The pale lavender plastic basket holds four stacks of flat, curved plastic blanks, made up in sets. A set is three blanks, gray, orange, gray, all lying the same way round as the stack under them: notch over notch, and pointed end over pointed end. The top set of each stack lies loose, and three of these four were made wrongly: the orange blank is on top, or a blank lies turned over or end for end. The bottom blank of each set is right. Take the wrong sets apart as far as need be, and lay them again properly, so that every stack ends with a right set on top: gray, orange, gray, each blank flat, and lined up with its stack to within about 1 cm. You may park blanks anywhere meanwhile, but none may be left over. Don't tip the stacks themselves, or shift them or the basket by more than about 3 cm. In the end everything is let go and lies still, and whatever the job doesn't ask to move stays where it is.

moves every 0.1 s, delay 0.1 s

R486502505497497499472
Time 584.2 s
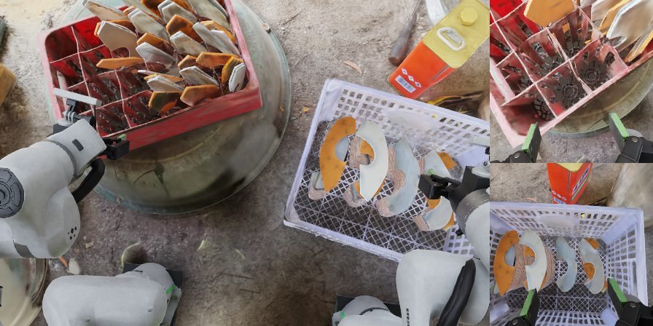C579 R586726282508587549599499487088e551686136 L409727307505588547599503483088e404686157

R472504510493494498472
R464504513491493497474
R479500509494496498485
R494499502497479491495
R501499498497460483500
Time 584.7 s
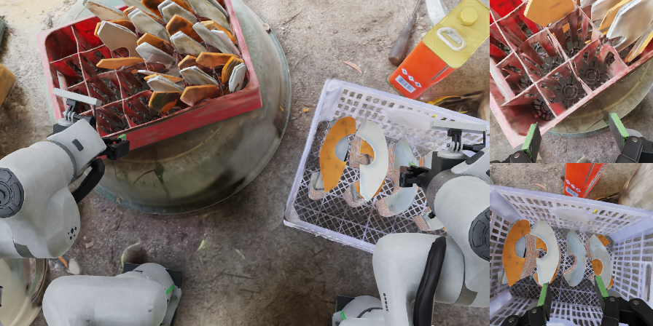C579 R575727287508591541600491502059e556681141 L409727307505588547599503483088e404686157

R500501499496454481500
R500500500496455480500
R502499500497456480500
R502499499497456481500
R501500498496455481500
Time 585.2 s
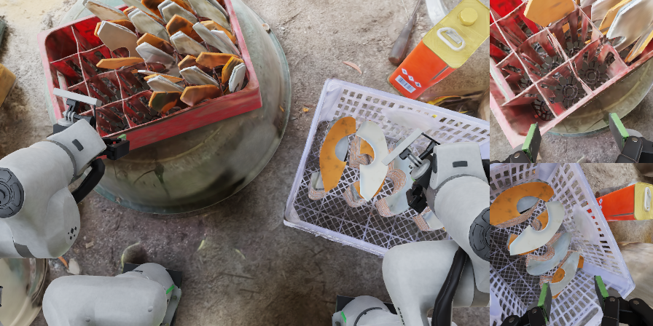C579 R575727287507591541546461580059e573682141 L409727307505588547599503483088e404686157

R501500499496455480500
R491506507495472488500
R480514515493489497500
R475517521492493498500
R483509516495495499500
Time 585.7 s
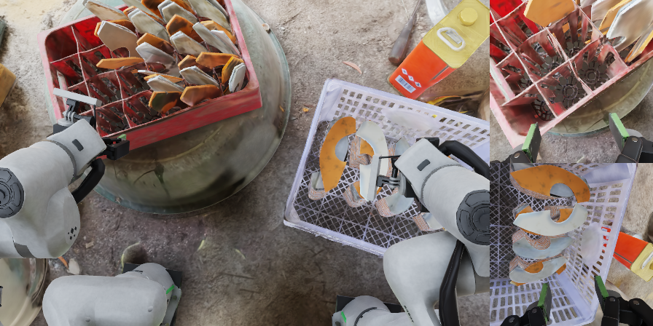C579 R569731290506594535498465594059e583680147 L409727307505588547599503483088e404686157

R487510513495495499500
R486517515494494499500
R480524522491493499500
R486514517495495499500
R489512515495495500500
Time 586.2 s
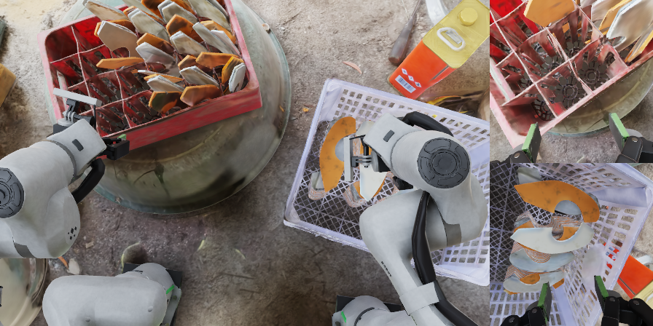C579 R561740299506597524487477596059e582669165 L409727307505588547599503483088e404686157

R487517515494493500500
R482525523492492500500
R487515518495495500500
R489513515495495501500
R487516515494493501500
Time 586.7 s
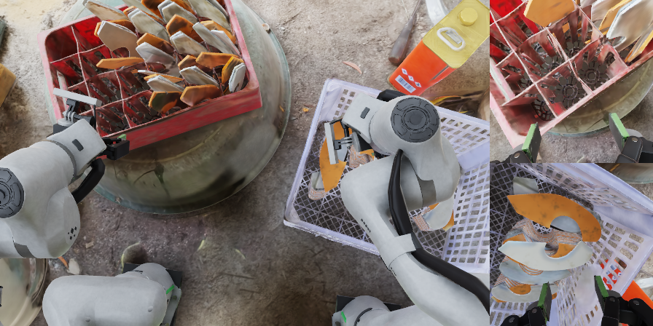C579 R554749307504599515476487596059e577662183 L409727307505588547599503483088e404686157

R482525522491492500500
R487516518494495500500
R489514515495495501500
R489519513494493501500
R486526517493493501500
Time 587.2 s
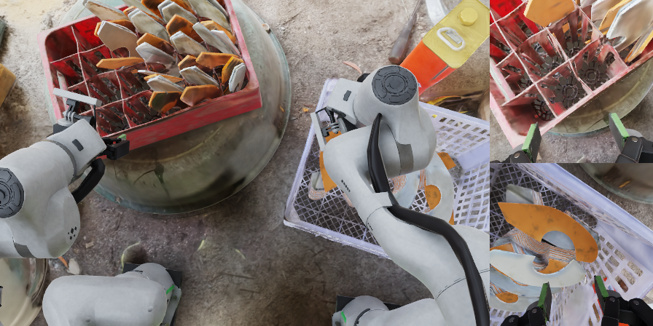C579 R546760315502600502463499593059e569660199 L409727307505588547599503483088e404686157

R488519516495495500500
R494512508498497501500
R498512503
R498515503
R497514504
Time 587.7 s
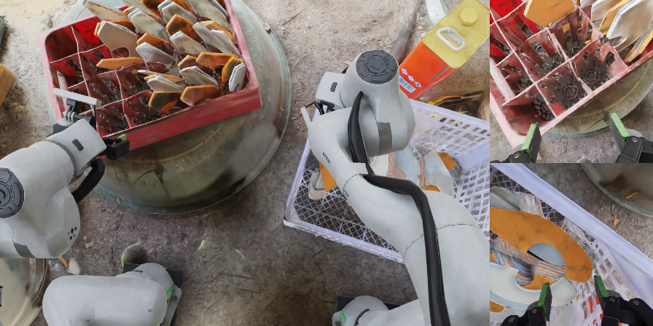C579 R543769320502600497458503591059e562660210 L409727307505588547599503483088e404686157

R497509503
R499507502
R499507502
R499508502
R498508502
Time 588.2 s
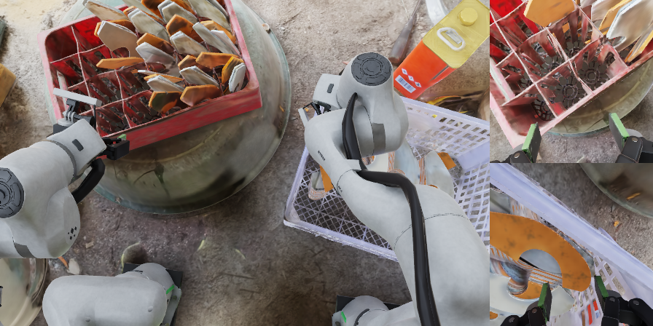C579 R542773321502600497458503591059e560661213 L409727307505588547599503483088e404686157

R499506502
R499503501
hold
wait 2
R500511502
R500520503
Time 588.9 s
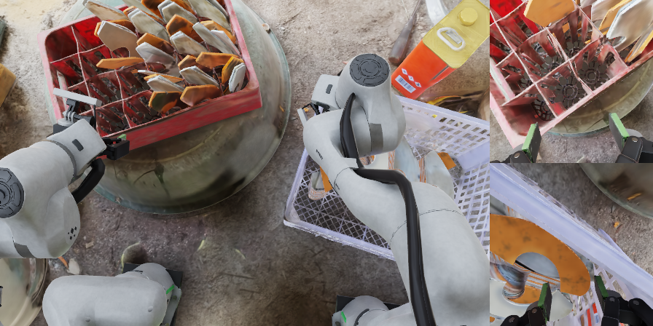C579 R542776321502600497458503591059e558661214 L409727307505588547599503483088e404686157

R500517503
R499508502
R499503500
R500504500499499500460
R500503500500499500460
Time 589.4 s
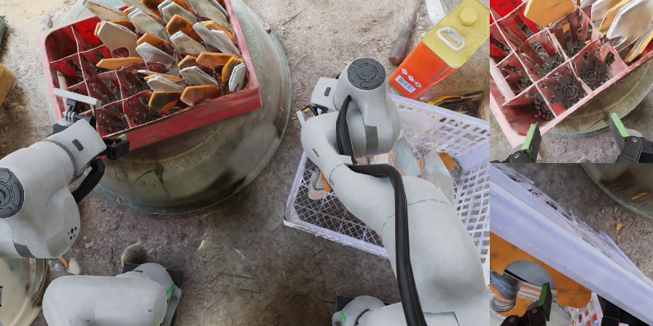C579 R542782322502600497458503591058e556662217 L409727307505588547599503483088e404686157

R500500501500500500460
R500499500500500500460
R500499500500500500460
R500499500500500500460
hold
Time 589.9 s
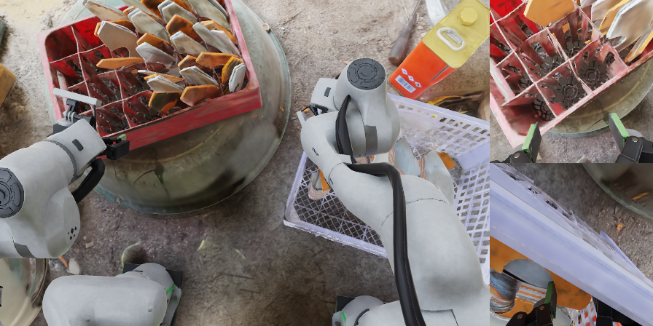C579 R542782322502600497457503590046e556662217 L409727307505588547599503483088e404686157

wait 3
R500495500
R500490500
R500482500
R500478499
R501486499
R501497500
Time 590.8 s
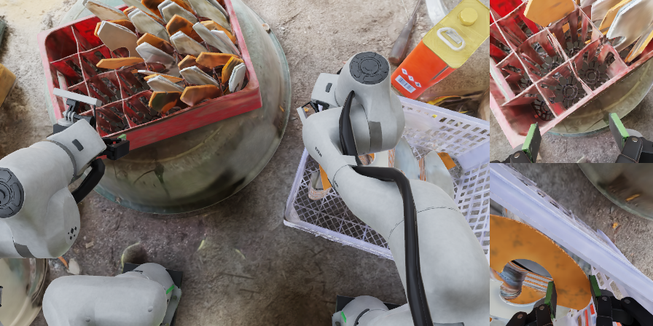C579 R541774322501600497457503590046e558661215 L409727307505588547599503483088e404686157

R501504501
R500502501
hold
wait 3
R512501496500495501490
R524501491499489501490
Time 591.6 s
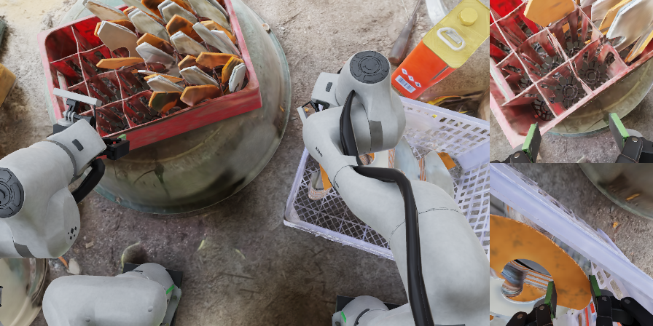C579 R542774322502600497456503590046e559661214 L409727307505588547599503483088e404686157

R531500488499487501490
R525499490500488501490
R515500493500492501490
R513502495500494501490
R512504495499493500490
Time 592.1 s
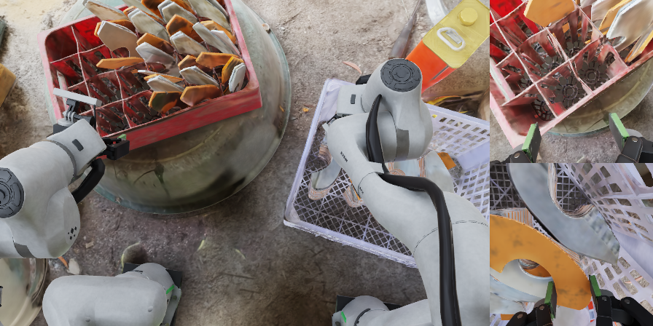C579 R554775317501600496440503580046e563660210 L409727307505588547599503483088e404686157

R512504495499494500490
R507502498500497501490
R502504500
R499507500
R499509500
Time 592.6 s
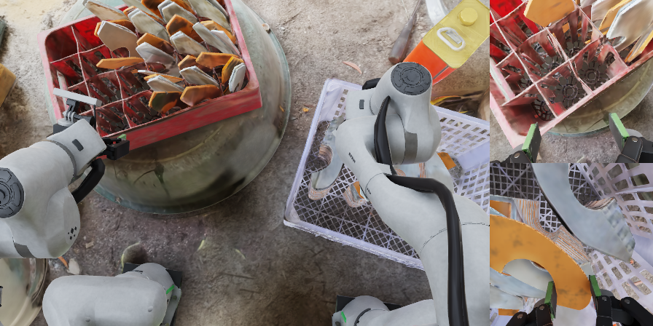C579 R558777316500600496435503576046e564660209 L409727307505588547599503483088e404686157

R499508501
R499506500
R499505500
R500504501
R500502501500500500514
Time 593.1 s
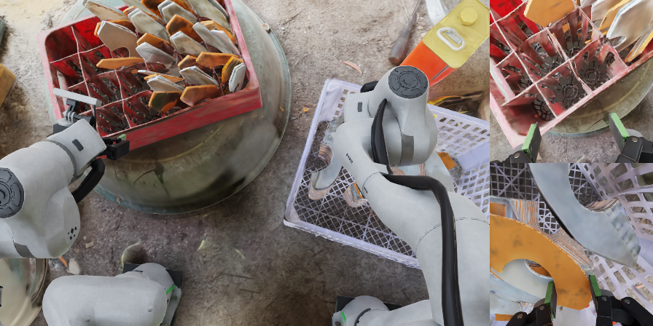C579 R558780316500600496435503576046e563660211 L409727307505588547599503483088e404686157

R500500501500500500510
R499499500500500500510
hold
hold
hold
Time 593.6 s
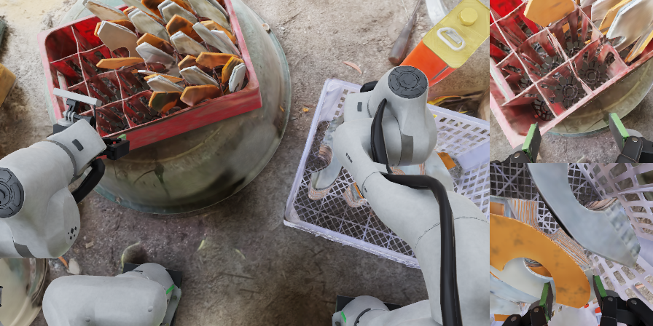C579 R558780316501600496435503576056e563660210 L409727307505588547599503483088e404686157

hold
R500494500
R500488500
R489488490500497500500
R478493479500494500500
R478498479500495500500
R482499481501496500492
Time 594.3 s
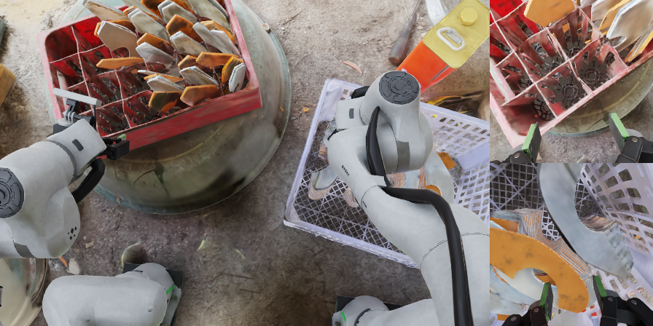C579 R552776311501600496430503572056e566660205 L409727307505588547599503483088e404686157

R481501482500495500492
R478501480500495500494
R487500488
R491500491501498500500
R491501491501497500500
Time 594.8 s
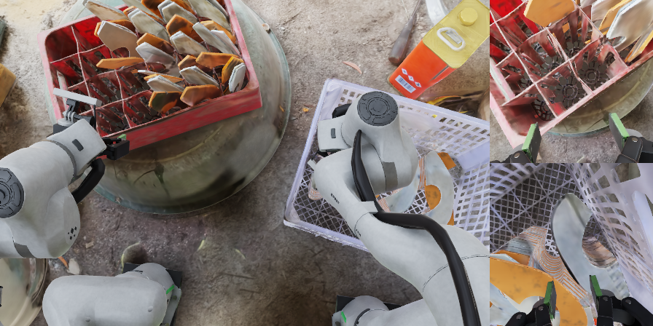C579 R543776302501600496426503567048e569660198 L409727307505588547599503483088e404686157

R490501490
R493500493500499500500
R494500495500498500500
R494500495
R495500495500499500500
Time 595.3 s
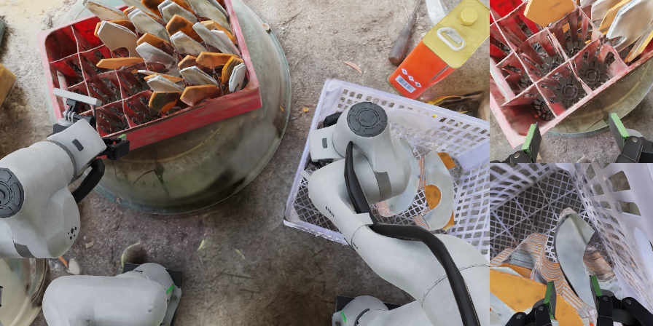C579 R539776298501600497423503564048e571660196 L409727307505588547599503483088e404686157

R495500495
R495500495500499499500
R497500497
hold
hold
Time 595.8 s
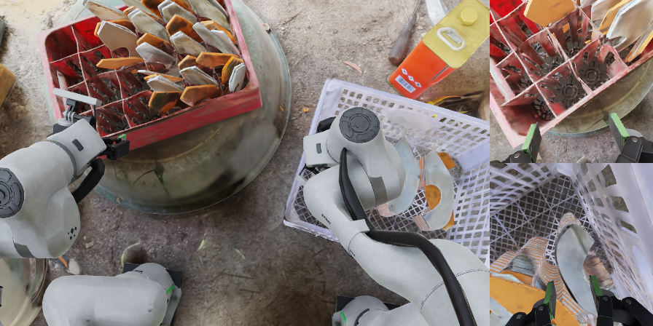C579 R537776296502600497422504563048e571660195 L409727307505588547599503483088e404686157

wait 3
R501509500
R501518500500499501500
R500519502
R499512502
R498503501500500500460
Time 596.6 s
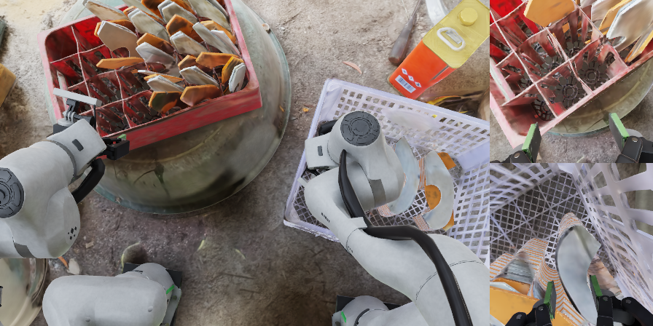C579 R537781296502600497422503562048e570660197 L409727307505588547599503483088e404686157

R499501500500500500460
R499501501500500500460
R500501500500500500466
R500502499500500500476
R500502499500500500486
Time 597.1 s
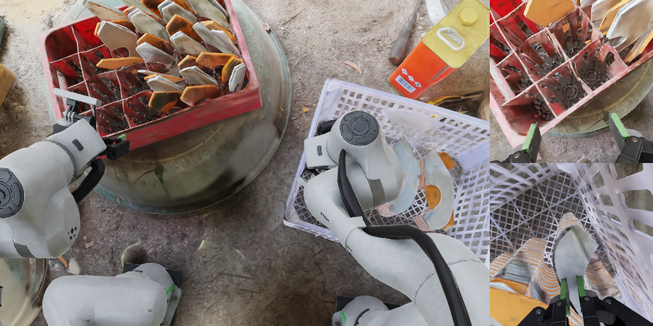C579 R537781296502600497422503562009e569659197 L409727307505588547599503483088e404686157

hold
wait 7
R500496500
R500491500
R500481500
R500474501
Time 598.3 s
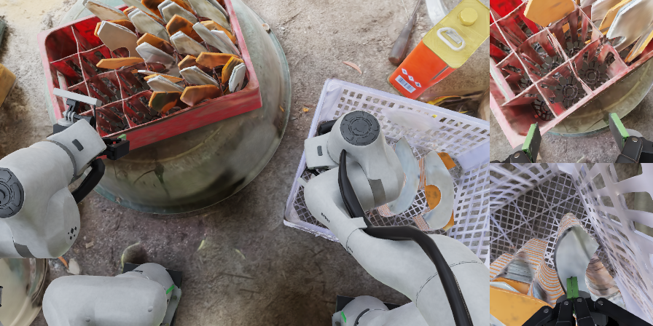C579 R537780296501600497422503562000e570660197 L409727307505588547599503483088e404686157

R500482500
R500494501
hold
R499499502
R499497502
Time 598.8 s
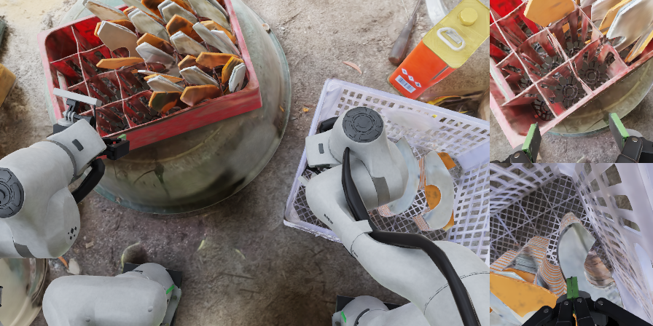C579 R537775296502600497422503562000e572660194 L409727307505588547599503483088e404686157

R499497502
R500498501
hold
hold
hold
R501503500500500500540
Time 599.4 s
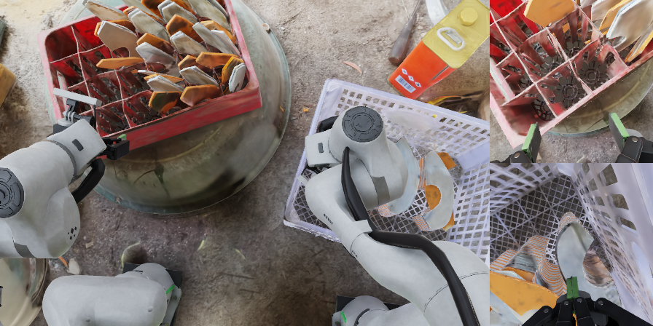C579 R537774296502600497422503562000e572660194 L409727307505588547599503483088e404686157

R501507500500500500540
R501509500500500500540
R500509501500500500535
R500508502500500500525
R500508501500500500516
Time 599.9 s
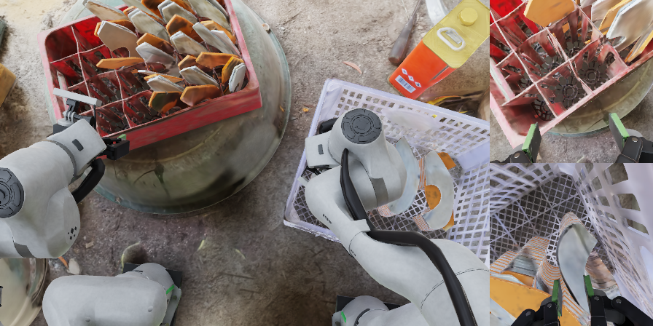C579 R537777296502600497422504562037e571660195 L409727307505588547599503483088e404686157

R500508501500500501506
R499508501
R499505501
R498506501
R499507501
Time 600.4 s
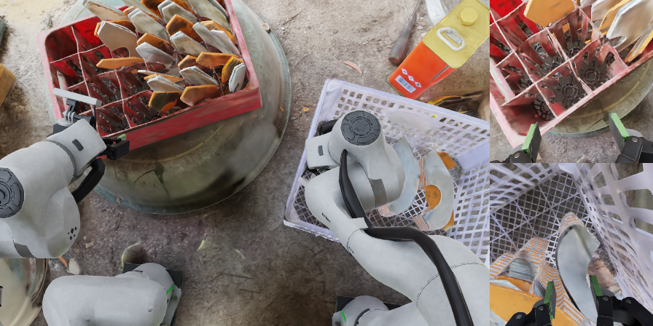C579 R538780296502600497422503562048e570660196 L409727307505588547599503483088e404686157

R499506501
R499503501
hold
hold
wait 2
R499501501
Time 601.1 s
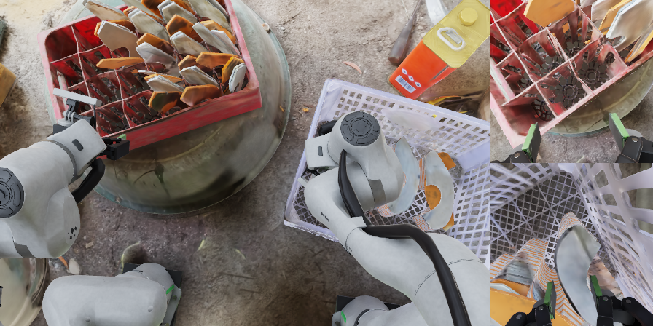C579 R538782296502600497422503562048e569659197 L409727307505588547599503483088e404686157

R499501501500500500460
R499501501500500500460
R500500501500500500460
R500500500500500500464
R500500500500500500464
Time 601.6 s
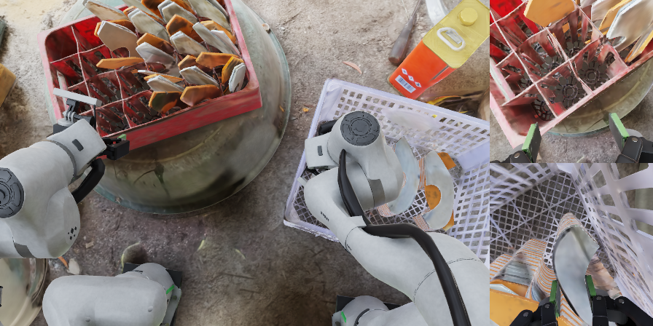C579 R537782296501600497422503562037e569659197 L409727307505588547599503483088e404686157

R500500500500500500464
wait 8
R500495500
R500490500
R500480499
R500473498
R501482499
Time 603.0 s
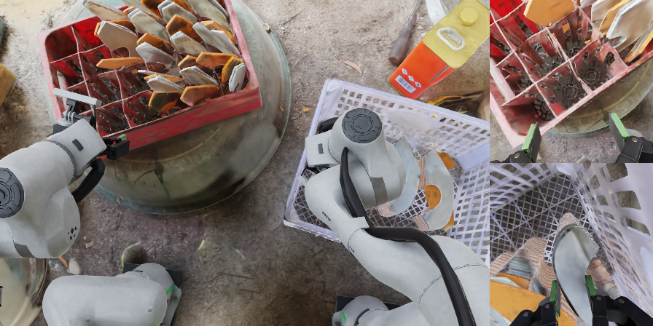C579 R537777297501600497422502562037e570660196 L409727307505588547599503483088e404686157

R502495499
R501503500
hold
hold
hold
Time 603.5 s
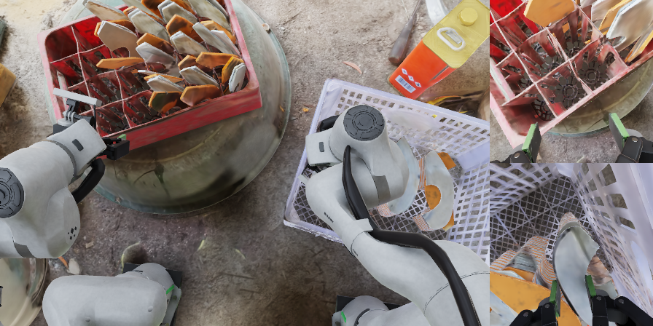C579 R537774296501600497422503562037e572660194 L409727307505588547599503483088e404686157

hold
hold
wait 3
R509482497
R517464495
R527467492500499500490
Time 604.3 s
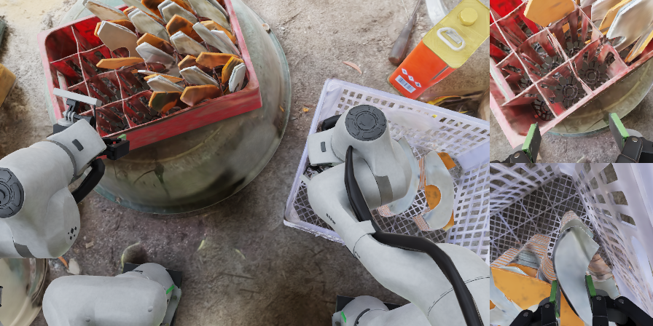C579 R539769296501600497422503562035e573660191 L409727307505588547599503483088e404686157

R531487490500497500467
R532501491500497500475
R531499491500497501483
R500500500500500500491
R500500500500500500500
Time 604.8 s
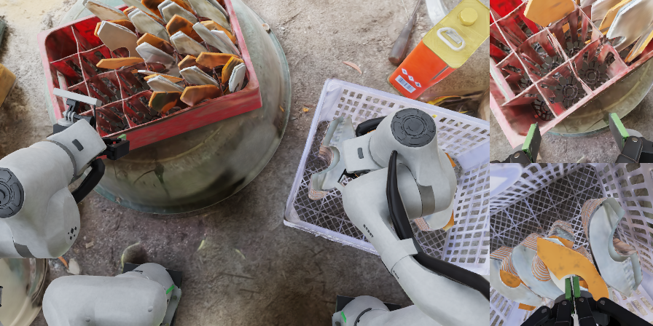C579 R554762291501600498420502560003e580663180 L409727307505588547599503483088e404686157

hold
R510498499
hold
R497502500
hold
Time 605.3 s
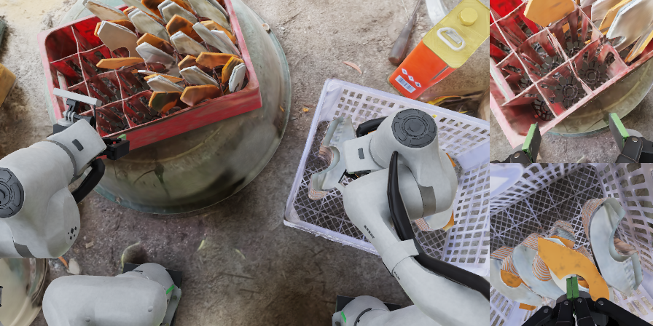C579 R554762291502600497420503560001e580663180 L409727307505588547599503483088e404686157

hold
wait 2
R486504500500508500540
R472507500500516500540
R467513501500514500540
R475514503500510500540
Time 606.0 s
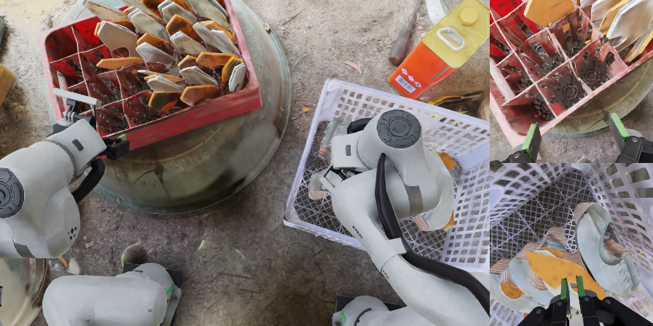C579 R547764291501600497429503570018e578662182 L409727307505588547599503483088e404686157

R483513503500507500530
R487507502500504500521
R493509500500502500511
R498510500
R499511500
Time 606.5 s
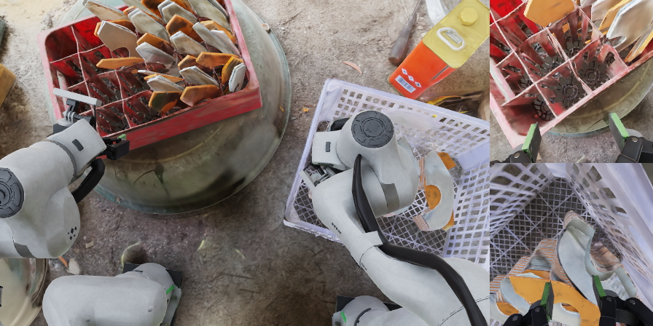C579 R540770293502600497436503577054e574661187 L409727307505588547599503483088e404686157

R499509500
R499507500
R498507499
R498508500
R498507500
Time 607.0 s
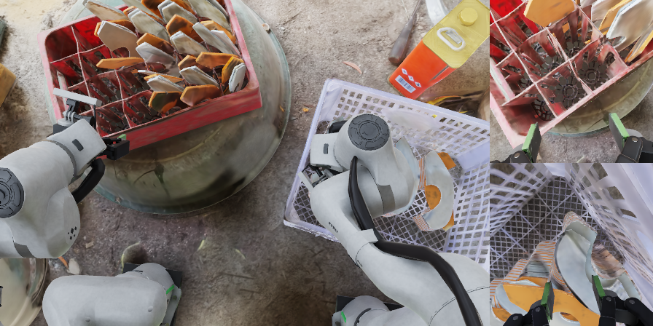C579 R540774293502600497436503577054e573660189 L409727307505588547599503483088e404686157

R499504500
hold
hold
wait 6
R500501501498497495500
R501501502496494490500
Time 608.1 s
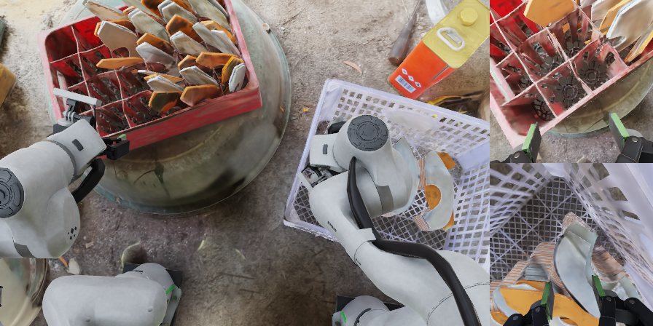C579 R540776292503600496435505575054e571660192 L409727307505588547599503483088e404686157

R500501505494493487500
R501501506495493487500
R503505504497496493500
R503509501
R504509500
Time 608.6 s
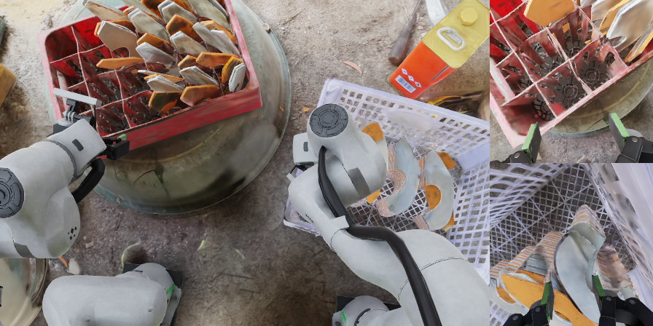C579 R540778294519598490430520568054e565659199 L409727307505588547599503483088e404686157

R502509500
R501504501500500499460
R501502501500501499460
R501500501501500499460
R501500501500500499461
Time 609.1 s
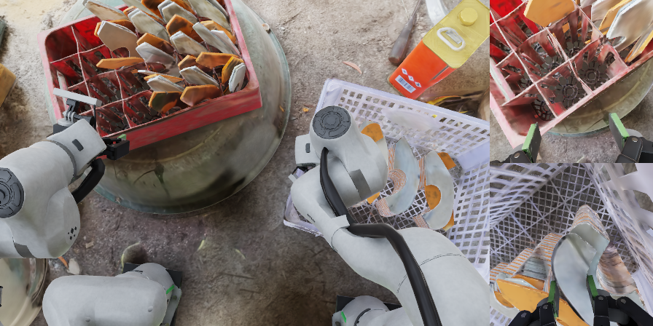C579 R540780293519598490430520569040e565659200 L409727307505588547599503483088e404686157

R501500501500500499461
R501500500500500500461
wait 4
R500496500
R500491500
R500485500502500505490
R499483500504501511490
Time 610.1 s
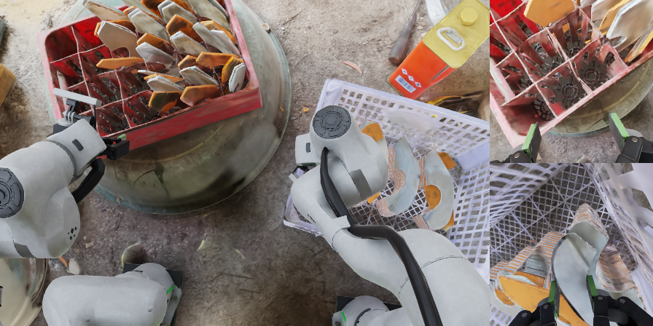C579 R540778294518598491430519569039e566659198 L409727307505588547599503483088e404686157

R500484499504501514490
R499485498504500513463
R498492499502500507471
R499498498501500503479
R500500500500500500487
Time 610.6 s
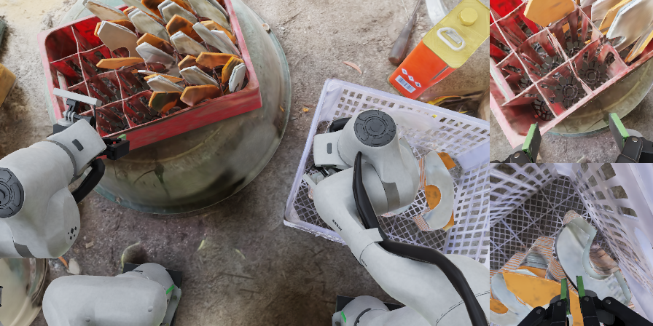C579 R540771294500600497429502570007e574660188 L409727307505588547599503483088e404686157

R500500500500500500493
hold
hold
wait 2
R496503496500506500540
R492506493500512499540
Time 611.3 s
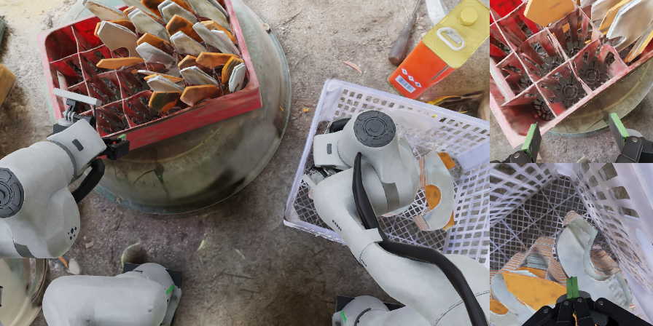C579 R540771293501600497430502571002e573660188 L409727307505588547599503483088e404686157

R488508491500514499540
R489507492500514500540
R494504496500508500537
R495504497500507500528
R494504496500509500518
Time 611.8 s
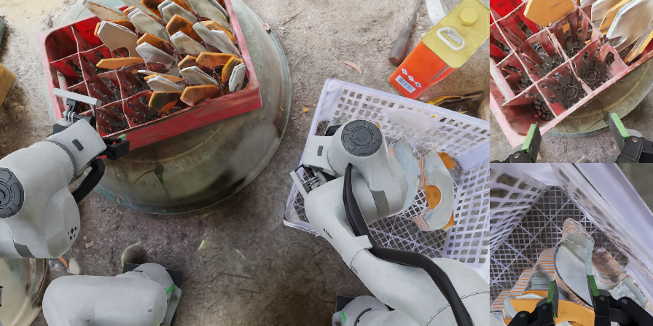C579 R536774290501600497446503584047e572660188 L409727307505588547599503483088e404686157

R493506495500508500509
R495503497501504500500
R496502498500504500500
R496503497500507500500
R495504496500507500500
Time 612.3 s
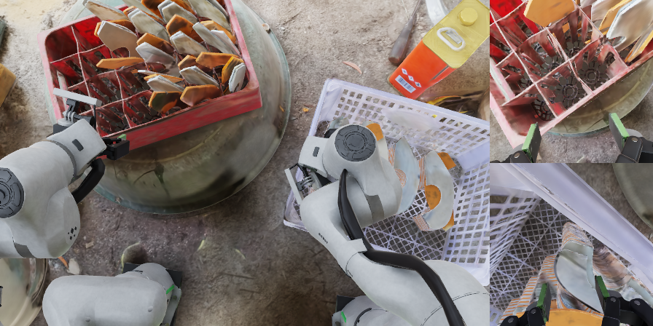C579 R534776288502600497457504590061e571660188 L409727307505588547599503483088e404686157

R494504496500507500500
R496503498500504500500
R498501500
hold
hold
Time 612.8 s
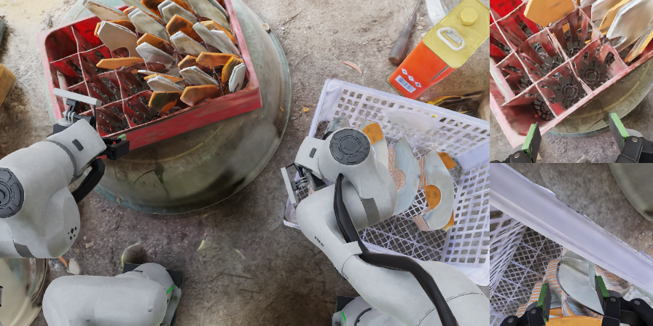C579 R533777287502600497463504593061e571660188 L409727307505588547599503483088e404686157

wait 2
R499504500
R499508500
R499509500
R499508501
R499504500
R499505500
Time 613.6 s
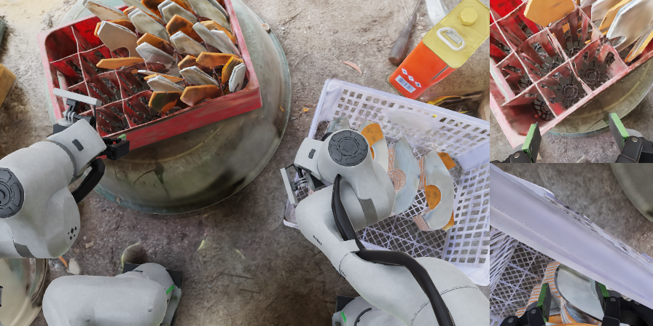C579 R532781287502600497464504593061e569660189 L409727307505588547599503483088e404686157

R500505500
R500505500
R500503500500501501460
R499500500500501501460
R500500500500500500460
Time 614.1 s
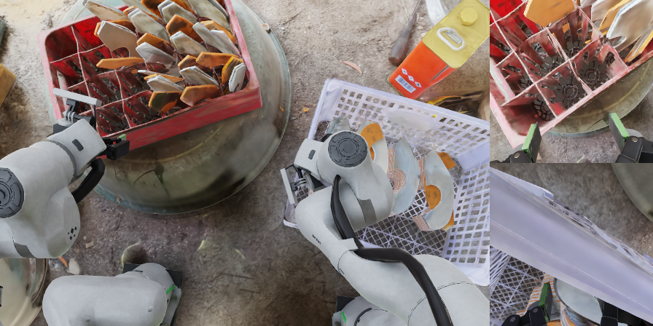C579 R532783287501600497464504593053e569660190 L409727307505588547599503483088e404686157

R500500500500500500460
R500500500500500500460
R500500500500500500460
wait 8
R499497501
R497495501
R497490501
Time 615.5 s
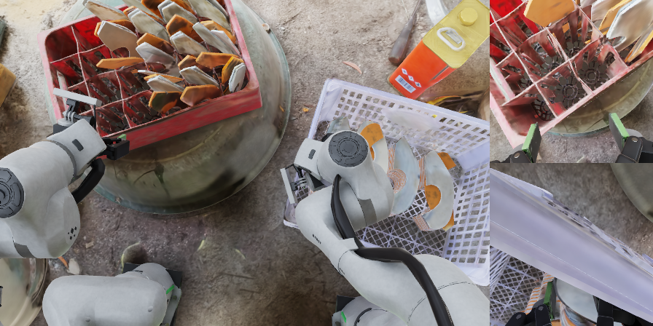C579 R532782287501600497464503593048e569660190 L409727307505588547599503483088e404686157

R498487500
R499483499
R500482499
R500489499
R500497499
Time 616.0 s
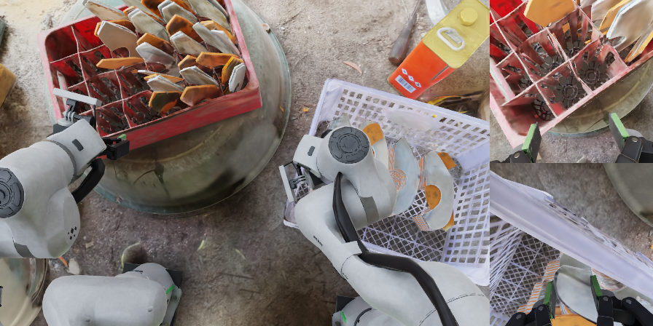C579 R531775287501600497464503593048e571660187 L409727307505588547599503483088e404686157

hold
hold
hold
hold
hold
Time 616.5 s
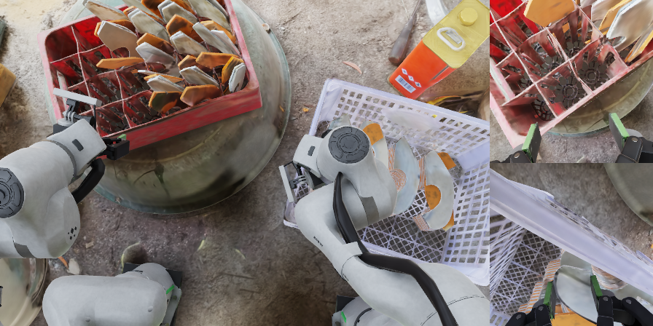C579 R531775287501600497464504593048e571660186 L409727307505588547599503483088e404686157

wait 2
R514500497500499501490
R529500493501497501490
R535499490501497501490
R532499488501497500490
R532500490500496500490
R533501491500497501490
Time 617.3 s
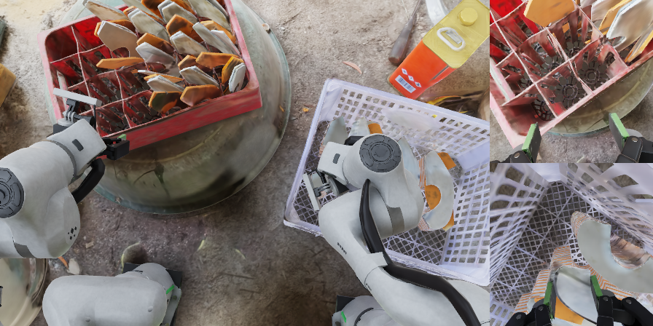C579 R545775284501600498460502591048e575663178 L409727307505588547599503483088e404686157

R533500490500497501490
R533500489500496500490
R532500490500496500490
R532500490501497501490
R533501490501497501490
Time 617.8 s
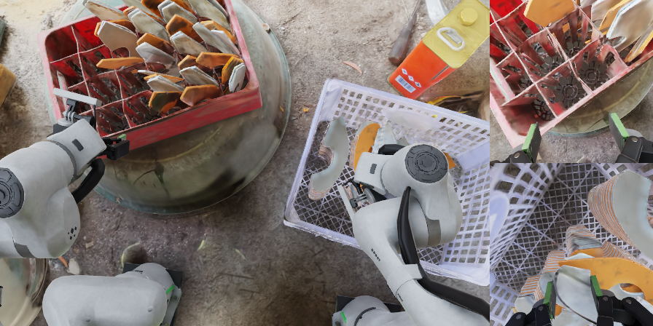C579 R564775279499600498454501589048e579666169 L409727307505588547599503483088e404686157

R532501490500496501490
R529509491500497500490
R527517492
R525521493500498500490
R514522497
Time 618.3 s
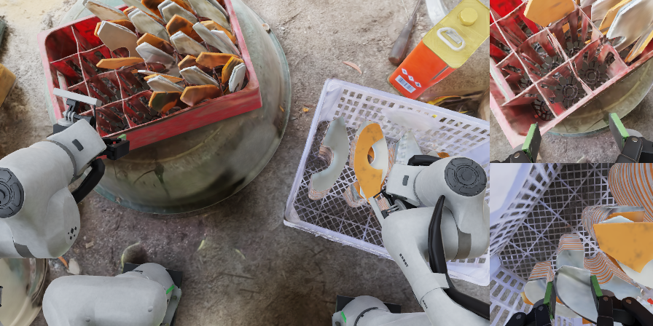C579 R578779274499600498451501587048e579668164 L409727307505588547599503483088e404686157

R504521500
R500521500
R501517500
R501512500
R500510500e505499506
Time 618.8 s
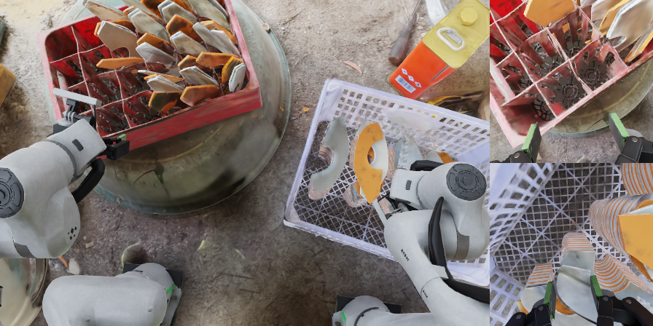C579 R581789274499600498450501586048e579666170 L409727307505588547599503483088e404686157

R500509500e506500504
R500508500
R499508500
R499507500
R499506500
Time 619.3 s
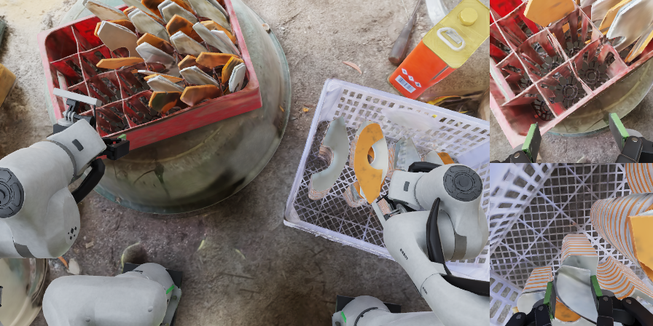C579 R581793274499600498450501586048e579665173 L409727307505588547599503483088e404686157

R500504500
R500502500500500500514
R500500500500500500508
R499500500500500500508
hold
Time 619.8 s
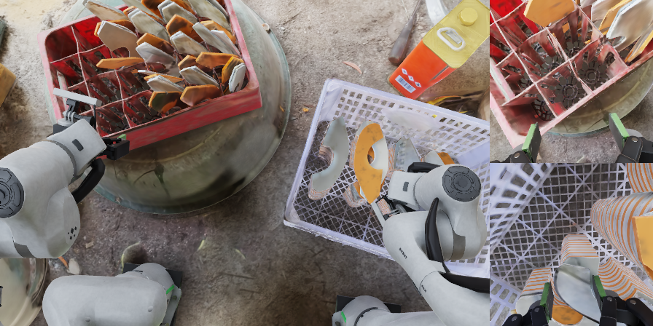C579 R581794274499600498450501586055e579664175 L409727307505588547599503483088e404686157

hold
hold
hold
hold
R500494499
R500488499
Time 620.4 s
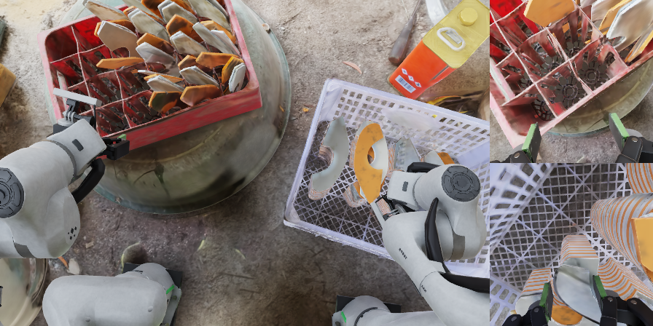C579 R581794274499600498450501586056e580665174 L409727307505588547599503483088e404686157

R500476501500494500500
R499469502500488500500
R493468509500485500489
R487472515499483500489
R481480522499483500491
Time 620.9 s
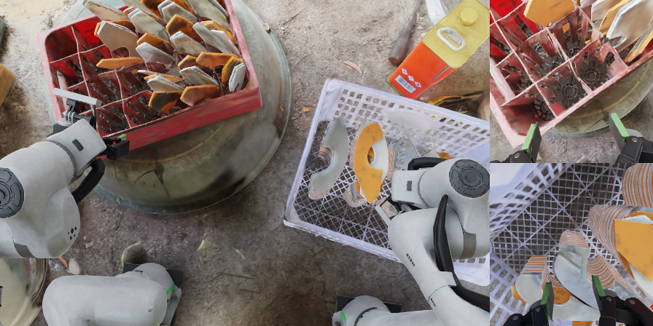C579 R579781276499600499434500575049e583668166 L409727307505588547599503483088e404686157

R479485525499483500500
R488493514499491501500
R487495515499491501500
R482495520500485501500
R483497517499490500500
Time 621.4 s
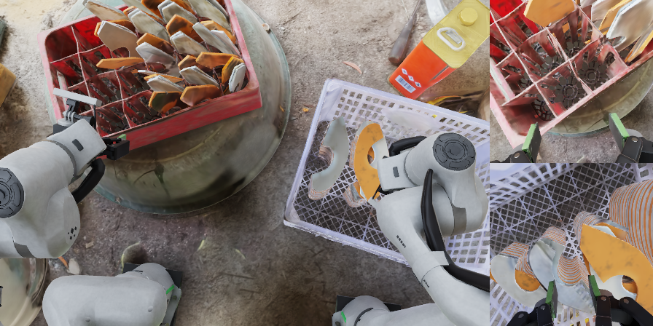C579 R571775286499600498417501556045e585666175 L409727307505588547599503483088e404686157

R485499518499491500500
R483497520500486501500
R483498516499490501500
R486501514499492500500
R488500513500490501500
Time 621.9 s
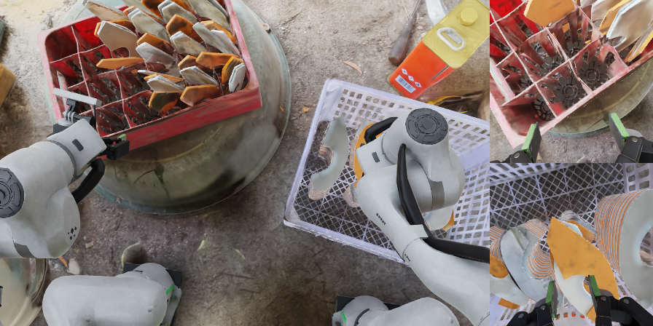C579 R562774295500600497408502538045e582663187 L409727307505588547599503483088e404686157

R485499515500491501500
R489500512499494500500
R492500509499495500500
R493500507500495501500e503500509
R493500507500496501500e504501509
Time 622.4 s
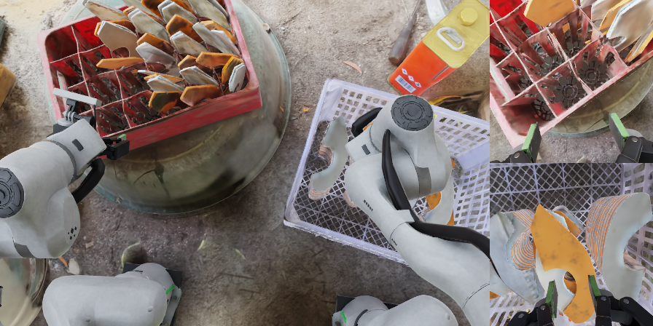C579 R556774300501600497403501525045e580661194 L409727307505588547599503483088e404686157

R494500506500496500500
R495499506500496500500
R495500506500496500500
R494500506499497500500
R496501504
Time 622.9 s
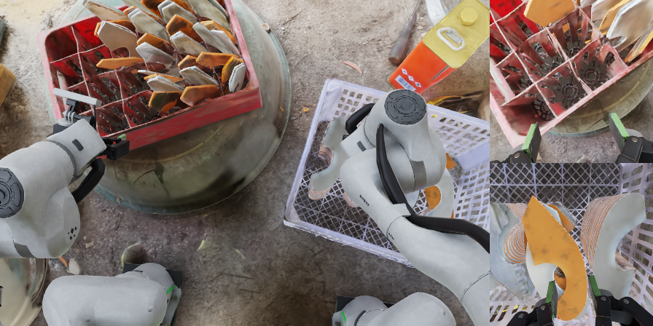C579 R553773303501600497402501518045e580662197 L409727307505588547599503483088e404686157

R498501503e505501504
Re508502501
hold
hold
hold
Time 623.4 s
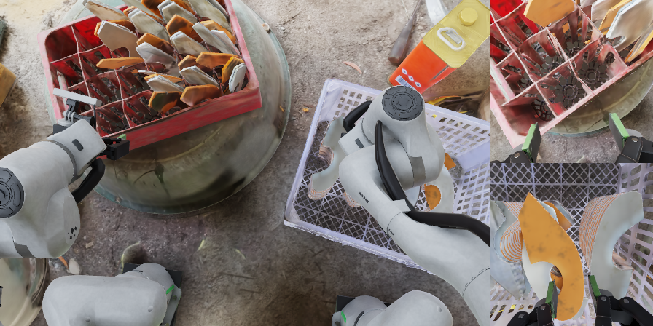C579 R553774304501600496402501518045e581662199 L409727307505588547599503483088e404686157

hold
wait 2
R500508500
R500518500
R500519500
R499512501
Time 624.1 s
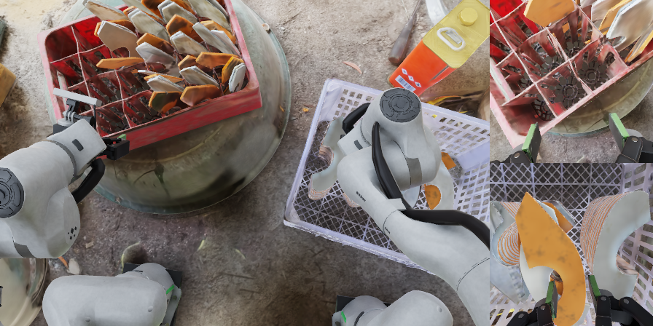C579 R553779304501600496402502518045e579661200 L409727307505588547599503483088e404686157

R499503501501500501460e507502501
R500501500501500501460e508502500
R500500499500500500460
R500500499500500500468
R500500500500500500468
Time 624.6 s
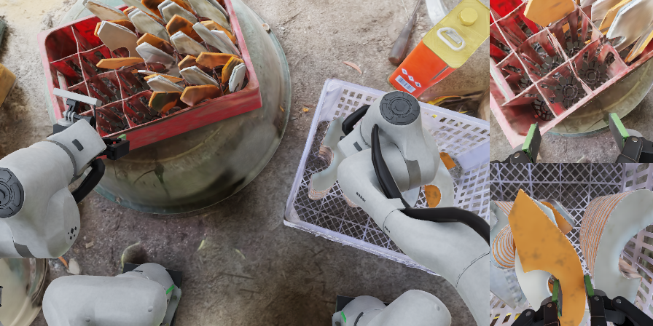C579 R553780304500600496402501518032e580662201 L409727307505588547599503483088e404686157

R499500501500500500468
hold
hold
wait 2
R500495500
R500490500
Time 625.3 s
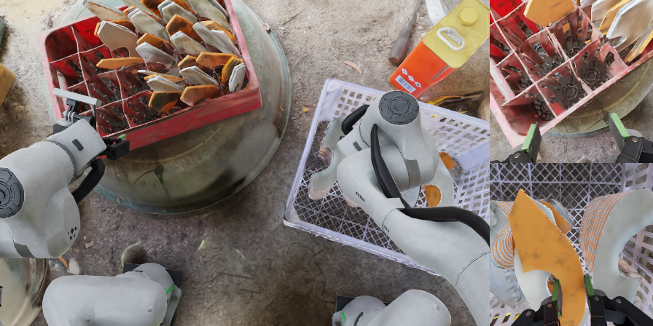C579 R553780304500600496402501518032e580662201 L409727307505588547599503483088e404686157

R500481499
R501477498
R501485498e514504492
R501496498e509503497
R500502499
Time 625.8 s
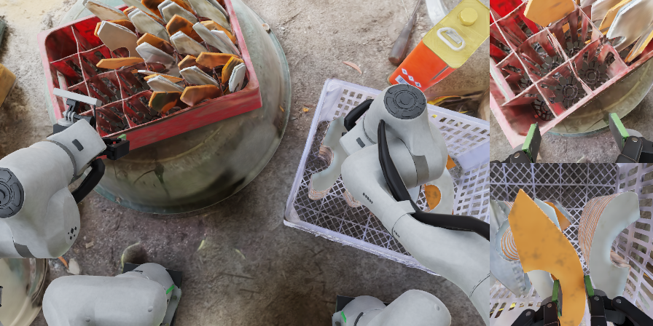C579 R553772304500600496402501518032e585663197 L409727307505588547599503483088e404686157

hold
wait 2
R508500487501505499490
R515500474501509499490
R517499466501510500490
R510499481501527499490
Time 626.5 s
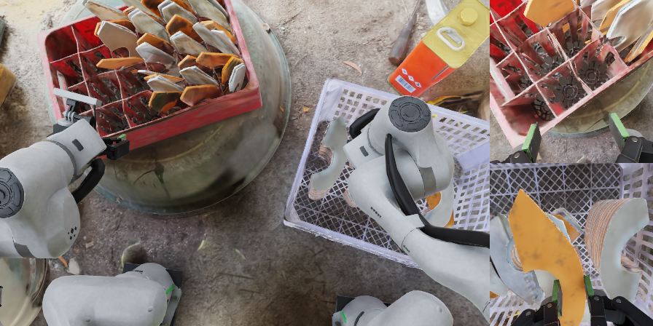C579 R557773297500600497404501527032e587664193 L409727307505588547599503483088e404686157

R501500495500544498490
R495501502500548498490
R498500501500549498490
R501499499500549498490
R499500498500548499490
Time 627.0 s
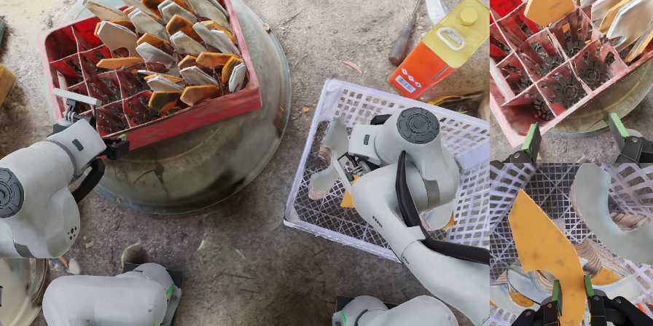C579 R559772294501600497456503590032e584663187 L409727307505588547599503483088e404686157

R498501500500548499490
R499500500500548498490
R498500500500548498490
R498500500501548498490
R499500500501548499490
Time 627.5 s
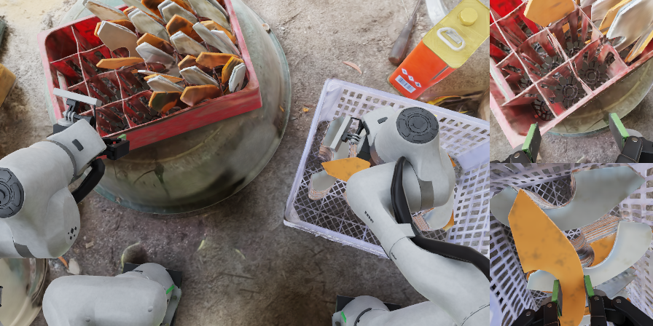C579 R559772294500600497556503583032e576661186 L409727307505588547599503483088e404686157

R499500499500548499490
R498500500500548498490
R499500500500549498490
R498500500500549498490
R499500500500548499490
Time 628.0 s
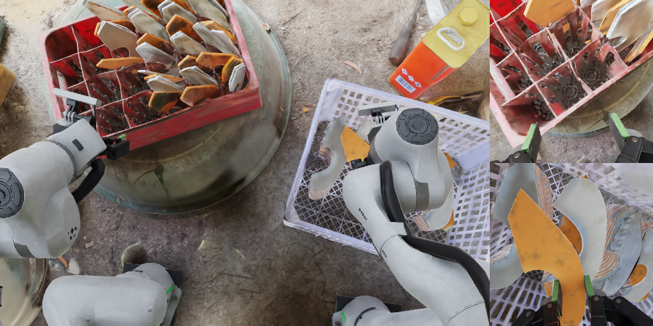C579 R559772294500600497599500512032e571660186 L409727307505588547599503483088e404686157

R484500504500531499490
R470500508501514499490
R462501510501511499490
R477501506500507499490
R485506505500505500490
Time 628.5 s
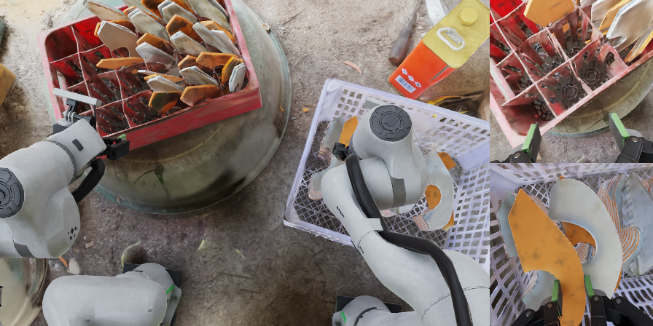C579 R548773296501600498595498468032e566659190 L409727307505588547599503483088e404686157

R485509506500505501490
R482512506500504500490
R485509506500503500490
R490505505500502500490
R495506502
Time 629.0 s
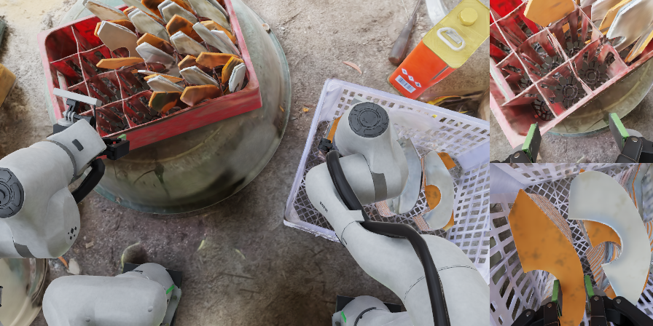C579 R540777299501600498592498461032e563659196 L409727307505588547599503483088e404686157

R498507500
R499508500
R499507500
R499506500
R500504500
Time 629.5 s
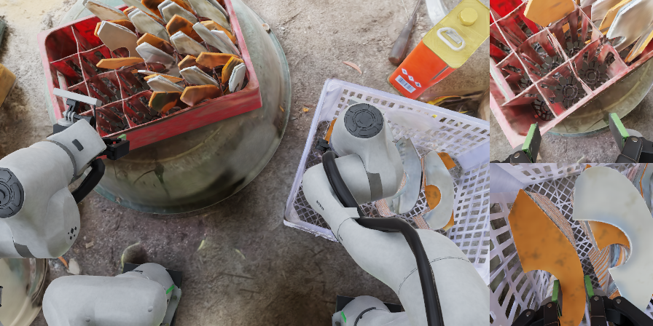C579 R540781299502600498592498461032e562659198 L409727307505588547599503483088e404686157

R500503500
R500502500500501501514
R499500500500500501509
R499499500500500500509
hold
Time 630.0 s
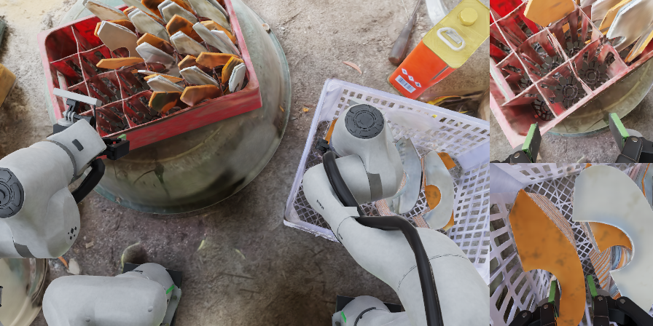C579 R540782299501600498592498460041e562659199 L409727307505588547599503483088e404686157

hold
hold
hold
R500493500
R500488500
R514485496500499500500
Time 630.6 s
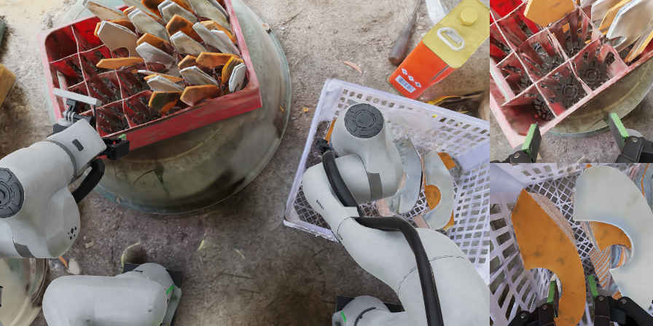C579 R539780299501600498592498460041e563659198 L409727307505588547599503483088e404686157

R528488493500497501500
R527493493
R525498493500498501500
R527501493500497500500
R533501493501497500500
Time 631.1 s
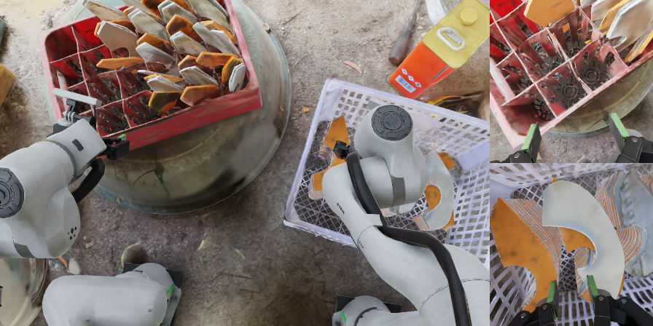C579 R553776296500600498593499464041e567659190 L409727307505588547599503483088e404686157

R532500491501497501500
R531502491500496501500
R532503493500497501500
R531503493500497500500
R531503491501496500500
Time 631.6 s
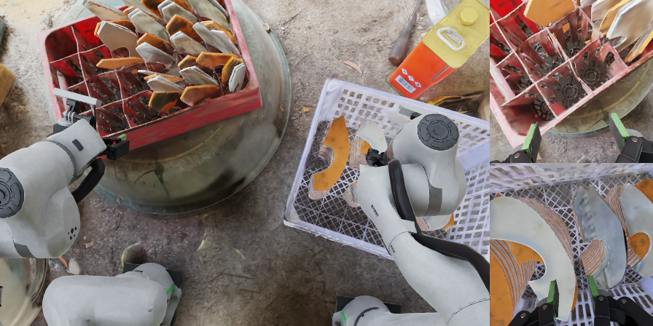C579 R569776292499600498595500469041e570660185 L409727307505588547599503483088e404686157

R531503492
R530506492501497501500
R527510494500497501500
R525511495500498501500
R517507497
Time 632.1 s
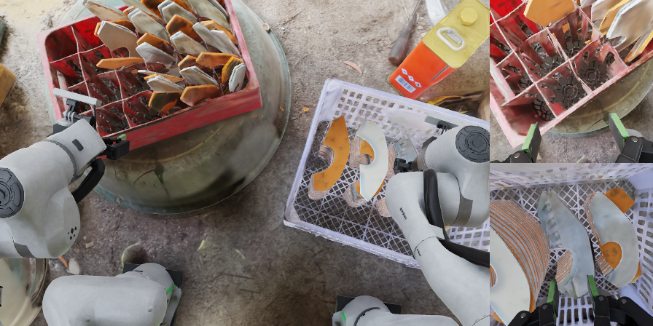C579 R584779288498600498596501473041e571661182 L409727307505588547599503483088e404686157

R508509499501498500500
R505513499
R505515499
R504511501500499500500
R503507501
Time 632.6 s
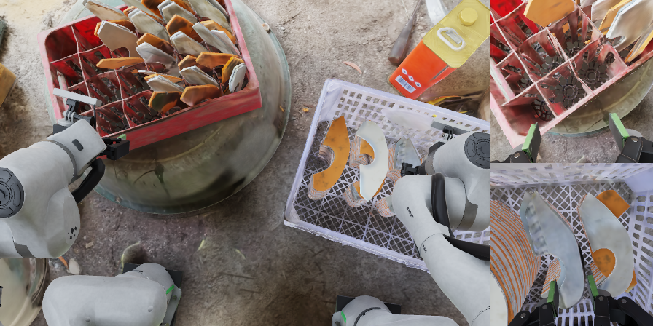C579 R588785287498600499597501476041e572660185 L409727307505588547599503483088e404686157

R502507500500499500500
R502508500
R502509500501499500500
R502507501
R501504500
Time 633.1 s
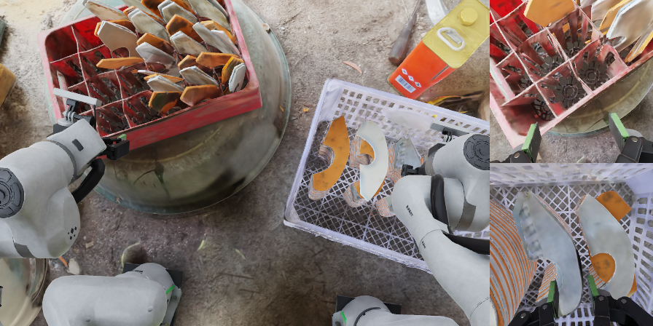C579 R589788287498600499597501477041e571660188 L409727307505588547599503483088e404686157

hold
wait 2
R500511501500499500500
R500520501
R500519501
R499511501
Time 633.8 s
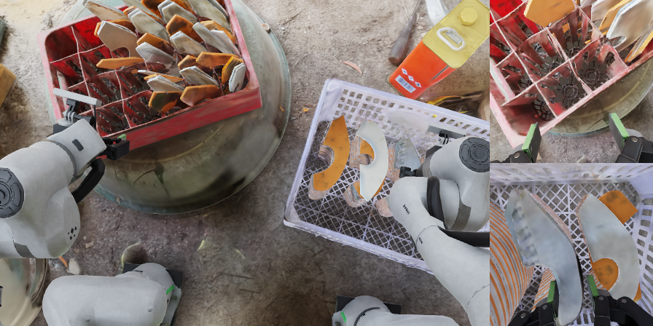C579 R590793287499600499598501478041e571660192 L409727307505588547599503483088e404686157

R499502501500499501460
R499501500500499501460
R500500501500500501463
R500500501500500500468
R500500501500500500468
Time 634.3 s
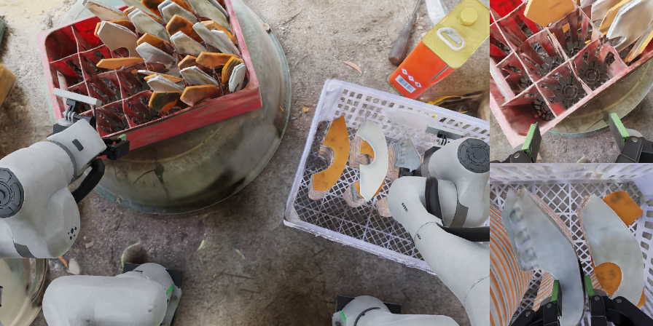C579 R590795287498600499598501479033e571660194 L409727307505588547599503483088e404686157

R500500501500500500468
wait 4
R500495500
R500490500
R499471499
R500456498
R501469497
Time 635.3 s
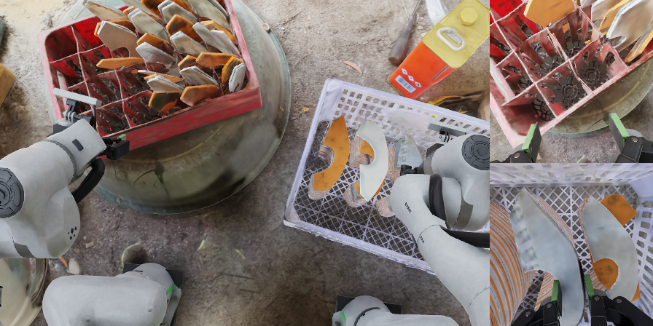C579 R589787288498600499598502479033e571660190 L409727307505588547599503483088e404686157

R501493497
R500507499
hold
R500497499
hold
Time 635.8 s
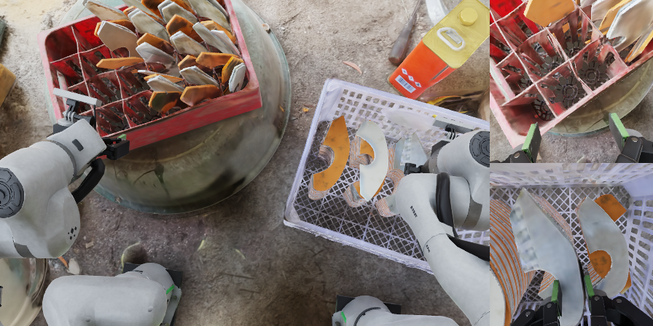C579 R590782287498600499598502479033e572661184 L409727307505588547599503483088e404686157

hold
hold
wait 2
R487484503500502500490
R475468506500504500490
R464473508499504500490
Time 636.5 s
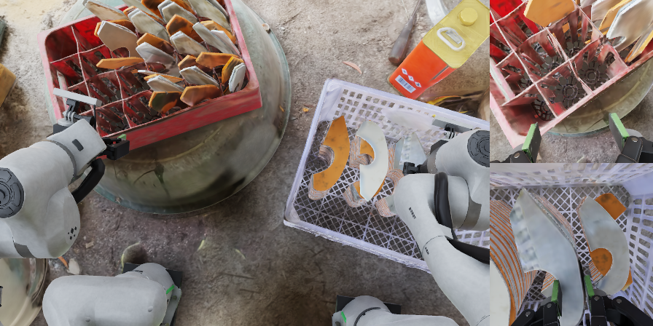C579 R587779288499600499597501477033e572661183 L409727307505588547599503483088e404686157

R465491507499504500490
R465503508499504499490
R477499507
R477498506500502500490
R472500507499503501490
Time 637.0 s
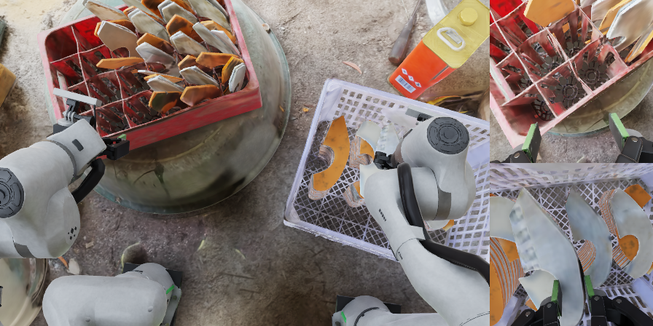C579 R571774292500600499596500471033e570661183 L409727307505588547599503483088e404686157

R462500509499503500490
R475499507
R478499506500502500490
R471499507500503500490
R462500509500503499490
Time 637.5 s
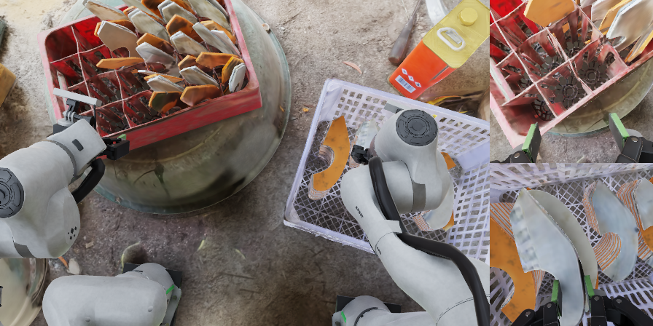C579 R557774295500600499594499466033e568660187 L409727307505588547599503483088e404686157

R475501507499503500490
R482503505
R482505504500502501490
R478506505
R483506504499501500490
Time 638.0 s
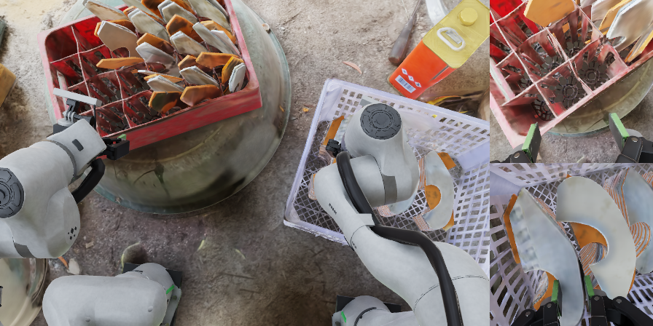C579 R544775298501600498593499462033e565659193 L409727307505588547599503483088e404686157

R488503504499502500490
R492501502
R496503501
R499506500
R499508500
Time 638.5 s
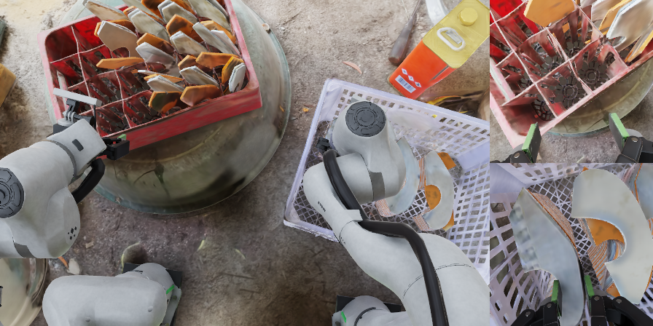C579 R540777299501600498592498460033e563659196 L409727307505588547599503483088e404686157

R499508500
R499506501
R499505500
R499503500
R499501500500499501514
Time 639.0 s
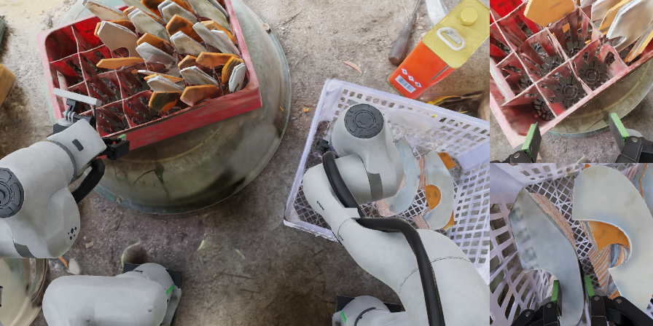C579 R540781299501600498592498460033e563659198 L409727307505588547599503483088e404686157

R499499500500499501508
R499499500500500500508
hold
hold
hold
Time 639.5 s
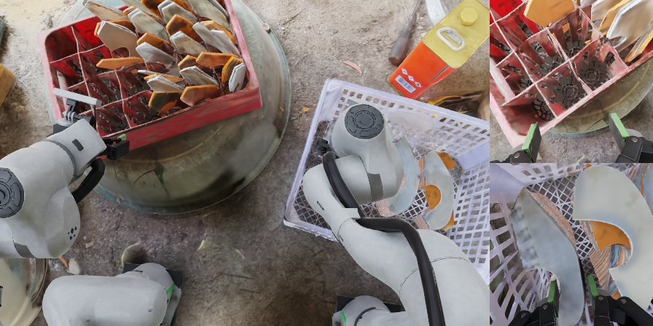C579 R540781299501600498592498461040e563659198 L409727307505588547599503483088e404685157

hold
hold
R499494500 L508488501495505501462
R500488500 L516476501489509501462
R514485502500494501500 L521467503487510500465
R527487504499488501500 L520468504488510500476
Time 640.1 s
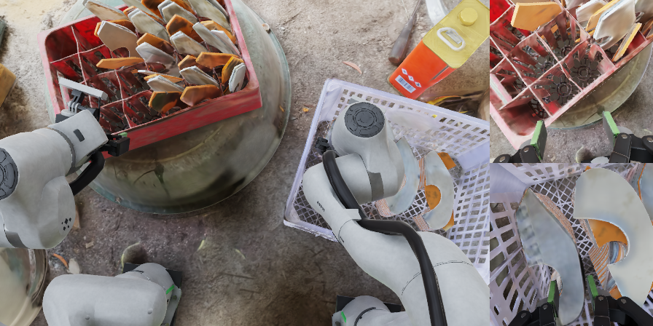C579 R540777299501600498593498463040e563659197 L413721307508592538597502475069e402680163

R526492504499490501500 L513480501492507500486
R517497504499493500505 L515480501492506500500
R515501503500492500505 L520478501491508499500
R516501503500494501500 L518479502492507499500
R516500504500494501500 L517480503492507499500
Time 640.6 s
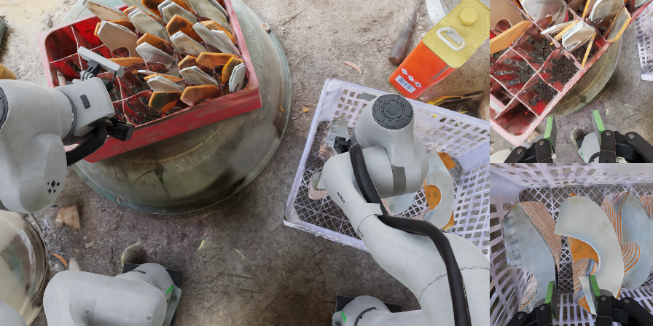C579 R551775301501600497598499478046e566659195 L423709308512597520592497461050e399670177

R516500504500493500500 L521481501491509498500
R515501503500495500500 L519481502493507499500
R511501502499496500500 L519482504492507499500
R507501502499496500500 L523481501491509497500
R507501503 L519482502493507498500
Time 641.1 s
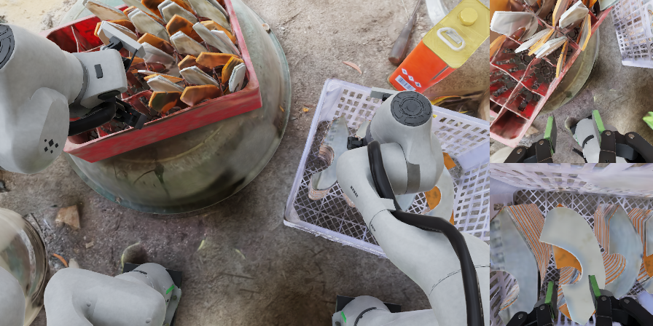C579 R558774302500600497599499488046e567659195 L435699309517599502584487448050e401663194

R508501503500498501500 L518483505493507498500
R508501502500496501500 L523481501491509497500
R507501502 L520482503492507497500
R506501502500498500500 L517484504493506498500
R506501502500497500500 L516484500494506497500
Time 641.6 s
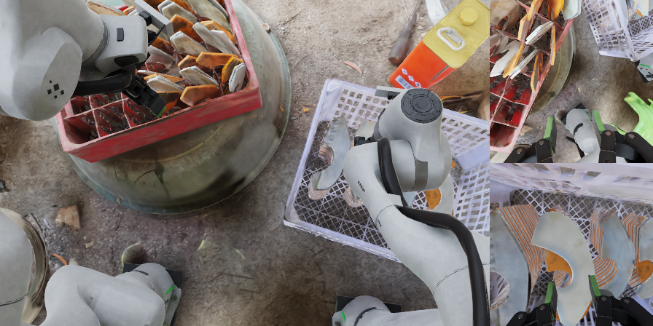C579 R561774303500600496600500493046e567659196 L445691311520597487576476440050e404659210

R507501502 L517483501494506497500
R505501502 L512490503495504498500
R504501502500498500500 L508492501496504498500
R504501502 L508491500497504498500
R504501501 L509491501497503498500
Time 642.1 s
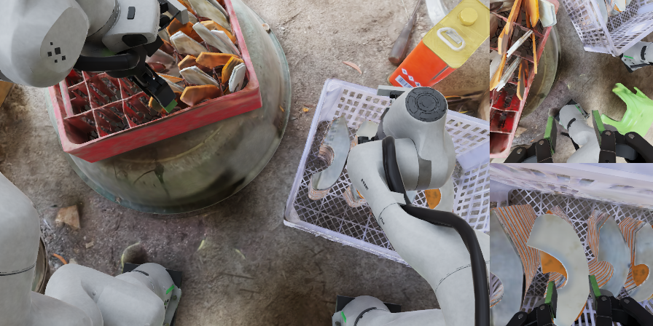C579 R564775303500600496600500496046e567659197 L451685311522595478570469436050e407658220

R504501501500499500500 L506494501497503498500
R504501501 L505494500497503498500
R504501501500498500500 L505494500497503499500
R503500502 L506495501497503499500
R503501502 L505495501498502499500
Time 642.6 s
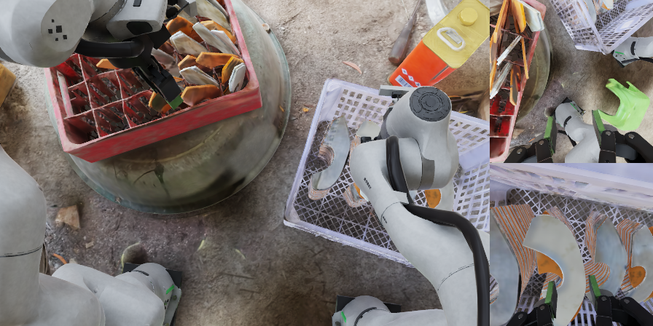C579 R565775304500600496600500498046e567659197 L454683311523593472566464434050e409659226

R502501501 L502496500
L500498499
hold
hold
R501509500
R501518500
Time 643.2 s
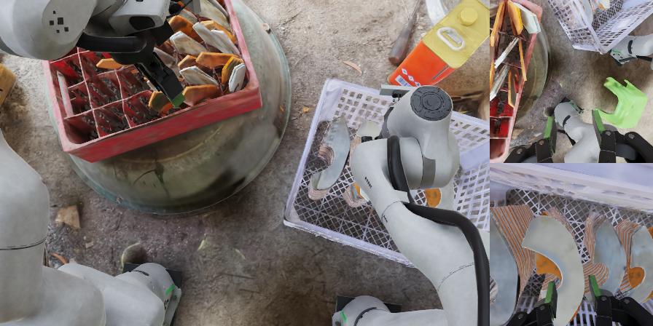C579 R565775304500600496600500498046e567659197 L455682312523593471565463434050e410659228

R500519501
R499512501
R499503501500500501460
R499501500500500501460
R499500500500500501460
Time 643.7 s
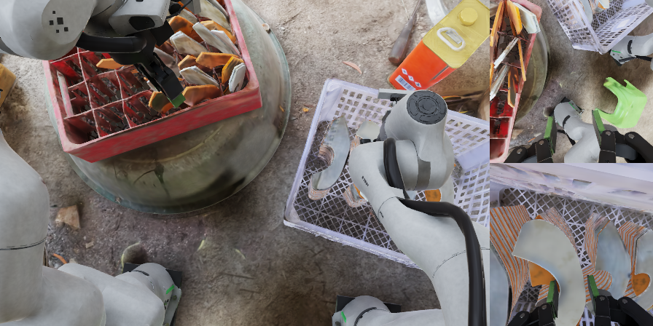C579 R566781304500600496600500498038e566659201 L455682312523593471565463434050e410659228

R499500500500500500467
R499500500500500500467
R499500500500500500467
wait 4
R500495500
R500490500
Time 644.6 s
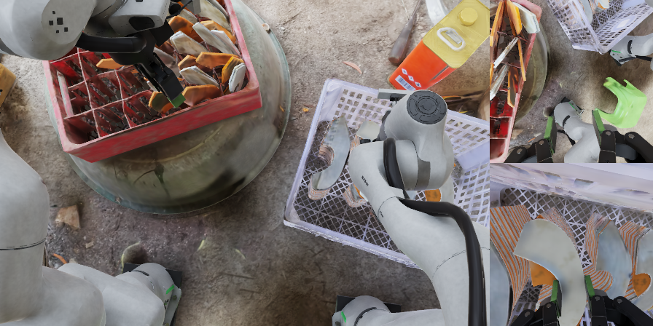C579 R566781304500600496600500498034e567659199 L455682312524593471565463434050e410659228

R500471500
R500457499
R500469498
R501493498
R501507500
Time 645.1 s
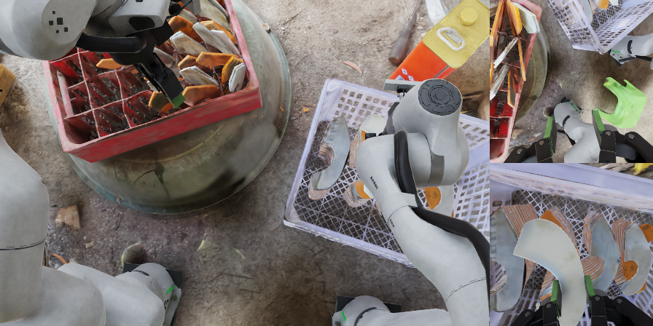C579 R566767304499600496600501498034e569659193 L455682312524593471565463434050e410659228

R501501502
R500497500
hold
hold
hold
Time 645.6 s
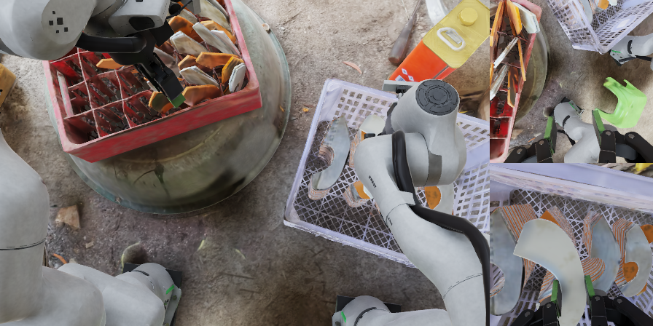C579 R566768304500600496600500498034e569659194 L455682311524593471565463434050e410659228

R497485499501500500490 L507500501498502498500
R495471499 L514500502496504497500
R494462498501499501490 L517501504495505497500
R490467498504497502490 L517500504496505498500
R484471498507495503490 L517499503496504498500
R481470496508495504490 L517499503496504497500
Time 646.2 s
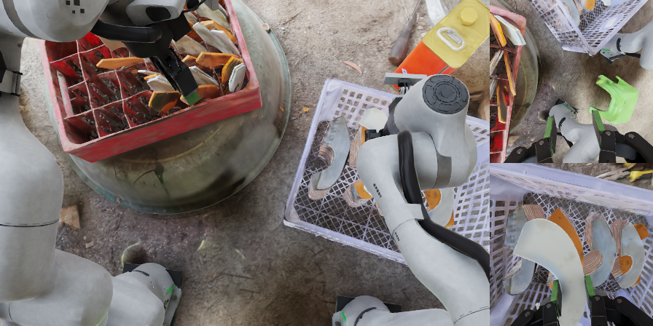C579 R562753304498600501600502501034e571660186 L463683312526589463558455432050e413660235

R482470496508495504490 L517500504495504497500
R481472497508495504490 L516500503495504497500
R479472497508495504490 L517499503496504497500
R488485498505497503490 L510499502498503498500
R489485498505497502490 L510500501498503498500
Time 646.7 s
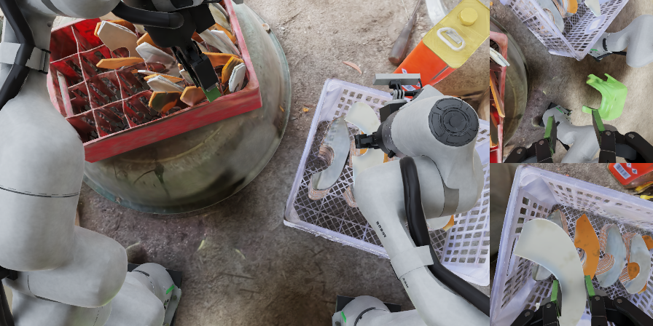C579 R553738302491598516599507511034e576664173 L472683313528584454551447432050e417663244

R484479499506496502490 L513501500497503497500
R478468497509495504490 L518503501495504497500
R479470496508495504490 L517505500495504497500
R480473497508495503490 L515504498496504497500
R478473498509495502490 L514505496496504496500
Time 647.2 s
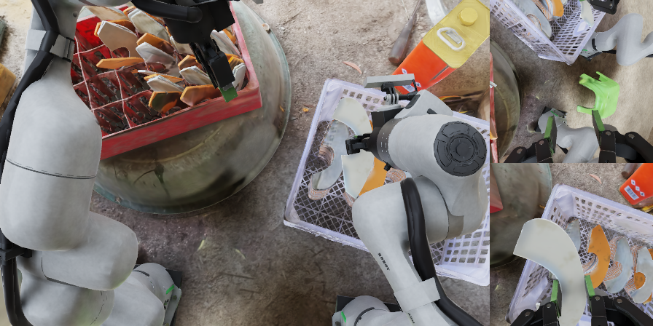C579 R544725301485595528598509520034e579668165 L479685313529579447543439433050e420665249

R487484498505497502490 L508503498498502498500
R485487497505497502490 L507506497498502498500
R478484499507496502490 L508508493497503497500
R470476496510495502490 L512512491496504496500
R470483494509496502490 L510513492497503496500
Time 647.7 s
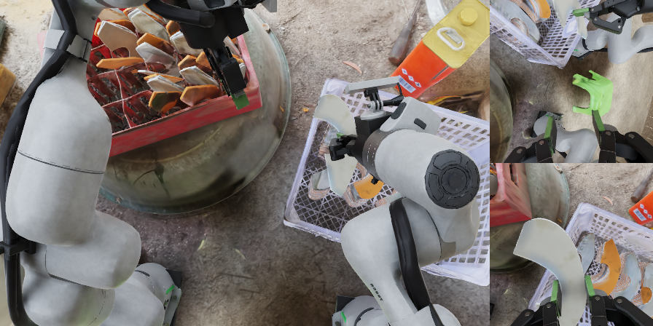C579 R534714300480590540596508528034e582671160 L485688310530574440536433435050e421666250

R468489495509496503490 L507511491498502497500
R465491495509496502490 L506511489498501498500
R466493495509496502490e498504492 L505510491
R465497495509496502490 L504509492
R465500496509496502490 L503508493
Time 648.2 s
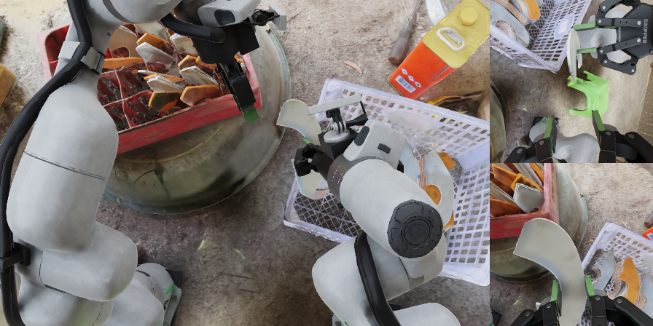C579 R516708297474581552593506537034e583673156 L488693305531571436531429437050e420664246

R466500495510496501490 L503509494501500500484
R465500494511496501490 L503509495501500500484
R472501496510497501490 L502507496500500500487
R486501499505499501490 L500504498500501500463
R499499501 L500502500501501500466
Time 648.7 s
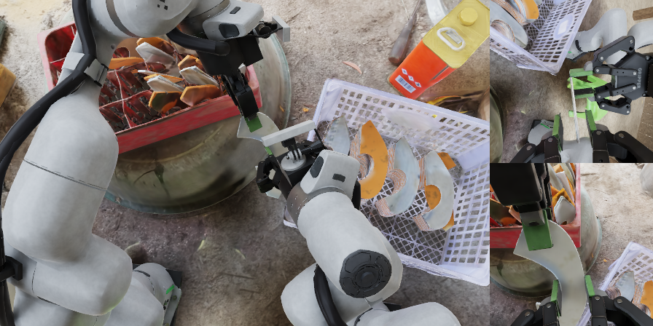C579 R500708295469571564590500544034e582674154 L490697302531571436531429437034e419663242

R502498501 L500500501501500500466
L500500501501500500472
L499501501500500500482
L499501501500500501492
L499501502
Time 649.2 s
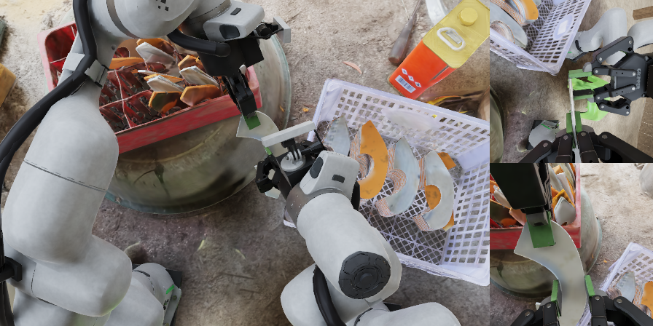C579 R500708295469571564590500543034e582674154 L490697302531571437531429436004e419663242

L499501502
L499501502
L499501501
L499501501
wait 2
R500499500500500500514
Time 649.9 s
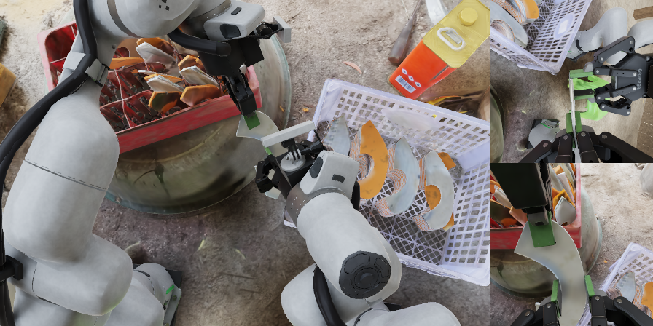C579 R500708295469571564590500544034e582675154 L490697302531571437531430436004e419663242

R500498500500500500513
R503492494500500500513
R506489487499500500506 L501499499
R509483479 L503497497494488509496
R510480477 L501498498489477520496
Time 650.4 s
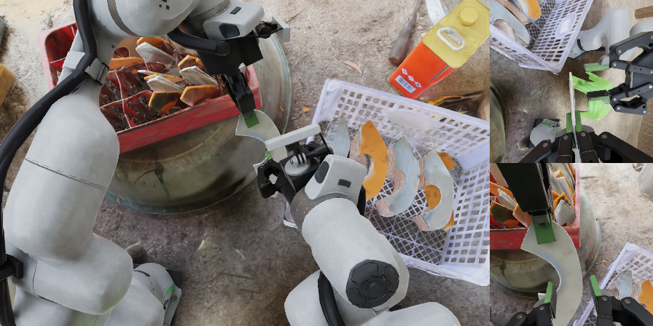C579 R502703292469570564590500543047e583677151 L489698302530571437536430438004e419663243

R509482480 L501498498490477520496
R498494487 L501498498488473524496
R489503494 L501499499485466530496
R484506496500499499500 L501499499484464532496
R486503496 L502499499484465532496
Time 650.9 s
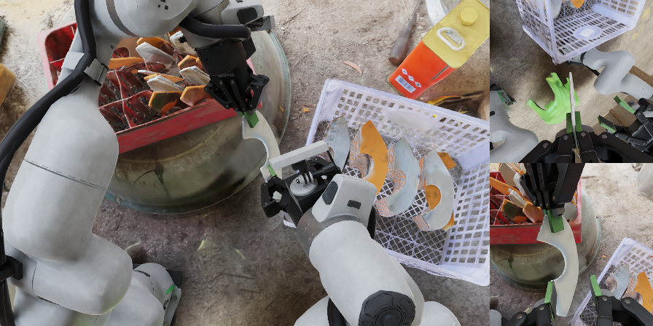C579 R502696284469570564590500544047e587682147 L489697302530571437588453490004e419663243

R491503497 L502499499491480518496
R492503497 L501499499493483515496
R491504497 L500499500490477520496
R490503496 L501499499491479519496
R494503499 L502499498495489510496
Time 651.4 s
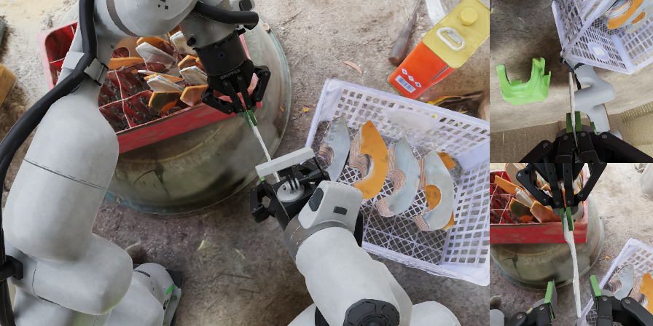C579 R498696282468570564590500545047e586681147 L489698302530571436592495538004e419663243

R494503499 L501499499495489510496
R492504498 L500499500493483515496
R491504497 L500499499492482516496
R492503498500500499500 L501499499492483515496
R495503499 L500499499489475522496
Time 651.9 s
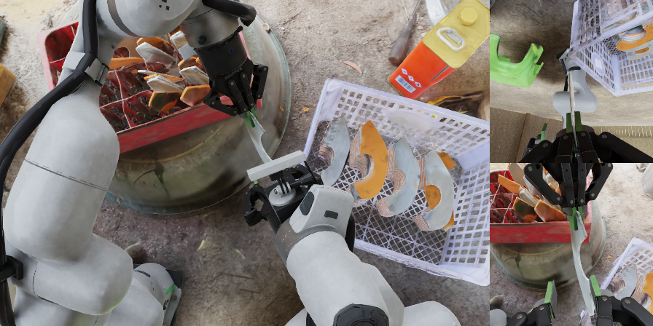C579 R494697281468570564589499545047e585680147 L489697302530571436573526563004e419663243

R497503500 L501499499485466530496
R499503501 L502499498484464532496
R499503501 L502498498484464532496
R499503501 L501498499484464532496
R499502500 L501498499484464532496
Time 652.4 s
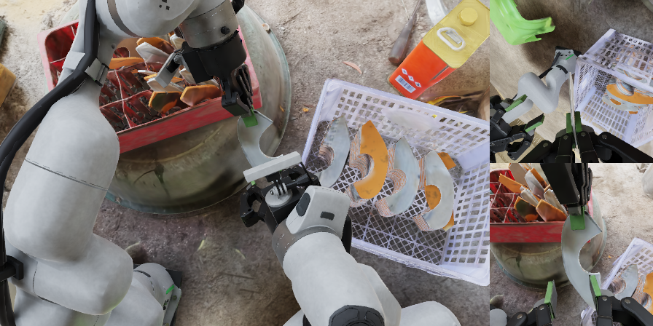C579 R494697281469570564589499545047e585680147 L489698302530571436501567575004e419663243

L501498499491480518496
L502498499498496503496
hold
hold
hold
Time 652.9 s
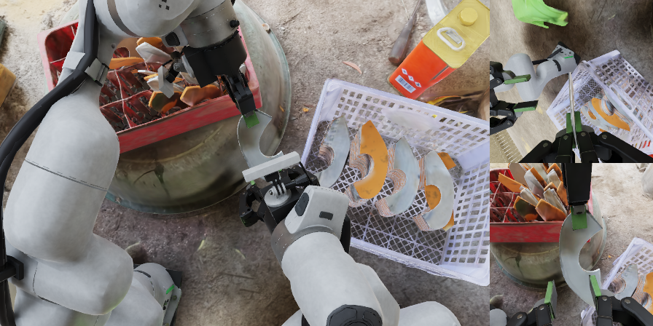C579 R494697281469570564590499545047e585680147 L489697302531571436470571564004e419663242

hold
hold
hold
R495511510
R491522519501499501500
R488527524
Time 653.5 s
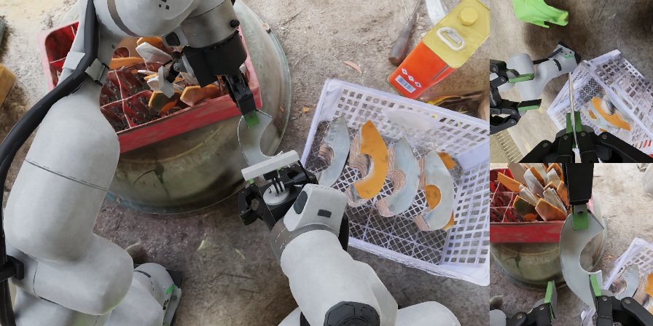C579 R493700283469570564589499545047e584679148 L489697302531571436470571564004e419663243

R491519518
R494512513
R496507508
R498505506
R499501502501500500460
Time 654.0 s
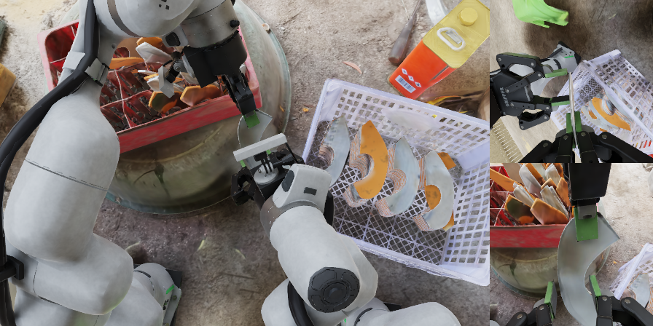C579 R489709290468570564589500545047e579673154 L489697302531570436470571564004e419663243

R500501501501500500460
R500501500500500499460
R500500500500500499466
R500500500500500499467
R500500500500500500467
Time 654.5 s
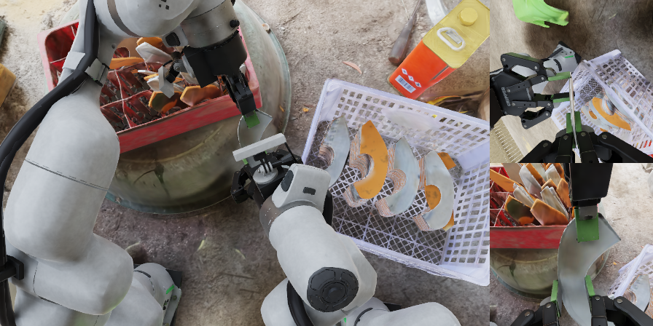C579 R489709291468569564589499545034e579673154 L489697302531570436470571564004e419663243

hold
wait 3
R500500499 L500500500500500501540
R501501499 L500500500500500501540
R502505496 L500500500500500500540
R504508493 L499501501500500500534
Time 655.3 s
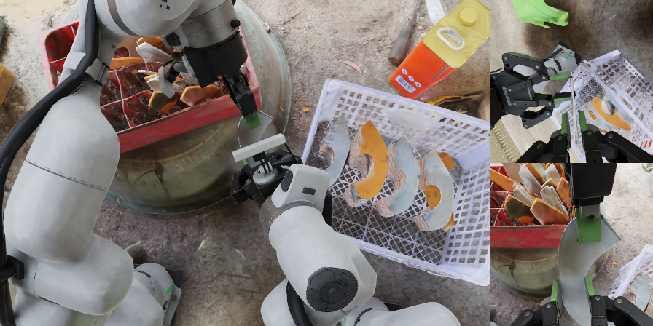C579 R489710291468570564589499545034e579674154 L490697302530571436469571564020e419663243

R507514485 L499501500500500500525
R510520479 L500501500500500500515
R522514488499497497490 L500501500500500500506
R532504501497495494490
R537497510495494492490
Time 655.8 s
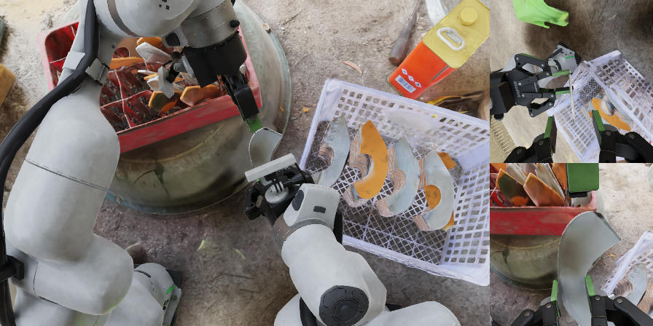C579 R496717285469571563588497548034e584679149 L489697302531570436469571563050e419663243

R520498504497496495490
R520499503497496495490
R528500504496494493490
R538498507495493493490
R523498503497495496490
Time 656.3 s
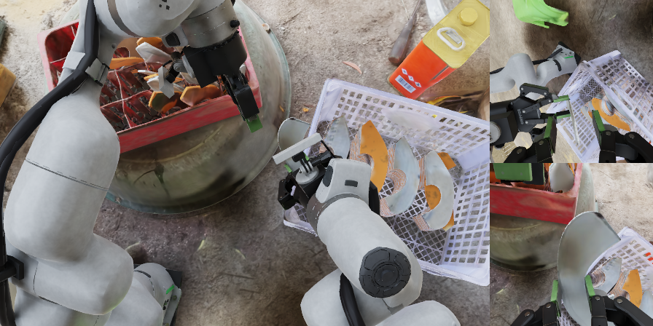C579 R512717288473580554582490556034e589679151 L489697302531571436469571563050e419663243

R520504502497496495490
R527508504496494493490
R536509507495493493490
R522504505496495496490
R505501501504478488490
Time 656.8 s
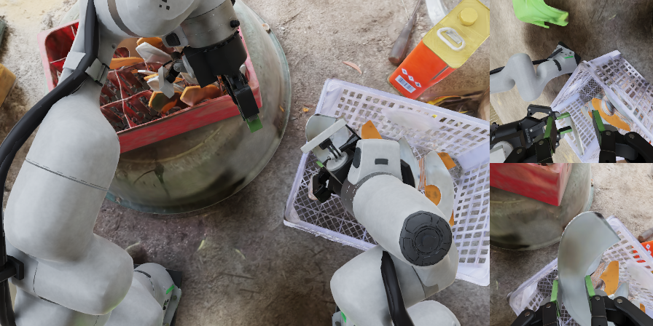C579 R526720291477586545575486565034e593679153 L489697302531571436469571564050e419663243

R497499500511458479490
R499500500511454478490
R502499499512454478490
R501498499512455477490
R501499499512455477490e523509515
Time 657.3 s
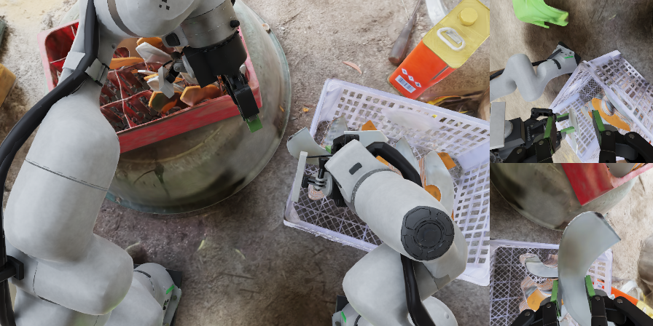C579 R526720291478587545498454589034e604682161 L489697302531571436469571564050e419663242

R501499500512454477490
R501498500511454477490
R513508501503472485490
R523517504496489493490
R530521506495492494490
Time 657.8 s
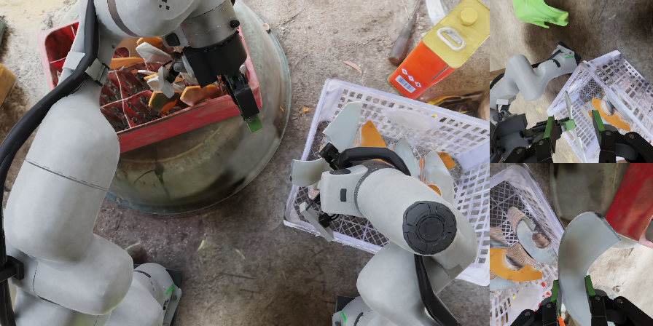C579 R529723291479589541428457555034e614686169 L489697302531571436469571564050e419663242

R518512503497495496490
R514515502497495496490
R516522502495493495490
R521529505494492495490
R513517504497494497490
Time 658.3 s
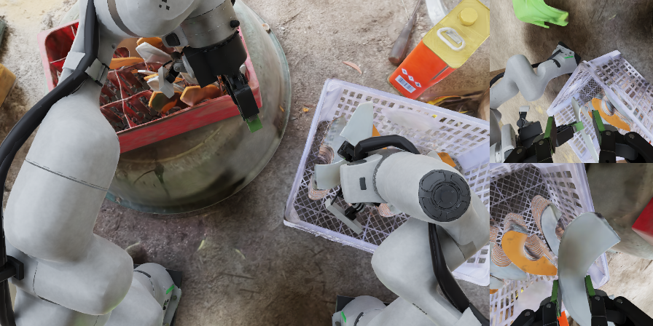C579 R541734293484594531418470549034e615686171 L489697302531571436469571564050e419663242

R512517503496494496490
R517522502495492495490
R521528505494492495490
R512517503496495498490
R512517503496495497490
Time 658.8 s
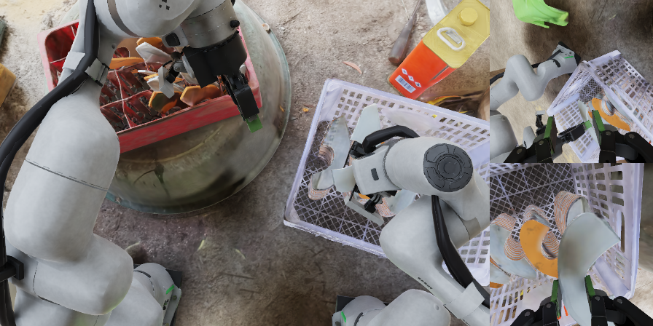C579 R550746294489597521411481541034e616685175 L489697302531571436469571564050e419663242

R516522504495492496490
R521529505494491496490
R512517504496494498490
R511517503496495498490e495493510
R514524503494492496490
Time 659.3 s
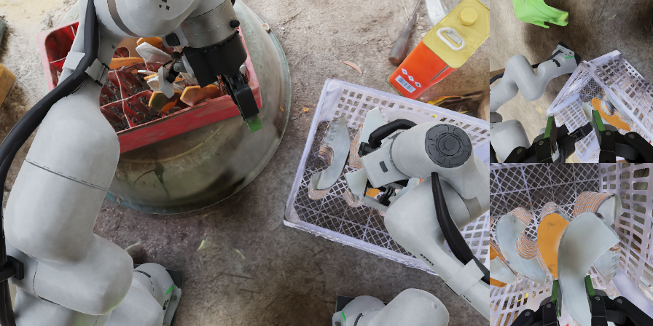C579 R558758296494599511405491531034e615682181 L489697302531571436469571564050e419663242

R517532505493491496490
R508518505496495498490
R504517502497495499490
R504519500496494499490
R504523501495495499490
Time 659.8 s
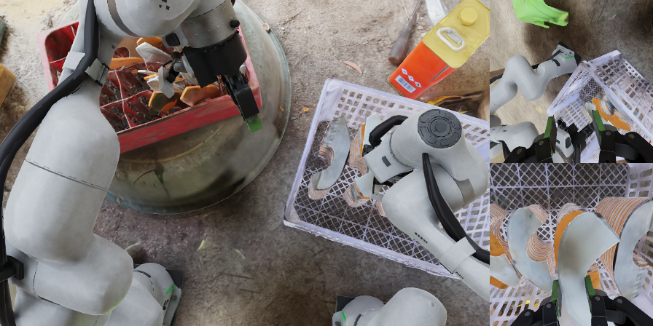C579 R564770296498600501402498520034e612679187 L489697302531571436469571564050e419663242

R501516503497496499490
R501512502498496499490
R501507501
R500506501
R499506501
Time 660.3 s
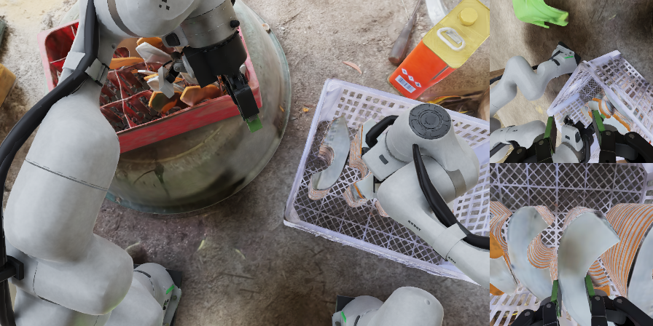C579 R565777297501600497401501515034e611677193 L489697302531571436469571564050e419663242

R498508500
R498508500
R499506500
R499505501
R498503501
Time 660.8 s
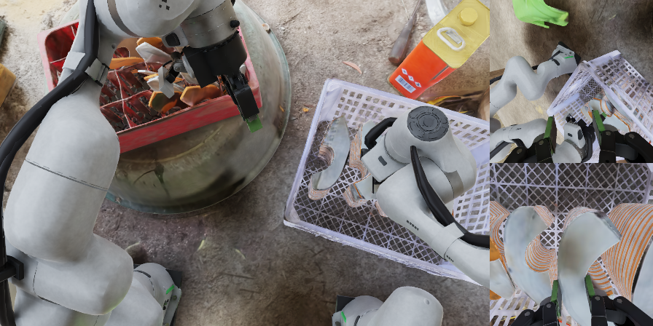C579 R565780297501600496401501514034e611677194 L489697302531571436469571564050e419663242

R498501501500500500514
R499499500500500500508
R499499500500500501508
hold
hold
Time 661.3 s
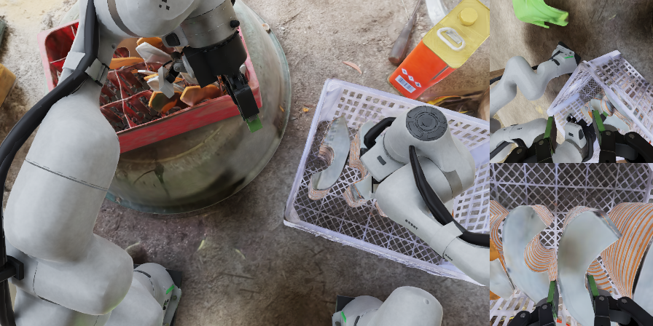C579 R565781297501600497401501514042e611677194 L489697302531571436469571564050e419663242

hold
R499494499
R500488499
R512490490500506500500
R523496481500512499500
R519501483501509500500
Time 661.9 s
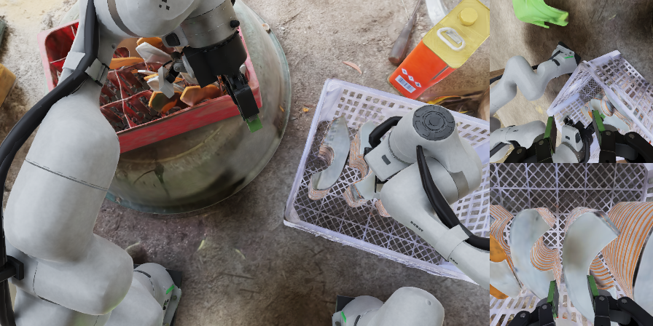C579 R568777295500600496402501521042e611678190 L489697302531571436469571564050e419663242

R517501484501509500522
R520501483500513499522
R520500484501511499519
R520501483501511500509
R522504481501514499500
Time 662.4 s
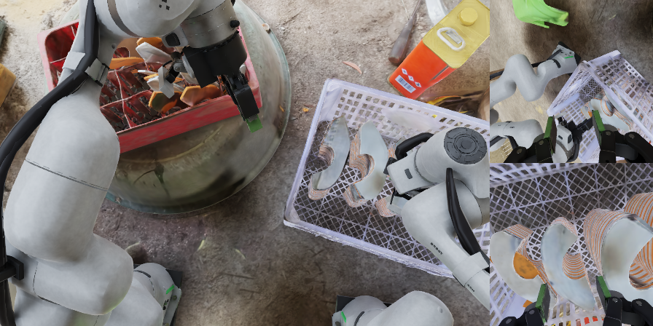C579 R579778286500600497409501541064e611681176 L489697302531571436469571564050e419663242

R520503484501510499500
R519504483501510500500
R521505482500514500500
R519505485500511499500
R518507484501510499500
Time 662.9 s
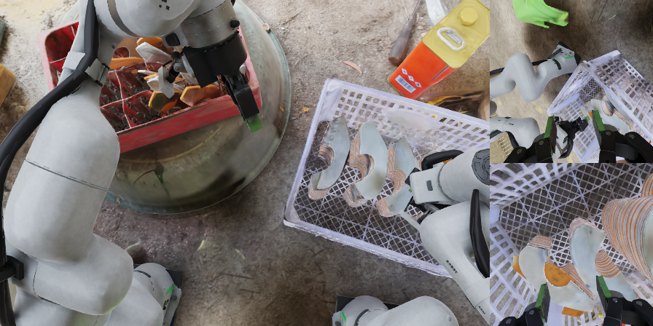C579 R592780276499600497422501562064e608684162 L489697302531571436469571564050e419663242

R521510483501513499500
R519509485501511500500
R515512487501510500500
R512514490501510500500
R513516491501509500500
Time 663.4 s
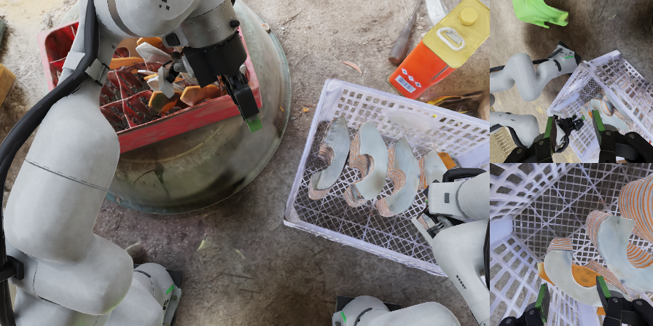C579 R600785269499600498435501576064e604686154 L489697302531571436469571564050e419663242

R510511493501506500500
R504510497500505499500
R502511500500505499500
R501512500500505500500e503499504
R501509500500504500500e504502502
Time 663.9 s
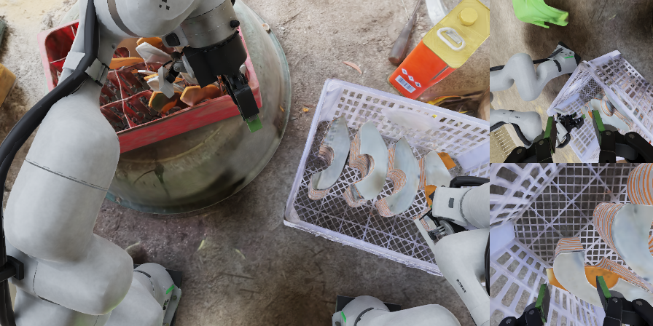C579 R603791266499600498445501583064e602685153 L489697302531571436469571564050e419663242

R501507500501503500500
R501507500501503500500
R501508499500503500500
R501508500500503499500
R500504501
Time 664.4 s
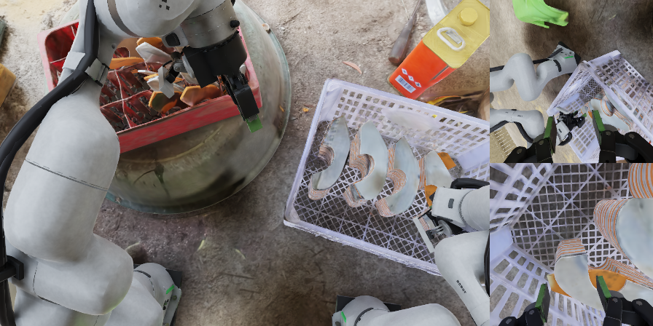C579 R604795265499600499450500587064e603686154 L489697302531571436469571564050e419663242

R500502501
hold
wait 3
R501510500
R502519500
R501519500
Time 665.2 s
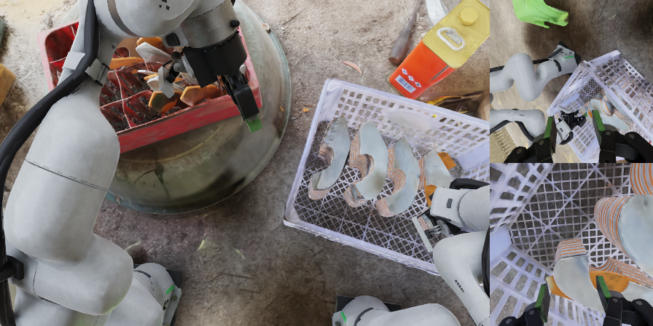C579 R604798265499600499451500587064e603685155 L489697302531571436469571564050e419663242

R500511502
R500504501500500500460
R500502500500500500460
R500500500500500500460
R500500500500500500460
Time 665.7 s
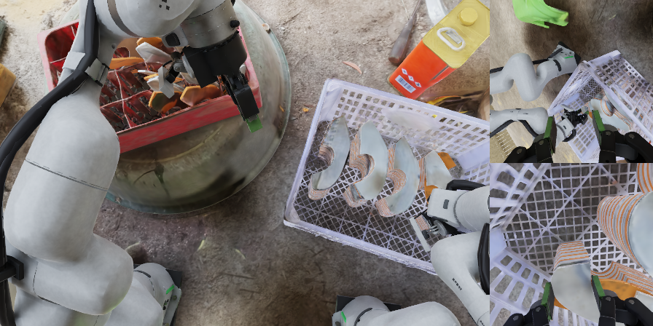C579 R605802266499600499451501587053e604683159 L489697302531571436469571564050e419663242

R500500500500500500460
R500500500500500500460
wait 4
R500495500
R500490500
R499471499
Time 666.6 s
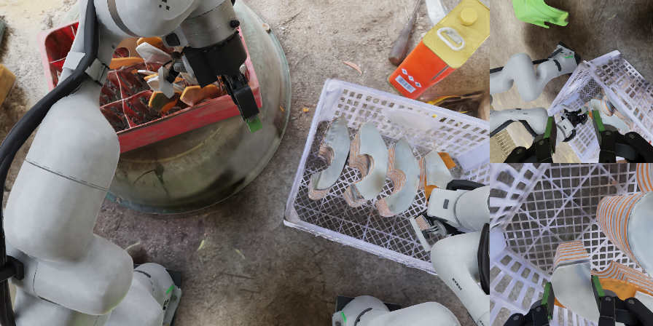C579 R605801266500600499451500587052e604683158 L489697302531571436469571564050e419663242

R500456499
R500469498
R500492498e501506494
R498503500e504502501
hold
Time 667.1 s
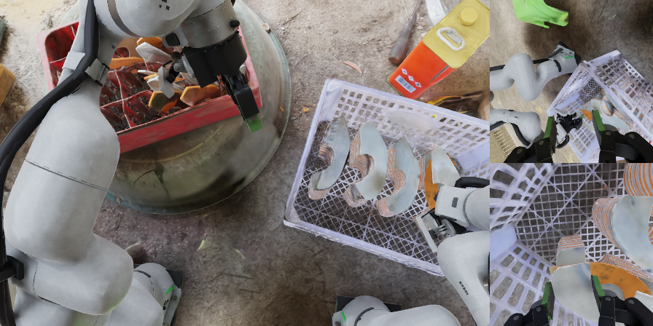C579 R604790265499600499451501587052e602687151 L489697302531571436469571564050e419663242

hold
hold
hold
hold
hold
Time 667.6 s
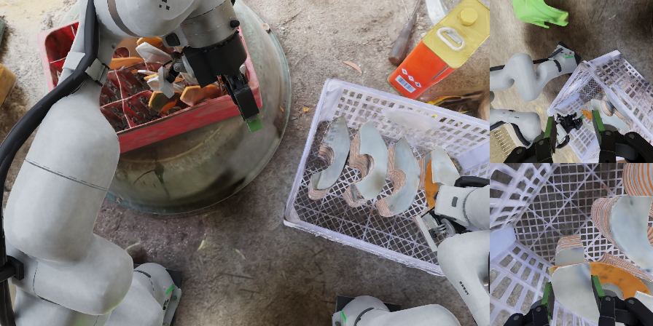C579 R604790266499600499451501587052e602687152 L489697302531571436469571564050e419663242

hold
R492481503
R484463507
R473467511
R469485513498501500490
R467495515
R468494515
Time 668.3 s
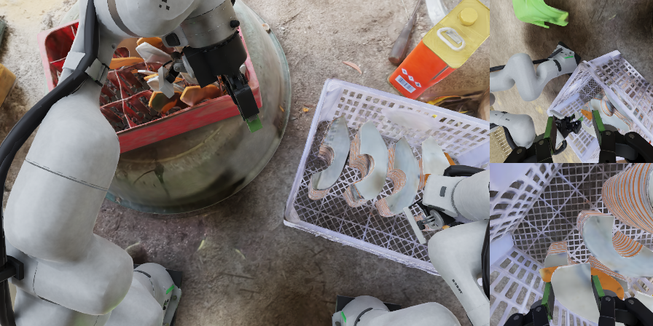C579 R593778270500600498451501587052e603686154 L489697302531571436469571564050e419663242

R469495513
R467497513499501500490
R480498508
R480498508
R474498507
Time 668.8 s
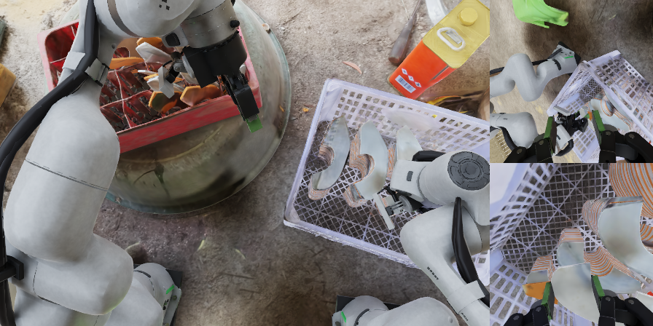C579 R579776276500600497452503588052e605681164 L489697302531571436469571564050e419663242

R463499509
R477500507
R483500505499501500490
R482500503
R477501504
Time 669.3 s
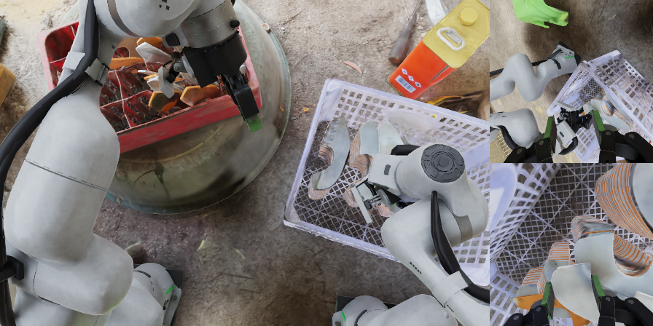C579 R566775279500600497452503588052e605677171 L489697302531571436469571564050e419663242

R482501504
R488500503
R492500502
R496504501
R499507501
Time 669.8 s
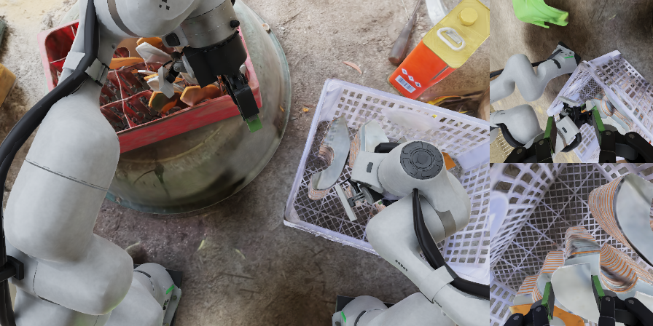C579 R560775280501600497452503588052e604675175 L489697302531571436469571564050e419663242

R499509501
R500509501
R500507501e503500506
R500506501e503501506
R499505501
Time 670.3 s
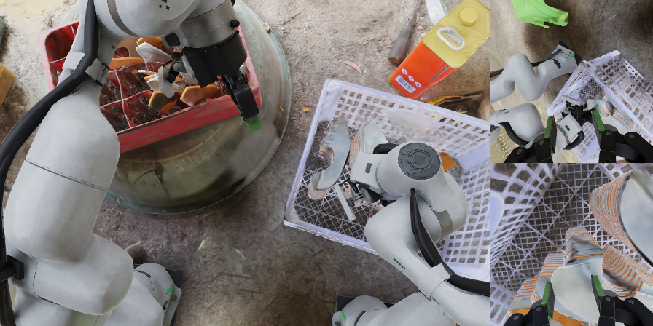C579 R560779280501600496452503588052e603674177 L489697302531571436469571564050e419663242

R499502501500501500514
R499501501499501500508
R499500501499500500508
hold
hold
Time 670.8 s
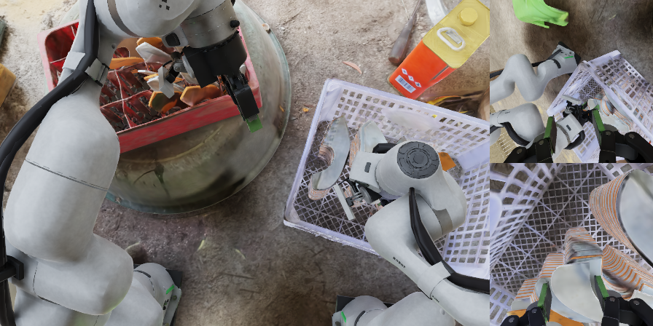C579 R560779281501600496453504588060e604674178 L489697302531571436469571564050e419663242

hold
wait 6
R500494500
R500488500
R514485504501506500500
R527487508501511500500
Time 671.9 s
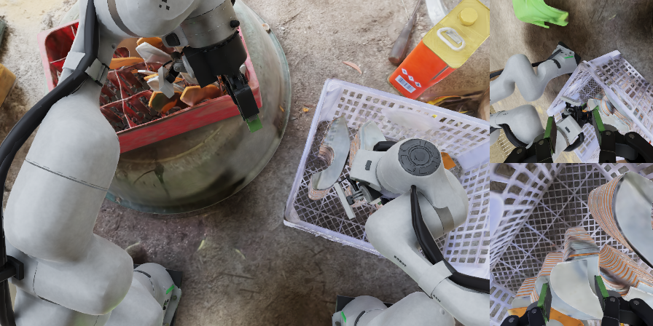C579 R561775282500600496456504590060e604674177 L489697302531571436469571564050e419663242

R529492508501510500500
R527500506500509499485
R530507506500511499485
R536509508501512499488
R520505505501506500500
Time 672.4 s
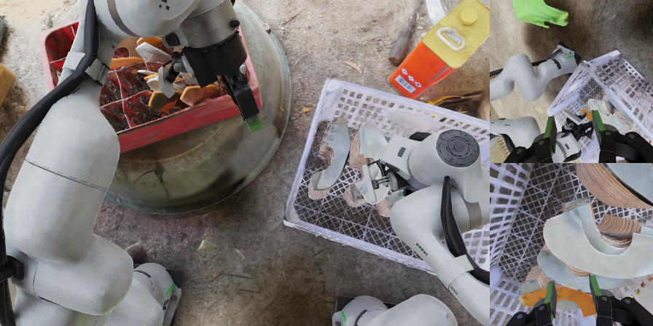C579 R576775285499600497474503596046e601674175 L489697302531571436469571564050e419663242

R504501501500523499500
R498500500500545498500
R500500500500550497500
R499500499500549498500
R499499499500549499500
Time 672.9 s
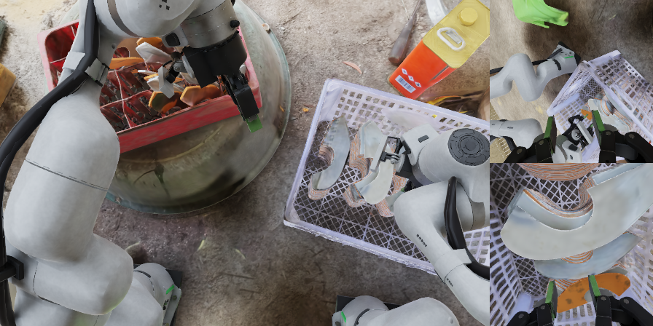C579 R580776286499600497539503592045e594669175 L489697302531571436469571564050e419663242

R499500499500549499500
R499501499500550498500
R499500499500550498500
R499500499500549498500
R500500499500549498500e476493502
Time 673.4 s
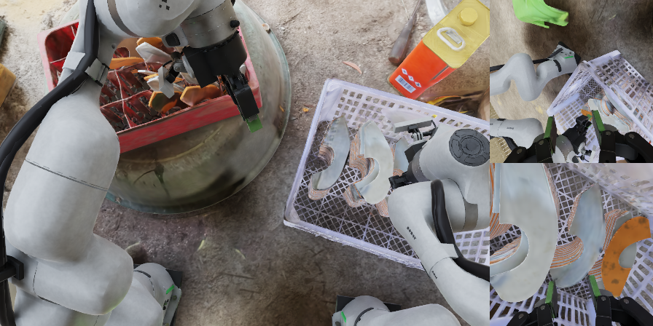C579 R579776286499600498598502519045e583665176 L489697302531571436469571564050e419663242

R499501499500549498500e476493503
R499501499500549498500
R499500499500550498500
R499499499500550498500
R499500500499549498500
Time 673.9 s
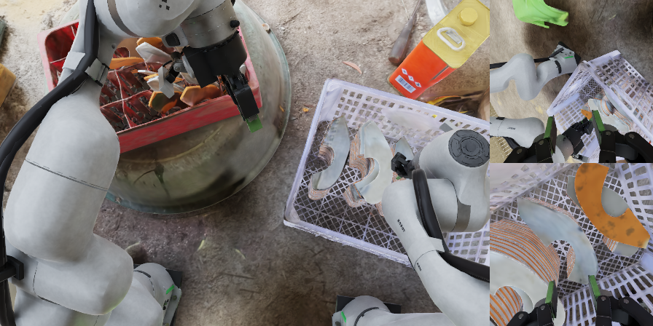C579 R579776286499600498571499430045e573662177 L489697302531571436469571564050e419663242

R500501499499549498500
R500500500500549498500
R500499500500549498500
R499500499500550498500
R500501499500550498500
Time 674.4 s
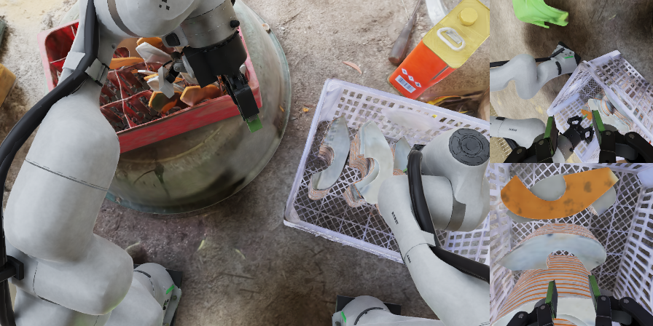C579 R579776286499600498483498402045e566661179 L489697302531571436469571564050e419663242

R500501499500549498500
R500501499500549498500
R499501500500549498500e481499504
R499500499500550498500e479499504
R514506500500533499500
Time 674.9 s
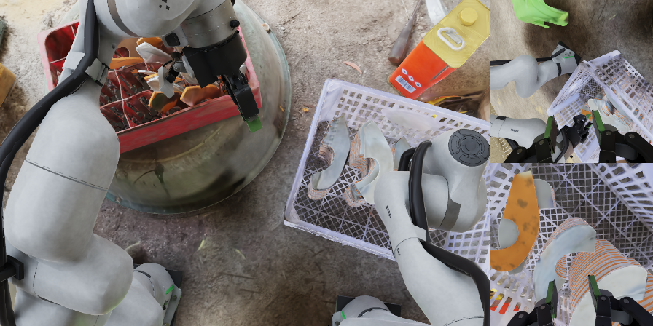C579 R579776286500600498405499468045e560660181 L489697302531571436469571564050e419663242

R527512503500515499500
R536516504500512500500
R520509503500507499500
R517510502500506499500e496499516
R521514501500510499500e497499520
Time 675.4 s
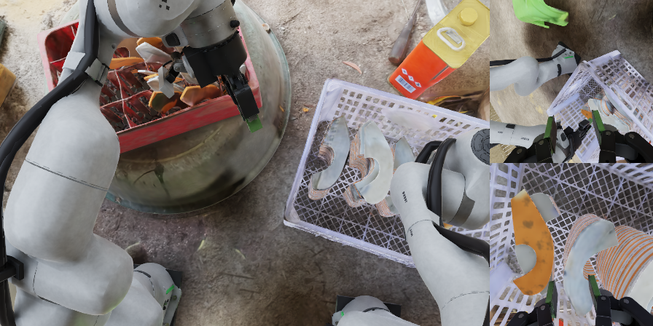C579 R590781288500600498401499487045e559659189 L489697302531571436469571564050e419663242

R527520502500510500500
R517514504500507500500
R508511502500506500500
R505512500500505499500
R505514499501505499500
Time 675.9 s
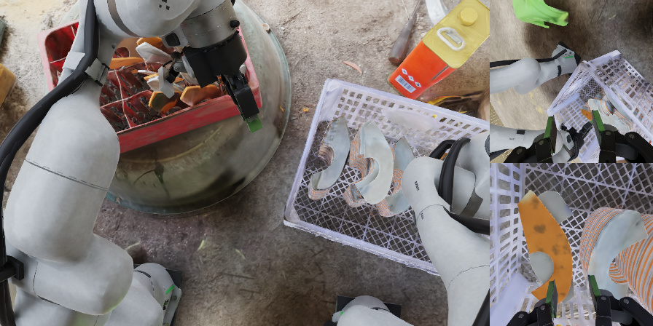C579 R599789289499600498400499502045e560659197 L489697302531571436469571564050e419663242

R504511499501504499500
R503508499500503500500e496500508
R502507500500503500500e496500509
R502507501
R502506500500502500500
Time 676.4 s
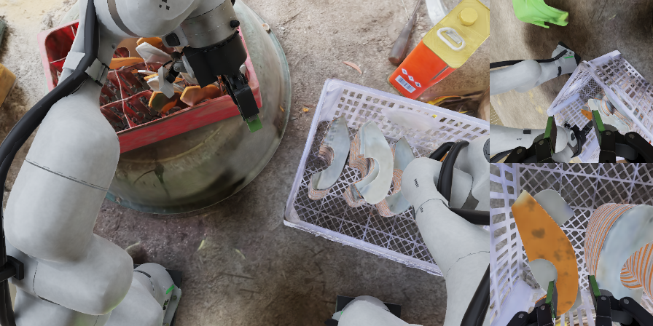C579 R601794289499600499400499508045e560659202 L489697302531571436469571564050e419663242

R502507499500503500500
R502505499
R501502499
hold
hold
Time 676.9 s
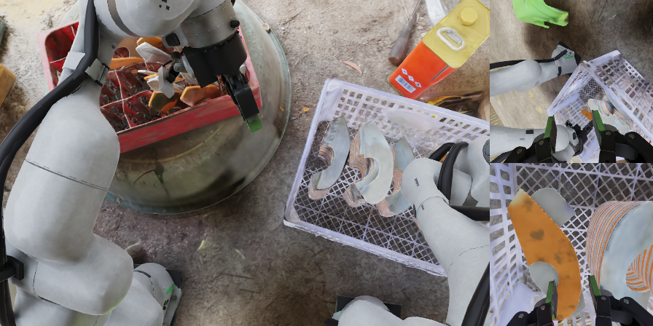C579 R601796289499600500401499511045e562659204 L489697302531571436469571564050e419663242

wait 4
R503504500
R505508500499501500500
R504512501
R502513502
R501511502
R501510501
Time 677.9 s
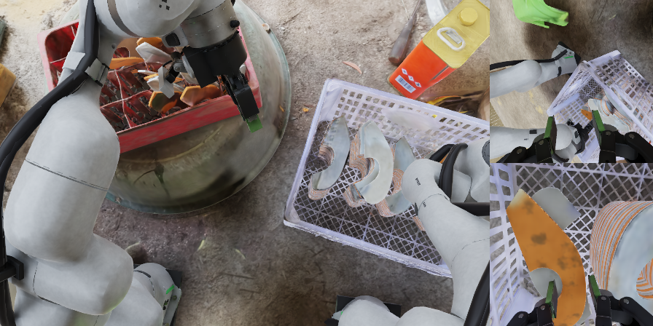C579 R602801288499600499401499512045e564660207 L489697302531571436469571564050e419663242

R501506501501500499460
R500502501501500499460
R500500500500500500460
R499500500500500500468
R500500501500500500468
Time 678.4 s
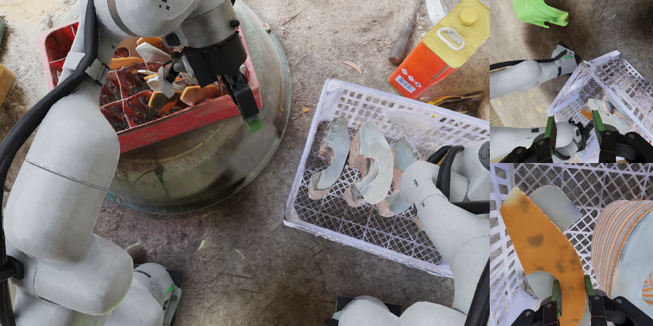C579 R603803288500600499401500512033e564660209 L489697302531571436469571564050e419663242

R500500501500500500468
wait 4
R500495500
R500490500
R500471499
R499457499
R499469499e480498481
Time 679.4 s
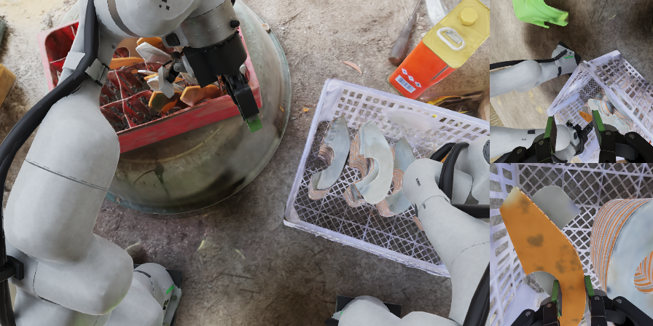C579 R603795289500600499401500512033e562659205 L489697302531571436469571564050e419663242

R499492498e490500497
R500508499
R500502501
hold
hold
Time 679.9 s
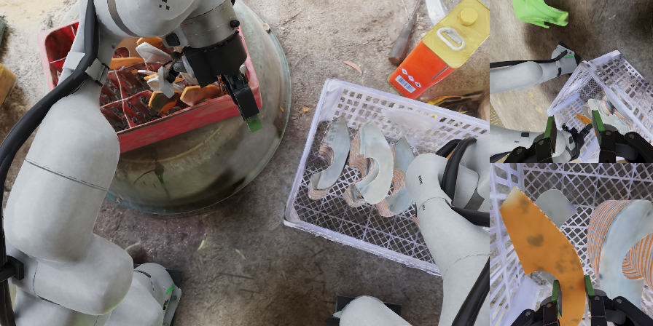C579 R603790289500600499401500512033e557659200 L489697302531571436469571564050e419663242

hold
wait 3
R500476500500493499490
R499452500499486497490
R488440496498484496490
R478450494498483496490
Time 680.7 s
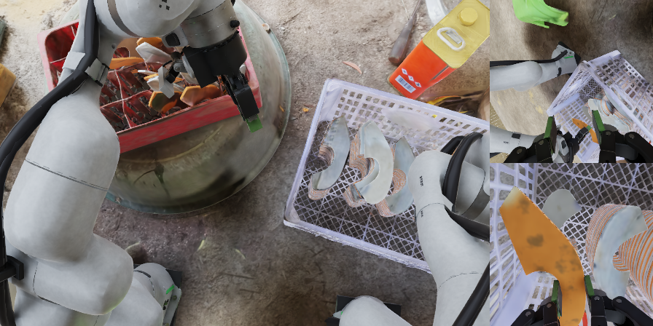C579 R601777289503600499400503498033e552659194 L489697302531571436469571564050e419663242

R472482492498483496490
R472503488498485496490e480507481
R480512490499490497490e484505490
R493504497499474499490
R501498501496455500490
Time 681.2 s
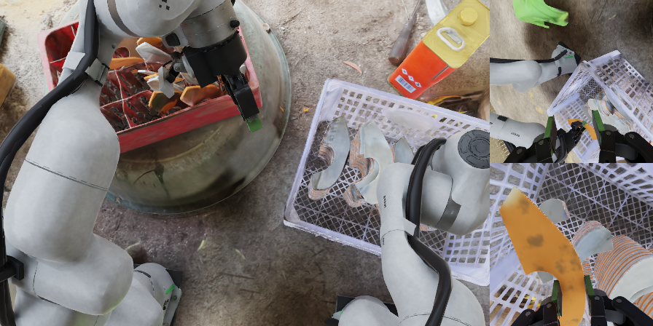C579 R589770284509600498407508465033e543662181 L489697302531571436469571564050e419663242

R503500501495451501490
R502500501495451501490
R502500500496450501490
R502500500496450501490
R502501500496451501490
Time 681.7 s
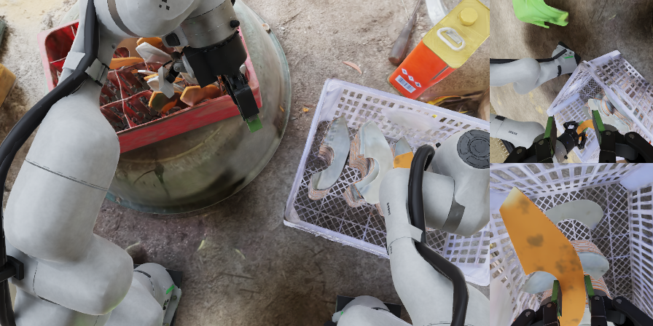C579 R589770284509600499475501403033e549662179 L489697302531571436469571564050e419663242

R502500501495451500490
R502501501495450500490
R502500501495450501490
R503500500496451501490
R503499500496451501490
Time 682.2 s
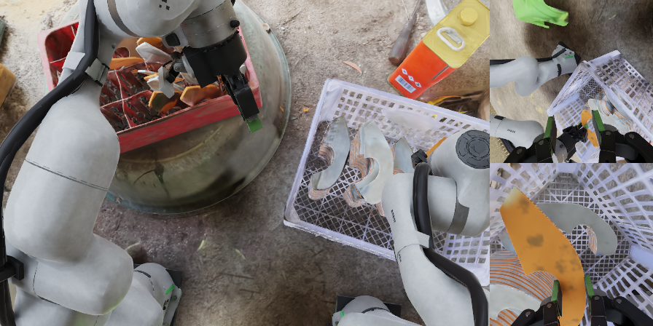C579 R589770284509600499566493425033e556661177 L489697302531571436469571564050e419663242

R513508497497468499490
R525518493498486498490
R532524493498489497490
R520515497499493498490
R519514498499493497490
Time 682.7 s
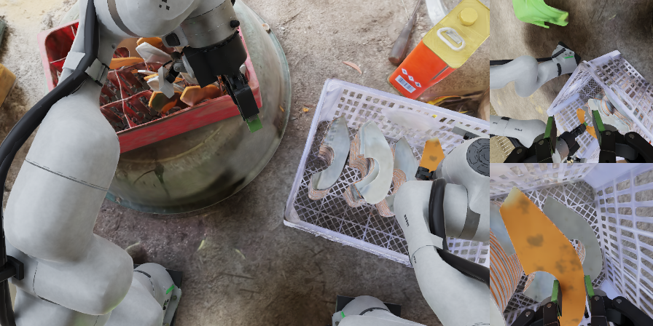C579 R598777282511599498592489463033e561661179 L489697302531571436469571564050e419663242

R523518496499490497490
R530526494499489497490
R521517498499493498490
R511516500499494498490
R508519500498492498490
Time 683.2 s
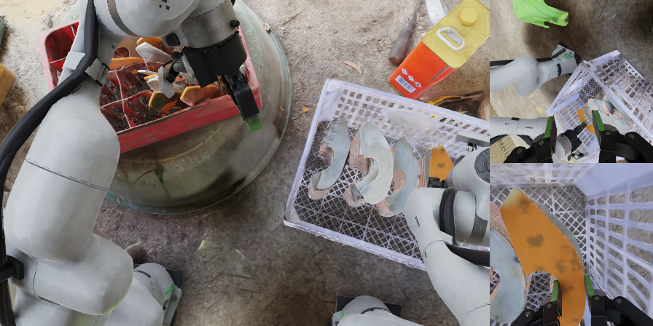C579 R608786279515599498596485478033e563660186 L489697302531571436469571564050e419663242

R509523499499493498490
R508518500499495498490
R506511500499496498490
R504507500
R503507501
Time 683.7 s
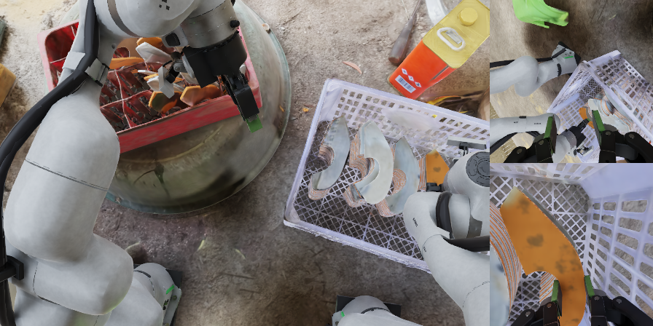C579 R610795279517598497598483488033e565659194 L489697302531571436469571564050e419663242

R502507500
R502508500
R502508501
R502507501
R502505501
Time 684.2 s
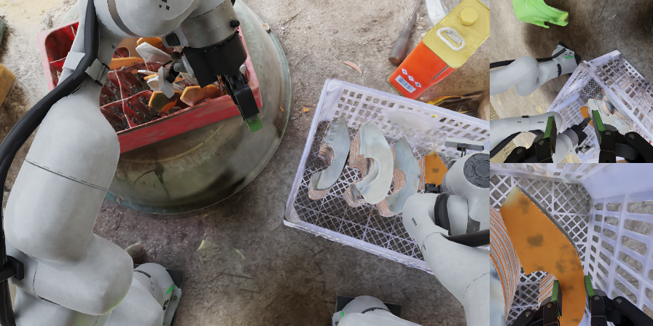C579 R611798279517598497598483488033e566659197 L489697302531571436469571564050e419663242

R502503500
R502501500501500499514
R501501500500500499508
R501500500500500499508
hold
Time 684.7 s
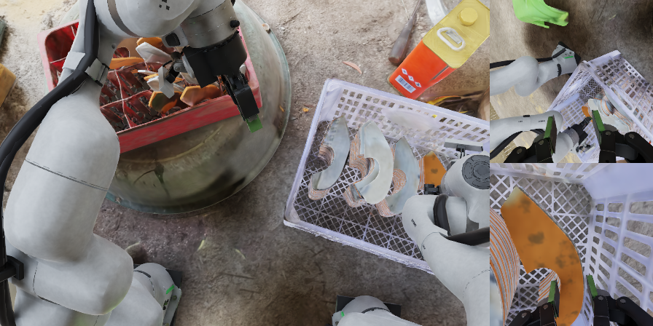C579 R611799279518598497598482488040e566659198 L489697302531571436469571564050e419663242

hold
hold
hold
R501494500
R500488500
R492471501
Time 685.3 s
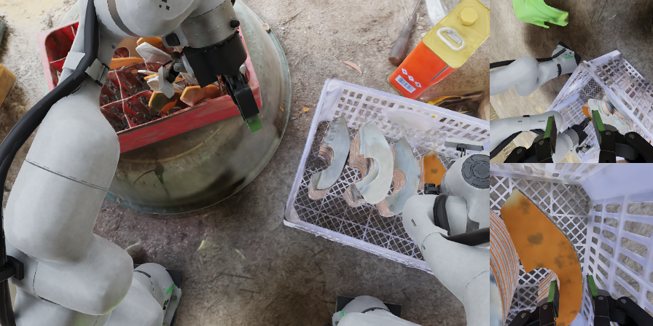C579 R611797279519598497597481488040e565659195 L489697302531571436469571564050e419663242

R483459503
R473464504500500503505
R469478504499500505505
R468487506499500506500
R481490505500501503500
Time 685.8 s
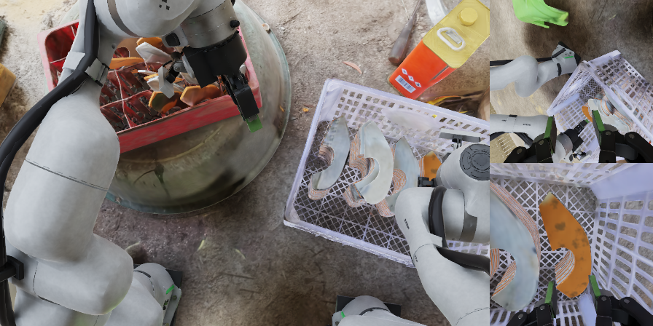C579 R600783281515599497598485488046e562660183 L489697302531571436469571564050e419663242

R480491503500501503500
R473492504500500504500
R463487508500500505500
R478491504500501503500
R480494505499501503500
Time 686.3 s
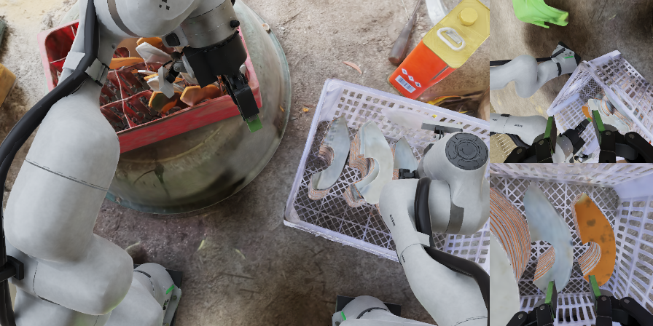C579 R587777285509600497599491487046e562661180 L489697302531571436469571564050e419663242

R474494508499501504500
R468491511499500504500
R478494508
R485498507500501503500
R486500508500501503500
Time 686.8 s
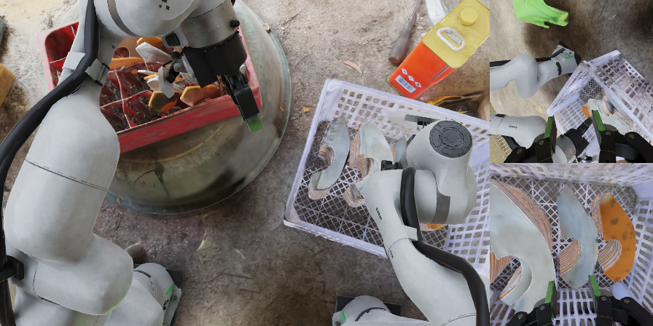C579 R576774288505600497599495486046e562660181 L489697302531571436469571564050e419663242

R487499509
R489499508500500502500
R490499506
R492500504
R492500504
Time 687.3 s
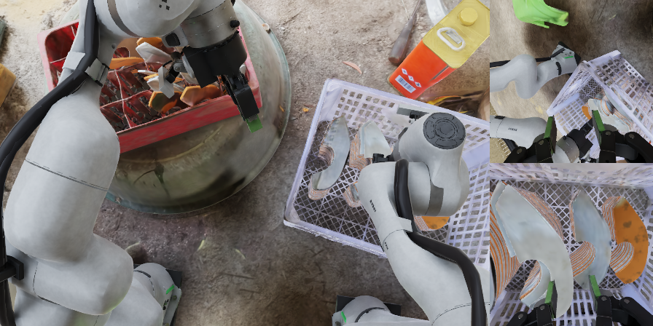C579 R570773292502600497599498486046e562660184 L489697302531571436469571564050e419663242

R493500504500500502500
R493500505
R494500503
R496500502
hold
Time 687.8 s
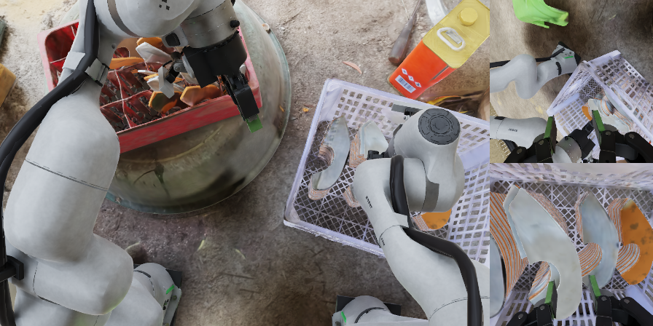C579 R568773294501600497599499486046e562660186 L489697302531571436469571564050e419663242

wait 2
R499509500
R499519499
R500516500
R500508501
R500503500
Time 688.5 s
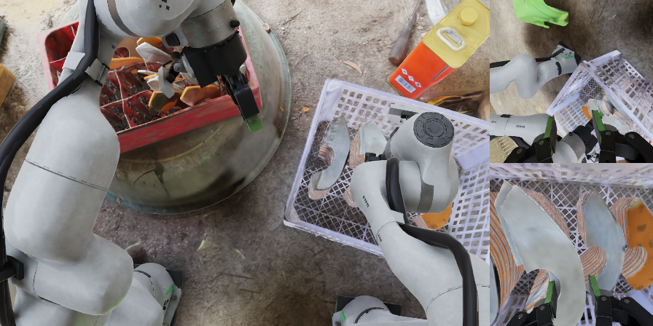C579 R568779294500600497599499486046e562659189 L489697302531571436469571564050e419663242

R500505499499500501460
R500503500500500501460
R500500501500500500460
R500500500500499500468
R500500499500499500468
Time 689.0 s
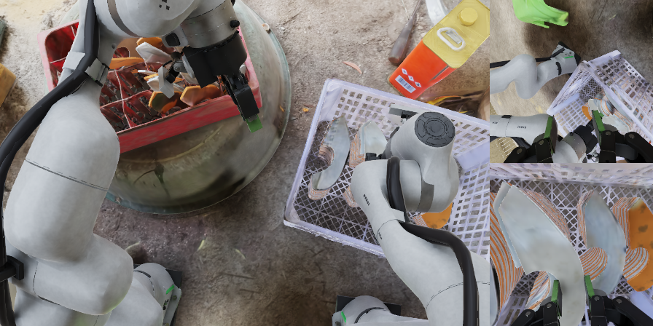C579 R568780294500600496599500486033e562659190 L489697302531571436469571564050e419663242

R500500499500500500468
hold
hold
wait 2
R500495500
R500490500
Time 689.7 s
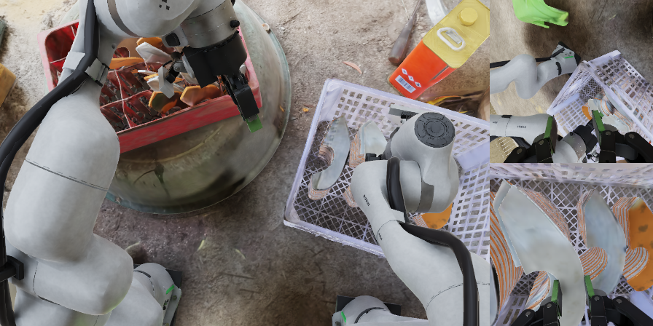C579 R568780293500600496599500486033e562659189 L489697302531571436469571564050e419663242

R500482500
R500477500
R500485500
R500496500
R500503501
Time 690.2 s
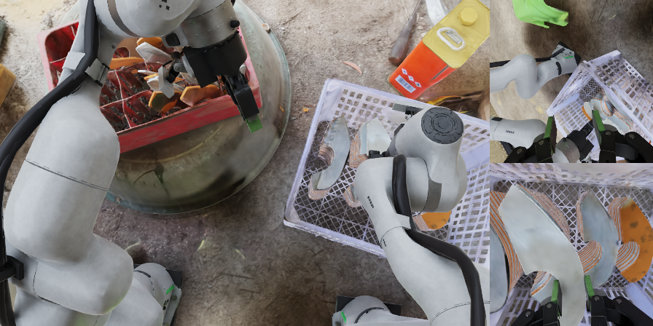C579 R568772293499600497599500486033e562660185 L489697302531571436469571564050e419663242

R500501502
hold
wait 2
R512502492500500498490
R525503484500500496490
R532503479501499496490
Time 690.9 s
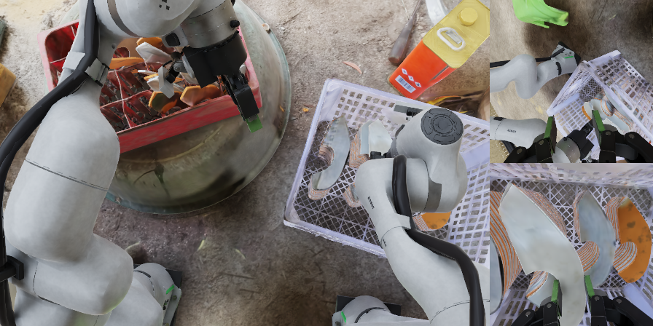C579 R573773290503600496599497486033e562660184 L489697302531571436469571564050e419663242

R531504483501499497490
R531508487500499496490
R532510490500499496490
R518506494
R519507495501500498490
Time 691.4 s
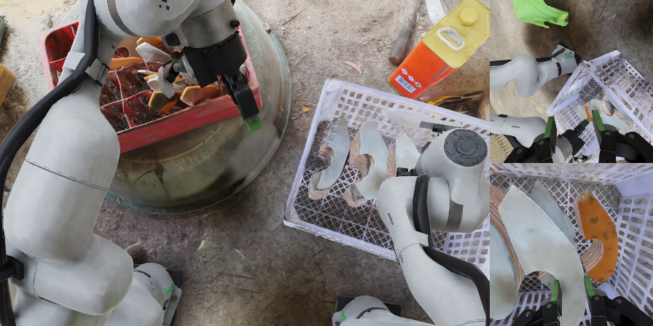C579 R588776284509600496599491487033e562661180 L489697302531571436469571564050e419663242

R526509495501499496490
R536514492500500496490
R520509495
R517510497500499498490
R523513496501499496490
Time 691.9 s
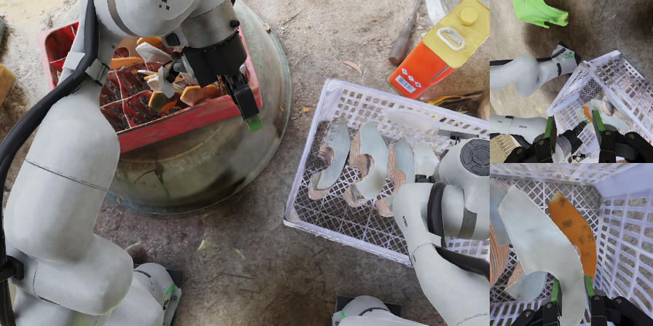C579 R599780281514599496598486487033e562660182 L489697302531571436469571564050e419663242

R532520493501499496490
R519512497
R508513499
R505517499
R508522498
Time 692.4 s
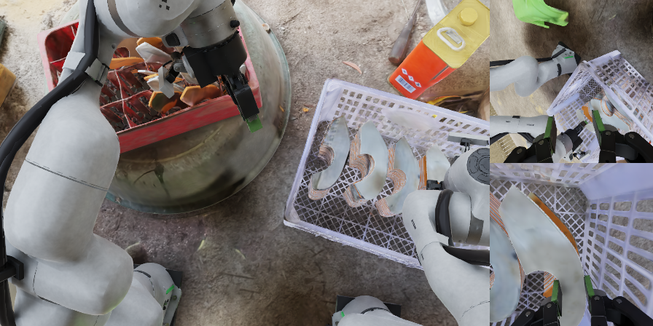C579 R608787279518598497598482488033e563660187 L489697302531571436469571564050e419663242

R507516500
R504510500
R502510499
R501510499
R501508500
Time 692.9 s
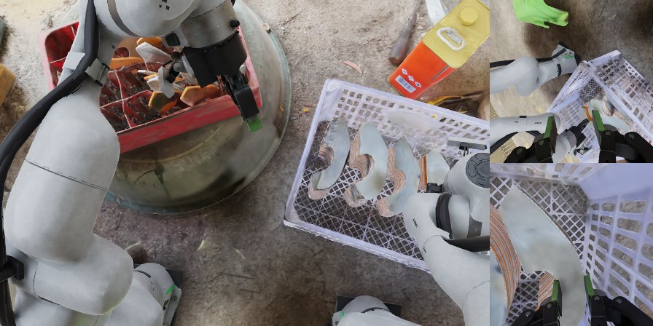C579 R611795279518598497598482488033e565659194 L489697302531571436469571564050e419663242

R501507500
R501506499
R500505500
R500503500
R500502500500501500514
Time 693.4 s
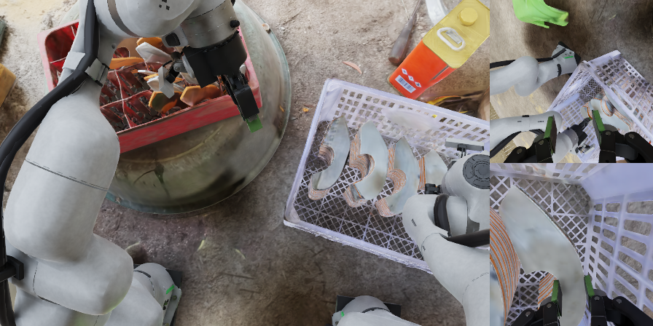C579 R611798279518598497598482488033e565659197 L489697302531571436469571564050e419663242

R500500500500501500508
R501499500500500500508
hold
hold
hold
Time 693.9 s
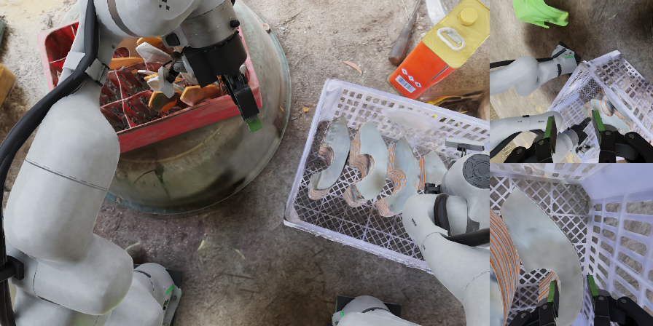C579 R611798279518598497598482488041e565659196 L489697302531571436469571564050e419663242

hold
R500494499
R500488499
R497471500
R493459501
R486453502500500503500
R481457502500500506500
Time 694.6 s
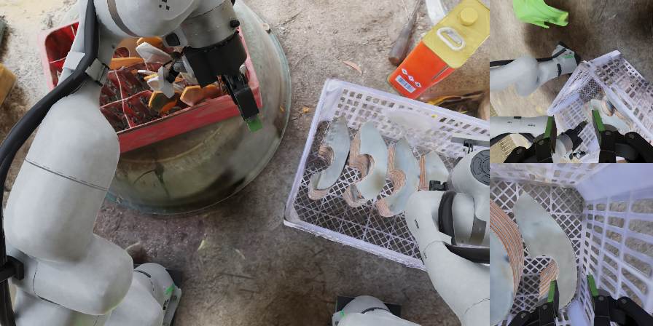C579 R610785279518598498598482487041e563660186 L489697302531571436469571564050e419663242

R478461504500500507500
R476460505501500507500
R475460504501500507500
R475460503501500507500
R476460504500500506530
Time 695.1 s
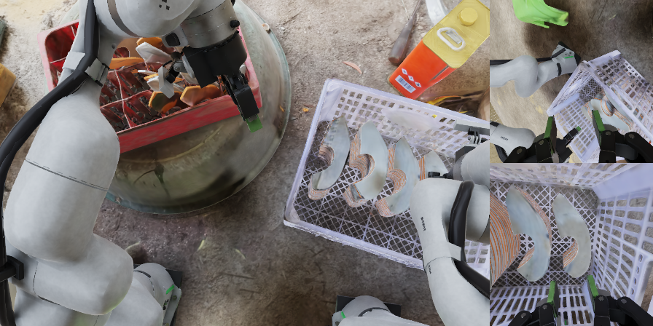C579 R598763281506600500599494487041e561663171 L489697302531571436469571564050e419663242

R477461504500500506530
R487478503500500504527
R496494501500500501517
R500504500500500500507
hold
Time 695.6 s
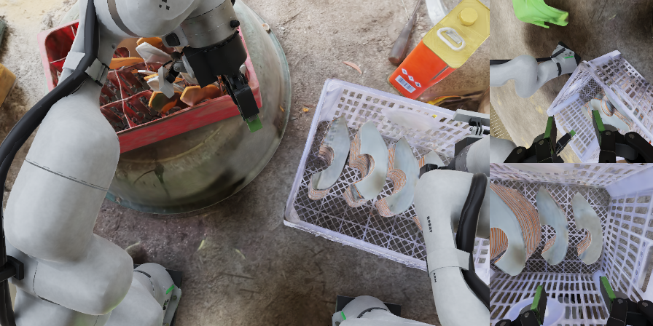C579 R591751282499600500599501487071e561664167 L489697302531571436469571564050e419663242

hold
hold
hold
hold
hold
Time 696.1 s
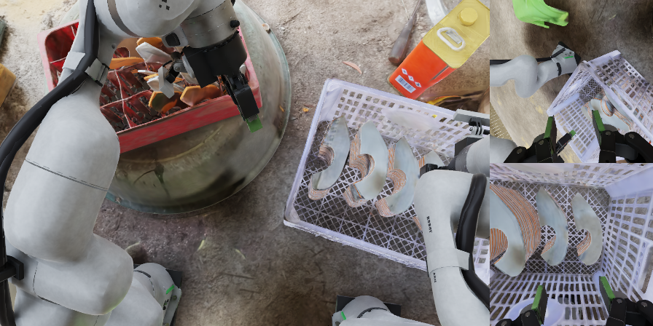C579 R591751282500600500599501487070e561664167 L489697302531571436469571564050e419663242

hold
hold
hold
hold
hold
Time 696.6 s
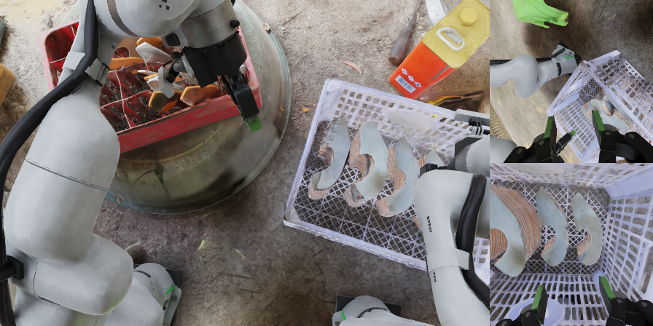C579 R591751282500600500599501487070e561664167 L489697302531571436469571564050e419663242

hold
hold
hold
hold
hold
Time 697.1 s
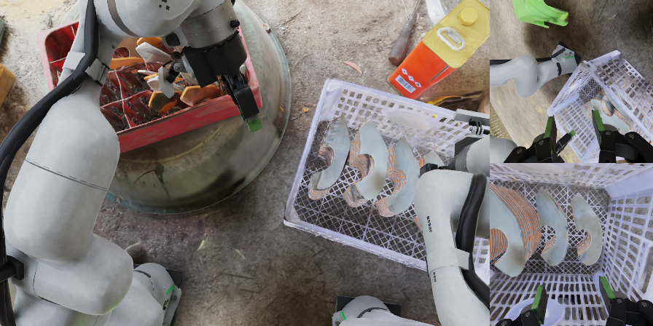C579 R591751282500600500599500487070e561664167 L489697302531571436469571564050e419663242

done
